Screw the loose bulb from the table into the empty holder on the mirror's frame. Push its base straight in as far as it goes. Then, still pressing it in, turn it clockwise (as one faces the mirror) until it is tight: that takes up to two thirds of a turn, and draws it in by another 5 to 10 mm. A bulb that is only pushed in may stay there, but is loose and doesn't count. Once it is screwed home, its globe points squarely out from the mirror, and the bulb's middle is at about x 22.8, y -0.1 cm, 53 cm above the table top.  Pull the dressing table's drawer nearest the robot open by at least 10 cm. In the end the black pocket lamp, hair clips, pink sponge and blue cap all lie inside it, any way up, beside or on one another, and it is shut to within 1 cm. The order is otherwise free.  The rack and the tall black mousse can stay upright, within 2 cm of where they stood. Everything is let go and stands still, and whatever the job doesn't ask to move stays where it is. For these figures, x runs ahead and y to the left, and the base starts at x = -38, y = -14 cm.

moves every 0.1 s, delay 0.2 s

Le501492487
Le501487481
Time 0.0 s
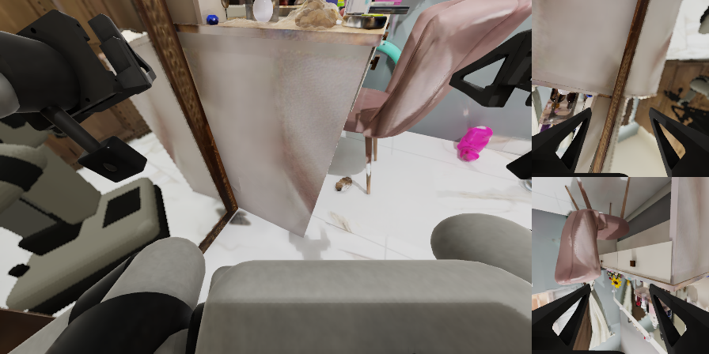C547 R577520317496536593400497496089e618564240 L449521317498537593408535484089e417568226

L501503502e504488482
L501505503e507491486
L502500501e510490485
R499498500 L501498500e511488484
R500496500 L500496500e509487487
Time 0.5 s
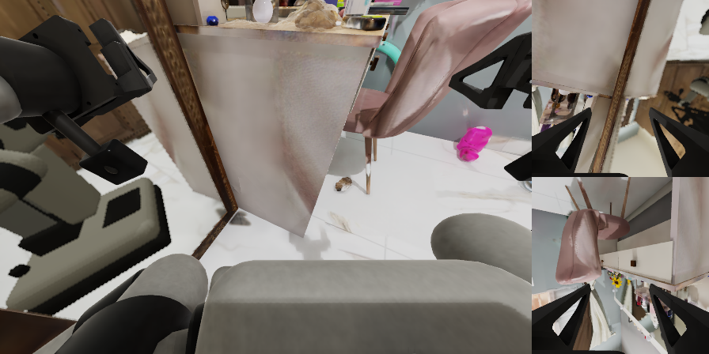C547 R576521315496536593400497497089e617565238 L448523315498537593408535484089e418567220

Le509491487
R499502500
R499503500 L502502500
R499504500 L502504500
R500503500 L501503500
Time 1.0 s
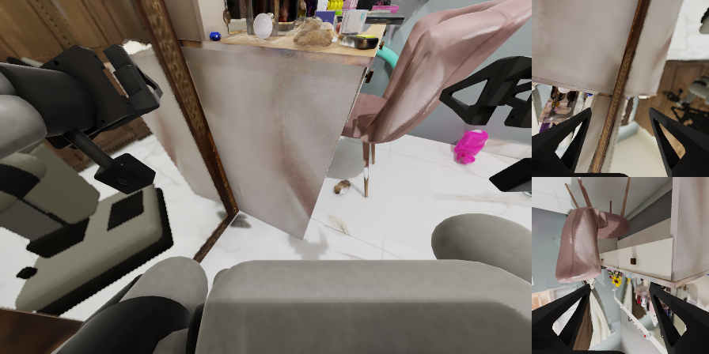C547 R580528320497536593400497498089e618573242 L452530322499537593408535485089e423572223

hold
hold
hold
hold
hold
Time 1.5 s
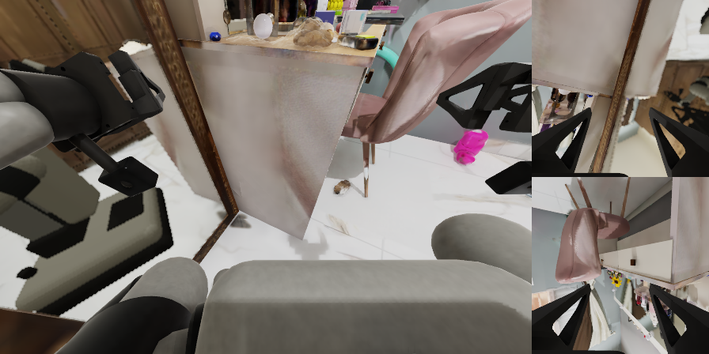C547 R580529320497536593400498498089e617573242 L452532322499537593408535485089e423572223

R500492500e500492500 L500493500e500492500
R500485500e500485500 L500485500e500485500
R500480500e499481500 L499480500e501479498
R500476500e498478500 L499476499e502476497
R500475500e499477500 L499475499e501476499
R500477500e498478500 L499477500e502476498
R501476499e497478499 L500476500e503475497
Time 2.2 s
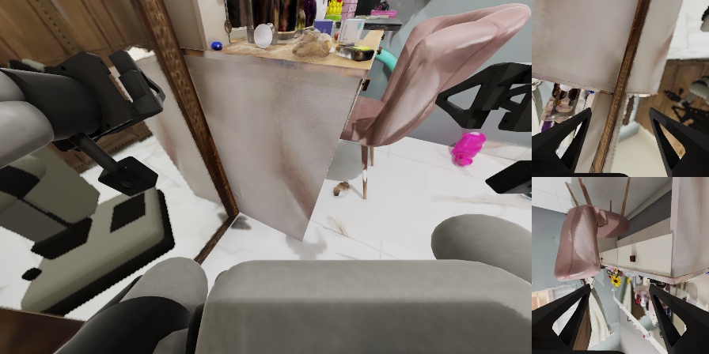C547 R579523321496536593400499497089e618566242 L452525321498537593407534484089e423566222

R500475499e498477500 L501476500e502475498
R500477500e498478500 L500478500e503476497
R500476500e497478500 L499476499e504475496
R500475500e498477500 L500476500e502475497
R501475500e499476500 L500476500e501475499
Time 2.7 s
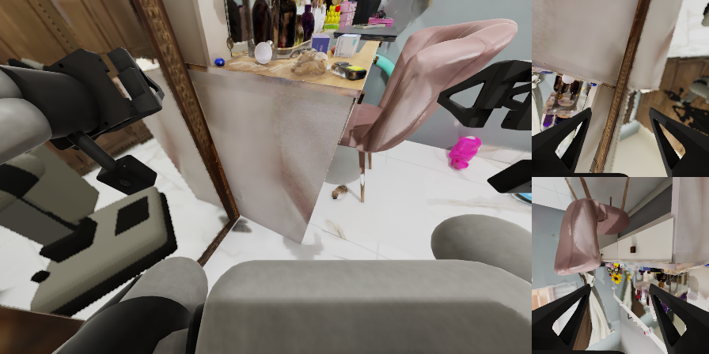C546 R576523318496536593400498497089e614567239 L448524318498537593408535484089e419566220

R501477500e498478500 L500477500e501476498
R500476499e497478500 L499476500e502475497
R500476499e499477500 L499477500e502476498
R500484500e498486500 L499486500e502484497
R501490500e497492500 L499491500e503490497
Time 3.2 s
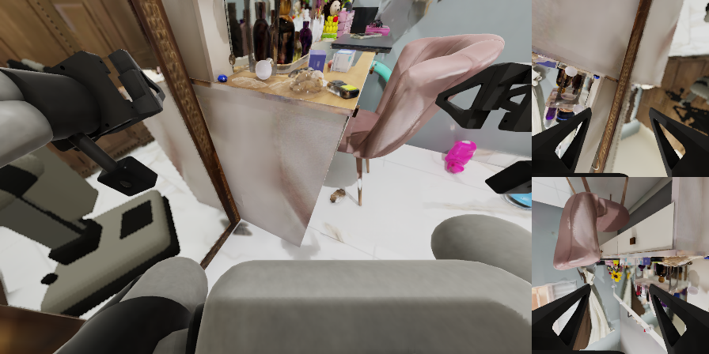C546 R580524314497536593400498498089e618568235 L453526316499537593407534485089e423568217

R500495500e498497500 L499495500e502495497
R500497500e498499500 L500497500e502496497
R500497500e498499500 L500497500e502497497
R500497500 L500497500
R500498500 L500498500
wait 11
R500491500e500492500 L500492500e500492500
R500484499e500485500 L500485500e500485500
R500480499e499481500 L500479500e501479498
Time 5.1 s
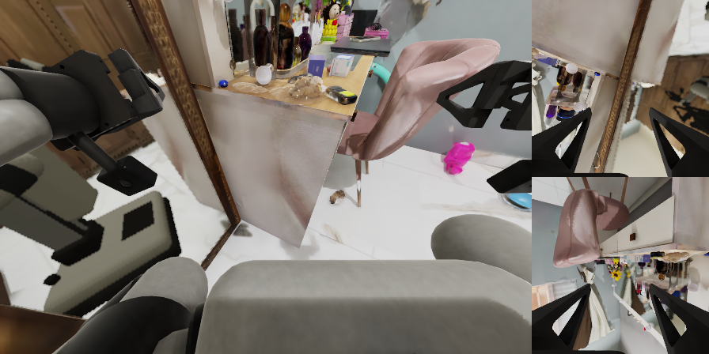C546 R575524316496536593400498497089e613567237 L447526316498537593407534484089e418566218

R501478500e498479499 L500477500e502476497
R501477500e499477499 L500477500e502476498
R501478500e498478500 L500479500e503477497
R501477500e497478499 L500477500e503475496
R501477500e498477500 L501477500e502475497
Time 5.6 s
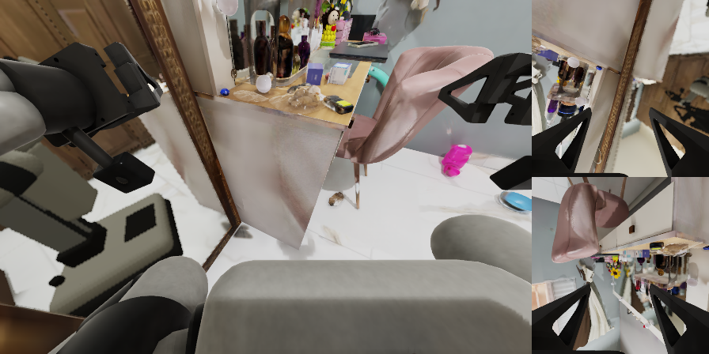C546 R578525319496536593400497496089e617569240 L450527319498537593407534484089e421569222

R501478500e498479500 L501479500e503476496
R501477500e497479499 L500478500e504475495
R501478500e498477499 L501477500e503475496
R501477500e499477500 L500477500e501476498
R501478500e499478500 L499479500e502477497
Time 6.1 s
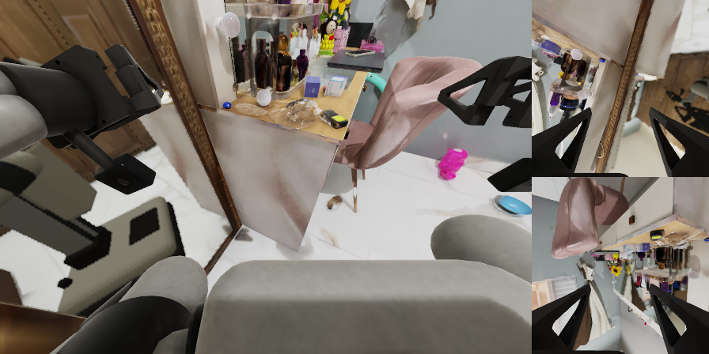C547 R577526313497536593400497498089e615570234 L450528315500537593407535486089e419570218

R501477500e498478500 L499477500e503476496
R500477500e499477500 L501477500e502476498
R501478500e498478500 L500479500e502476497
R501477500e497478499 L500478500e503475496
R500477500e498477499 L501478500e502475497
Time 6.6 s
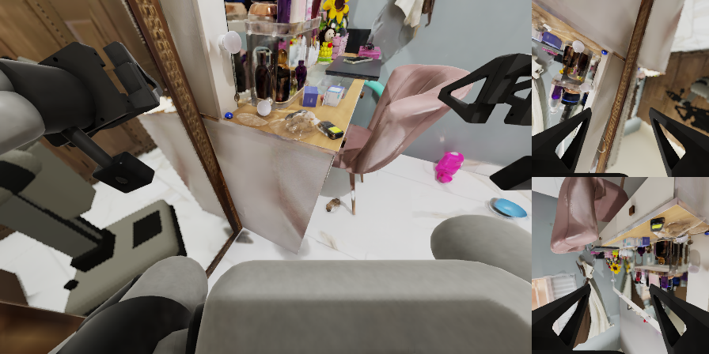C546 R576524316496536593400497497089e615567237 L449526317498537593407534485089e419568219

R501477500e499477500 L501478500e501476499
R501478500e499479500 L500479500e502477498
R501477499e497478500 L499477500e502475497
R500478500e499477499 L500477500e502476498
R501479500e498478500 L500479500e502476497
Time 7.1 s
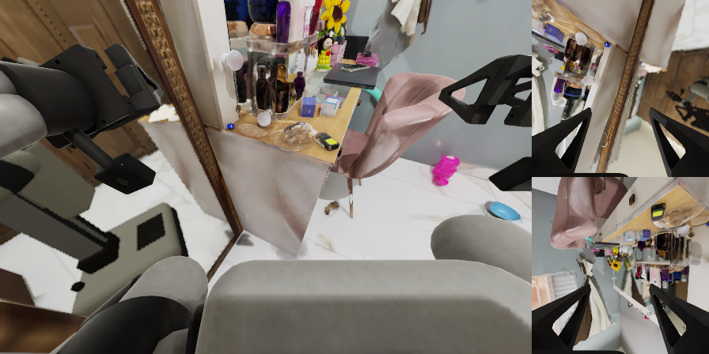C547 R577526316495536593400497496089e616570237 L449528315497537593408535484089e421570217

R501477500e497478500 L500478500e503475496
R501476500e498477500 L501477500e502475497
R501477500e500476500 L501478500e501476499
R501478500e499478500 L500479501e502477497
R501477500e498478500 L500478500e503475496
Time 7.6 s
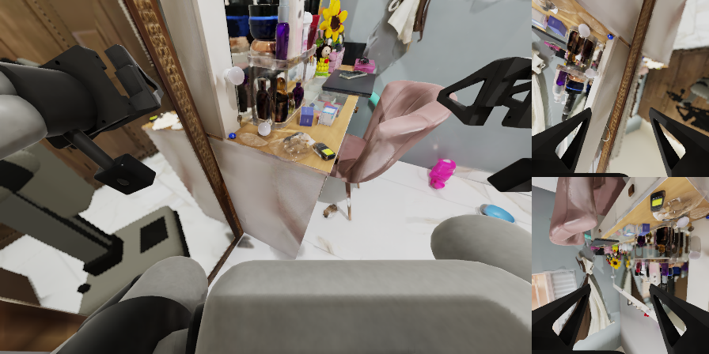C546 R579524317496536593400498497089e618568238 L452526317499537593407534485089e422567220

R500477500e499477500 L501478500e502476497
R501478500e500477500 L500478500e501477499
R501479500e499478500 L499479500e502477498
R501477500e498478500 L499477500e503475497
R500476500e499476500 L501477500e502475498
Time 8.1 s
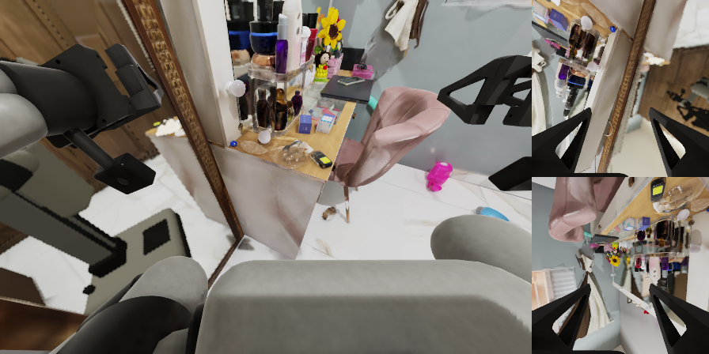C546 R574528312496536593400497497089e613571234 L447530313499537593407534485089e417571216

R501478500e498478500 L500479501e502476497
R501477499e497478499 L500478500e503475496
R500476499e498477499 L501477500e502475497
R501477500e499476500 L500478500e501476498
R501478500e498478500 L500479500e502477497
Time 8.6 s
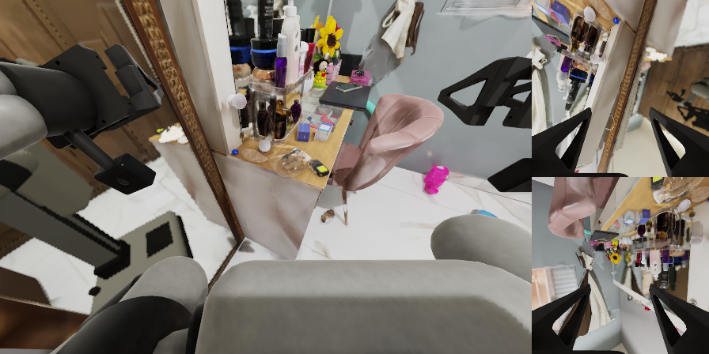C546 R577524316497536593400497498089e615568237 L450526318500537593407535486089e419568220

R501478500e497478500 L500477500e503475496
R500477500e498477500 L501477500e502475497
R501478500e498478500 L500478500e503476496
R501477500e497478499 L500478500e504475495
R500477500e498477500 L501477500e503475496
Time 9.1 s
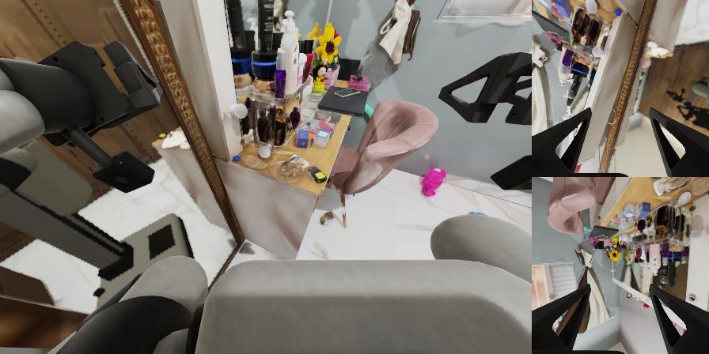C546 R580525319495536593400497496089e620569241 L452527318497537593408534483089e424569221

R501477500e499477500 L500478500e501476498
R501478500e499478500 L500479501e502477498
R501477500e498478500 L500478500e502476497
R500477500e499477500 L500478500e502476498
R501479500e498478500 L499479500e502477497
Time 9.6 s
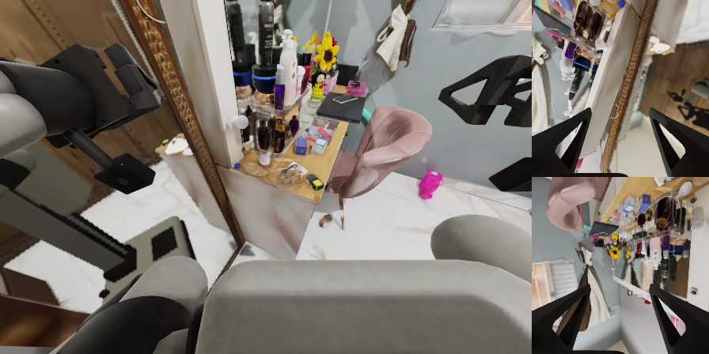C546 R578522322495536593400497496089e617566244 L450524322498537593408535484089e421565224

R501477500e497478499 L500477500e503475496
R500477500e498477500 L501477500e502475497
R501478500e498478500 L500479500e503476496
R501477500e497479499 L500477500e504475495
R500477500e498477500 L501477500e503475497
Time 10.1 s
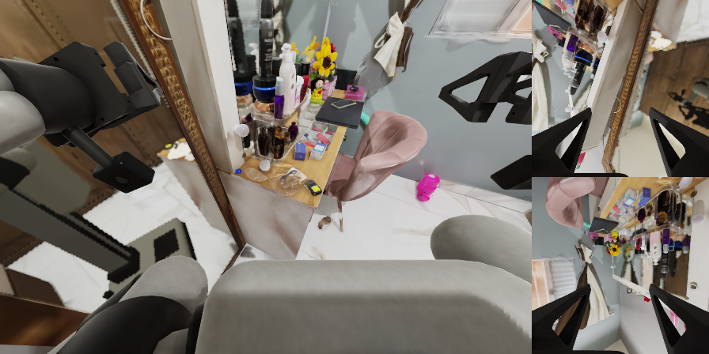C546 R576518317496536593400497497089e615562239 L448521318498537593407534485089e419562221

R501478500e497479500 L501479500e503476495
R501477499e496479499 L500478500e504475494
R500478500e497477499 L500477500e503475496
R501482500e499481500 L500482500e502480498
R501490500e498490500 L500490500e502488497
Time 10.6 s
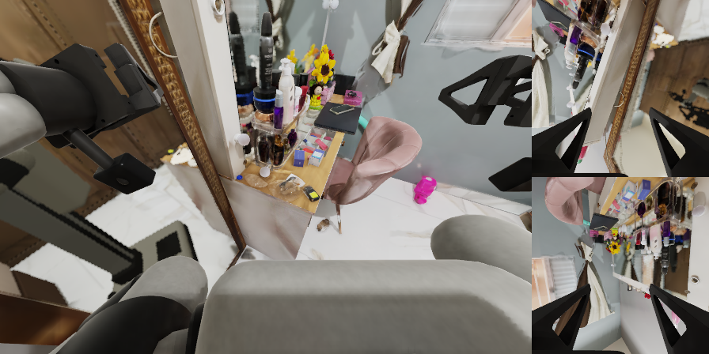C547 R577524316495536593400497496089e616569237 L449526315498537593408535484089e421569217

R501494500e498495500 L500495500e502493497
R501497500e500497500 Le501497499
Re500498500 Le500499499
Re500498500 Le500499499
hold
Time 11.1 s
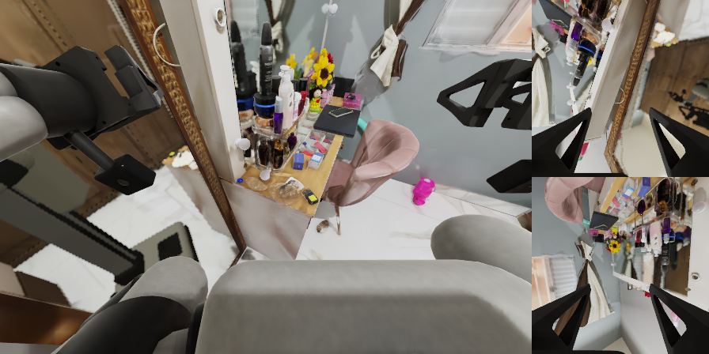C546 R577527318496536593400497497089e615571239 L450528319499537593408535485089e420570221

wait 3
R500499501e500499500
R500499503e501498501
R499500506499499501500e502496503
R498501509498499502500e503495504
R497501512497498503500e504493506
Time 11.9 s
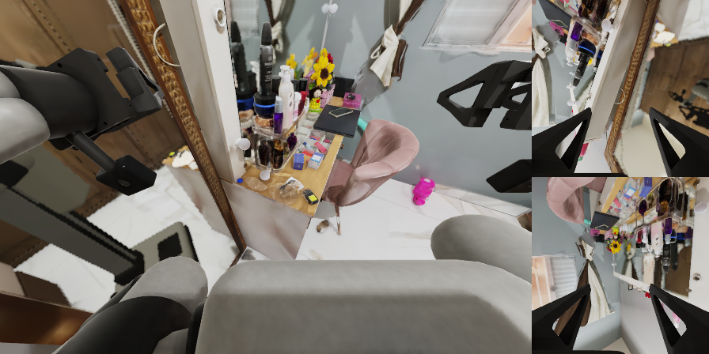C546 R578527318497537593400497498089e616570239 L450529319499537593407535485089e420570220

R496501515497498503500e505492507
R495501517497498503500e505490508
R495502520497498504500e505489509
R494504522496498504500e506488510
R494506524495499504500e506487511
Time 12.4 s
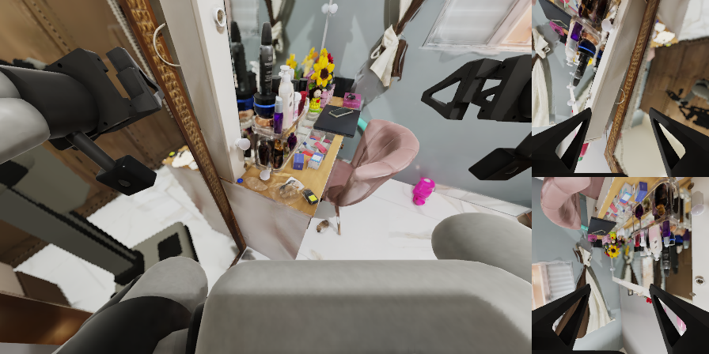C546 R577530326493542591400493496089e618568242 L450529319499537593407535485089e420570220

R493507526495499503500e506486512
R492509527495498503500e506485512
R491511527495498503500e506484512
R491514528495499503500e506484512
R492516529495500502500e505483513
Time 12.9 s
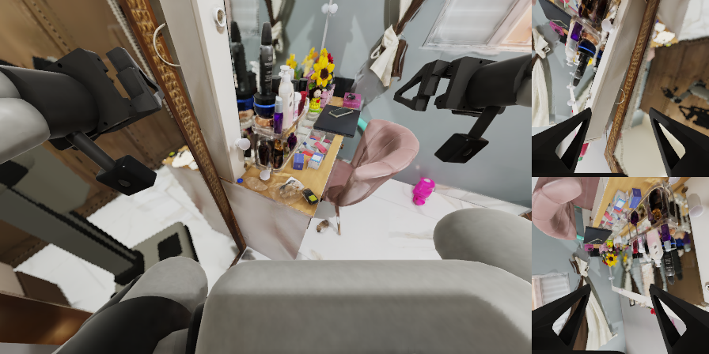C546 R574536339489550586401487495089e620562248 L450529319499537593407535485089e420570220

R492519529494500501500e505481513
R492521528494500501500e505480513
R492524527495500500500e504480512
R494526526496500499500e503481511
R495529523496500498500e503480510
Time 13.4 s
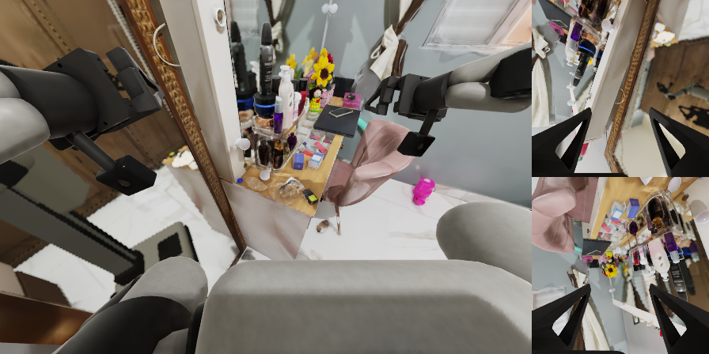C546 R571550355488560579401483497089e623553254 L450529319499537593407535485089e420570220

R496531520496500498500e502479509
R499533518496500497500e502478508
R501535515496500496500e501479507
R503535512497500496500e500479506
R506534508498499496500e500478504
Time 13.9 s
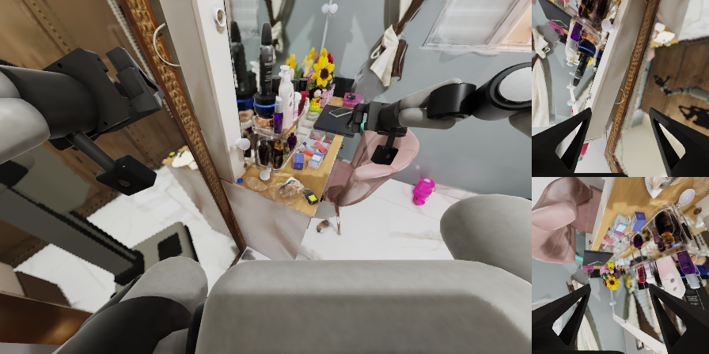C546 R570568364491568573401487499089e624546258 L450529319499537593407535485089e420570220

R509535504498499495500e500478502
R512537499498499495500e499478502
R512535495498498495500e498478500
R514536491498497494500e498478500
R513535485497497494500e497479498
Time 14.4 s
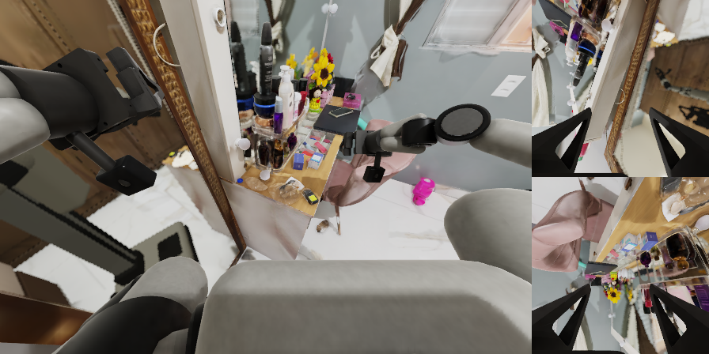C546 R574588365495572569400495498089e624536260 L450529319499537593407535485089e420570220

R516526486500497494500e497478496
R516527480499496495500e496477495
R514530471497495496500e496478493
R513523471498495497500e495480492
R513515472499495497500e495479491
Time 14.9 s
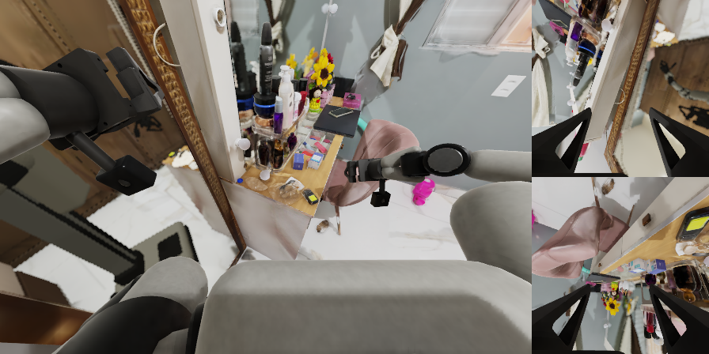C546 R583611353499577563400506492089e622526258 L450529319499537593407535485089e420570220

R513513470499494497500e494480491
R512514467498494498500e494481490
R511512466497495499500e494482490
R510509465498496499500e493482490
R508507465498496500500e493483489
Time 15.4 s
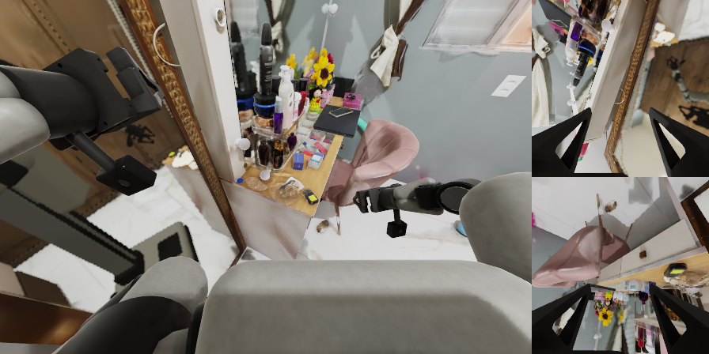C546 R587620337496580560402508483089e620518254 L450529319499537593407535485089e420570220

R504505465498495501500e493484489
R502502467498495501500e493485490
R502501468498496501500e493485490
R500500469498496502500e493487490
R498498472499497502500e493488490
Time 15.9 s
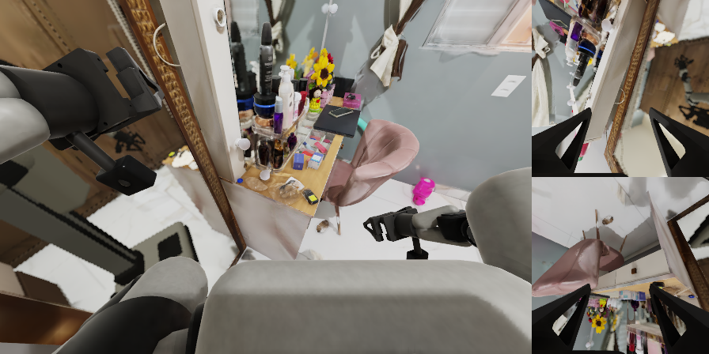C546 R590625316491584554404506474089e616511248 L450529319499537593407535485089e420570220

R498497475499497502500e494489491
R497497478499497502500e494490492
R497497481499498502500e495491494
R497497484499498502500e496493495
R497496487e496494495
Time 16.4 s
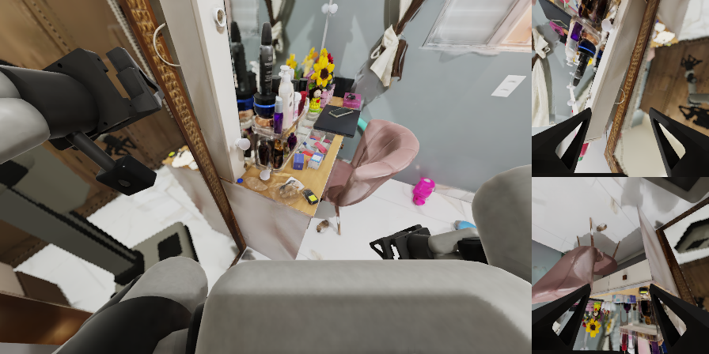C546 R588626303486585551405502470089e614507245 L450529319499537593407535485089e420570220

R497496492e497495496
R498497496e498497498
R498497500e499498499
R499497501
R499497501
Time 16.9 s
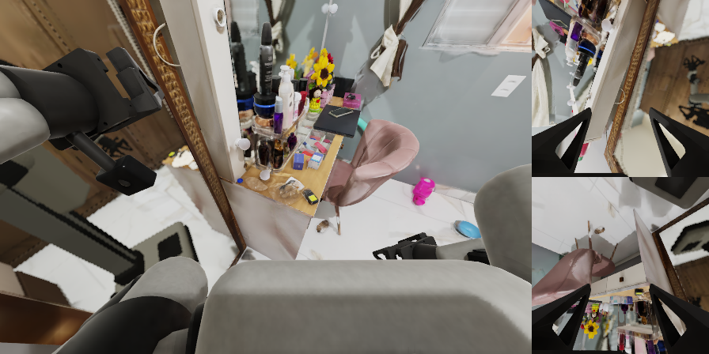C546 R587626298484586549405501469089e612505243 L450529319499537593407535485089e420570220

R499497501
R500497501
R499498501
R499498500
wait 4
B500497507
B501493512
B501490517
B502488519
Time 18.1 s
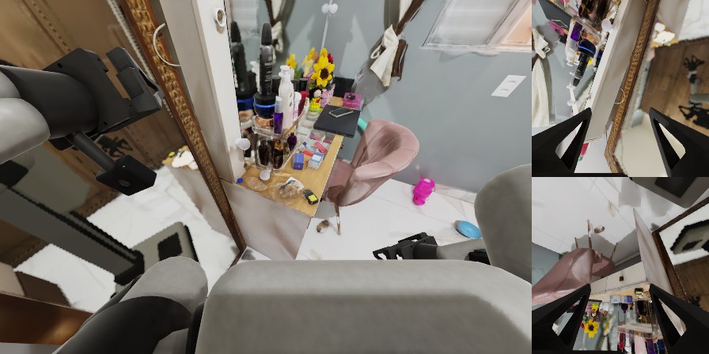C546 R587625298484585550405501468089e613505244 L450529318498537593408535485089e421570220

B502487520
B502487520
B502487519
B502487519
B503487519
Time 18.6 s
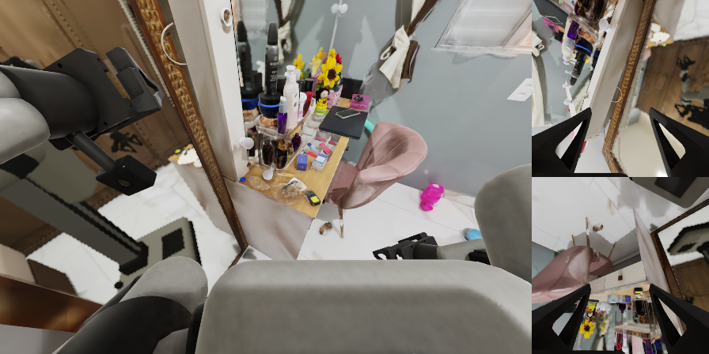C546 R587625299483585550406501467089e613504245 L449528317497537593408535483089e422569219

B503487519
B503486519
B502486519
B502486520
B502487520
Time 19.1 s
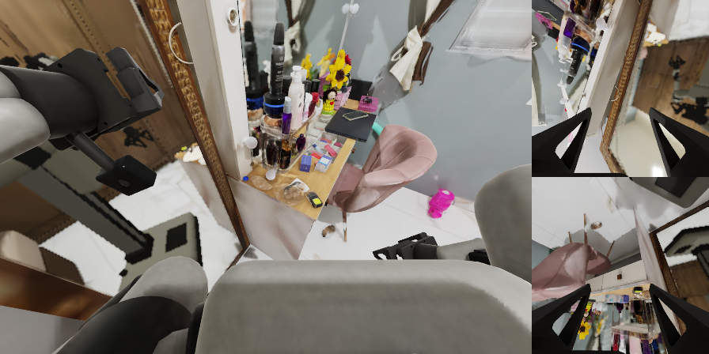C546 R587624297484585550405501467089e612504242 L449528316498537593408535484089e421569218

B502487520
B503487519
B503487519
B503486519
B502486519
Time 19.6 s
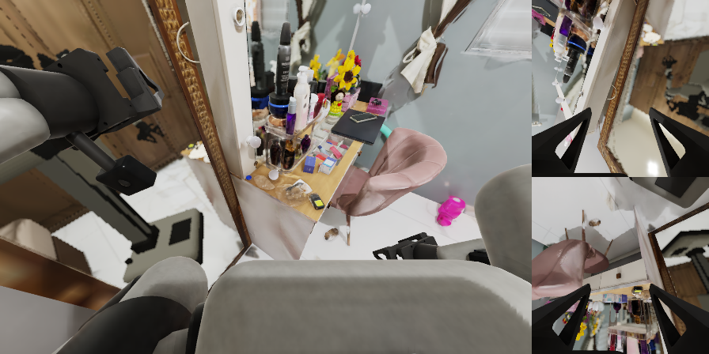C546 R587625297484585550405501468089e613504242 L450528317498537593408535484089e421570218

B502486519
B502487519
B502487520
B502487520
B502487520
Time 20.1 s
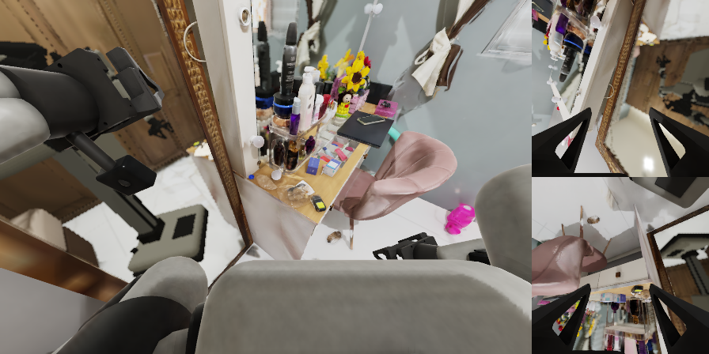C546 R584626301484585550405501468089e610506246 L447529321498537593408535484089e418571223

B502486519
B502486519
B502486519
B502487519
B503487519
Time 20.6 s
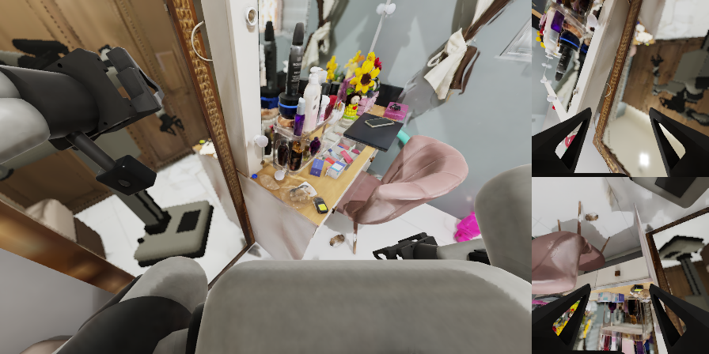C546 R588623297484585550405501468089e613502242 L450526316498537593408535484089e422567218

B503487520
B503486520
B502486520
B502486519
B502487519
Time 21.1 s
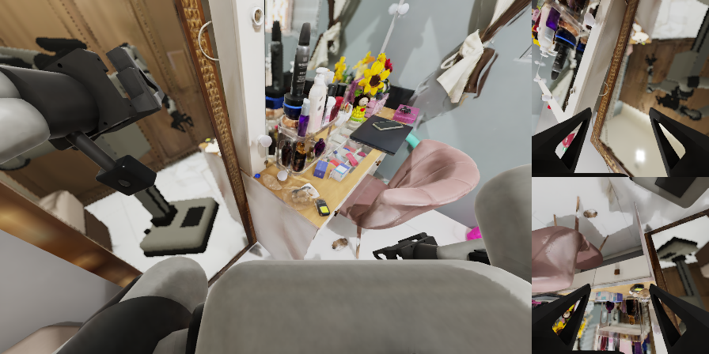C547 R586625296483585550406501467089e612504241 L448528314498537593408535484089e420570216

B502487519
B502487519
B502486519
B502486519
B502486519
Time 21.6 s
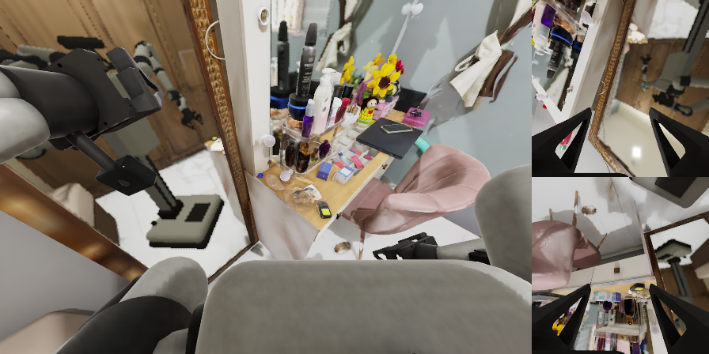C546 R584629295484585550405501468089e610509240 L447533315498537593408535484089e419574216

B502487520
B502487520
B502487520
B502486519
B502486519
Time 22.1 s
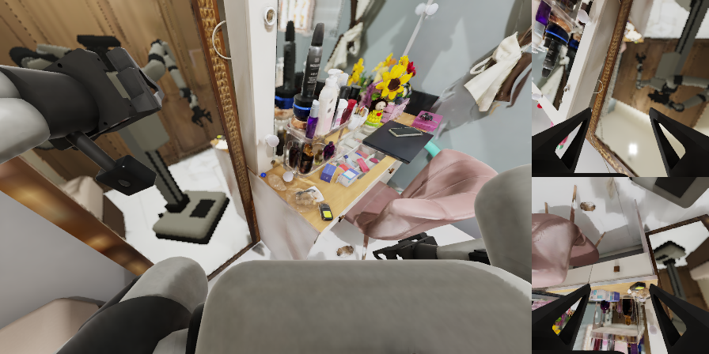C547 R587624298483585550406501467089e613504243 L449528317497537593408535483089e421569218

B502486519
B502486519
B502487520
B502487519
B502487519
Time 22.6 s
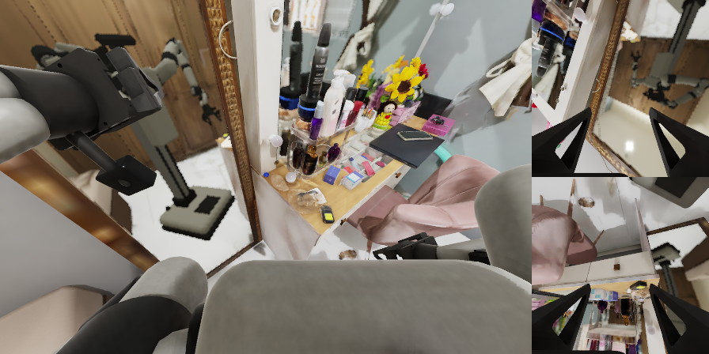C546 R585626297483585550406501467089e611505242 L448529315497537593408535483089e420570216

B502486519
B502486519
B502486519
B502486520
B502487520
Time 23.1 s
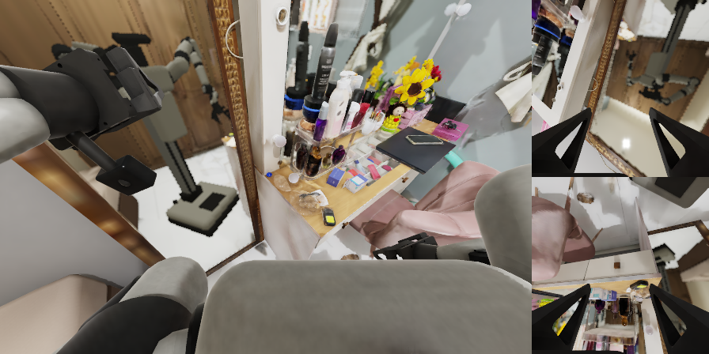C546 R583625299484585550405501467089e609505244 L446529318498537593408535484089e417570219

B502487520
B502487519
B502486519
B502486519
B502486519
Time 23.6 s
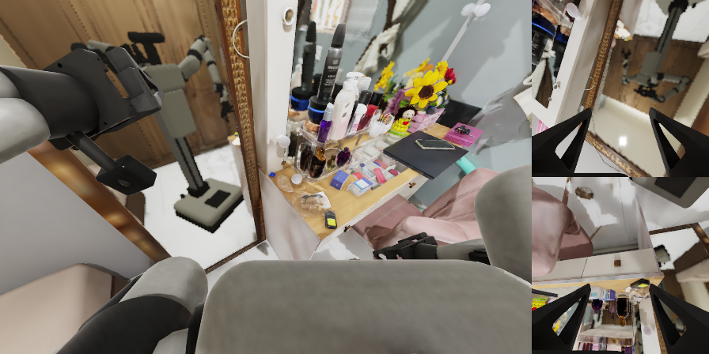C546 R588623296484585550405501467089e613502241 L450526315498537593408535484089e422568217

B501486519
B501487519
B501487519
B502487519
B502486520
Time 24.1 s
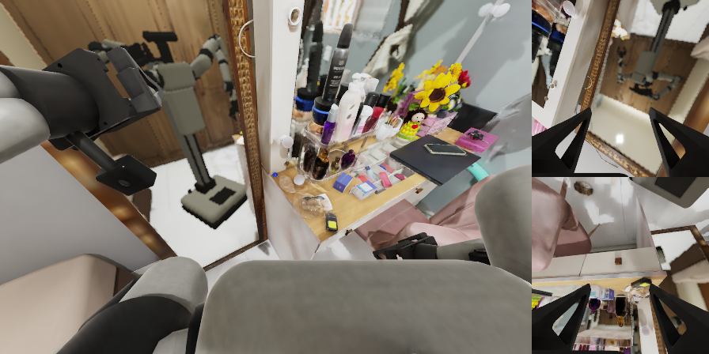C547 R584624294484585550405501467089e610503239 L446527313498537593408535484089e418569215

B502486520
B502486520
B502486519
B502487519
B502487519
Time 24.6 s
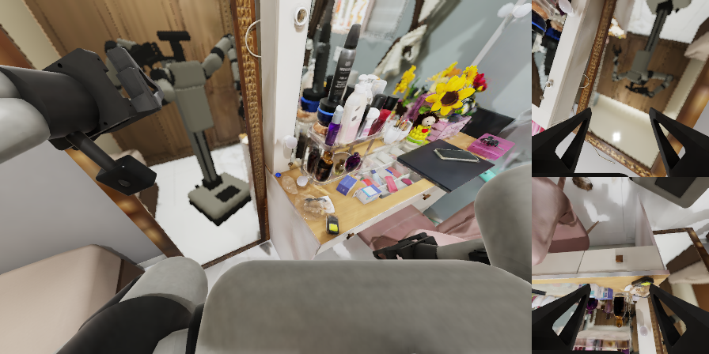C546 R588626299484585550405501468089e614505244 L450529318498537593408535484089e422571220

B501487519
B501486519
B501490514
B501493508
hold
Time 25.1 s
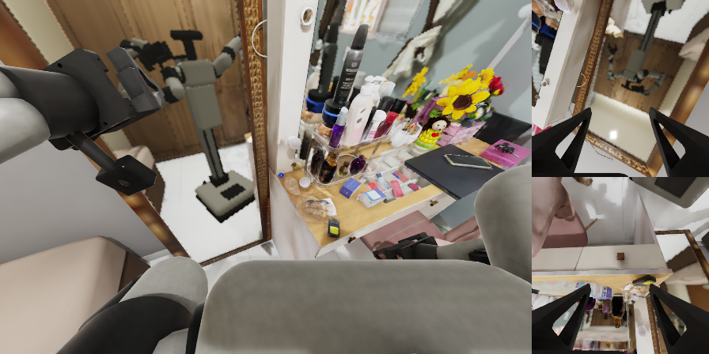C547 R587625296483585550406501467089e612504241 L449528314497537593408535483089e421570216

hold
hold
hold
R497512507500499501487
R494526513501499501487
R493532515502499501493
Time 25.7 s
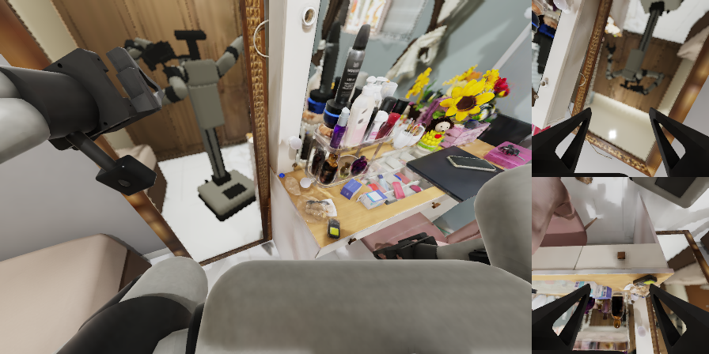C546 R584625302484585550405501468086e610506247 L446528322499537593408535485089e417570223

R492534511501500501486
R493534513501500501486
R492531514501499501493
R492532513501500501490
R493530513501500500490
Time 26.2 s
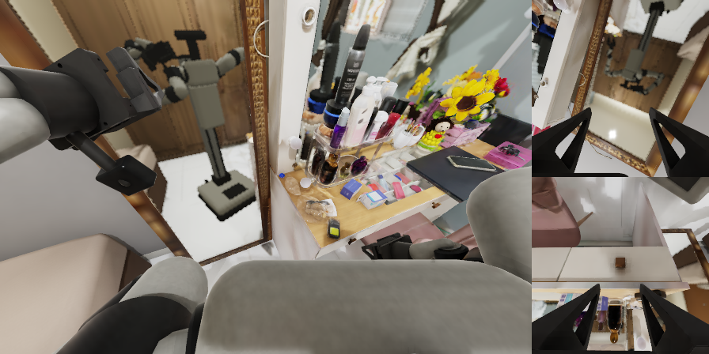C546 R580639310480583553406500465060e616522253 L446528322499537593408535485089e417570223

R494527511500500500494
R495516506
R497512506
R498511508
R498511509
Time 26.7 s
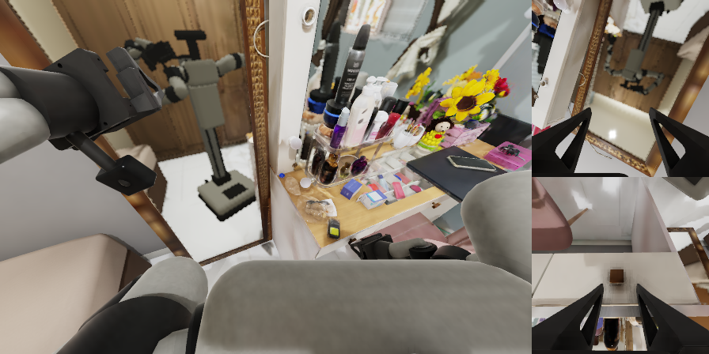C546 R577651316478582553407499464050e619536257 L446528322499537593408535485089e417570223

R498509507
R500508505
R500507504
R500505502
R501505502e497502506
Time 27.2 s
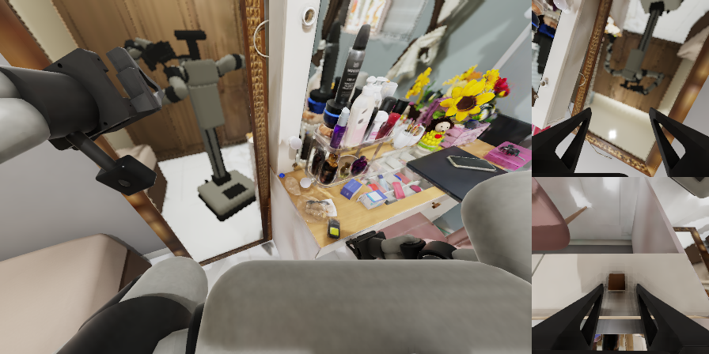C546 R576654320478582554407499464050e619541259 L446528322499537593408535485089e417570223

R502506503e497503506
R500503510
R498498512502501500460
R501500502500501500460
R501500501500501500464
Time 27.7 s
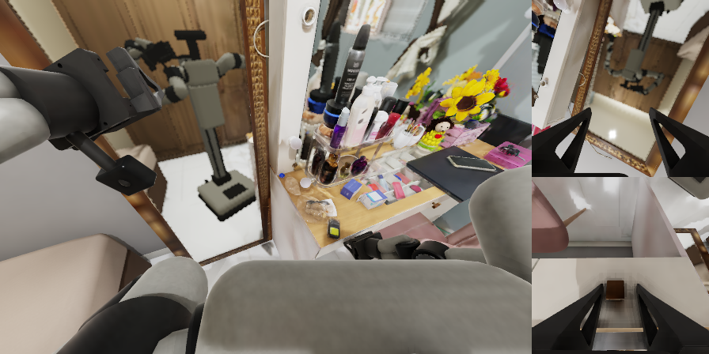C546 R575657320479582552407499464043e618543260 L446528322499537593408535485089e417570223

R497500500500500500476
R497500500500500500476
R497500500500500500476
R497499500
R497499500
R497499501
R497499501
R498499501
R498499501
R498499500
R498499500
R498499500
R498499501
R498498501
R498498501
R498498501
R501499493
R503499486
R509497476500500500490
R513498465498500500490
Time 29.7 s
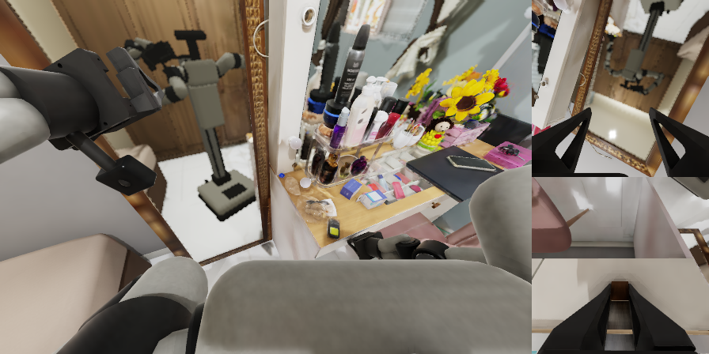C546 R577657320480582553406500465025e618543260 L446528322499537593408535485089e417570223

R511498469
R512498469497500499490
R513498465496500499490
R512498468496499499490
R512498467496499499490
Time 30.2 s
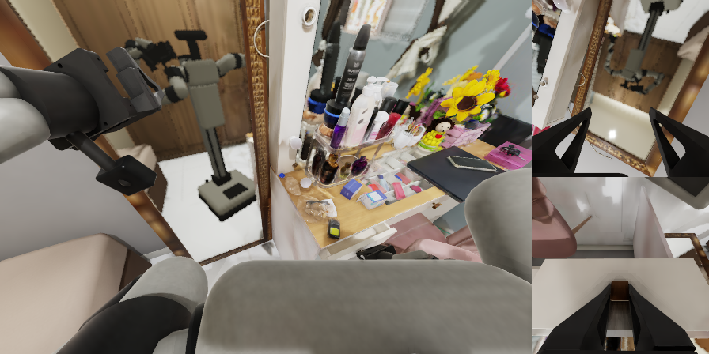C546 R582657308481583552406500466025e618538257 L446528322499537593408535485089e417570223

R514498464497499499490
R513498466497499499490
R513498466496499499490
R514498464496499499490
R513498465496499499490
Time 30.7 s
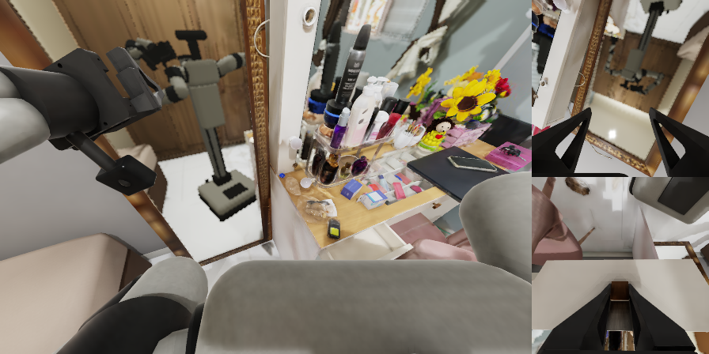C546 R587657293483586548406500466025e618533254 L446528322499537593408535485089e417570223

R514498464496499499490
R513498466497498499490
R511498468497498499490
R506497487
R504498491499499500490
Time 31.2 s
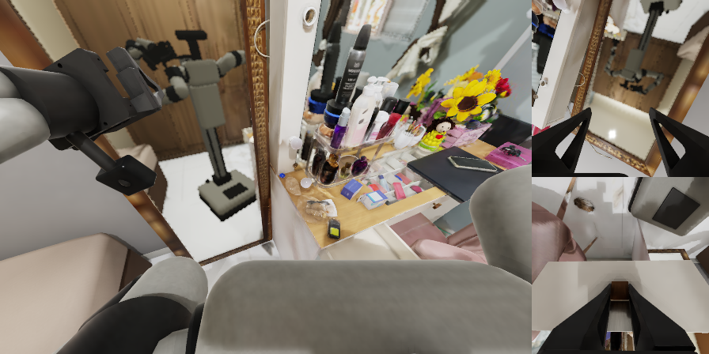C546 R593658278484588544406500466025e617530253 L446528322499537593408535485089e417570223

R506498485
R506498482
R507498482497499499490
R505498485
R505498486
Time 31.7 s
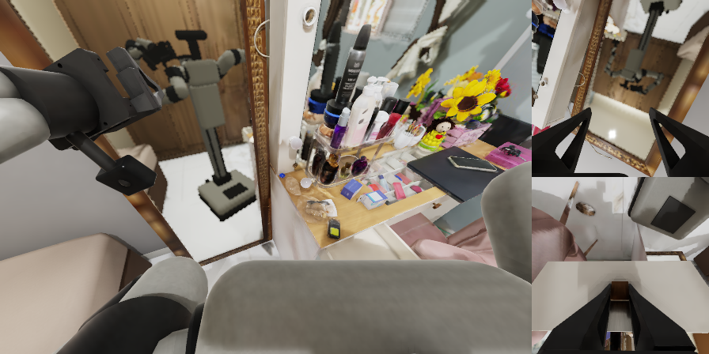C546 R595658273484589543406501465025e616530253 L446528322499537593408535485089e417570223

R504498486
R505498486
R505498486
R504498488
R503498490498500500516
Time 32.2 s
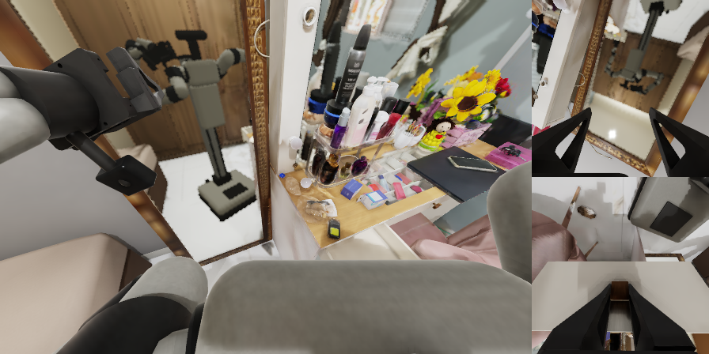C546 R596658270485589543406501465025e616530252 L446528322499537593408535485089e417570223

R503498492498500500516
R503498492498500500515
R504498496
R504498497
R504498498
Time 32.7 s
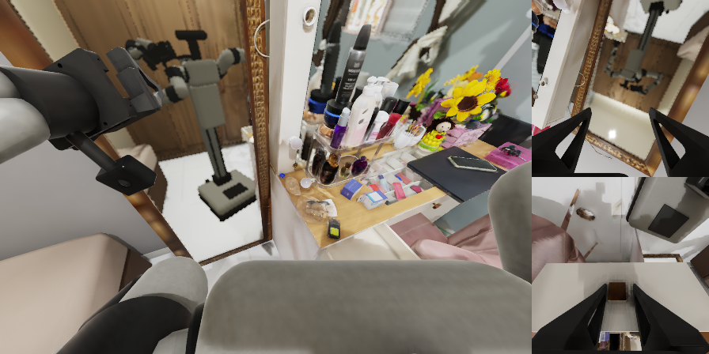C546 R596657268484589542406500465040e616530252 L446528322499537593408535485089e417570223

R503498498
R502499498
R501499499
hold
hold
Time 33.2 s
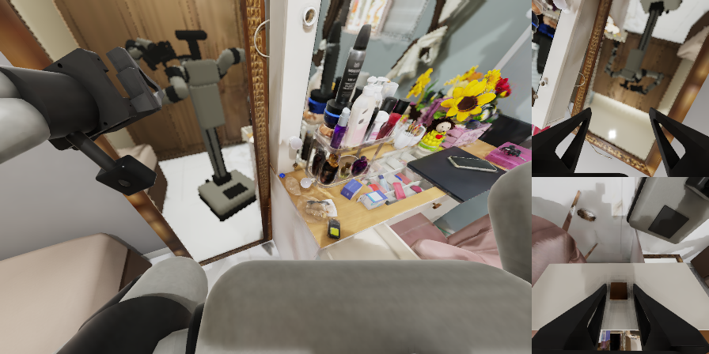C546 R596657268484590541406500465040e616527251 L446528322499537593408535485089e417570223

hold
R501477498
R503455497
R503448520500500497500
R502454547500500495500
R495458560500500497500
R496463555497501497500
R496466552495501496500
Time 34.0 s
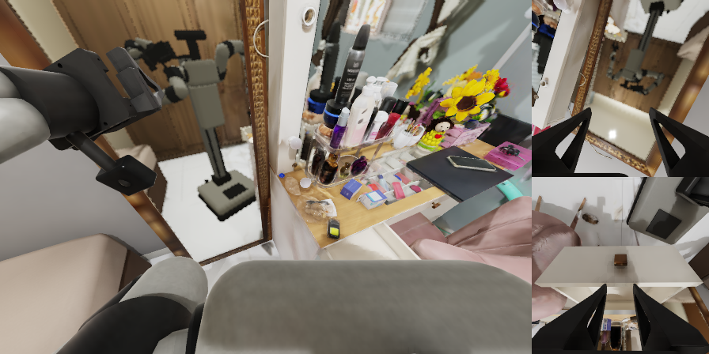C546 R596638276487593535406501465040e610511239 L446528322499537593408535485089e417570223

R492466554496501496500
R493473548497500497500
R494481541497499498500
R495485536497500497500
R496490525
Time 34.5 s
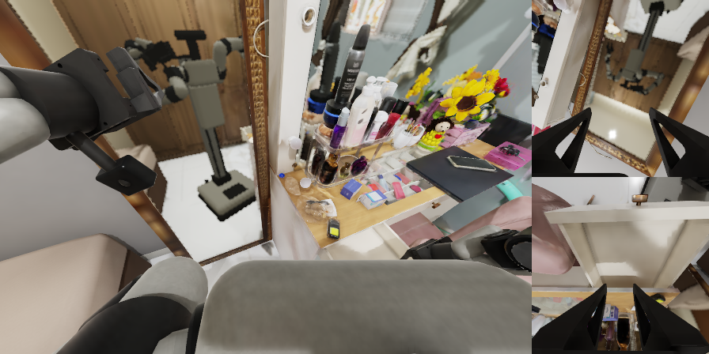C546 R595625298493597525406502467040e610508238 L446528322499537593408535485089e417570223

R497491527499499498500
R499492531497500498500
R499490543499500496500
R497494527
R498495526498499498500
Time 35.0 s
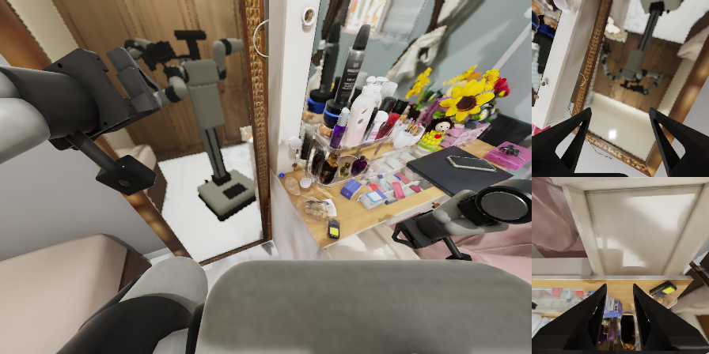C546 R595621311496598521406504467040e612511246 L446528322499537593408535485089e417570223

R501494531496500497500
R499492543498500497500
R495495528
R497496527498499498500
R500495532497500497500
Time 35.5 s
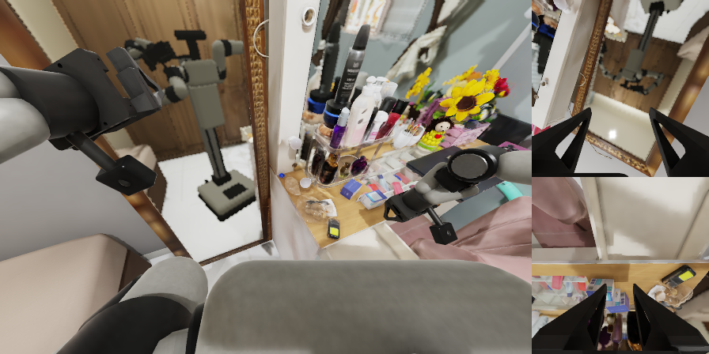C546 R595618326500599516406505467040e614516259 L446528322499537593408535485089e417570223

R498492543498500497500
R495495527
R496496527499499498500
R498495531497499497500
R496492539498500497500
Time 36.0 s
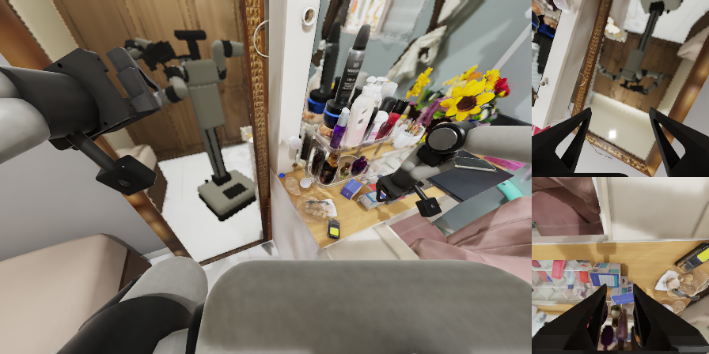C546 R595616339503599511406507468040e612522271 L446528322499537593408535485089e417570223

R493495527
R494497522498499499495
R498496521498499499495e486503521
R496495522499499499500e486501520
R494495517
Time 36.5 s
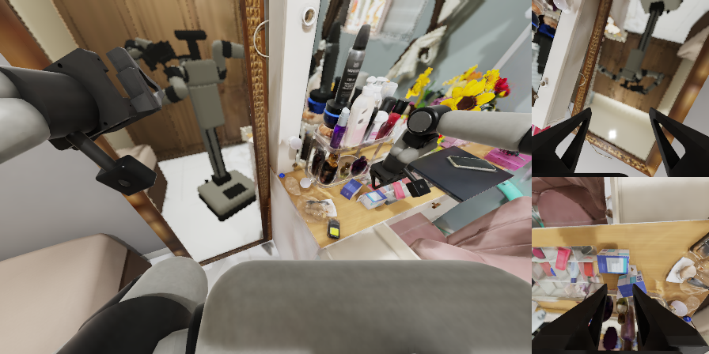C546 R596614353508600505406509468035e607527284 L446528322499537593408535485089e417570223

R495493516500499499500
R497495513
R497496511
R497497510
R498497508499500500500
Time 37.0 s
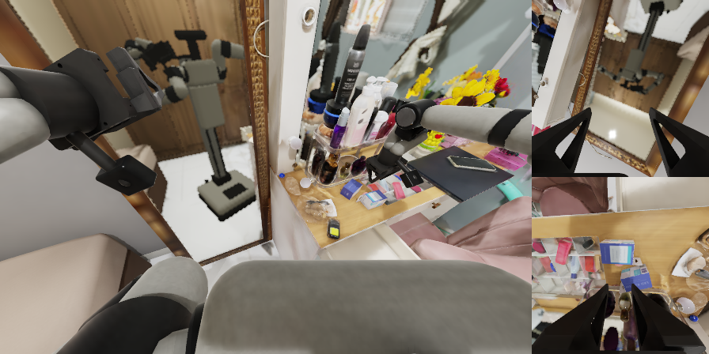C546 R595613359509600504406510467035e602529290 L446528322499537593408535485089e417570223

R498497508e490497509
R496497508e491495508
R496496508
R497495507
R498497504
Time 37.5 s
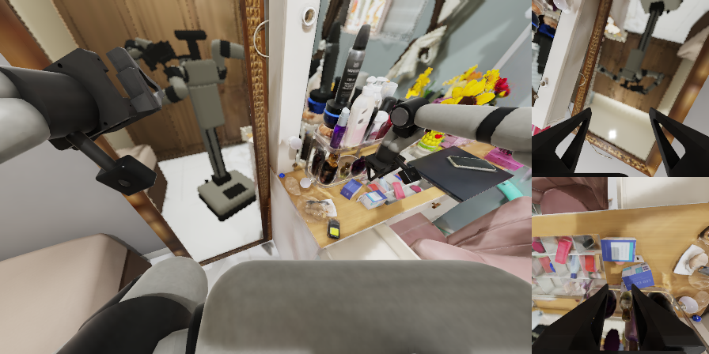C546 R596613361509600501406509468035e600529293 L446528322499537593408535485089e417570223

R499497503
R498497503
R498497504
R499498503
R499498502
R499498501
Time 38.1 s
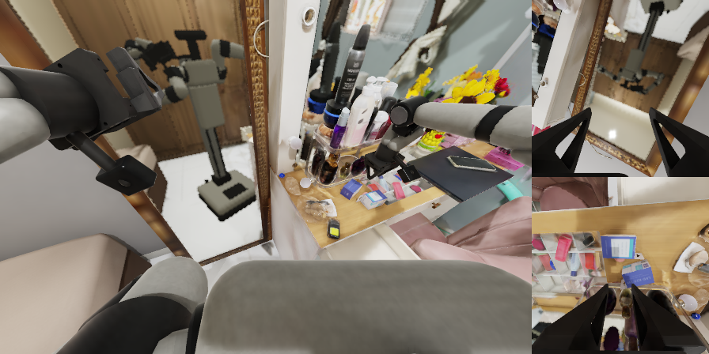C546 R595613362509600502406509467035e599530294 L446528322499537593408535485089e417570223

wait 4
R504513498495500498500
R509528497490501496500
R505527495490501497500
R498531494494500500500
R499531497e485509510
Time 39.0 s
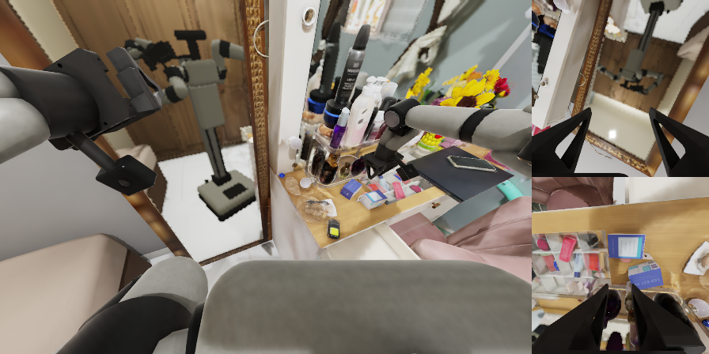C546 R598619363514599496406511468035e595533298 L446528322499537593408535485089e417570223

R502529498e485506509
R500521499
R496514501
R499510499
R502506494
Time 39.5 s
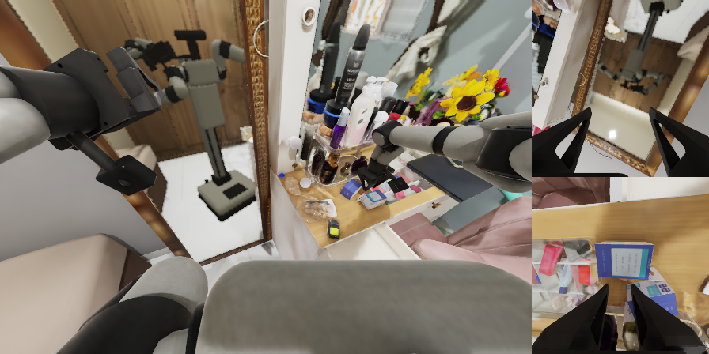C546 R598630362514599494406511467035e590538301 L446528322499537593408535485089e417570223

R503504490e501495497
R504501488e504491495
R507499489
R506501498
R503508503
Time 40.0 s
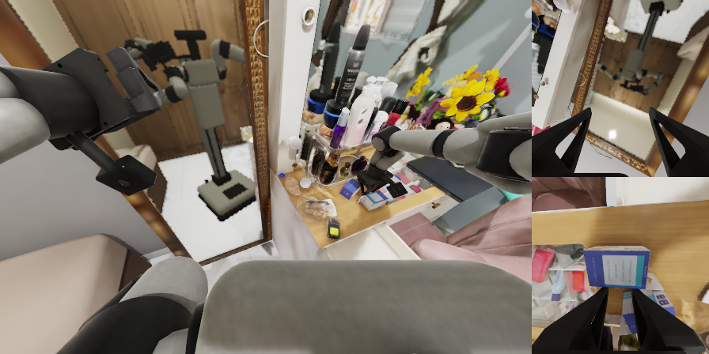C546 R598633359512599492406509467035e590538301 L446528322499537593408535485089e417570223

R500512504
R497514502
R497511501
R498508500
R498507499
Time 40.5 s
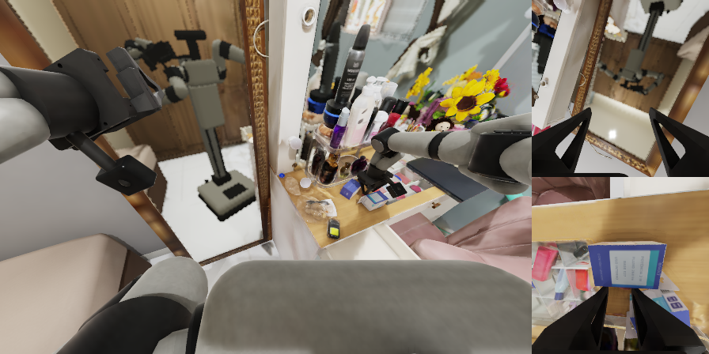C546 R600635361514599494406511467035e588540302 L446528322499537593408535485089e417570223

R498506499e491500504
R498505499499500500495e492499504
R496503500500499500495
R496503499500499500495
R498503499500500501495
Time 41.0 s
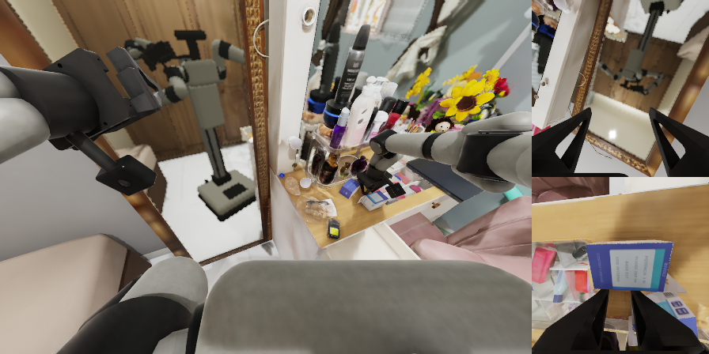C546 R600637362514599493406511468031e586540304 L446528322499537593408535485089e417570223

R499503499500500500495
R499502499500500500495
R499502499500499500495
R500502499500500500495
R500501499500500500495
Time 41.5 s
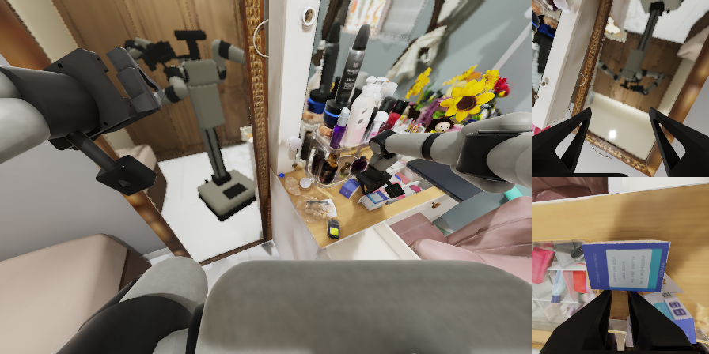C546 R600637361513599493406510468022e586541304 L446528322499537593408535485089e417570223

R500501499500500500495
R500501500500500500495
R501500500500500500495
R500500500500500500495
R500500500500500500495
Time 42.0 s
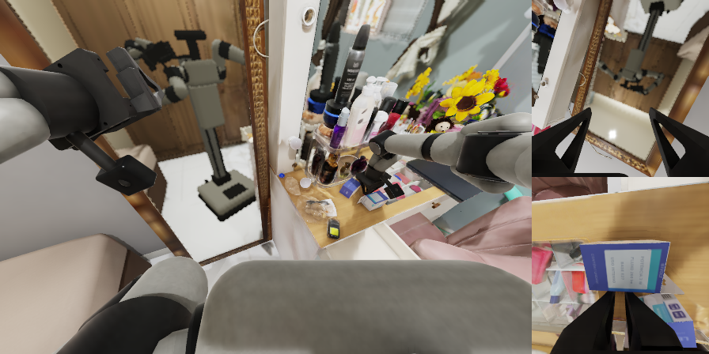C546 R599637361513599493406510468013e586541304 L446528322499537593408535485089e417570223

R500500500500500500495
R500500499500500500495
R500501499500500500495
R501501497
R500501497
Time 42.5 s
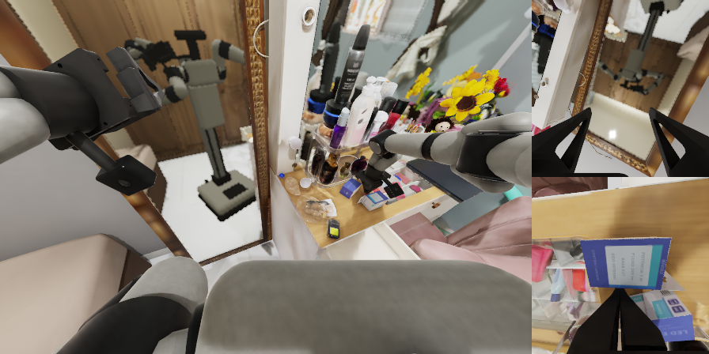C546 R599637362513599494406510468000e586540304 L446528322499537593408535485089e417570223

R500501498
R500495496
R500488493
R499465492
R501443495
R505451504
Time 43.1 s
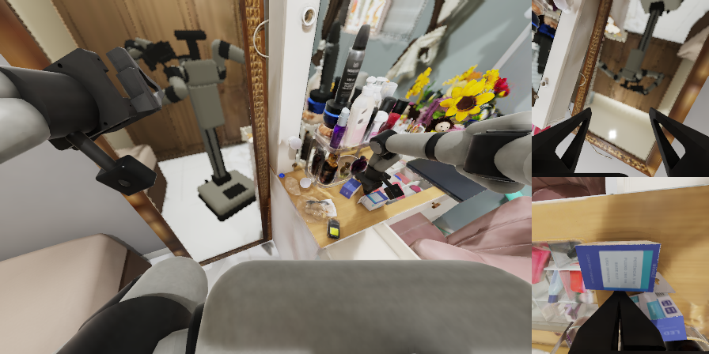C546 R598636359511599492406508467000e588539303 L446528322499537593408535485089e417570223

R506473509503500498500
R503493502
R501499498
R501495501
R502493502
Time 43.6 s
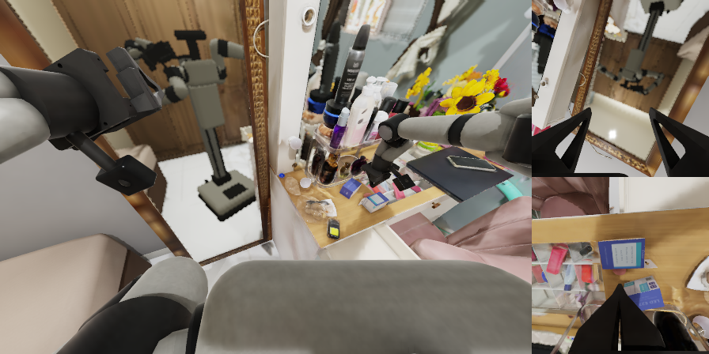C546 R598624359512599493406509467000e591531299 L446528322499537593408535485089e417570223

R501495502
R501497501
R500497501
R500497501
R500497501
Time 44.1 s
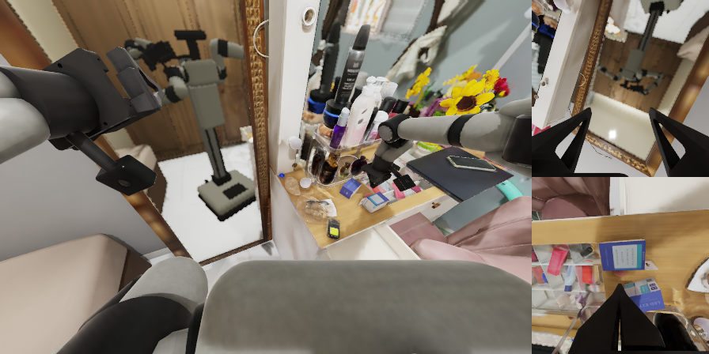C546 R598624359513599493406510467000e591531299 L446528322499537593408535485089e417570223

hold
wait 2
R502504500498500496539
R505509501496501492539
R503515502498500495529
R501521501500499499509
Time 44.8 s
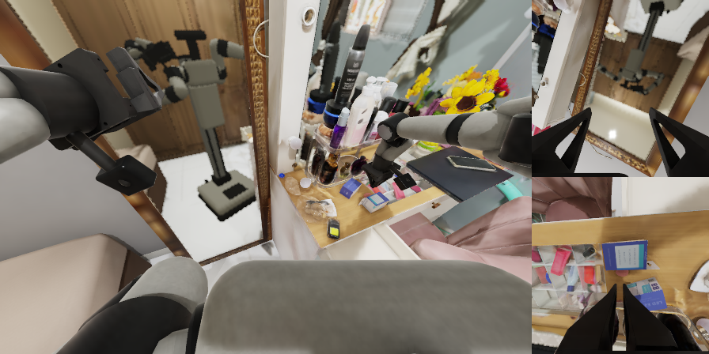C546 R600624359518598491406514468030e590532300 L446528322499537593408535485089e417570223

R502522500
R502518499
R497513500
R497511501
R500509501
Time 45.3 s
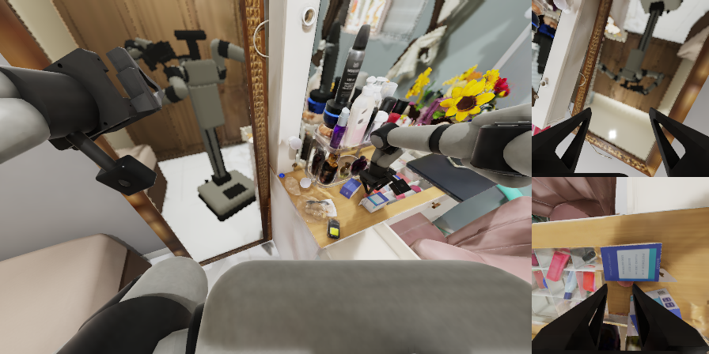C546 R601632359520597490407516467038e587536303 L446528322499537593408535485089e417570223

R500509500
R499506500
R499506501
R499506501
R499506501
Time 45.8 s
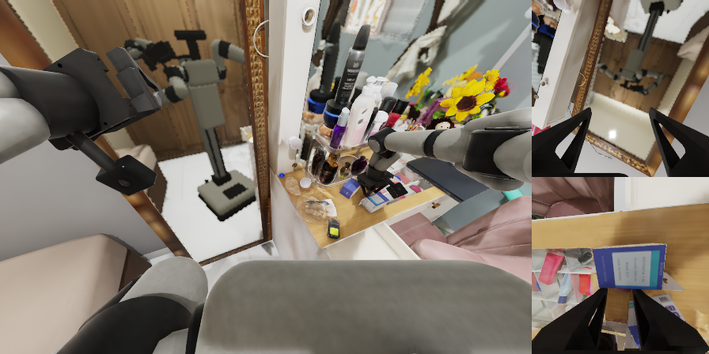C546 R601635359520597490407516467038e586539303 L446528322499537593408535485089e417570223

R499505500
R499505501
R498503501
R498502500
R498501501
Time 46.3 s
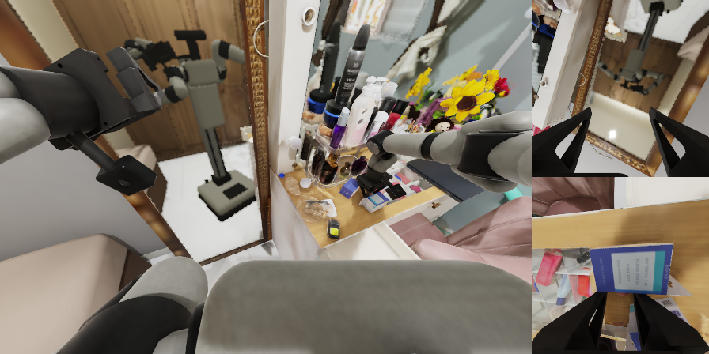C546 R601637359520597490407516467038e586540304 L446528322499537593408535485089e417570223

R498501501
R498501501
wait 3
R499501499
R499501498
R499500498500500500495
R499500498499500500495
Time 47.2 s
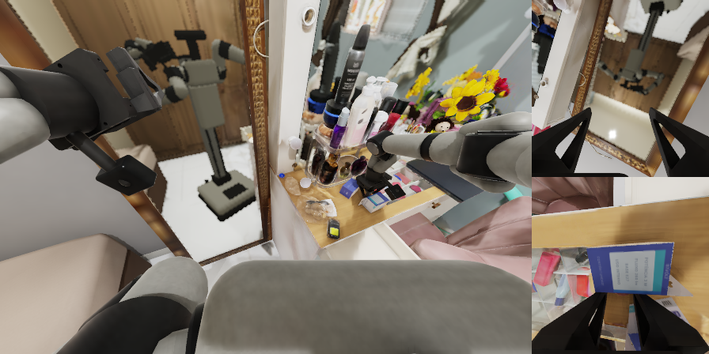C546 R601638359520598490407515467038e586540304 L446528322499537593408535485089e417570223

R500500499499500499495
R501499500500500499495
R500499499500500499495
R501499499500500499495
R501498500500500499495
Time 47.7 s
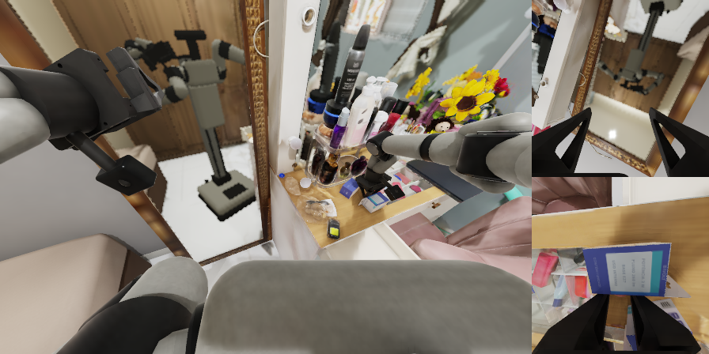C546 R600638359519598490407515467028e586541304 L446528322499537593408535485089e417570223

R501498500500500500495
R501498500500500500495
R500498500500500500495
R500498500500500500495
R500498500500500500495
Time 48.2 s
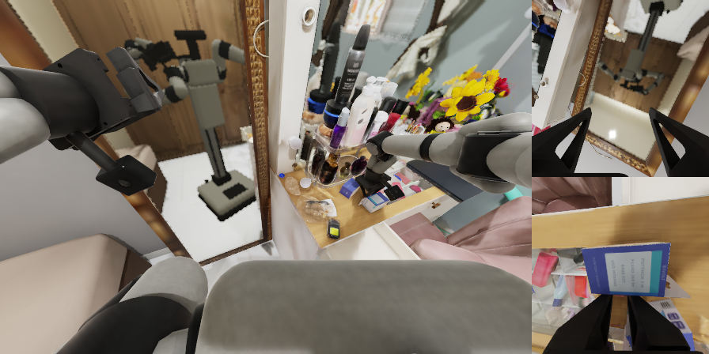C546 R600638359519598490407515467020e586541304 L446528322499537593408535485089e417570223

R500499500500500500495
R500499500500500500495
R500493500500500500508
R500487500
R501466498503500502500
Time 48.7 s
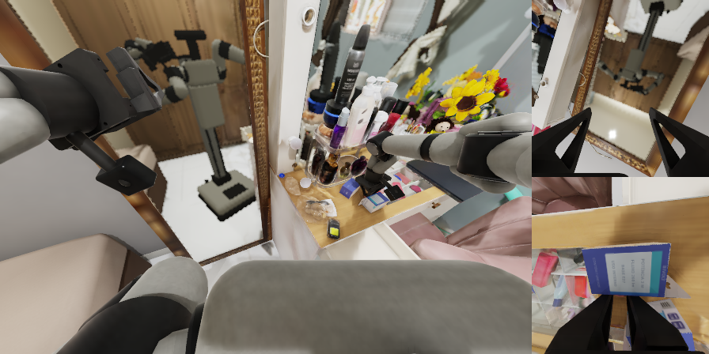C546 R600638359519598490407515467019e587539303 L446528322499537593408535485089e417570223

R502445497507499503500
R507456500506500502500
R510480502504501499500
R503501499
R499504497
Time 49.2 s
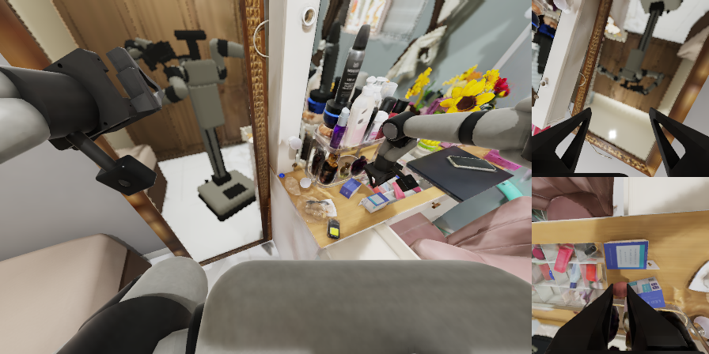C546 R600622359515599497406514467019e593528297 L446528322499537593408535485089e417570223

hold
hold
hold
R499499485
R498499470
R502498461
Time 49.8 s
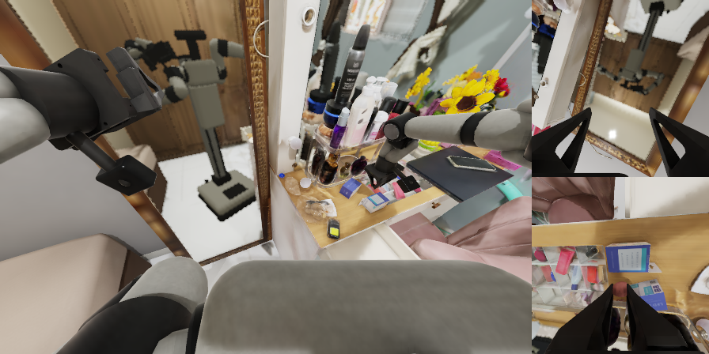C546 R600623357516599497407514467019e594528296 L446528322499537593408535485089e417570223

R508494478
R506494479
R502497472
R501499463500501501500
R505498475
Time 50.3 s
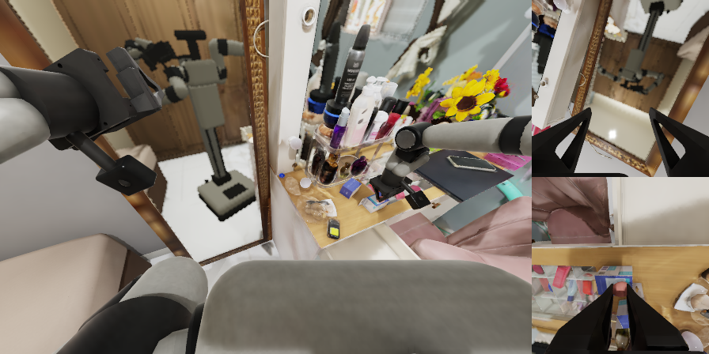C546 R599624342515599496407513467019e601522286 L446528322499537593408535485089e417570223

R506501478503501502500
R504507474506501504500
R506510466505501505500
R509517471505502505500
R506524478505502506500
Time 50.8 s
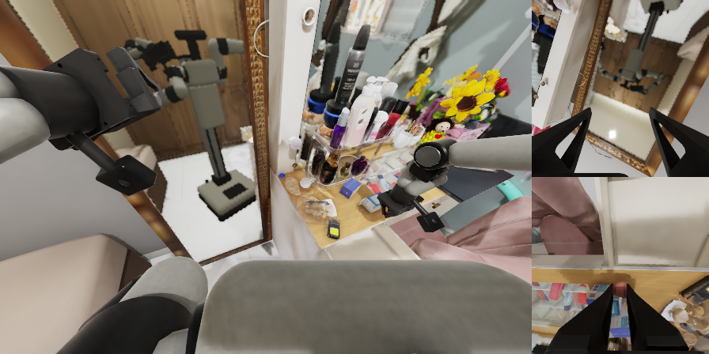C546 R599626328511599501406510467019e607518275 L446528322499537593408535485089e417570223

R503526479504501506500
R501530485501501504500
R501533493
R500535496500500501500
R499525498
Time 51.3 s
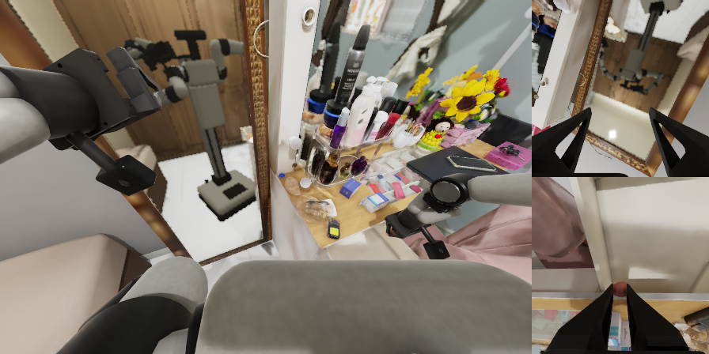C546 R602639318504600508405506470019e610521269 L446528322499537593408535485089e417570223

R501520500
R502518503
R501517503
R499515499e502513503
R501511501e502511501
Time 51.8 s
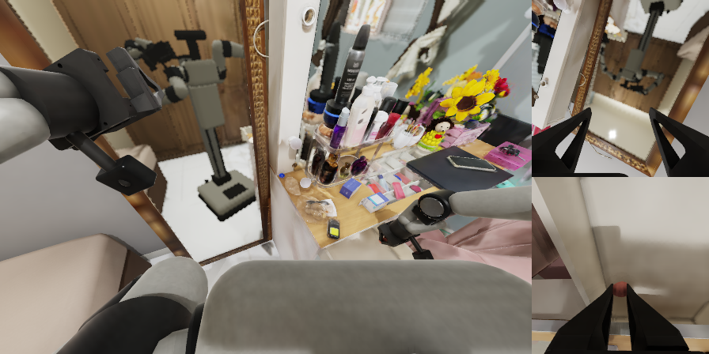C546 R602651318503600508405505470019e610529274 L446528322499537593408535485089e417570223

R503509499
R503508497
R504508499
R502507501
R502506502
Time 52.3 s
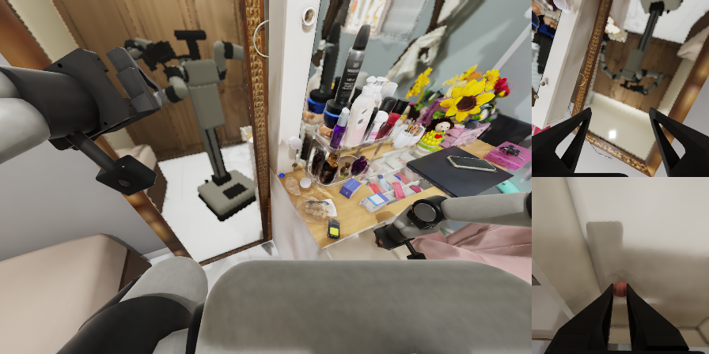C546 R601657317502600507405504470019e611533275 L446528322499537593408535485089e417570223

R503504502
R503502503501500499516
R502500502501500500516
R502499502500500500510
R503499502
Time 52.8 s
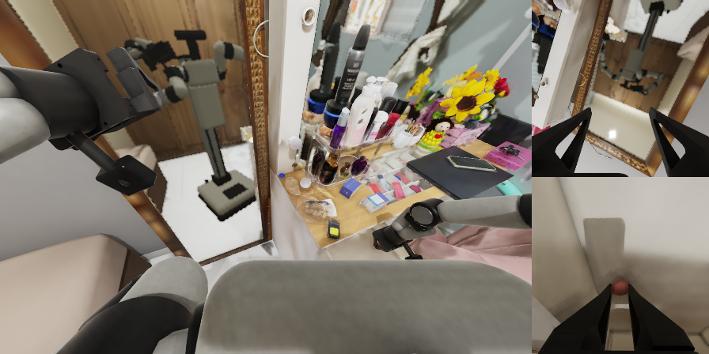C546 R601659317502600507405504470029e610535276 L446528322499537593408535485089e417570223

R502499502
hold
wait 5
R500476500
R499454500
R491441506504501501500
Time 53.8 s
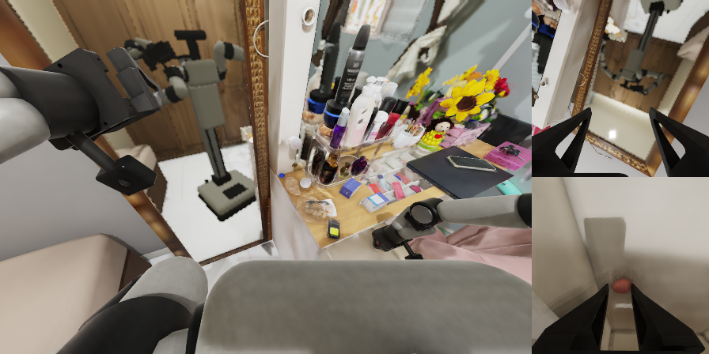C546 R602659317503600507405505470034e610534275 L446528322499537593408535485089e417570223

R484443507507502501500
R473450503507502502500
R470454502507502502500
R466461506507502502500
R463465511508502502500
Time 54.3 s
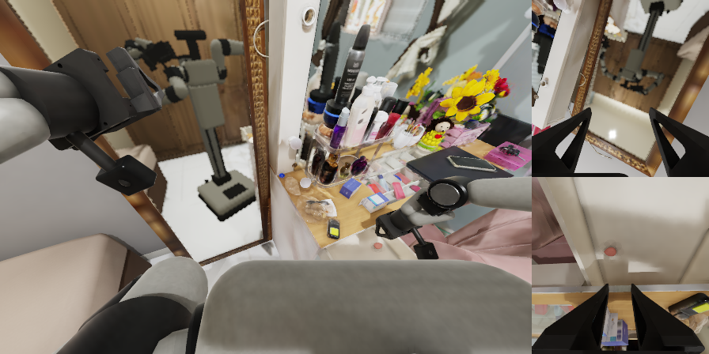C546 R592634319499599514404503471034e611519265 L446528322499537593408535485089e417570223

R465476515507502501500
R467484516506502501500
R470489518506502502500
R466491518505501502507
R467494520505501502507
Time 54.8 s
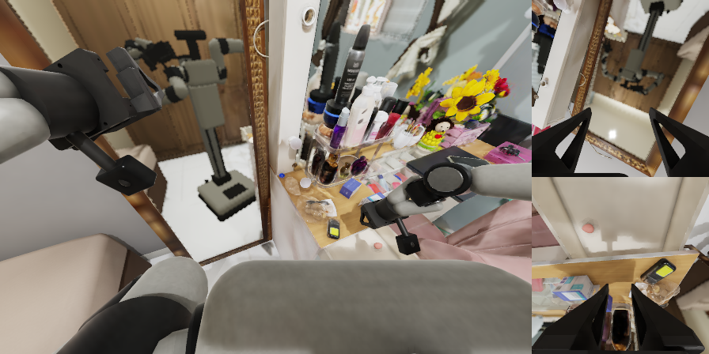C546 R575623323496597523403503474034e611515262 L446528322499537593408535485089e417570223

R465496520505500502500
R478497511503500501500
R477498510503501501500
R473498515504502502500
R464497519505501502500e497514519
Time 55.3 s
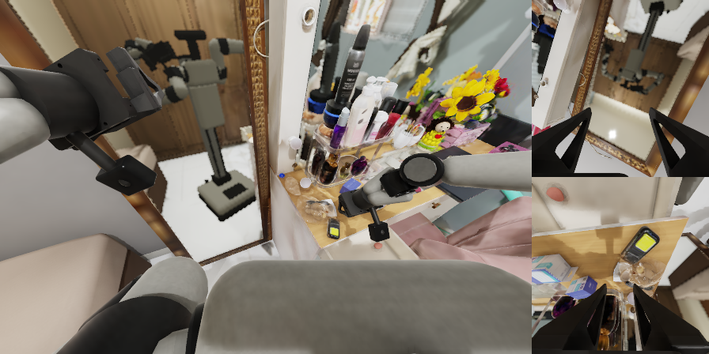C546 R562621332494595531403502475040e609517269 L446528322499537593408535485089e417570223

R477498510503501501500e499510512
R479500509502501502506
R476500515503501501506
R468500521504501501500
R470499525504501502500
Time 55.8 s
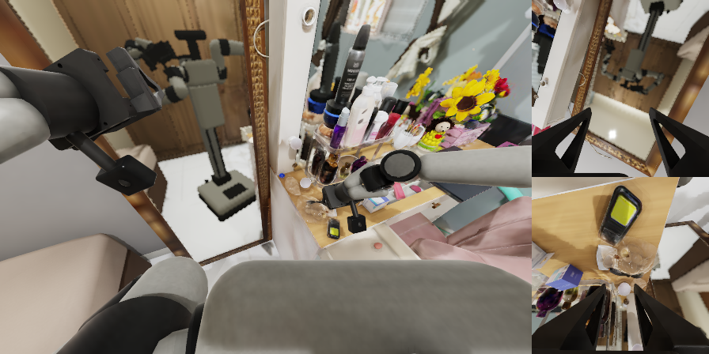C546 R549620340492592537403501476044e608522276 L446528322499537593408535485089e417570223

R473501525503502501500
R476501525503502501500
R474501526
R477503529502501500500
R478503530502501500500
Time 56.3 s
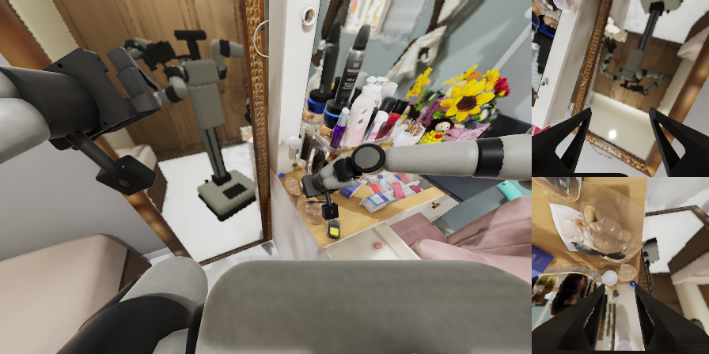C546 R535620353489590543403500477045e602529288 L446528322499537593408535485089e417570223

R486503515
R487503516
R486503524501500499500
R482502529
R485501517501500500500
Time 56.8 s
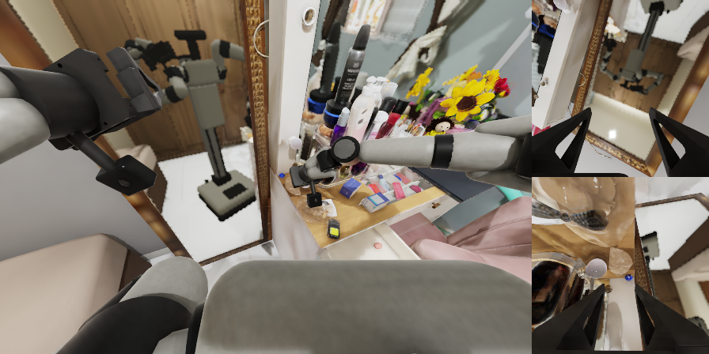C546 R527621366489588546402500478045e595535296 L446528322499537593408535485089e417570223

R489502514
R491503515501500500500
R491501516
R491501510
R492501508
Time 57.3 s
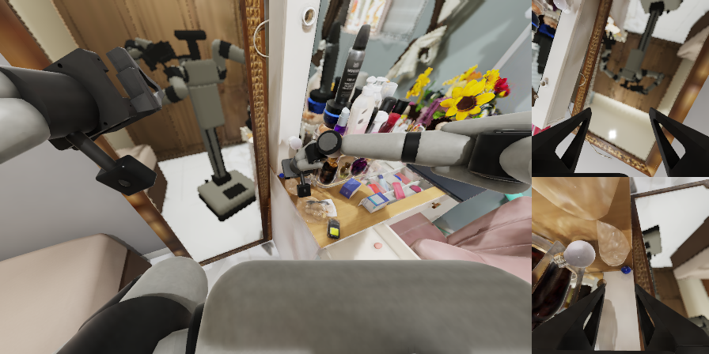C546 R522622376490587548402501479045e588539303 L446528322499537593408535485089e417570223

R494500507
R495500506501500501500e497506502
R495500505e498506502
R496502504
R496501504
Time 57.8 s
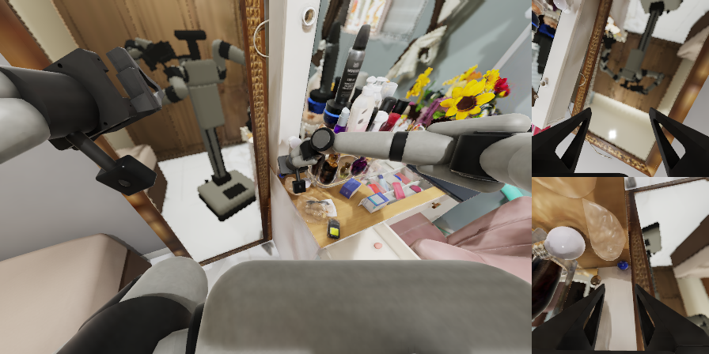C546 R518622380489587549402500478045e584542305 L446528322499537593408535485089e417570223

R497499505
R498499502
hold
hold
hold
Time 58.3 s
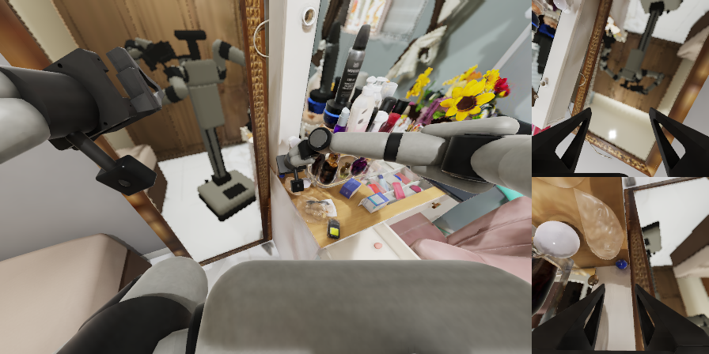C546 R517623382489587549402500478045e583543306 L446528322499537593408535485089e417570223

R497508504
R495516509
R494524512
R493525512
R494521510
R495517508
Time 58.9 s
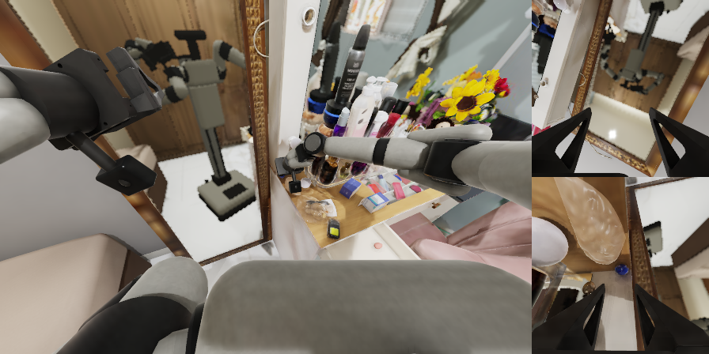C546 R516630386490587549402500479045e578547308 L446528322499537593408535485089e417570223

R496512506
R497509505
R497505503
R498503502
R498500501500500500495
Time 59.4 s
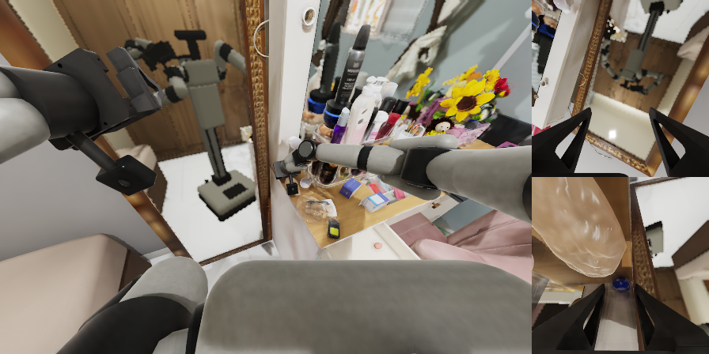C546 R515637390489587549402500478045e572553309 L446528322499537593408535485089e417570223

R499499501500500500495
R500499501500500500490
R501499500500500500490
R501499500500500500490
R502499501501500499490
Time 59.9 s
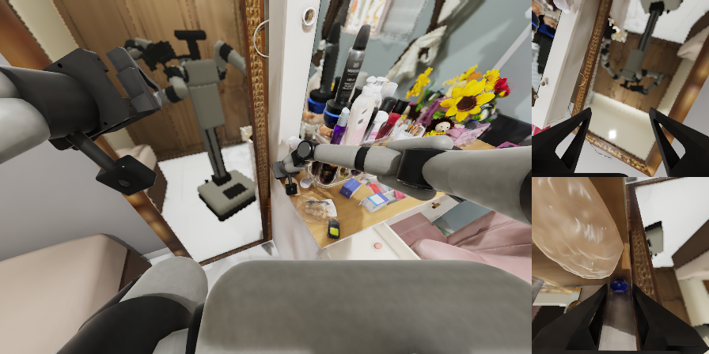C546 R514638390488587548402499478032e571553310 L446528322499537593408535485089e417570223

R502499501501500499490
R501498501500501500490
R501498501500500500495
R501499500500500500495
R504485493500500500495
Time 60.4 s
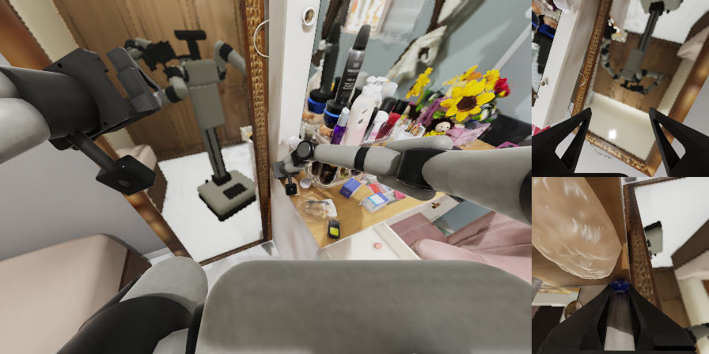C546 R514638390489587548403500478026e572553310 L446528322499537593408535485089e417570223

R506471486500500500505
R509463484
R510461487
R508477493
R505492498
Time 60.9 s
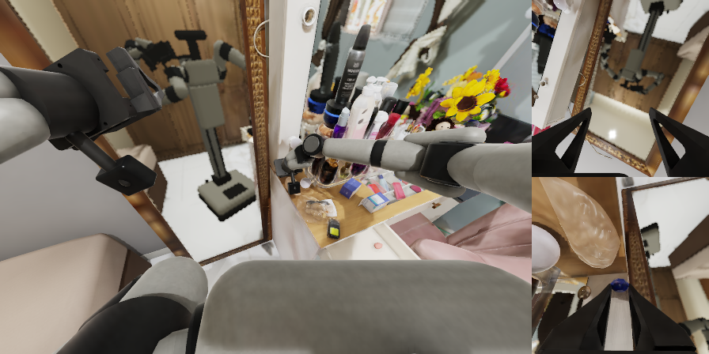C546 R516627383488587548403499477026e579547307 L446528322499537593408535485089e417570223

hold
hold
hold
hold
hold
hold
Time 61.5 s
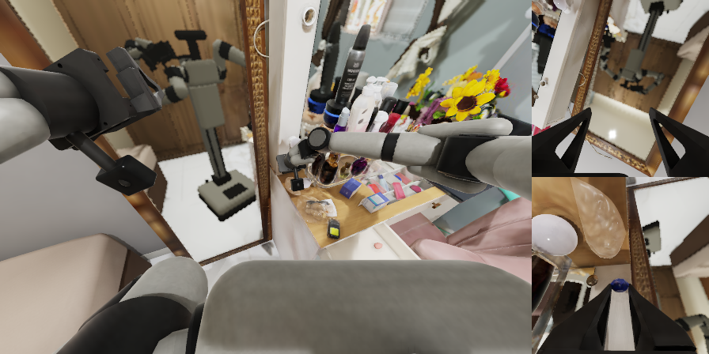C546 R517624384488586549403500478026e583544306 L446528322499537593408535485089e417570223

hold
R506498487
R514496474499500500500
R522495468498501499500
R518494485
R515491486500501499500
R515492477
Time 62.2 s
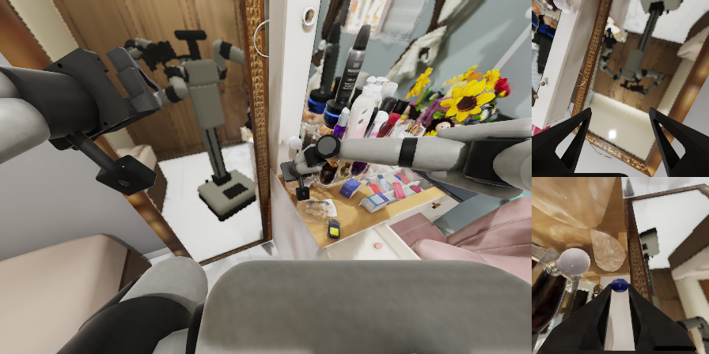C546 R522625373489588546402499478026e589541302 L446528322499537593408535485089e417570223

R521492470499500499500
R517495484
R516493486499500499500
R517492478
R521492471499500500500
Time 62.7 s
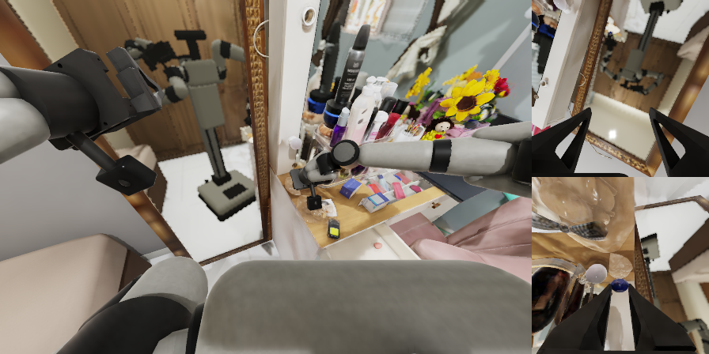C546 R528623362490589544402499478026e597536295 L446528322499537593408535485089e417570223

R525495472498500499500
R526494476498500499500
R525494478498499499500
R526496478497499499500
R528498477496498499500
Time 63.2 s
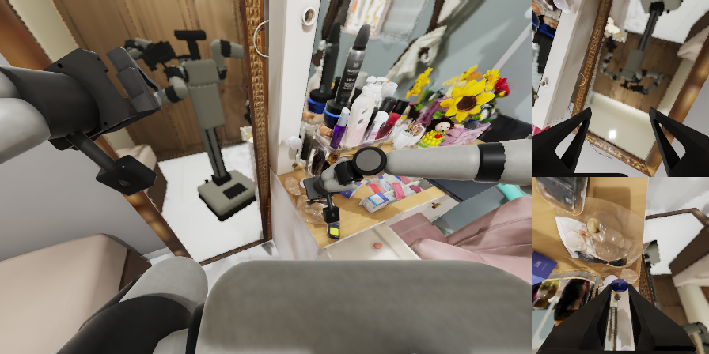C546 R539621348491591541402500479026e604529285 L446528322499537593408535485089e417570223

R529498479496498499500
R530500480495498499500
R530500481495498499500
R532501481495498499500
R532501481495498499500
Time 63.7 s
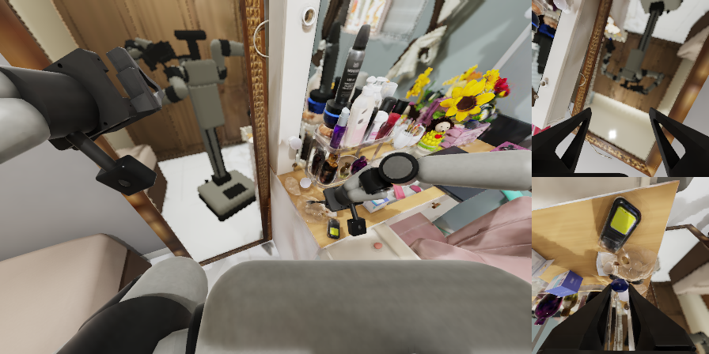C546 R554623336493594532403500476026e609523274 L446528322499537593408535485089e417570223

R532501482494498499500
R533501482494498498500
R522500491497499499500
R522500489497499499500
R526501485496498499500
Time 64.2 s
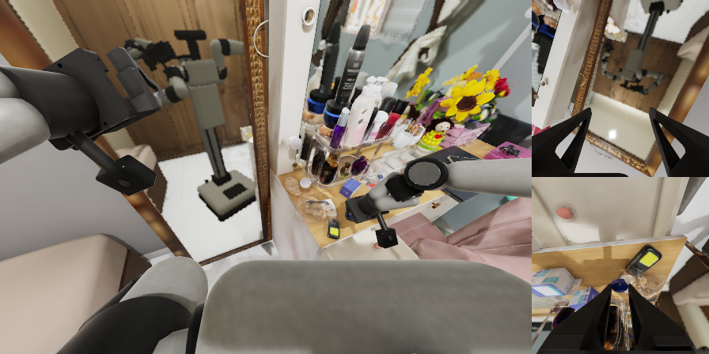C546 R567624327494597523403500474026e611519267 L446528322499537593408535485089e417570223

R535503480494499498500
R523501490496500499500
R521502490497499499500
R524505486496498499500
R530507482494499498500
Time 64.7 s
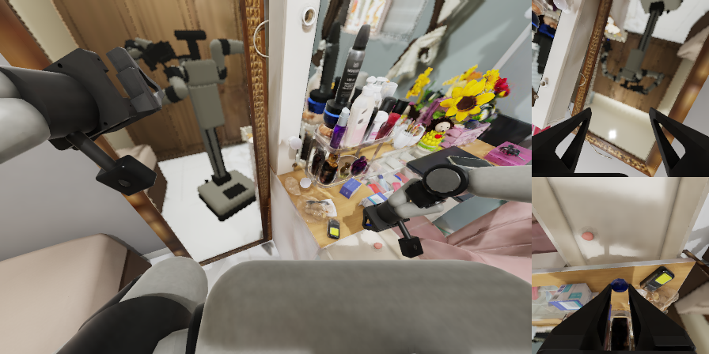C546 R578626320495598517404500472026e612517262 L446528322499537593408535485089e417570223

R523517488496500499500
R515528490497499500500
R509527490497499501500
R502527495
R500531500
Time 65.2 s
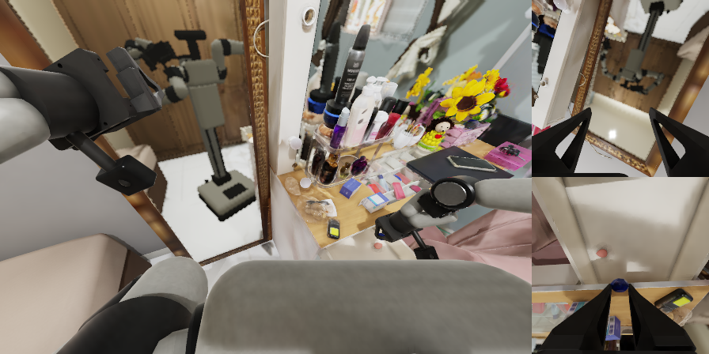C546 R589634314498599511404501471026e613519262 L446528322499537593408535485089e417570223

R499533500e503525514
R498523499e503518508
R499519499
R502518499
R502516502
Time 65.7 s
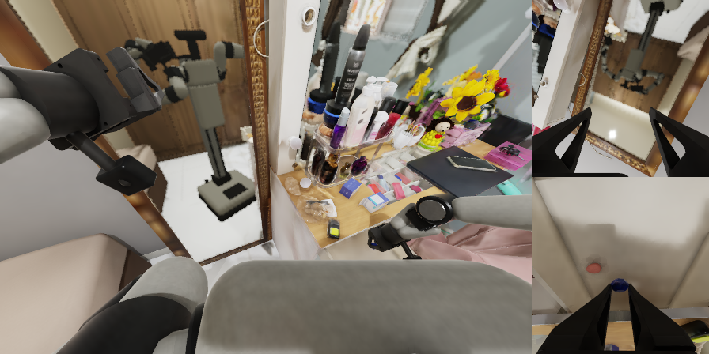C546 R589648313496599510404499470026e613529268 L446528322499537593408535485089e417570223

R500514500
R501510503
R502508504
R502506504
R502506503
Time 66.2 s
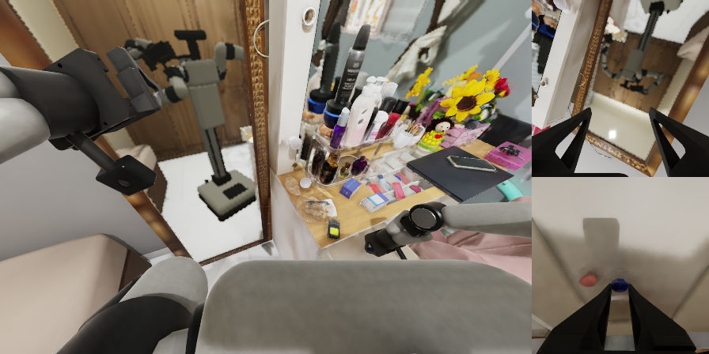C546 R589655312496600509405498470026e613533270 L446528322499537593408535485089e417570223

R502506503
R502506503
R502504503
R502501504501500499516
R502499504501500499516
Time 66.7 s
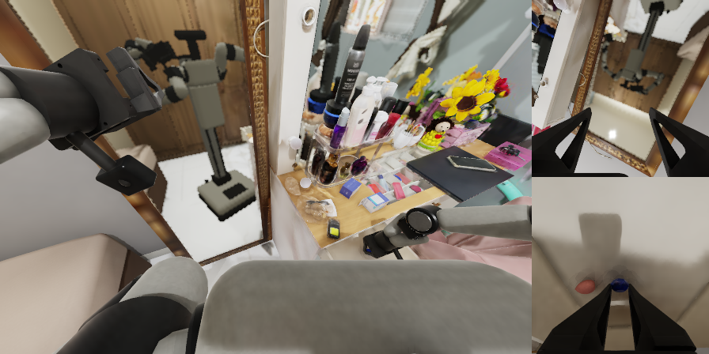C546 R589658312496600509405499470026e613535271 L446528322499537593408535485089e417570223

R502499504501500499511
R501499504
R501499504
R501499502
R501499501
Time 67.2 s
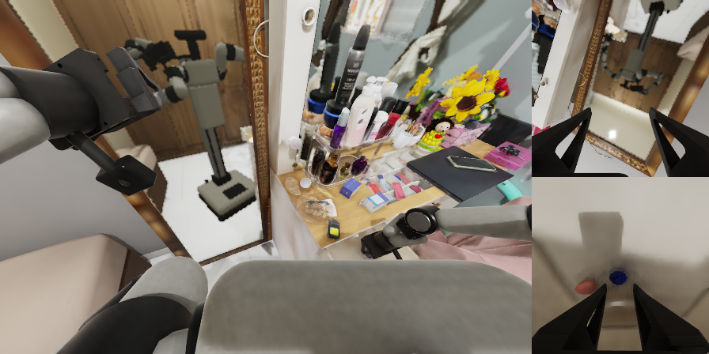C546 R589659313496599510405499470040e613535271 L446528322499537593408535485089e417570223

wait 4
R500476500
R500454500
R494440506500507500500
R490443509500513500500
R481448508500516500500
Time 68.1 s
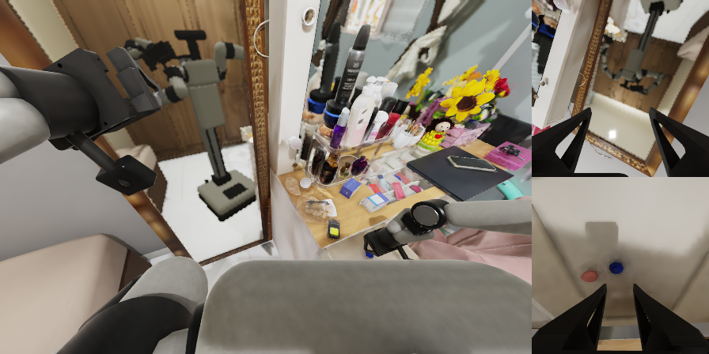C546 R588649312497600509404499472040e613530268 L446528322499537593408535485089e417570223

R478452509500518500500
R472460509499519500500
R468468510499519500500
R463480510500517501514
R464489511500514501514
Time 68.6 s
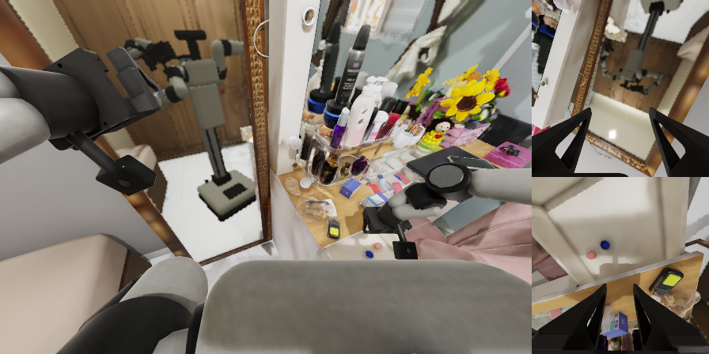C546 R577625317501600507400500507040e613519262 L446528322499537593408535485089e417570223

R467494508499512501508
R479496504500506501500
R482498502500504501510
R484499503500506501510
R480498502499505501506
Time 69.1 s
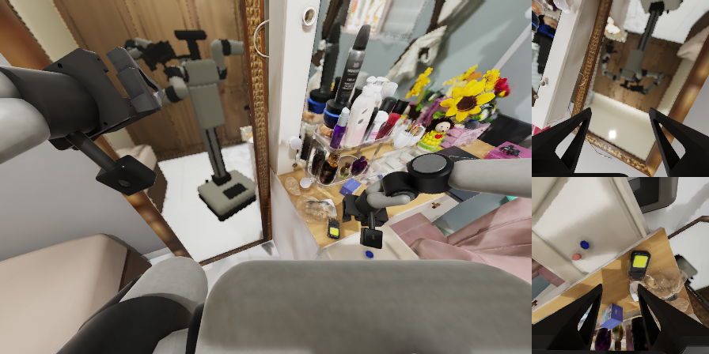C546 R565623322502600508403500524055e612520266 L446528322499537593408535485089e417570223

R482499500499504501500
R486499501499503501500
R488499500499502501500
R490499500500502501500
R490499500500503501500
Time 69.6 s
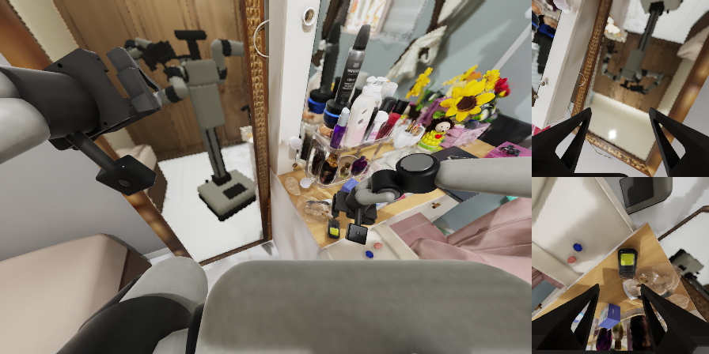C546 R559623324503600507405500532063e611521269 L446528322499537593408535485089e417570223

R490498499
R489499499499502501500
R492498499
R495498498
R497498497
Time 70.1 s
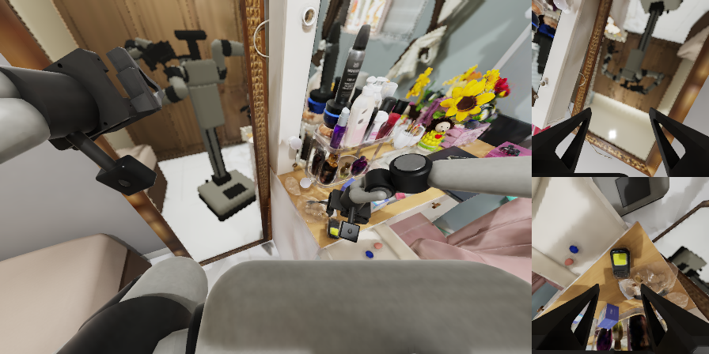C546 R556623325503600507407500537063e611523271 L446528322499537593408535485089e417570223

R497498498
R497498498
R498499498
R498499498
R498499499
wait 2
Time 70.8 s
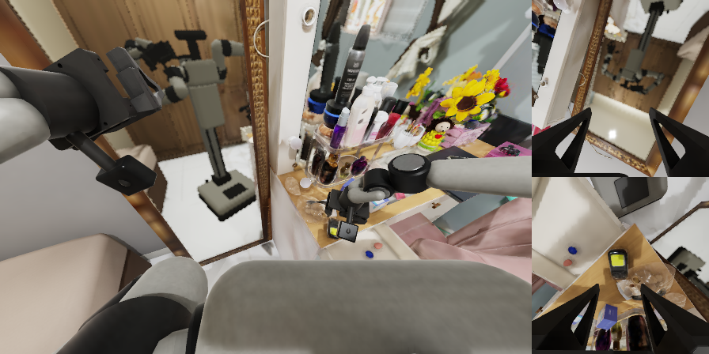C546 R555622324502600507407499536063e611523272 L446528322499537593408535485089e417570223

hold
R501507499
R502514499500498500500
R501523501
R501528502
R499526500
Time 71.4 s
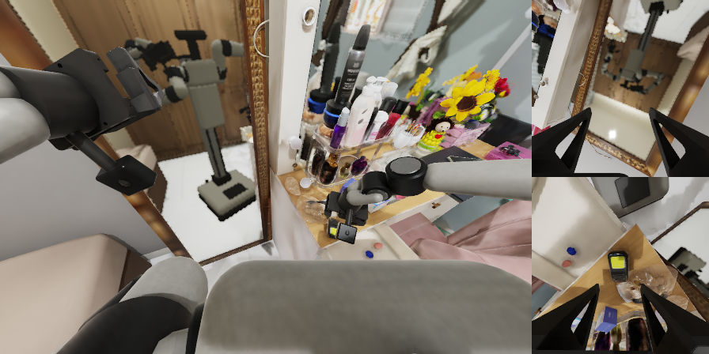C546 R555626324503600507407500536063e611525273 L446528322499537593408535485089e417570223

R499522501
R499515502
R499512502
R499507502
R500505502
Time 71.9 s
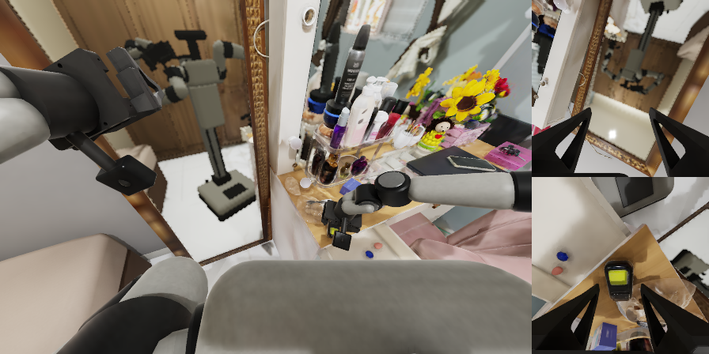C546 R556636324503600506406500535063e610531277 L446528322499537593408535485089e417570223

R500502502501500501494
R500501502501500500494
R501501502501500500488
R501500502500500500488
R501500501500500500488
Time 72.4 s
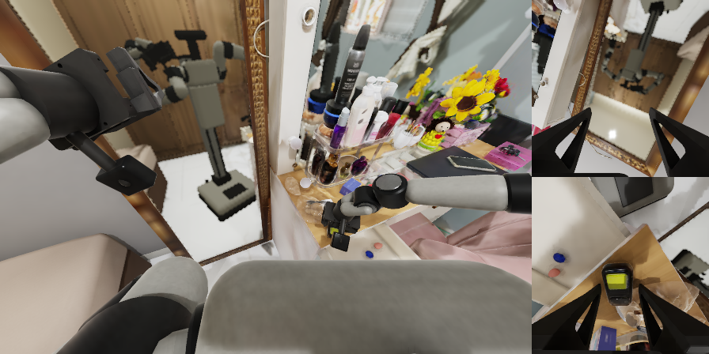C546 R555638325502600507406500535055e610532277 L446528322499537593408535485089e417570223

R500500501500500500488
R499499501500499501488
R499499500500500501488
R499499500500500500494
R500499500500500500494
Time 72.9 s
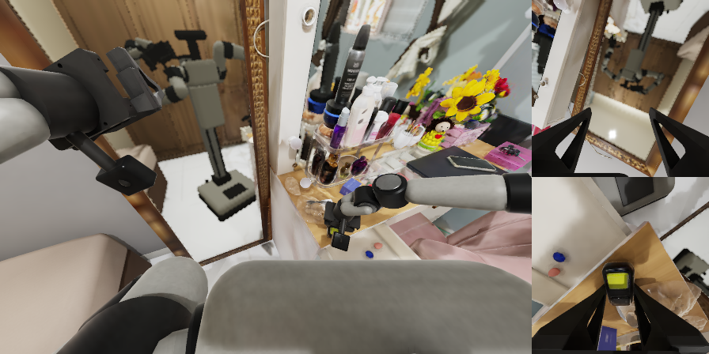C546 R556638325503600507406500535040e610532277 L446528322499537593408535485089e417570223

R500475500500500500494
R501451499500500500504
R501459502
R504482507
R504499499
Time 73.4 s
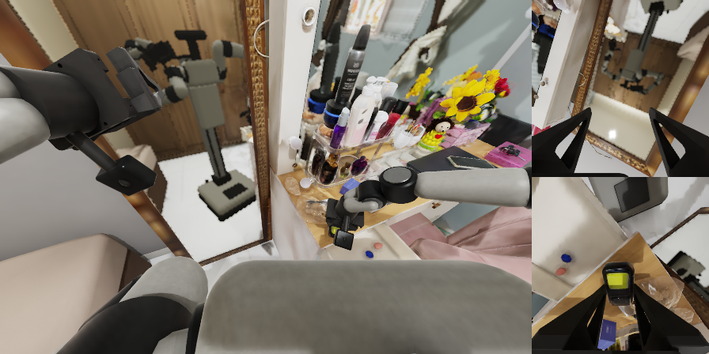C546 R555626325501600507406498535040e611527274 L446528322499537593408535485089e417570223

R503501497
R503499500
R503499500
R502499500
hold
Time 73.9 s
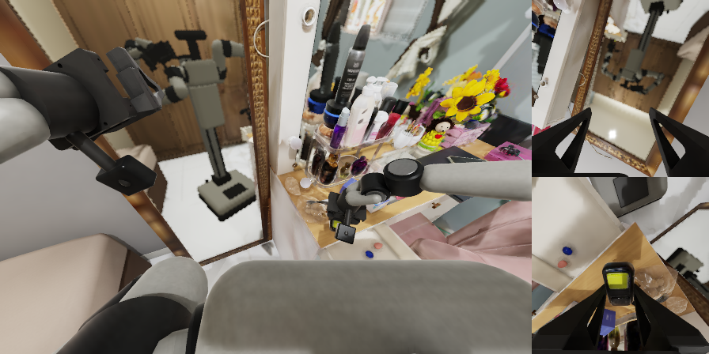C546 R555626325501600507406498535040e611525273 L446528322499537593408535485089e417570223

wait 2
R514499493
R527499486
R531499483
R528497484
R527495486
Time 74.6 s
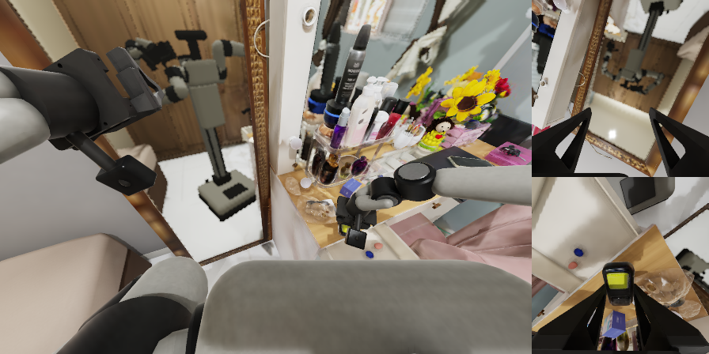C546 R563628321503600506407501536040e612523268 L446528322499537593408535485089e417570223

R527496486
R528497485
R530497485500500501500
R531498485
R531498486
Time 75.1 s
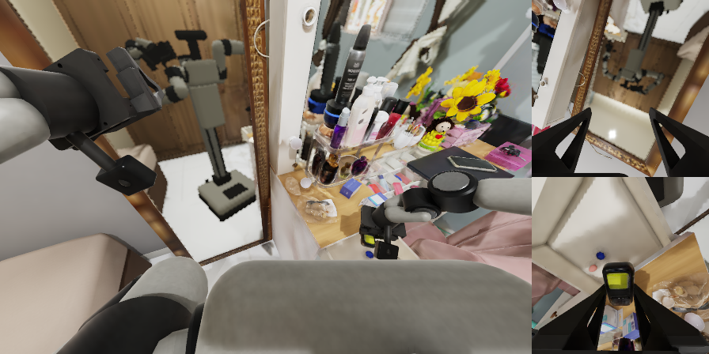C546 R577627312502600505406500535040e613517257 L446528322499537593408535485089e417570223

R530498485
R530497485
R529502486
R528508486500500502500
R519508490
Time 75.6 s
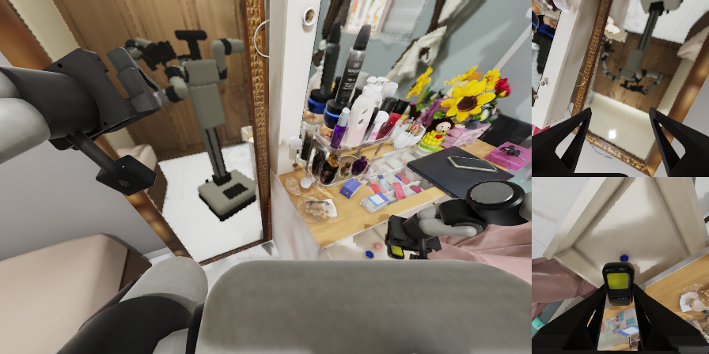C546 R593627305503600505406501535040e613513249 L446528322499537593408535485089e417570223

R509518492
R502529495
R501527496
R497528498
R495531501
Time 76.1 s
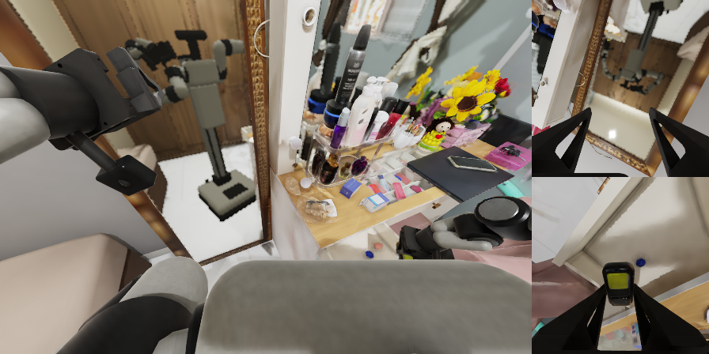C546 R603636300503600505407501536040e613515251 L446528322499537593408535485089e417570223

R495532501
R493520500
R495516502
R497515504
R497515505
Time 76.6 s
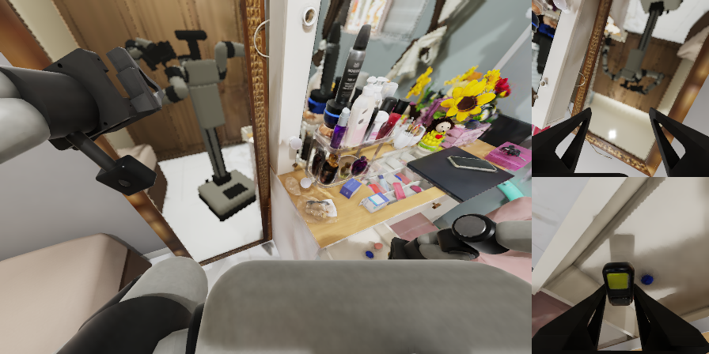C546 R602649299502600504407501536040e615523258 L446528322499537593408535485089e417570223

R494513502
R495510503
R496507504
R496506504
R496505505
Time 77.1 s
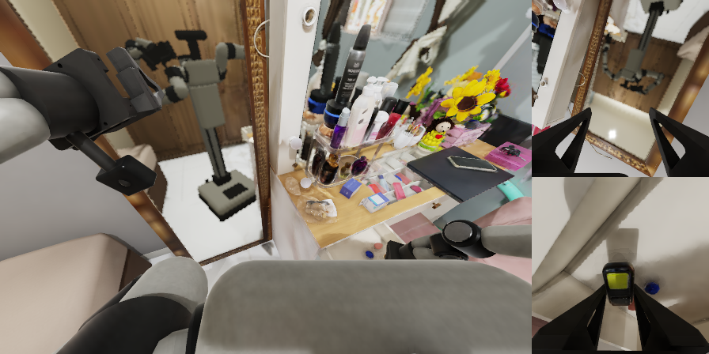C546 R603656299503600504407501536040e615528262 L446528322499537593408535485089e417570223

R496506503
R496506503
R497503504
R496500504501499501516
R497499505501499501516
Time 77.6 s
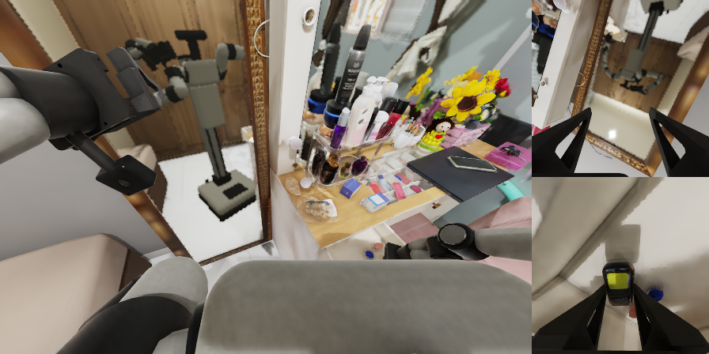C546 R603659299503600504407501536040e615530263 L446528322499537593408535485089e417570223

R496499504501499501512
R497499504
R497499503
R497498503
R498498502
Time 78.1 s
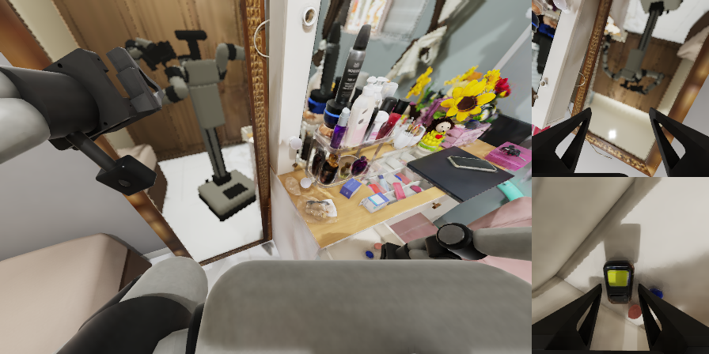C546 R602659299502600504406501535055e615531264 L446528322499537593408535485089e417570223

R498499501
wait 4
R500477501
R500455500500501500500
R498444504501506499500
R496448503501512497500
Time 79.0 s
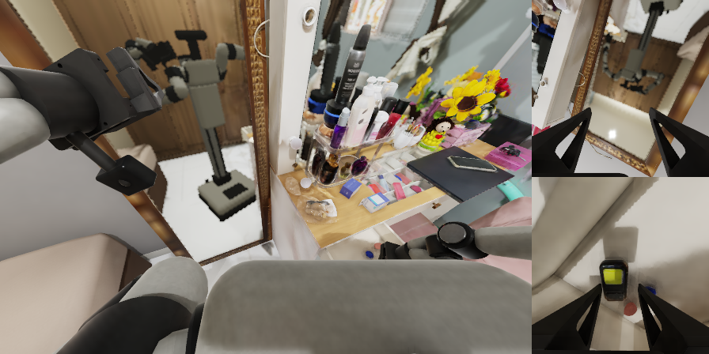C546 R599652300499600504406498534055e615527260 L446528322499537593408535485089e417570223

R485454500500516498500
R482457501499518498500
R481463507500519498500
R479467511501519498500
R476476514500518498500
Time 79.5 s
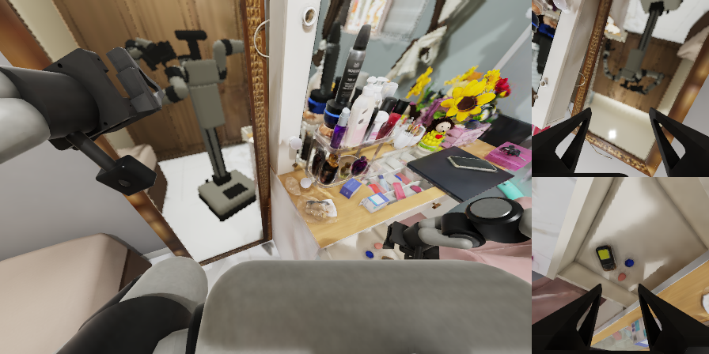C546 R593631303503600506417499555055e613514249 L446528322499537593408535485089e417570223

R475482517500517498500
R481489513499511499500
R478493514499510500508
R476496518499514499508
R473496518499512499505
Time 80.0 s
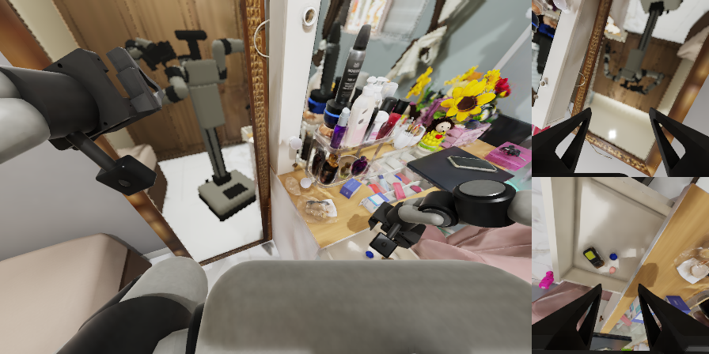C546 R582622311507600506435500576056e612513250 L446528322499537593408535485089e417570223

R472497516499511500505
R473499517498513500505
R474499516498511500500
R472500516498511500505
R473501516498513499505
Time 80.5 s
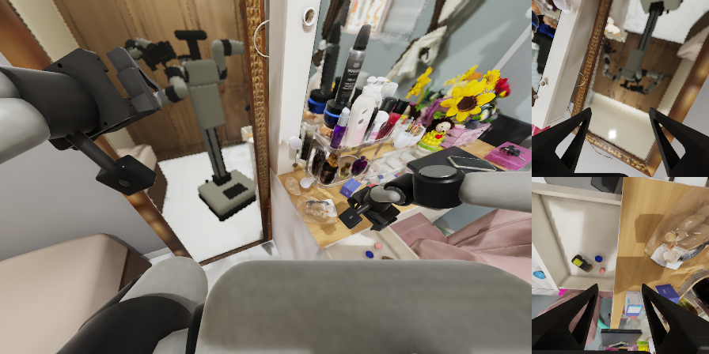C546 R570619325510599507457498590066e612520264 L446528322499537593408535485089e417570223

R474500516499511500500e488511534
R475500515498511500505e486511534
R477498519499512499500
R475496521500511500500
R484501506498506500500
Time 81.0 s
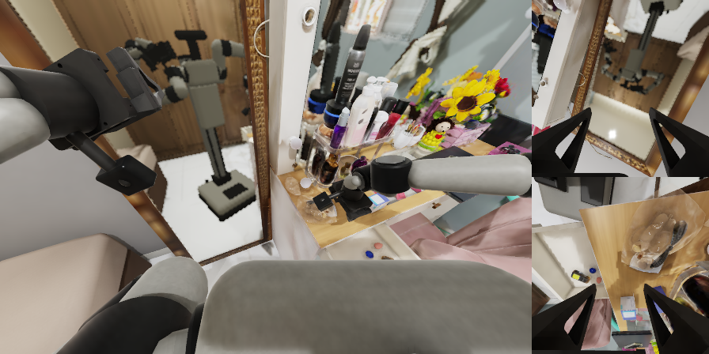C546 R560620333512599504476499597073e608526278 L446528322499537593408535485089e417570223

R489503502497505500505
R491502504497507499505
R489501505498506500500
R489501503498504500500
R493501502497504500500
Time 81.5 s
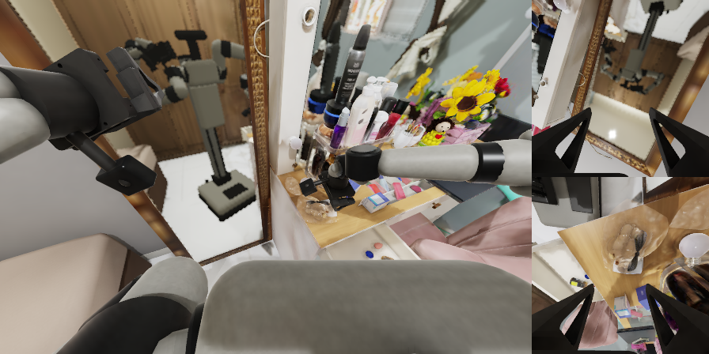C546 R552618340514599504488497599079e603531288 L446528322499537593408535485089e417570223

R495501501497504500500
R495501500498503500500
R495502499498503500500
R495501500498504500500
R496501500497503500500
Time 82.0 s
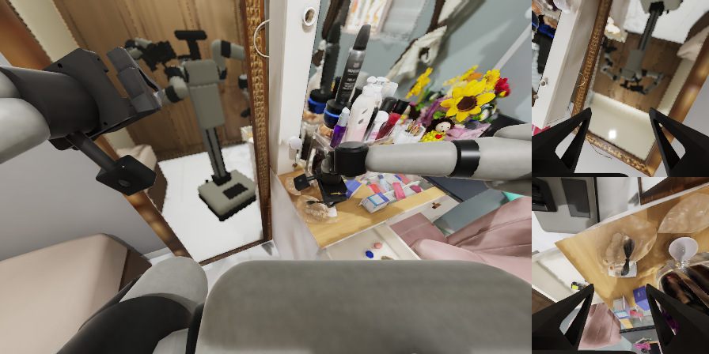C546 R549618343514599504494497600079e600534292 L446528322499537593408535485089e417570223

R498501497497502500500
R500501496
R501501496
R500501496
R500501496
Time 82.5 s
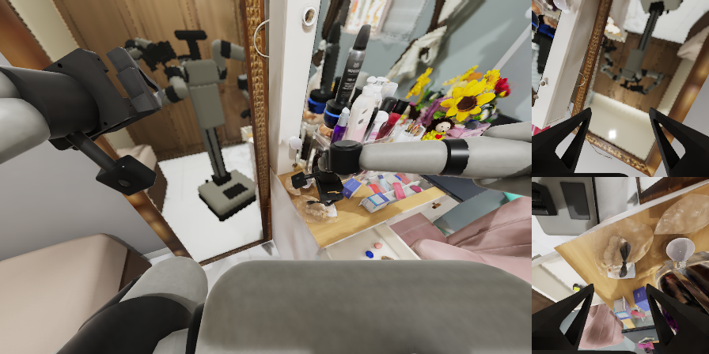C546 R548618344514599503497497600079e599535293 L446528322499537593408535485089e417570223

R500501497
R500500498
hold
hold
hold
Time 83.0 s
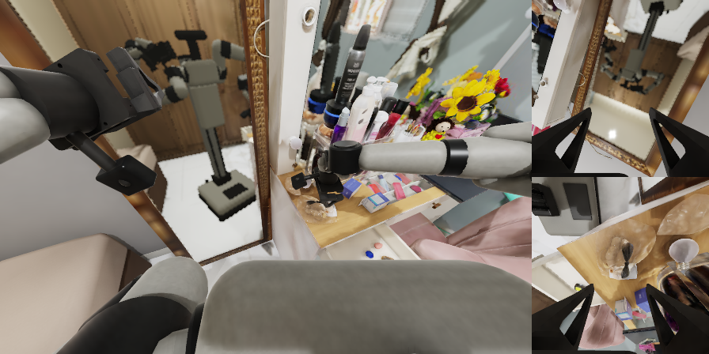C546 R547619343514599502497499600079e598536294 L446528322499537593408535485089e417570223

R503513499500501500500
R505527498500503500500
R506534498
R504532500
R503524502
R501520502
R501514502
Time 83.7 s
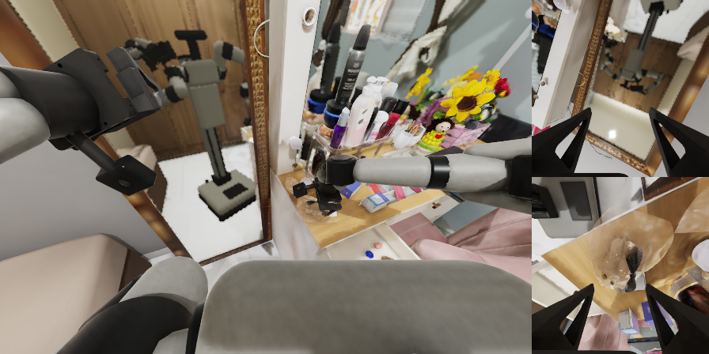C546 R550631342514599499502501600079e598543294 L446528322499537593408535485089e417570223

R500511502
R500506503
R500504503
R500501504502498500460
R499500504502499500460
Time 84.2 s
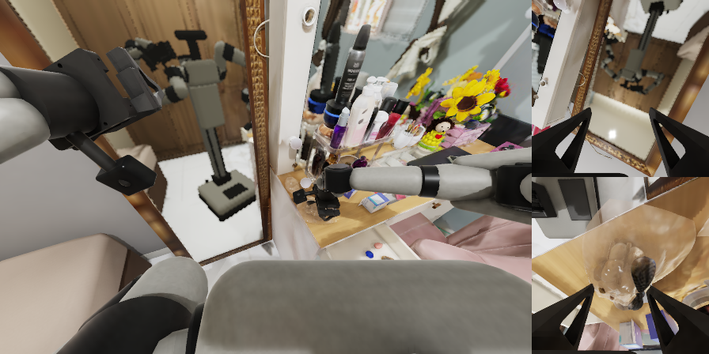C546 R551638341514599498501501600079e598547294 L446528322499537593408535485089e417570223

R499499504502499500460
R499498503502499500460
R500498504502499500460
R500498504502499500460
R499491502
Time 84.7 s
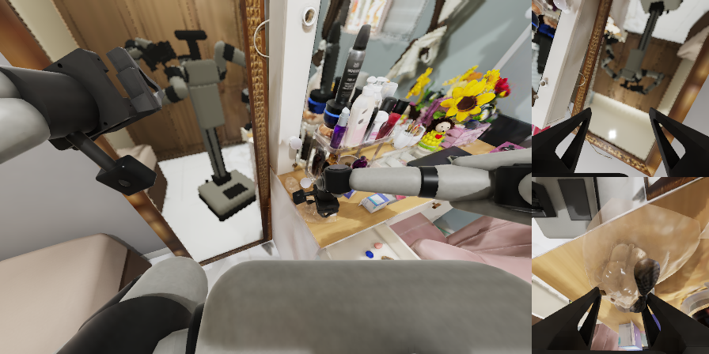C546 R551638342514599499501501600053e598547294 L446528322499537593408535485089e417570223

R498484501
R501467494
R506452489
R508466492
R506487498
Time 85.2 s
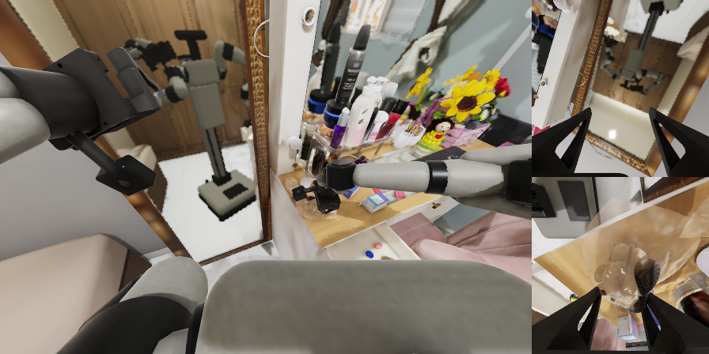C546 R550628340513599501499499600053e599543293 L446528322499537593408535485089e417570223

R502500495
R501501495
R501501496
R500501495
R500500496
R500499498
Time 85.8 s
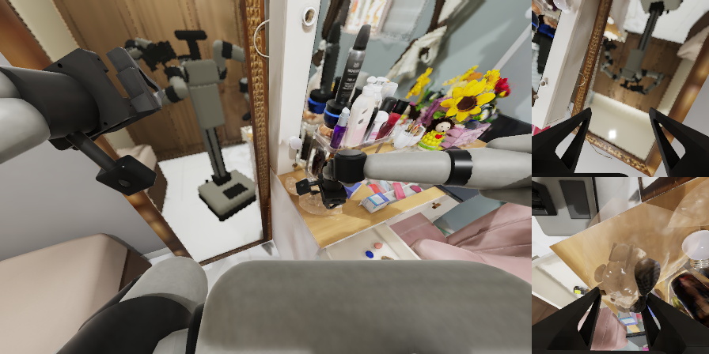C546 R551624341514599503499497600053e601538291 L446528322499537593408535485089e417570223

hold
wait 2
R504499494500492500490
R508500488500483500490
R511500485500479500490
R512495491502480500490
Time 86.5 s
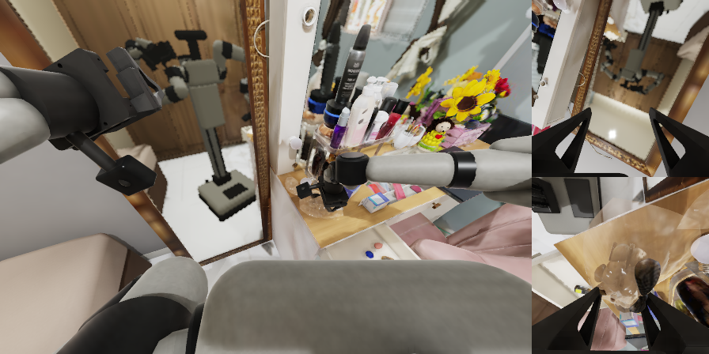C546 R552625337514599500493501600053e602536289 L446528322499537593408535485089e417570223

R512495491502480500490
R511497490502480501490
R510497490503480501490
R510497490503479500490
R509497489502479500490
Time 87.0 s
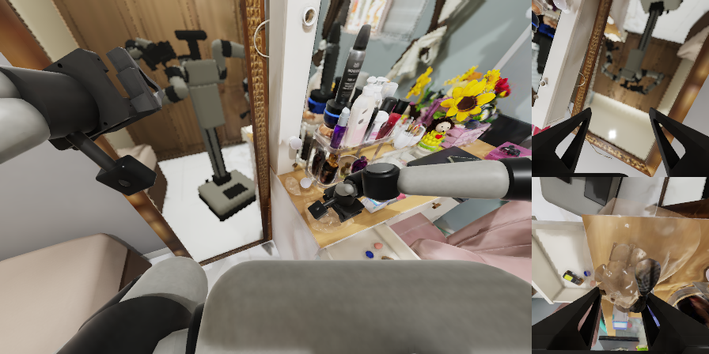C546 R557626329512599503458502591053e608528279 L446528322499537593408535485089e417570223

R509496491502480501490
R509496490502480501490
R509497489502479501490
R510498489501479501490
R510498489501480501490
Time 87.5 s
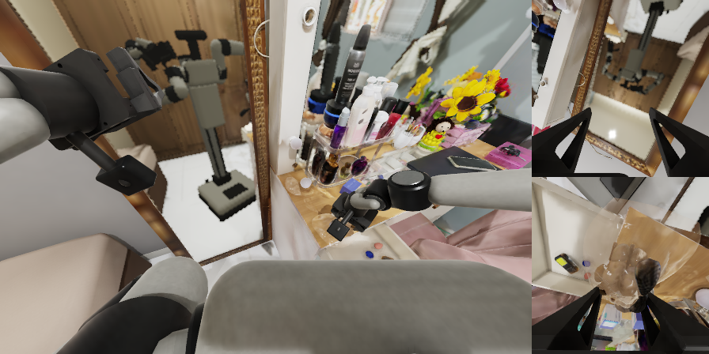C546 R562626322510599508428502569053e610521270 L446528322499537593408535485089e417570223

R512498490502481500490
R511498488502480501490
R510498489501480501490
R511498489501480500490
R509498491501483500490
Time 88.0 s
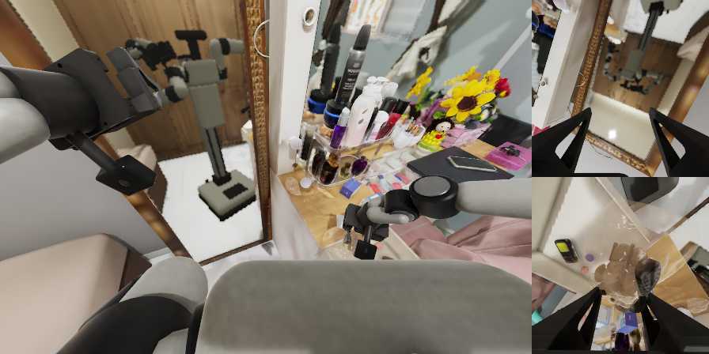C546 R566627314505599511408501539053e611517262 L446528322499537593408535485089e417570223

R507499492501486501490
R506499494501488501490
R506499493500488501490
R506500493500488501490
R506501493500488501490
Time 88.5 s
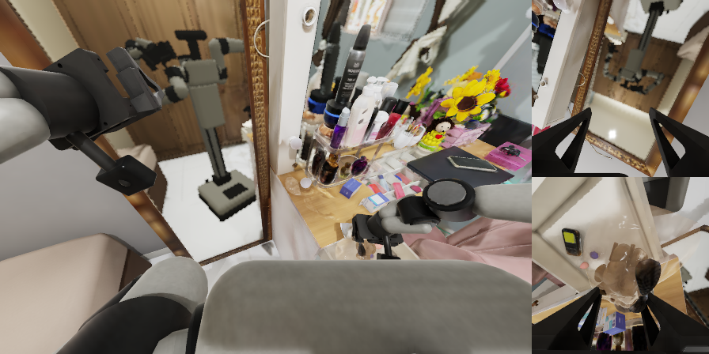C546 R570627309502599512401500513053e611514258 L446528322499537593408535485089e417570223

R506502492500488500490
R506503492500488500490
R506507491500487501490
R507511490500486501490
R505517491500488501490
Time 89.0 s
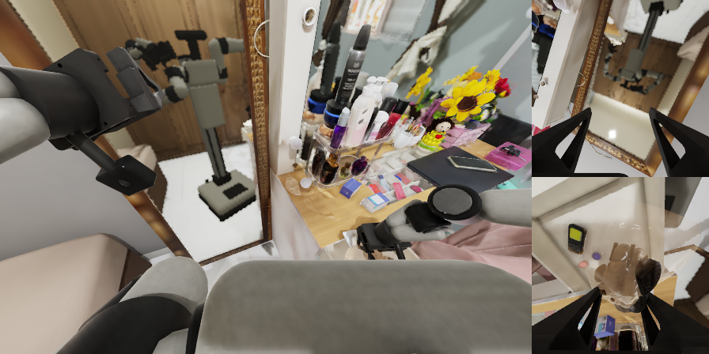C546 R573629304499599512401500489053e611515258 L446528322499537593408535485089e417570223

R502521494499492501490
R499529495499496501490
R498534498
R497535496
R497522497
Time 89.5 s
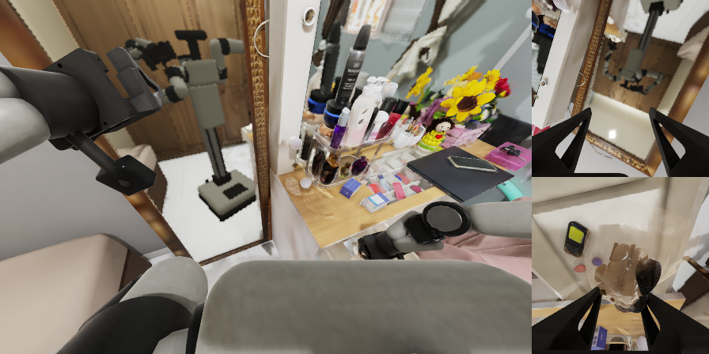C546 R576641303498599513402501478053e611519262 L446528322499537593408535485089e417570223

R496517498
R498517500e502516507
R498518501e502516507
R498516496
R501513497
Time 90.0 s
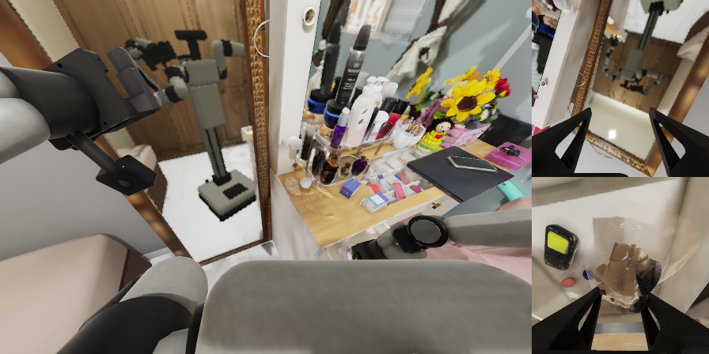C546 R575651303497599513403500477053e612527269 L446528322499537593408535485089e417570223

R498509500
R498507500
R499507501
R499507502
R499506502
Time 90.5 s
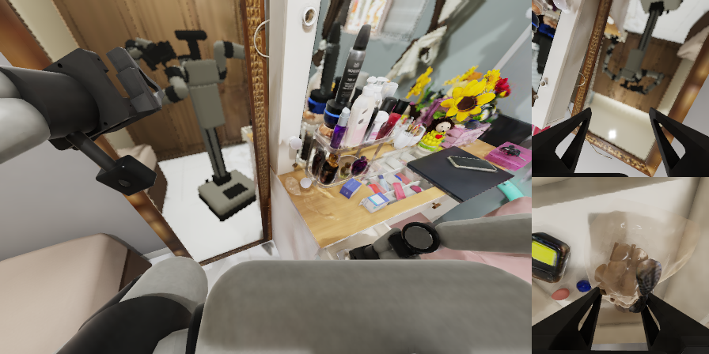C546 R576656301498599511403500478052e612531271 L446528322499537593408535485089e417570223

R498505502
R499502502500499500517
R499500502500499501517
R498499502500499501515
R499499502
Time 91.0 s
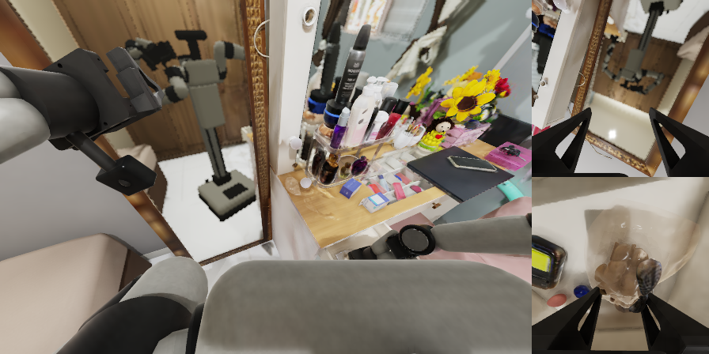C546 R576659301498599511403500477059e611533272 L446528322499537593408535485089e417570223

R499499502
R499499502
hold
hold
hold
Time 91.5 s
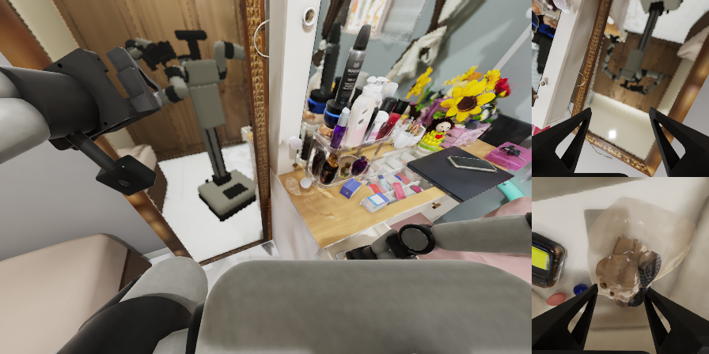C546 R576659302497599512403500477067e611532272 L446528322499537593408535485089e417570223

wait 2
R500476500
R500453500
R503443501503501500500
R508449497503502499500
R513465481502504500488
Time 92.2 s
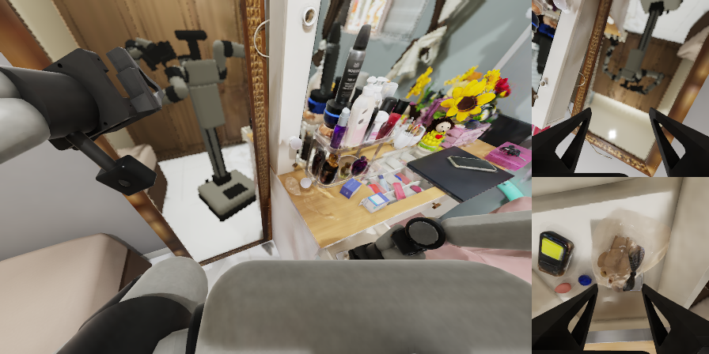C546 R575648301497599511403499476067e612526267 L446528322499537593408535485089e417570223

R516476474504504501488
R515486478503504500493
R513492478503504501486
R514494478506504501486
R518497467505505501492
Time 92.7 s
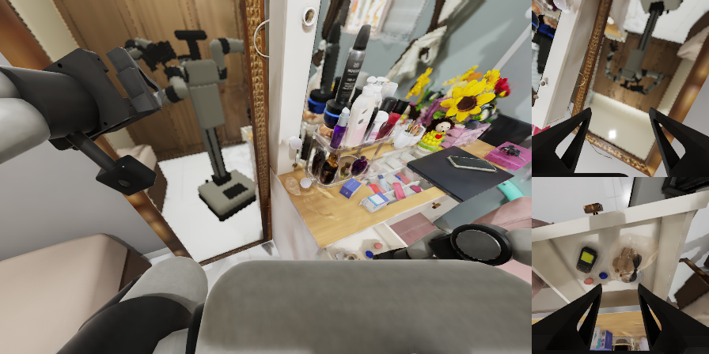C546 R581636291497599514402500480051e611514248 L446528322499537593408535485089e417570223

R511497480503504501500
R510496483503504501486
R514496479505504501486
R518498467504505501493
R514498480503504500500e494489490
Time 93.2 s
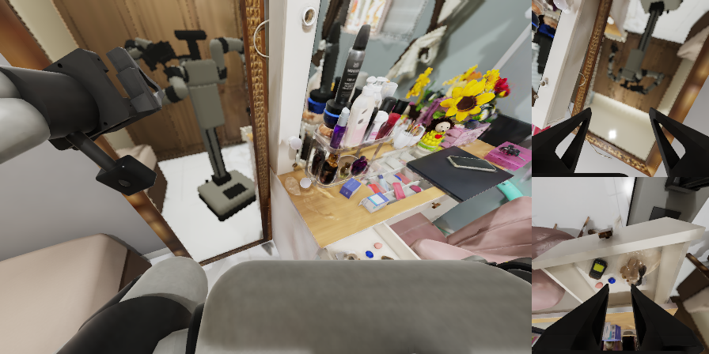C546 R588635280497598522401500485029e609510236 L446528322499537593408535485089e417570223

R514498482504504500486e495489498
R511501470503504501486
R514503456500506502492
R516514474502504500500
R511526487503503500500e518517536
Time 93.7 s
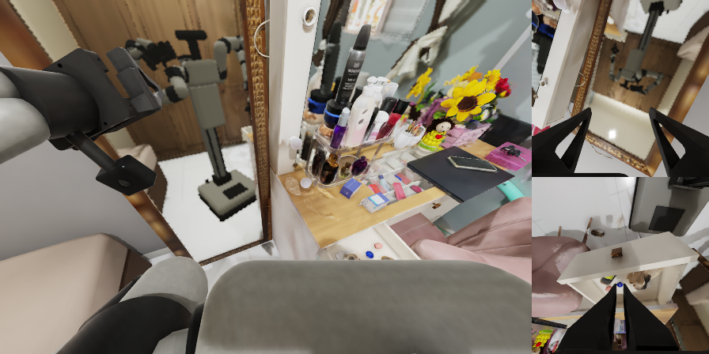C546 R595635267497596528400500491010e606506230 L446528322499537593408535485089e417570223

R501520493e516515533
R497524493
R499530498
R498531501
R494526507
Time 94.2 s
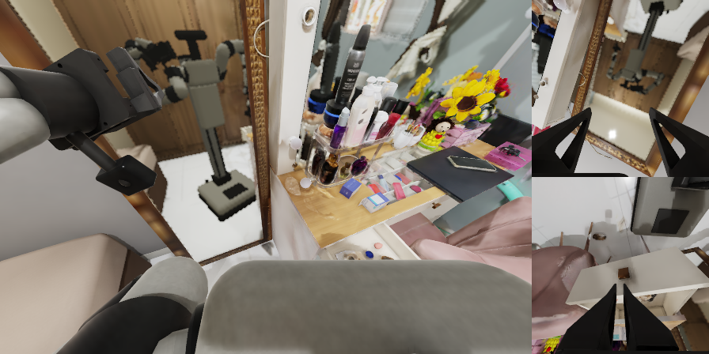C546 R599645262497595531400499494010e610513240 L446528322499537593408535485089e417570223

R495524514
R491515525501500499500
R487504531502499500500
R486499536504498500500
R483497546507498501500
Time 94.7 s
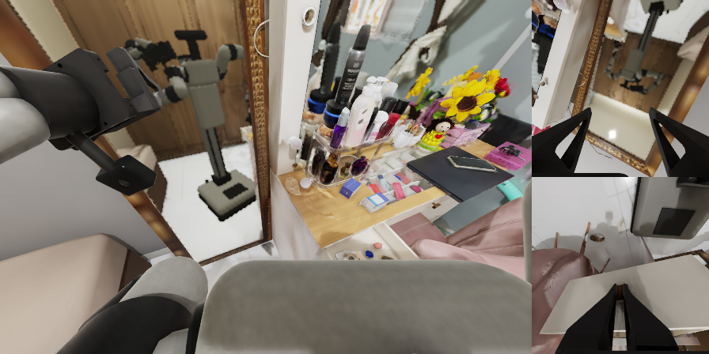C546 R597657266497596529400499493010e615525251 L446528322499537593408535485089e417570223

R483497544507498501500
R484496541507498501500
R485496540507497501500
R485496539506497501500
R484496541506497501500
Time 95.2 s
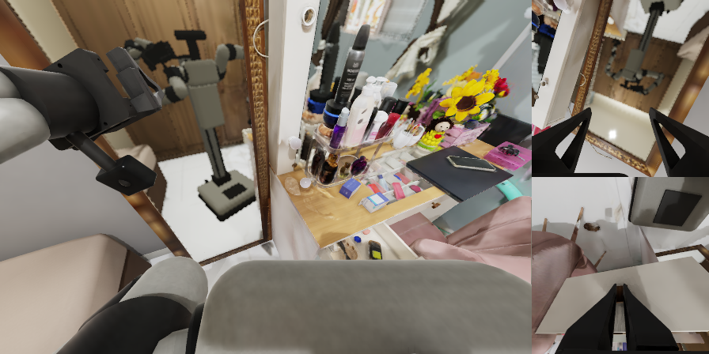C546 R590657283494593536401499487010e615528256 L446528322499537593408535485089e417570223

R483496542507498501500
R485496539507498500500e502509507
R485496540507497501500e501509507
R486496536506498501500
R487497531505498500500
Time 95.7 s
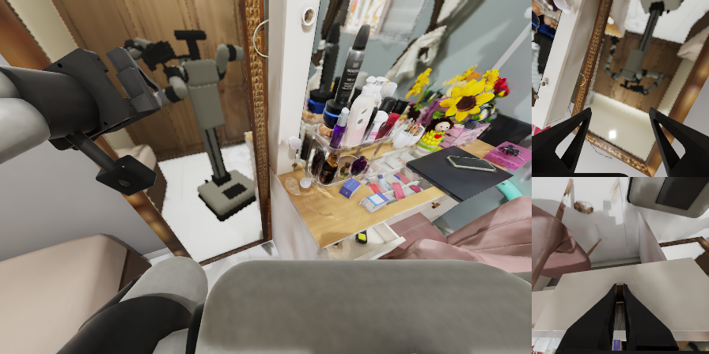C546 R584657301491590543402499482010e615532260 L446528322499537593408535485089e417570223

R490497523504499500500
R492496520503499500500
R493497519503499501500
R492496522504499501500
R493496520504499501500
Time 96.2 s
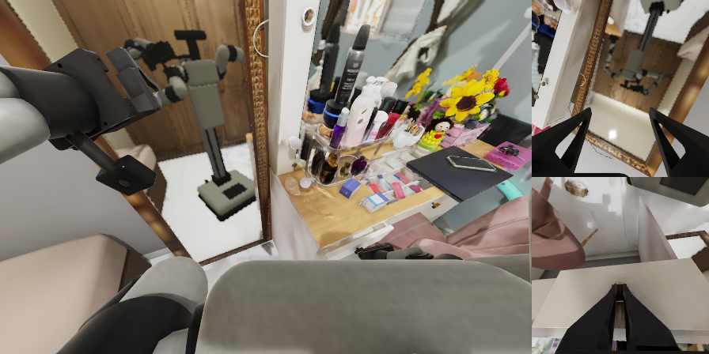C546 R580657309489588546402499479010e615535263 L446528322499537593408535485089e417570223

R494496515
R495496514
R495496513
R496496513503500500500
R496496512
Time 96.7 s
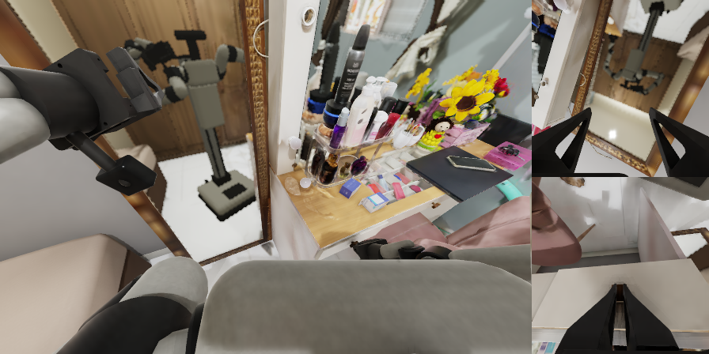C546 R578657315488587548403499477010e615537265 L446528322499537593408535485089e417570223

R496496512
R496495510
R497495508
R498496507
R498496506
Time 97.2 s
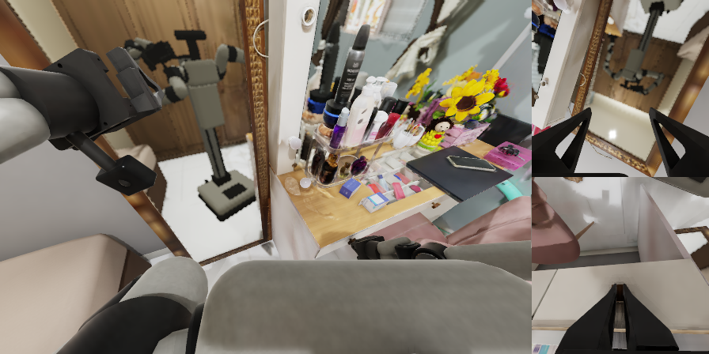C546 R577658317488586549403499476010e615537265 L446528322499537593408535485089e417570223

R498496506
R498496506
R498496506
R498496506
R498496506
R498496506
R498496506
R498496506
R498496506
R501479493
R505462480
R507448483502506500519
R509447489501513499519
R501446500502517499537
R499448505501518498527
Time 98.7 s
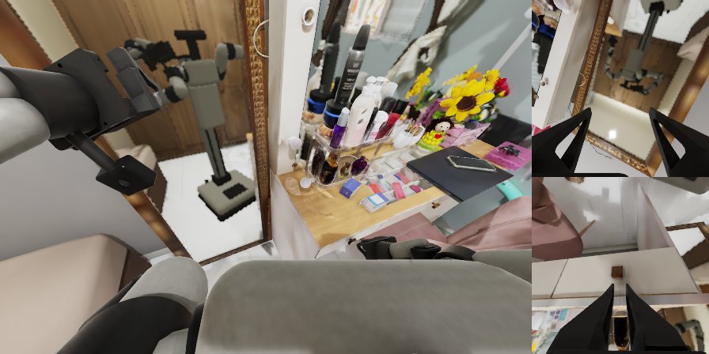C546 R577643312489585551402499481022e615526258 L446528322499537593408535485089e417570223

R494459512500518498526
R487467519501518499513
R480481525501515500507
R476491526501513500500
R476495525501511500500
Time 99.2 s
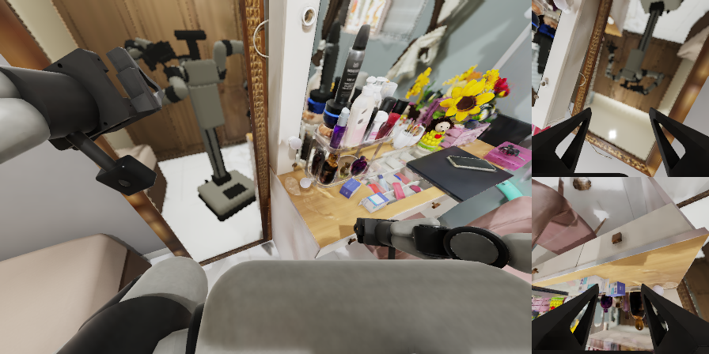C546 R572623319508584553401501513064e613517251 L446528322499537593408535485089e417570223

R474498521500511501500
R475500523499511501500
R474500525499511500500e492518541
R475501524499512500500e488517542
R475498526500511499500
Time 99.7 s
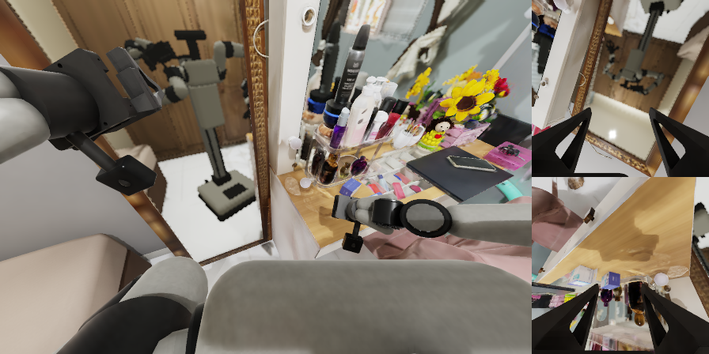C546 R562620332517583553405500531064e613525264 L446528322499537593408535485089e417570223

R474496529502510500500
R476500526500511500500
R477503522498512500500
R476502523499512500500
R475501523499511500500
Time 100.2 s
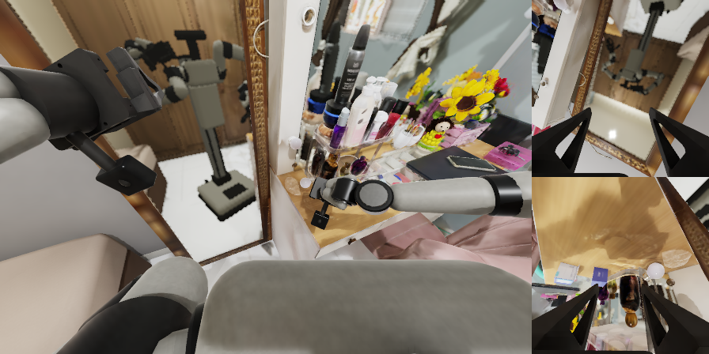C546 R550619347528582550413500549064e607536282 L446528322499537593408535485089e417570223

R475502522499511500500
R477502521499511500500
R485502511499507500500e478502519
R488502508499506500500e481496515
R491500511500505499500
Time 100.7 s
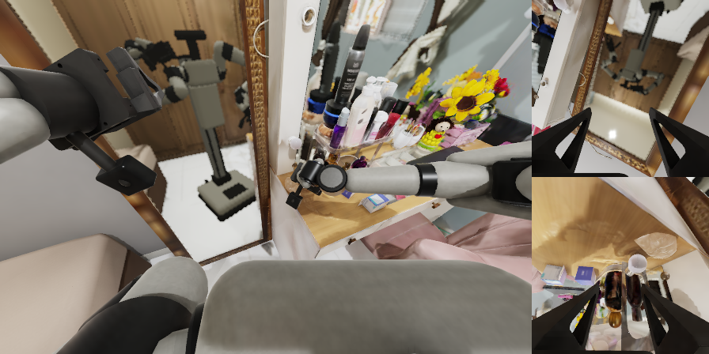C546 R539619360537582544424499565064e595546296 L446528322499537593408535485089e417570223

R489497514501505500500
R492498508499505500500
R495501505499505500500e485491510
R496501504499504500500e485487509
R496497506500502499500
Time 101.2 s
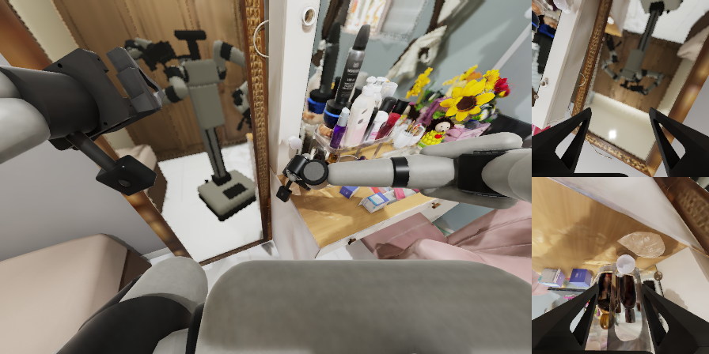C546 R534620365541582540431500572064e587546302 L446528322499537593408535485089e417570223

R495496507
R497499505500503500500
R498501503500503500500e488490506
R499501501e488486506
R499497502
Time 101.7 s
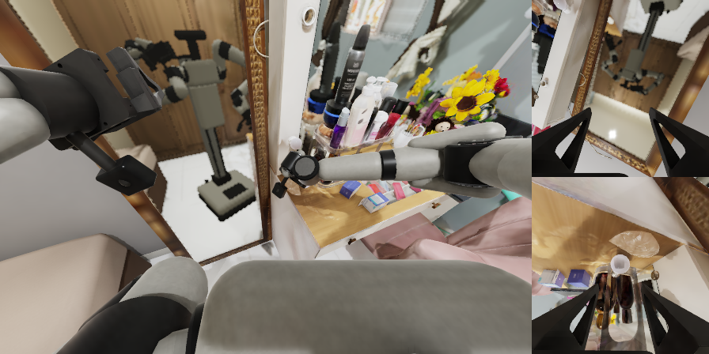C546 R532620367542582539432500574064e582544305 L446528322499537593408535485089e417570223

R500497502
hold
R502501499
R502501500
hold
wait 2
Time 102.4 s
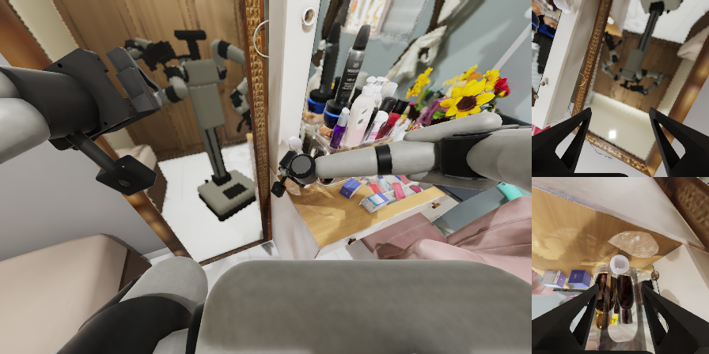C546 R532620368543582539433500574064e580541306 L446528322499537593408535485089e417570223

hold
R506511505
R511524511
R511524509
R508522506
R506520509e495508502
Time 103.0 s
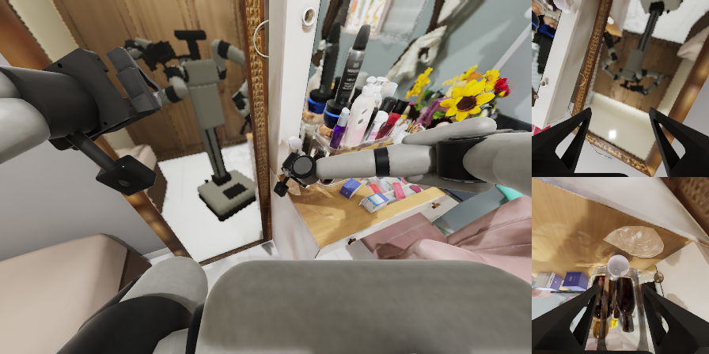C546 R535625371543581539434499575064e580543306 L446528322499537593408535485089e417570223

R509518511e495507501
R508517507
R503514503
R502511502
R501505503
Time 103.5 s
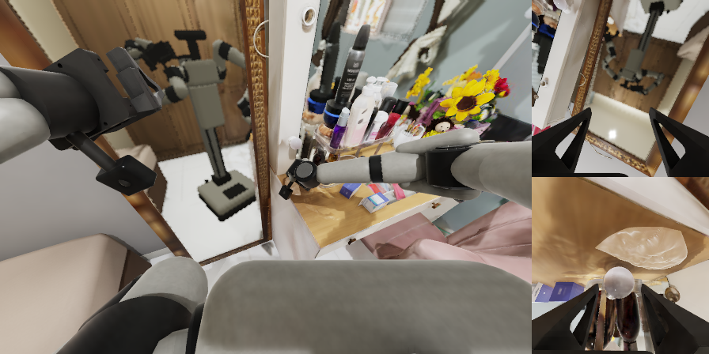C546 R540634375543581539434499575064e578548306 L446528322499537593408535485089e417570223

R500503503
R499501501500500500495
R498500501500500500495
R498499500500499500490
R499499500500499500490
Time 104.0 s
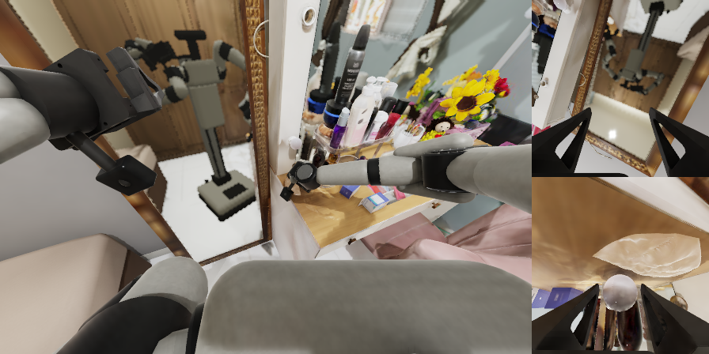C546 R541637376543582538434500575061e578550306 L446528322499537593408535485089e417570223

R499499500500500500490
R499499501500500500490
R499499500500499500490
R500499500500499500490
R499499500500500500495
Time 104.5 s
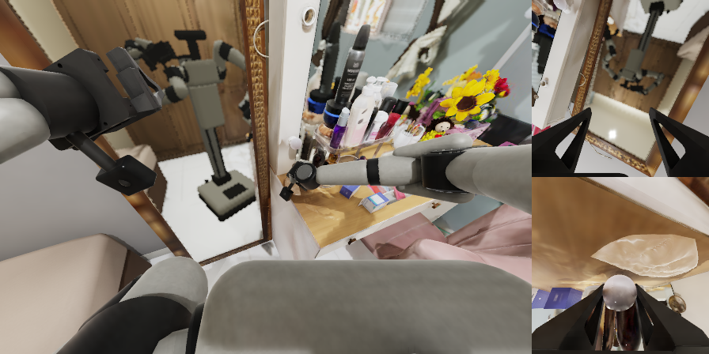C546 R541637376543582538434499575043e578550306 L446528322499537593408535485089e417570223

R500499500500500500495
R498492498500500500495
R496484496500500500505
R498468483
R504455473
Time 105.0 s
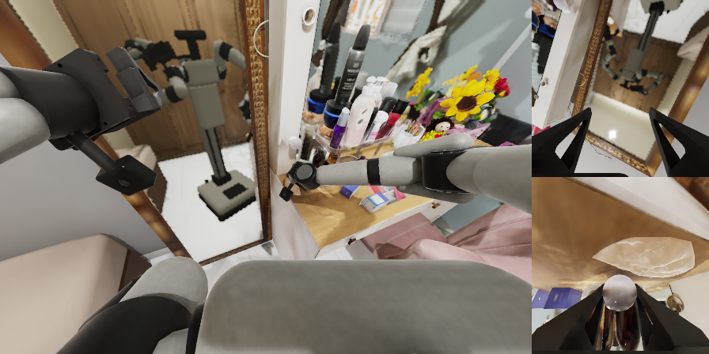C546 R539636376542582539433499574043e579549306 L446528322499537593408535485089e417570223

R507468482
R508487496
R506499499
R504501497
R504501497
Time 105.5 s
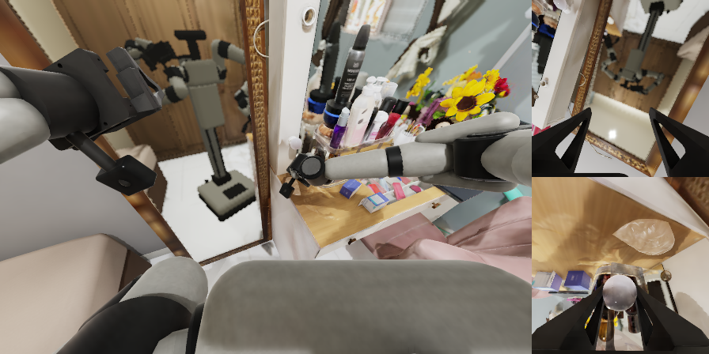C546 R539623370541582541432498573043e583540304 L446528322499537593408535485089e417570223

R504501498
R503500498
R502500499
hold
hold
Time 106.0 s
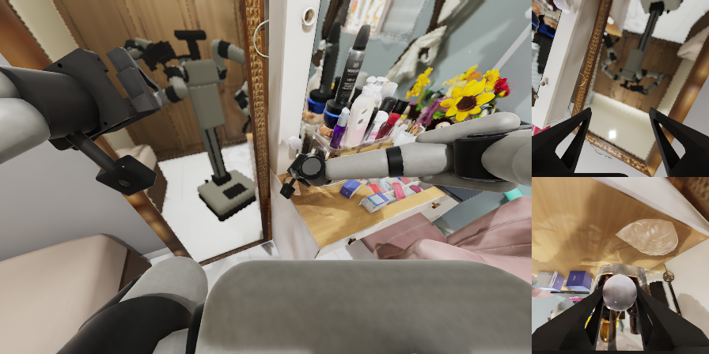C546 R539623369542582540433499574043e584540304 L446528322499537593408535485089e417570223

hold
R506498489498493501500
R510496479496486502500
R513495473495481503500
R514489479497482504500
R513489481497483504500
R513493481496483503500
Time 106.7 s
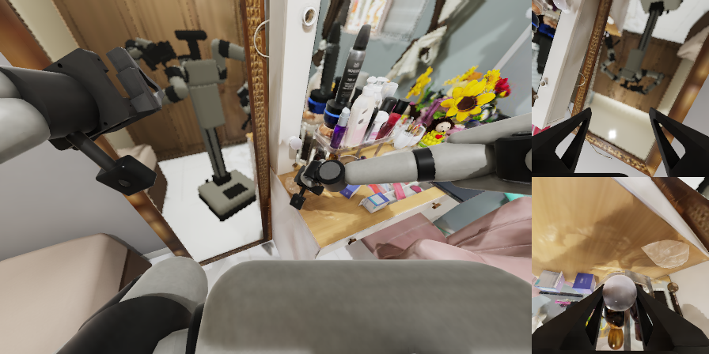C546 R545623359531586541419502558043e593534296 L446528322499537593408535485089e417570223

R513495482496483503500
R514495484496483503500
R515496485495482502500
R516496487495481502500
R519498489495481502500
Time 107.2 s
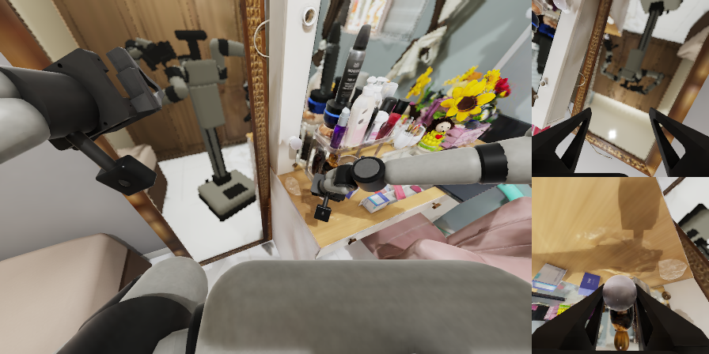C546 R552623349517591539406503535043e602525286 L446528322499537593408535485089e417570223

R523500490494482501500
R523502491493482500500
R521502492494481500500
R521502493494482500500
R521503492493482500500
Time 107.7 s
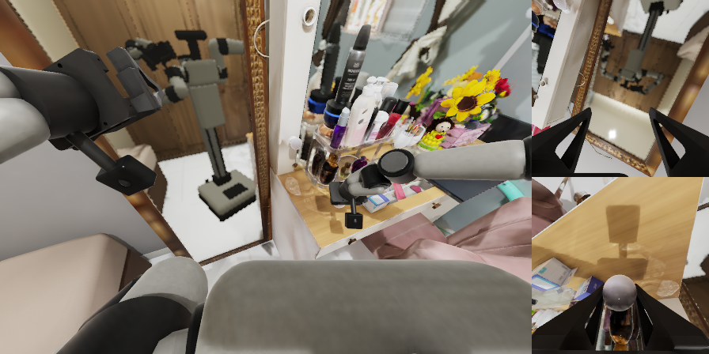C546 R562625343504595530400504502043e605519279 L446528322499537593408535485089e417570223

R520503492493482500500
R519503492493482500500e502502500
R518503492493482500500e502504501
R518504492493483500500
R520506489492483500500
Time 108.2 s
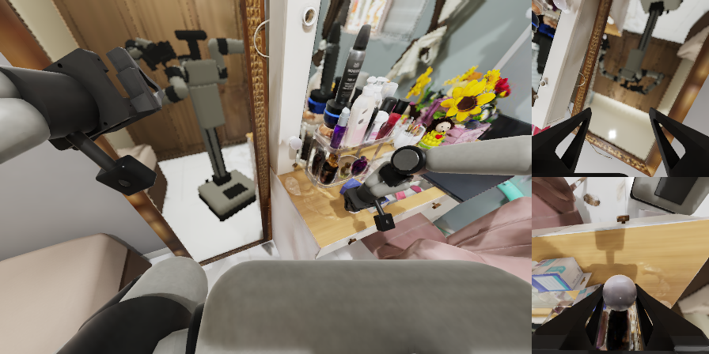C546 R573627338498598519405504470043e605518278 L446528322499537593408535485089e417570223

R519505489492482500500
R510503492495489500500
R501508496498496501500
R496513499
R496514498
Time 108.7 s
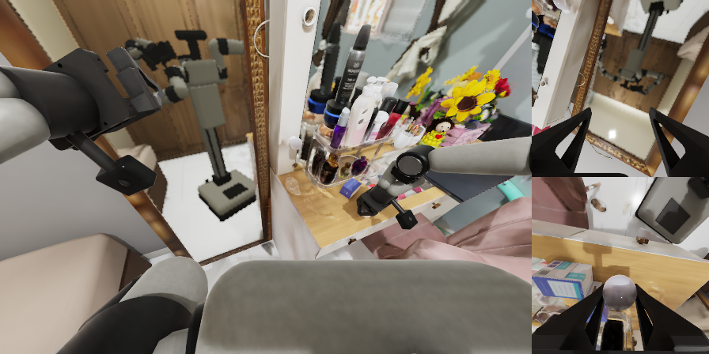C546 R582630335496599509414501449043e605520280 L446528322499537593408535485089e417570223

R496511498
R497508500
R498507500
R498504501
R498503501
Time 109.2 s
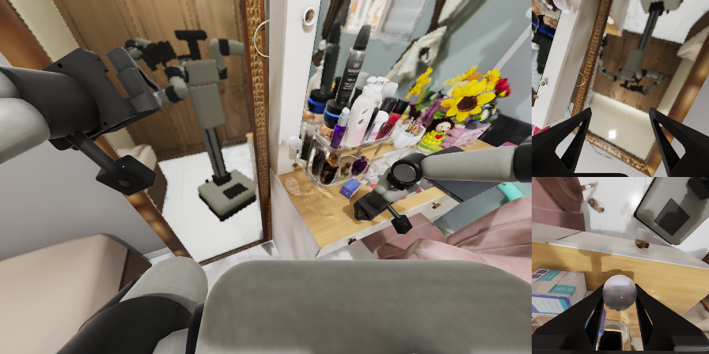C546 R582636334495600508414500448043e605523281 L446528322499537593408535485089e417570223

R498501501500499500528
R498500501500499500528
R498499501500500500519
R498499501
hold
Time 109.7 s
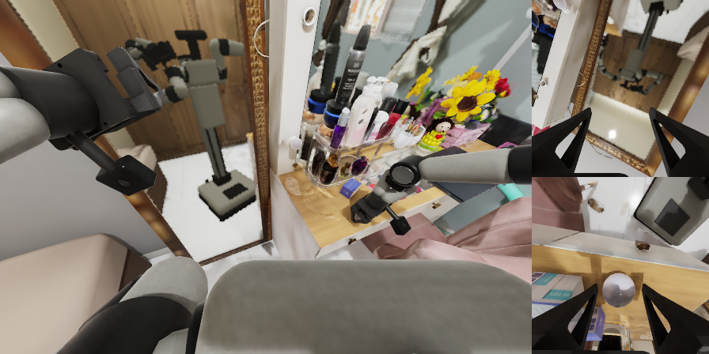C546 R582637334495600508414500448070e605524282 L446528322499537593408535485089e417570223

R498499500
R498499500
R500498499507502503500
R501497498514504506500
R504498495516505506500
R506499496516506505500
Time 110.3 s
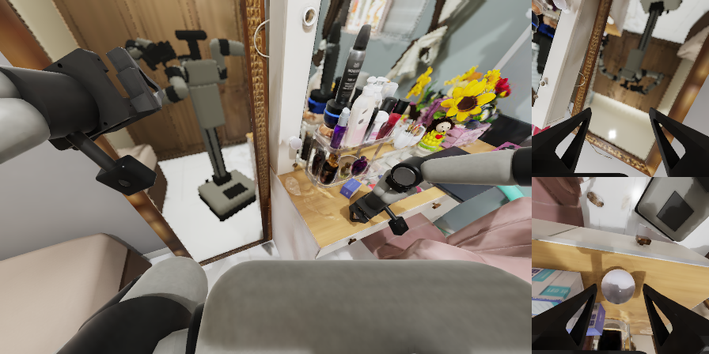C546 R580636336491598519413501450070e606524279 L446528322499537593408535485089e417570223

R501498499517505506500
R501498499517505507500
R502499498516506507500
R502499497516506506500
R500499498516505506500
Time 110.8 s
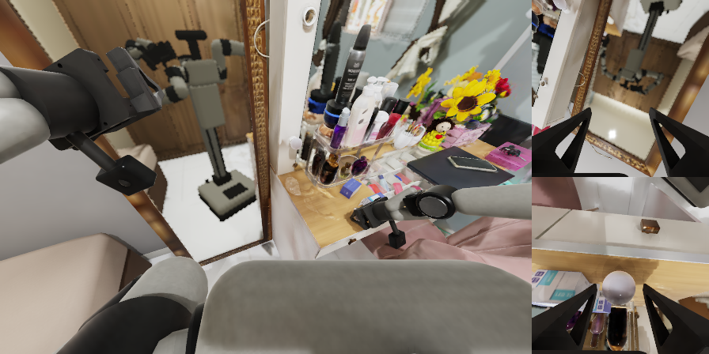C546 R582636336484586548409505460070e611523268 L446528322499537593408535485089e417570223

R500499498516505506500
R500499498516506506500
R501500497516506507500
R502501497516505507500
R503502497516505506500
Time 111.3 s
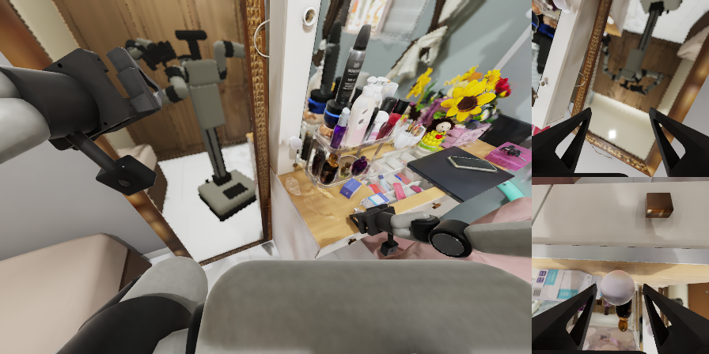C546 R581634337480567571405505469070e613527265 L446528322499537593408535485089e417570223

R500502496516505506500
R498501497516505506500
R499501498515505506500
R499500500516505507500
R497500500510503504500
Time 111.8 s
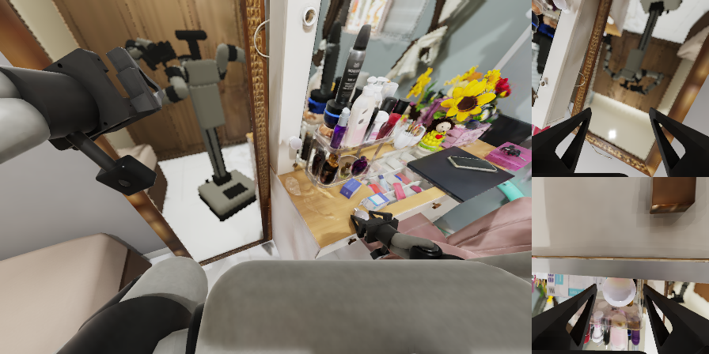C546 R582634336482541590402503479070e614538267 L446528322499537593408535485089e417570223

R497503497e496506507
Re497498505
R501495505
R501494506
R501496503
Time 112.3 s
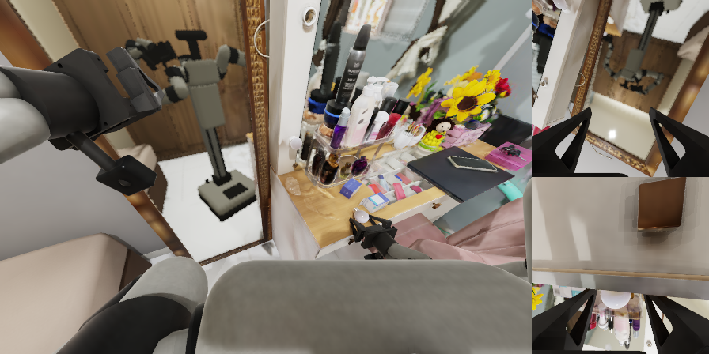C546 R581636334483531594402500482070e612546269 L446528322499537593408535485089e417570223

R500498501
hold
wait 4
R502501502
R504503504
R503503502
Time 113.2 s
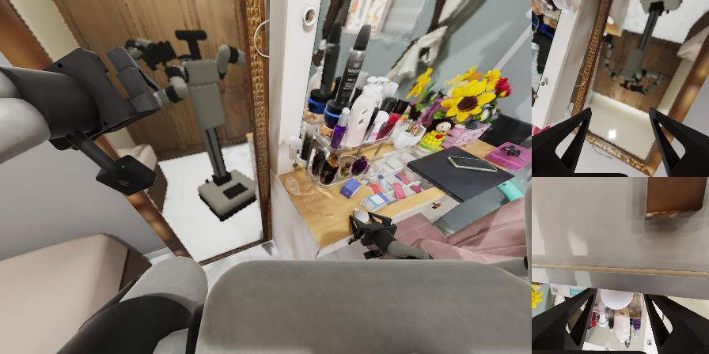C546 R581635336484530594401501483070e612546270 L446528322499537593408535485089e417570223

hold
R498501498499498501495
R498501498499498501495
R498500499500499500490
R499500499500499500490
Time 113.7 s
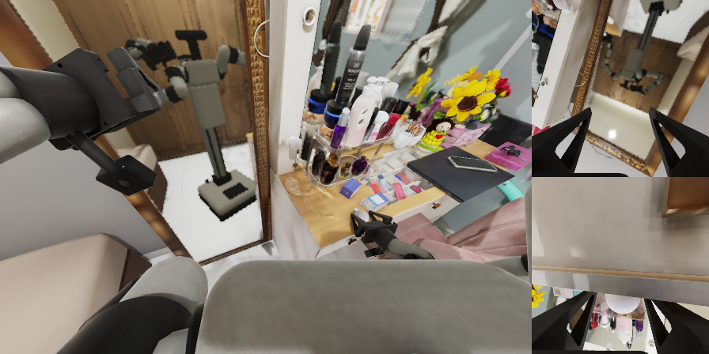C546 R583635337485529594401501484067e612546270 L446528322499537593408535485089e417570223

R500500499500499500490
R501500500500500500490
R500499500500500500490
R499499500500500500490
R499499500500500500490
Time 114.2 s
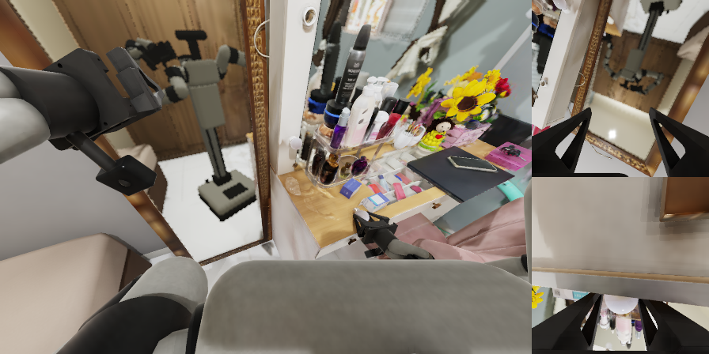C546 R583636337484529594401501483047e612547270 L446528322499537593408535485089e417570223

R500499500500500500495
R500499500500500500495
R500492498500500500495
R501484497500500500505
R504464492e502464492
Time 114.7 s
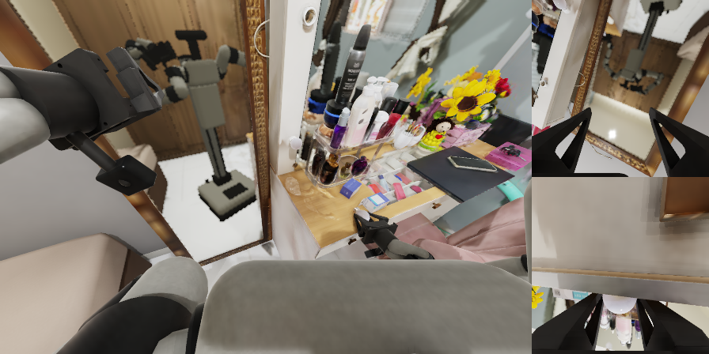C546 R583635337484529594401501483043e612545269 L446528322499537593408535485089e417570223

R507448490e503448482
R507459498
R505480506
hold
R500502497
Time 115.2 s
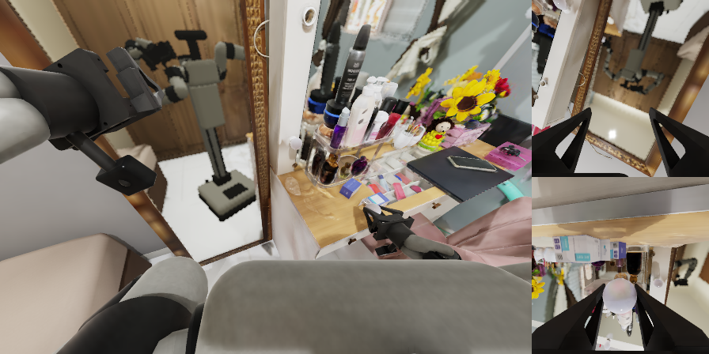C546 R584619335484528595401501483043e613532265 L446528322499537593408535485089e417570223

R500502497
R500502498
hold
hold
hold
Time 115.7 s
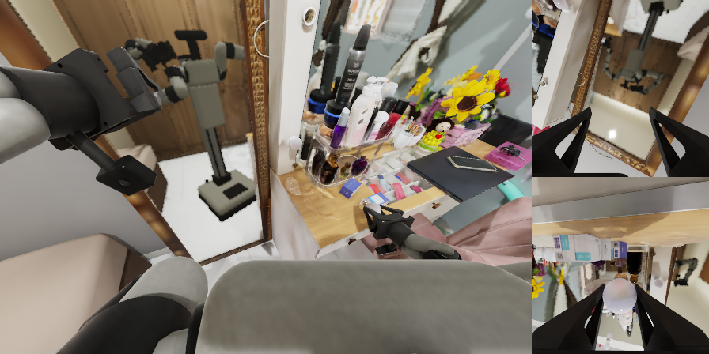C546 R584620334484528595401501483043e613531264 L446528322499537593408535485089e417570223

hold
R491478498502498501500
R483456498505496501500
R479440501508495501500
R482439504509496500500
R481441500508496500500
R481443499507496500500
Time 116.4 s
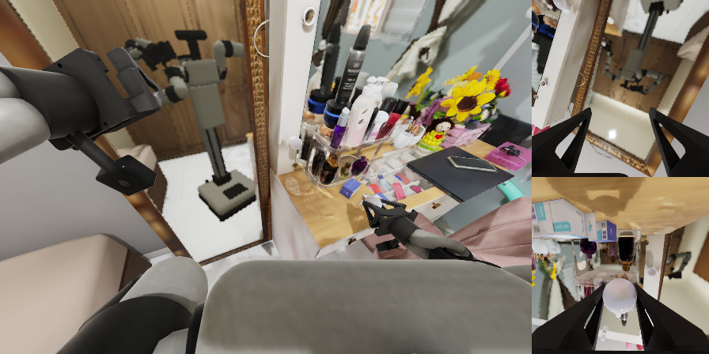C546 R577606333479524595402500478043e613523257 L446528322499537593408535485089e417570223

R482440501508497500500
R481440500509497500500
R481441500509496500500
R480442501508496500500
R481442505507497500500
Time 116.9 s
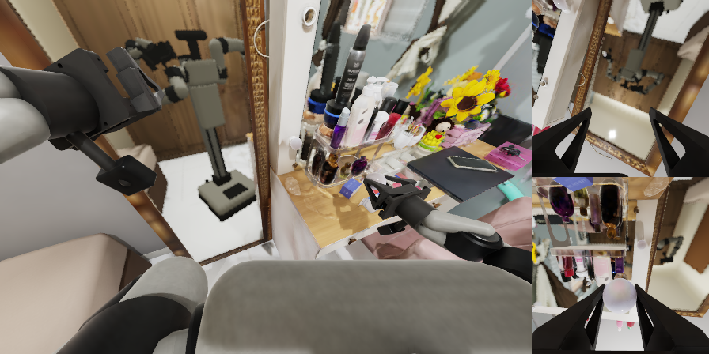C546 R565577331471512595405502470043e609511238 L446528322499537593408535485089e417570223

R481442508507498500500
R481444511506498500500
R480447513505498500500
R479448517505498500500
R478451519504498500500
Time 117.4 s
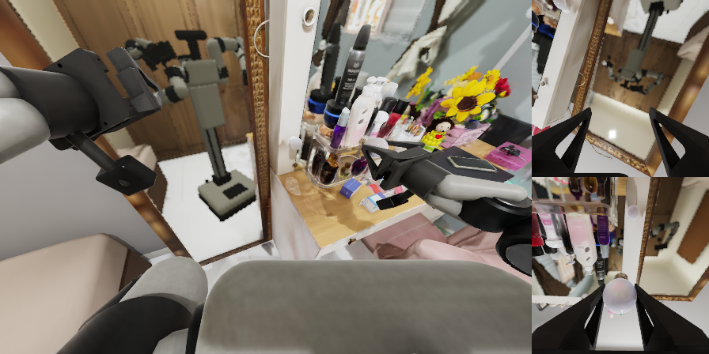C546 R555554335466506594406503466043e605507225 L446528322499537593408535485089e417570223

R478454523503499499500
R478456526
R477457530502500499500
R476457531
R477457535
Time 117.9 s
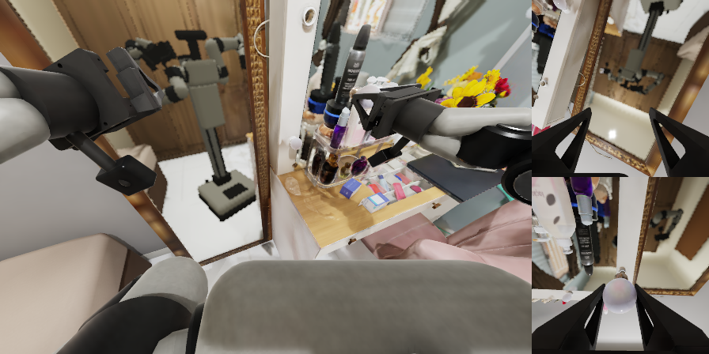C546 R544530348464502593407505464043e606504233 L446528322499537593408535485089e417570223

R477456537502500499500e491482539
R478461539e487481540
R477461539503499497500
R480472530503499498500
R491491522
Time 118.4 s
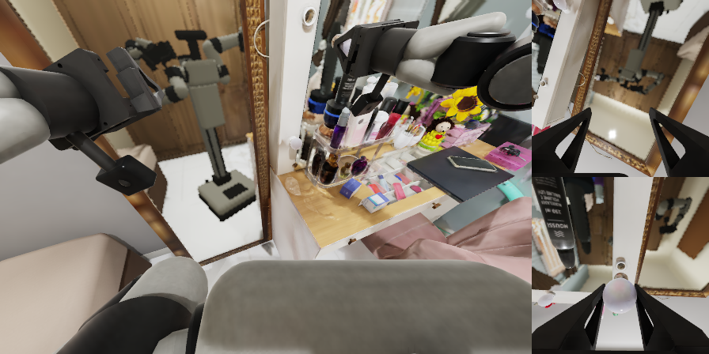C546 R534510367463500593407507463043e605499250 L446528322499537593408535485089e417570223

R497496516
R500496515
R500492512
R500494510
R500495509
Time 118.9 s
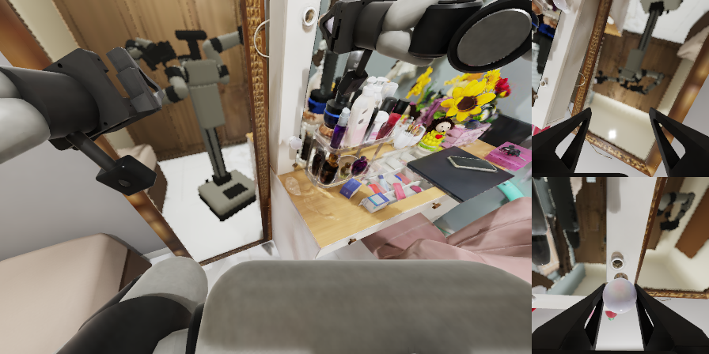C546 R530508374463500593408508463043e602497259 L446528322499537593408535485089e417570223

R500495508
R500494508
R500495508
R500496505
R500496502
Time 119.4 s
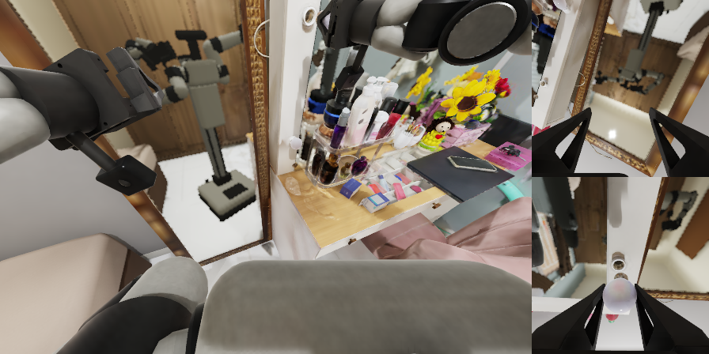C546 R530507377463500593407509463043e601497262 L446528322499537593408535485089e417570223

R502496502
R502496502
R502495501
R501495501
R501496501
R502497501
R501498501
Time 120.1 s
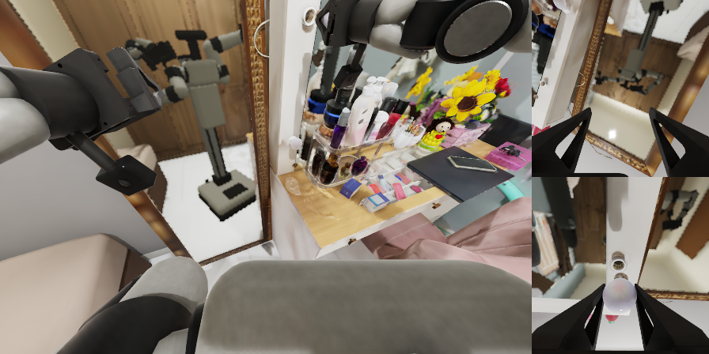C546 R529506378463500593407508463043e601497263 L446528322499537593408535485089e417570223

hold
hold
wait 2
R498499507499502503500
R497500512498503507500
R495502512497502508500
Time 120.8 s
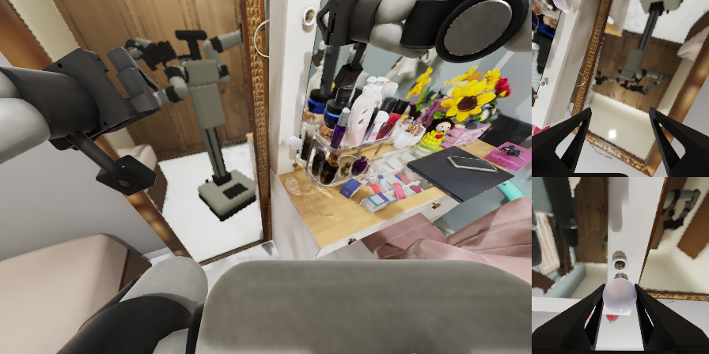C546 R530506379464500593407508465043e601497264 L446528322499537593408535485089e417570223

R497503507498501504500
R498500506499501503500
R498498506499501504500
R497500507498502505500
R497501507498502504500
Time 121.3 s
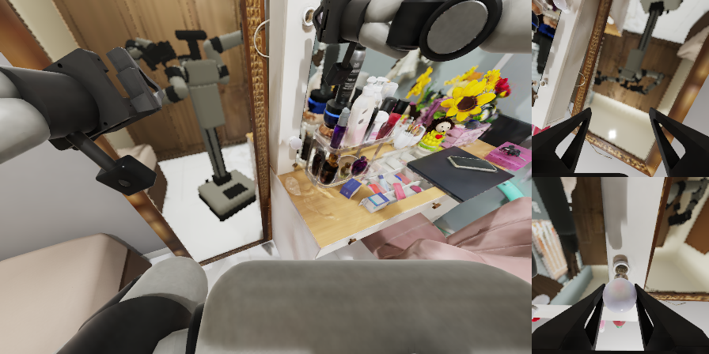C546 R528506383468500595405499468043e600498269 L446528322499537593408535485089e417570223

R497500507499501504500
R498499507499501505500
R499501504499501503500
hold
hold
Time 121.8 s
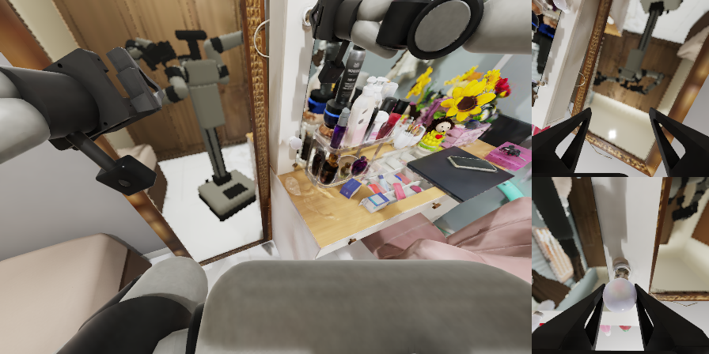C546 R527507387470501595405492470043e599499272 L446528322499537593408535485089e417570223

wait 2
R498500502
R496500503
R495500506
R496499507
R497499508
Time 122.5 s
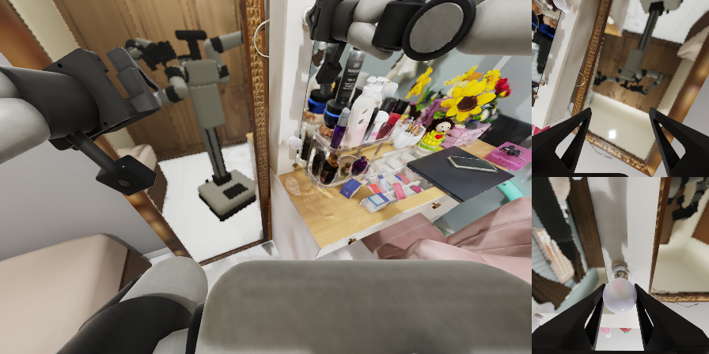C546 R526507388470501595405491470043e598499273 L446528322499537593408535485089e417570223

R497499507
R496499506
R496499506
R496499506
R497499505
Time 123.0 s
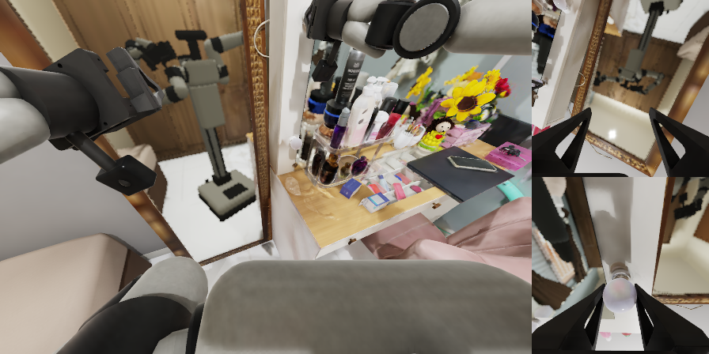C546 R525507391471500596405490471043e597500277 L446528322499537593408535485089e417570224

R499499504
R500498504
R500499503
R500499503
R500499503
R501499503
R501499503
R500499503
R501499503
R501499503
R500499503
R500499503
R500499503
R500499504497500508500
R500499504494500515500
R500499504493500519500
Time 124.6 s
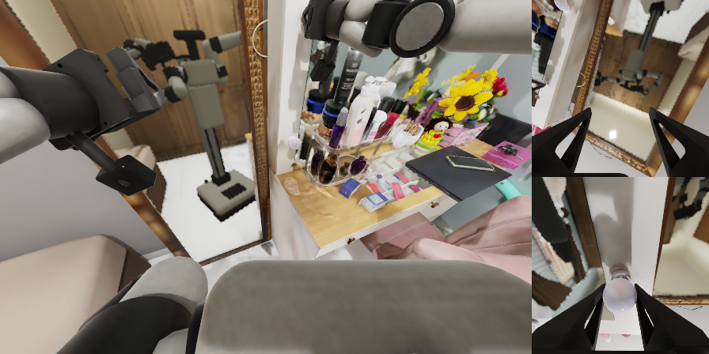C546 R524507392470501595405489471044e596501278 L446528322499537593408535485089e417570223

R500500503494500519500
R500500503494500520500
R500500503493499520500
R500499503493499519500
R500499502493500519500
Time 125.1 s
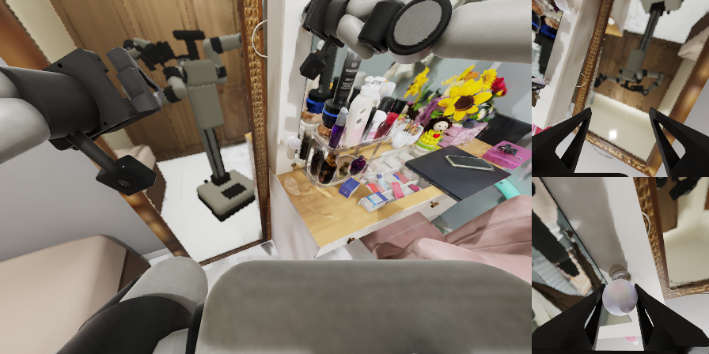C546 R524507393470503596413457475043e598504280 L446528322499537593408535485089e417570223

R499499502493500519500
R499499502494499519500
R499499502494499519500
R499499502494499519500
R498499502494500519500
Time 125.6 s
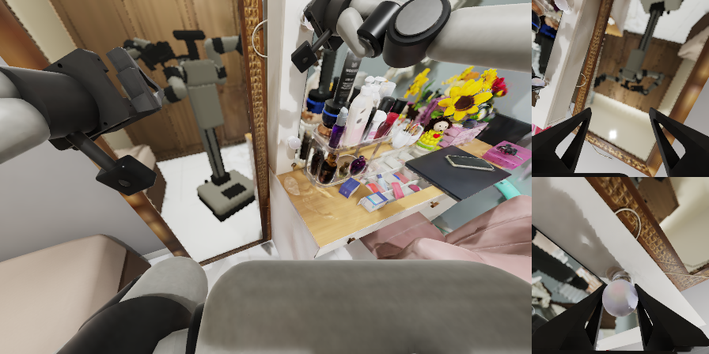C546 R524507393469506595433428482043e599508283 L446528322499537593408535485089e417570223

R498499502494500519500
R498499501494499519500
R499498500494499519500
R499498500494500519500
R499498500494500519500e503517509
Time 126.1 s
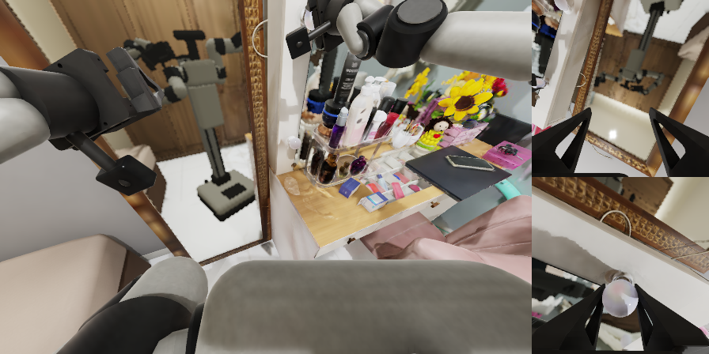C546 R524507394467507594463407494043e601513286 L446528322498537593408535485089e417570223

R498498499495499519500e503518509
R499499500494499519500
R499500500494500519500
R498497500494500519500
R498497499494500519500
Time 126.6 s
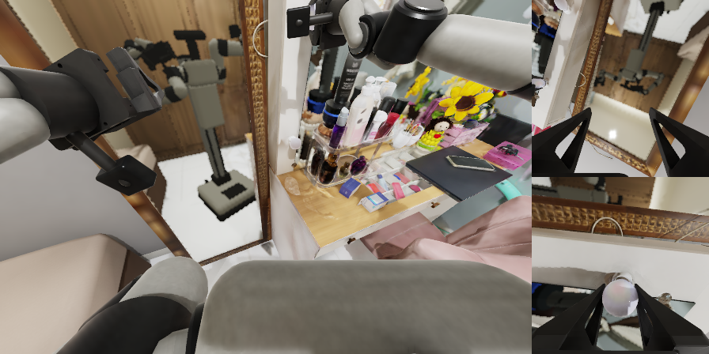C546 R524508394465508593492400505043e602520289 L446528322499537593408535485089e417570223

R498497499495500519500
R499497500495500519500
R499497500495500519500
R498497499495500519500
R498497500495500519500
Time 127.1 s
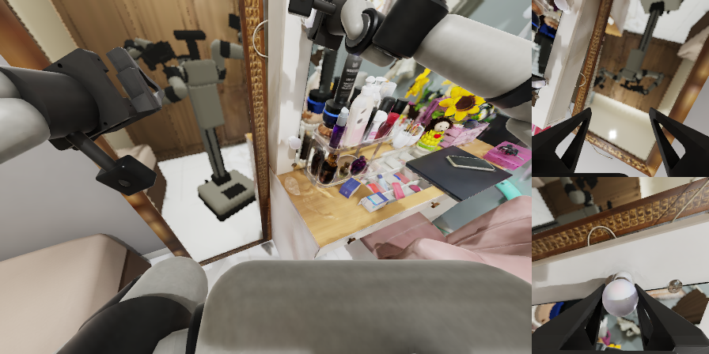C546 R524508394463508593528406519043e601529294 L446528322499537593408535485089e417570223

R499496500494500519500
R499496500494500520500
R499496500495500520500
R499496500495501519500
R499497500494501519500
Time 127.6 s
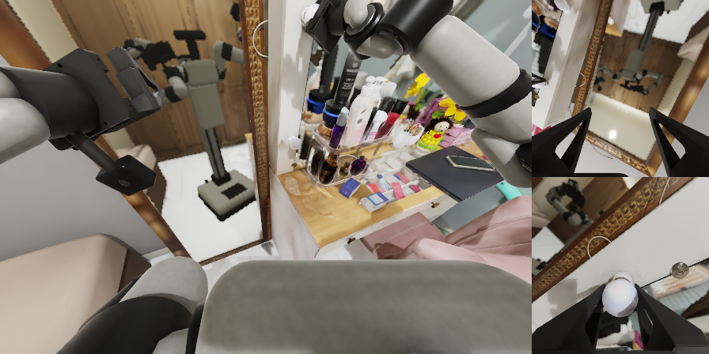C546 R524508394461507592554421529043e598539298 L446528322499537593408535485089e417570223

R499496500495501519500
R499496500495500520500
R500496500494500520500
R500496500494501519500
R500496499494501519500e468530511
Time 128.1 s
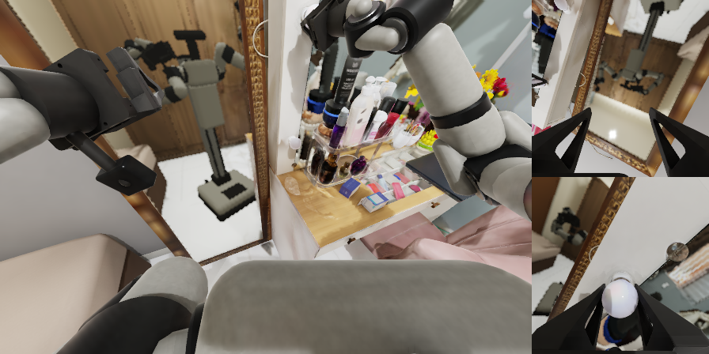C546 R523508394459505591576447537043e592551303 L446528322499537593408535485089e417570223

R500496499497501512500e476521508
R499497499500500505500
R499498500
R500497499
R500497499
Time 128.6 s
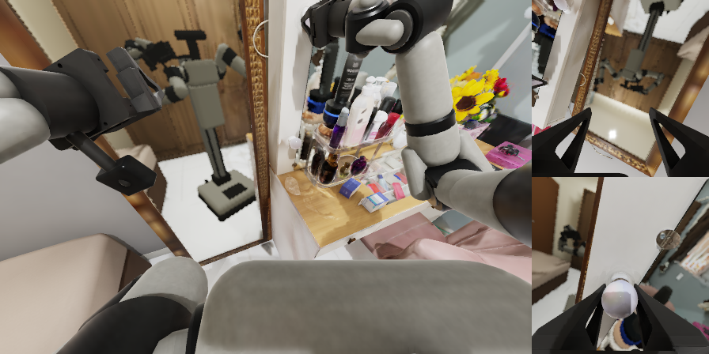C546 R523507394459503591585466539042e583560307 L446528322499537593408535485089e417570223

R500497500
R499497499
R499498499
R499498499
R500498499
R500498499
R499498500
R500498500
R500498500500500500524
R500498500500500500524
R500499500500500500515
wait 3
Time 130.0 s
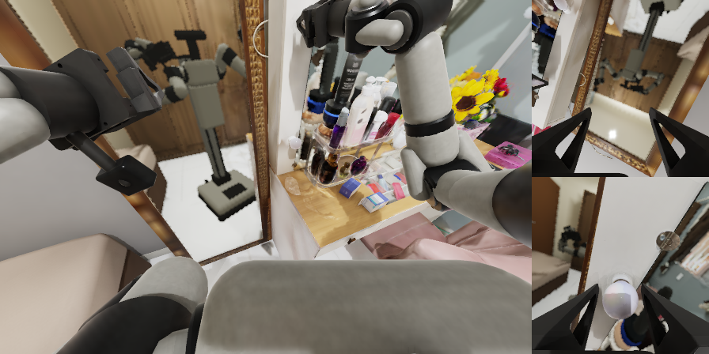C546 R523507394459502591585466540064e583561306 L446528322499537593408535485089e417570223

hold
R505500489
R509500480
R511501478
R507504490e497510498
R506503492e495509499
R504502490
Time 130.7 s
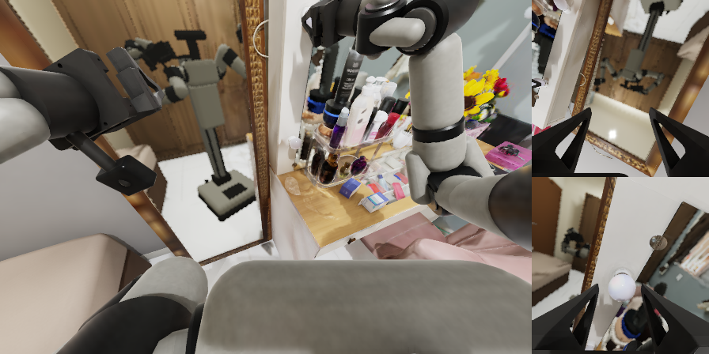C546 R526506387459501591585466539064e584563305 L446528322499537593408535485089e417570223

R503501488
R502502491
R502502493
R502502494
R502502494
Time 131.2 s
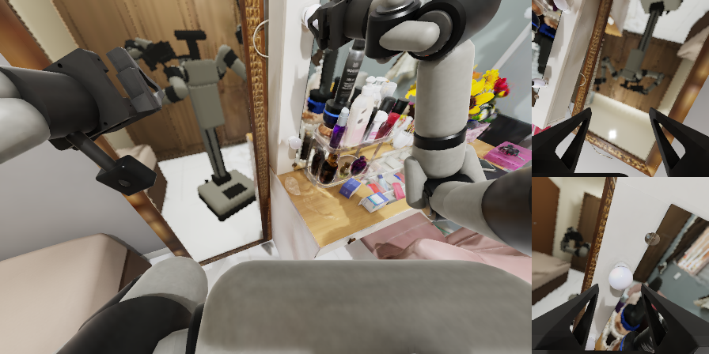C546 R528506382459501591586466538064e583566304 L446528322499537593408535485089e417570223

R503501494
R502501494
R502501497
hold
hold
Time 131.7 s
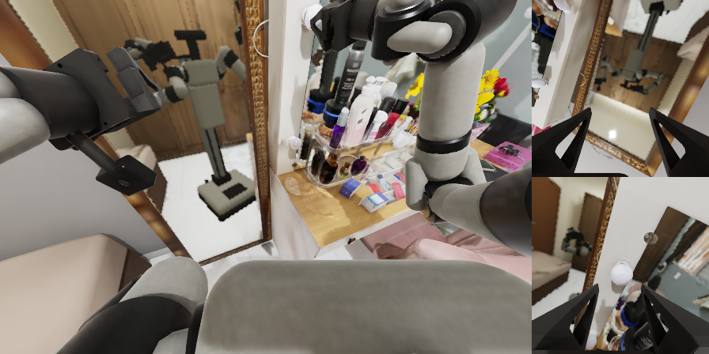C546 R529506379459501591586466539064e584567304 L446528322499537593408535485089e417570223

hold
hold
hold
hold
hold
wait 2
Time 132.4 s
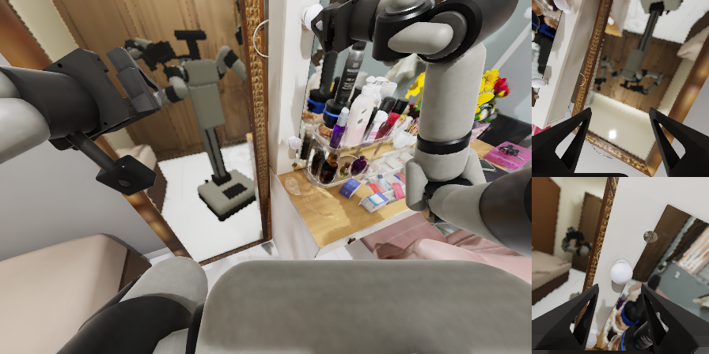C546 R529507379459502591586466539064e584568303 L446528322499537593408535485089e417570223

hold
hold
hold
hold
hold
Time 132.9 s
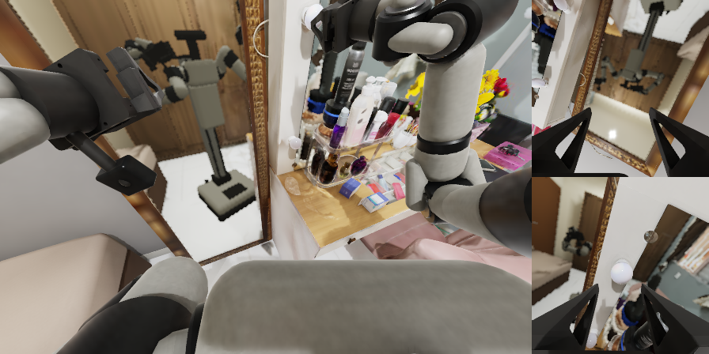C546 R529507379459502591585466539064e584568303 L446528322499537593408535485089e417570223

done
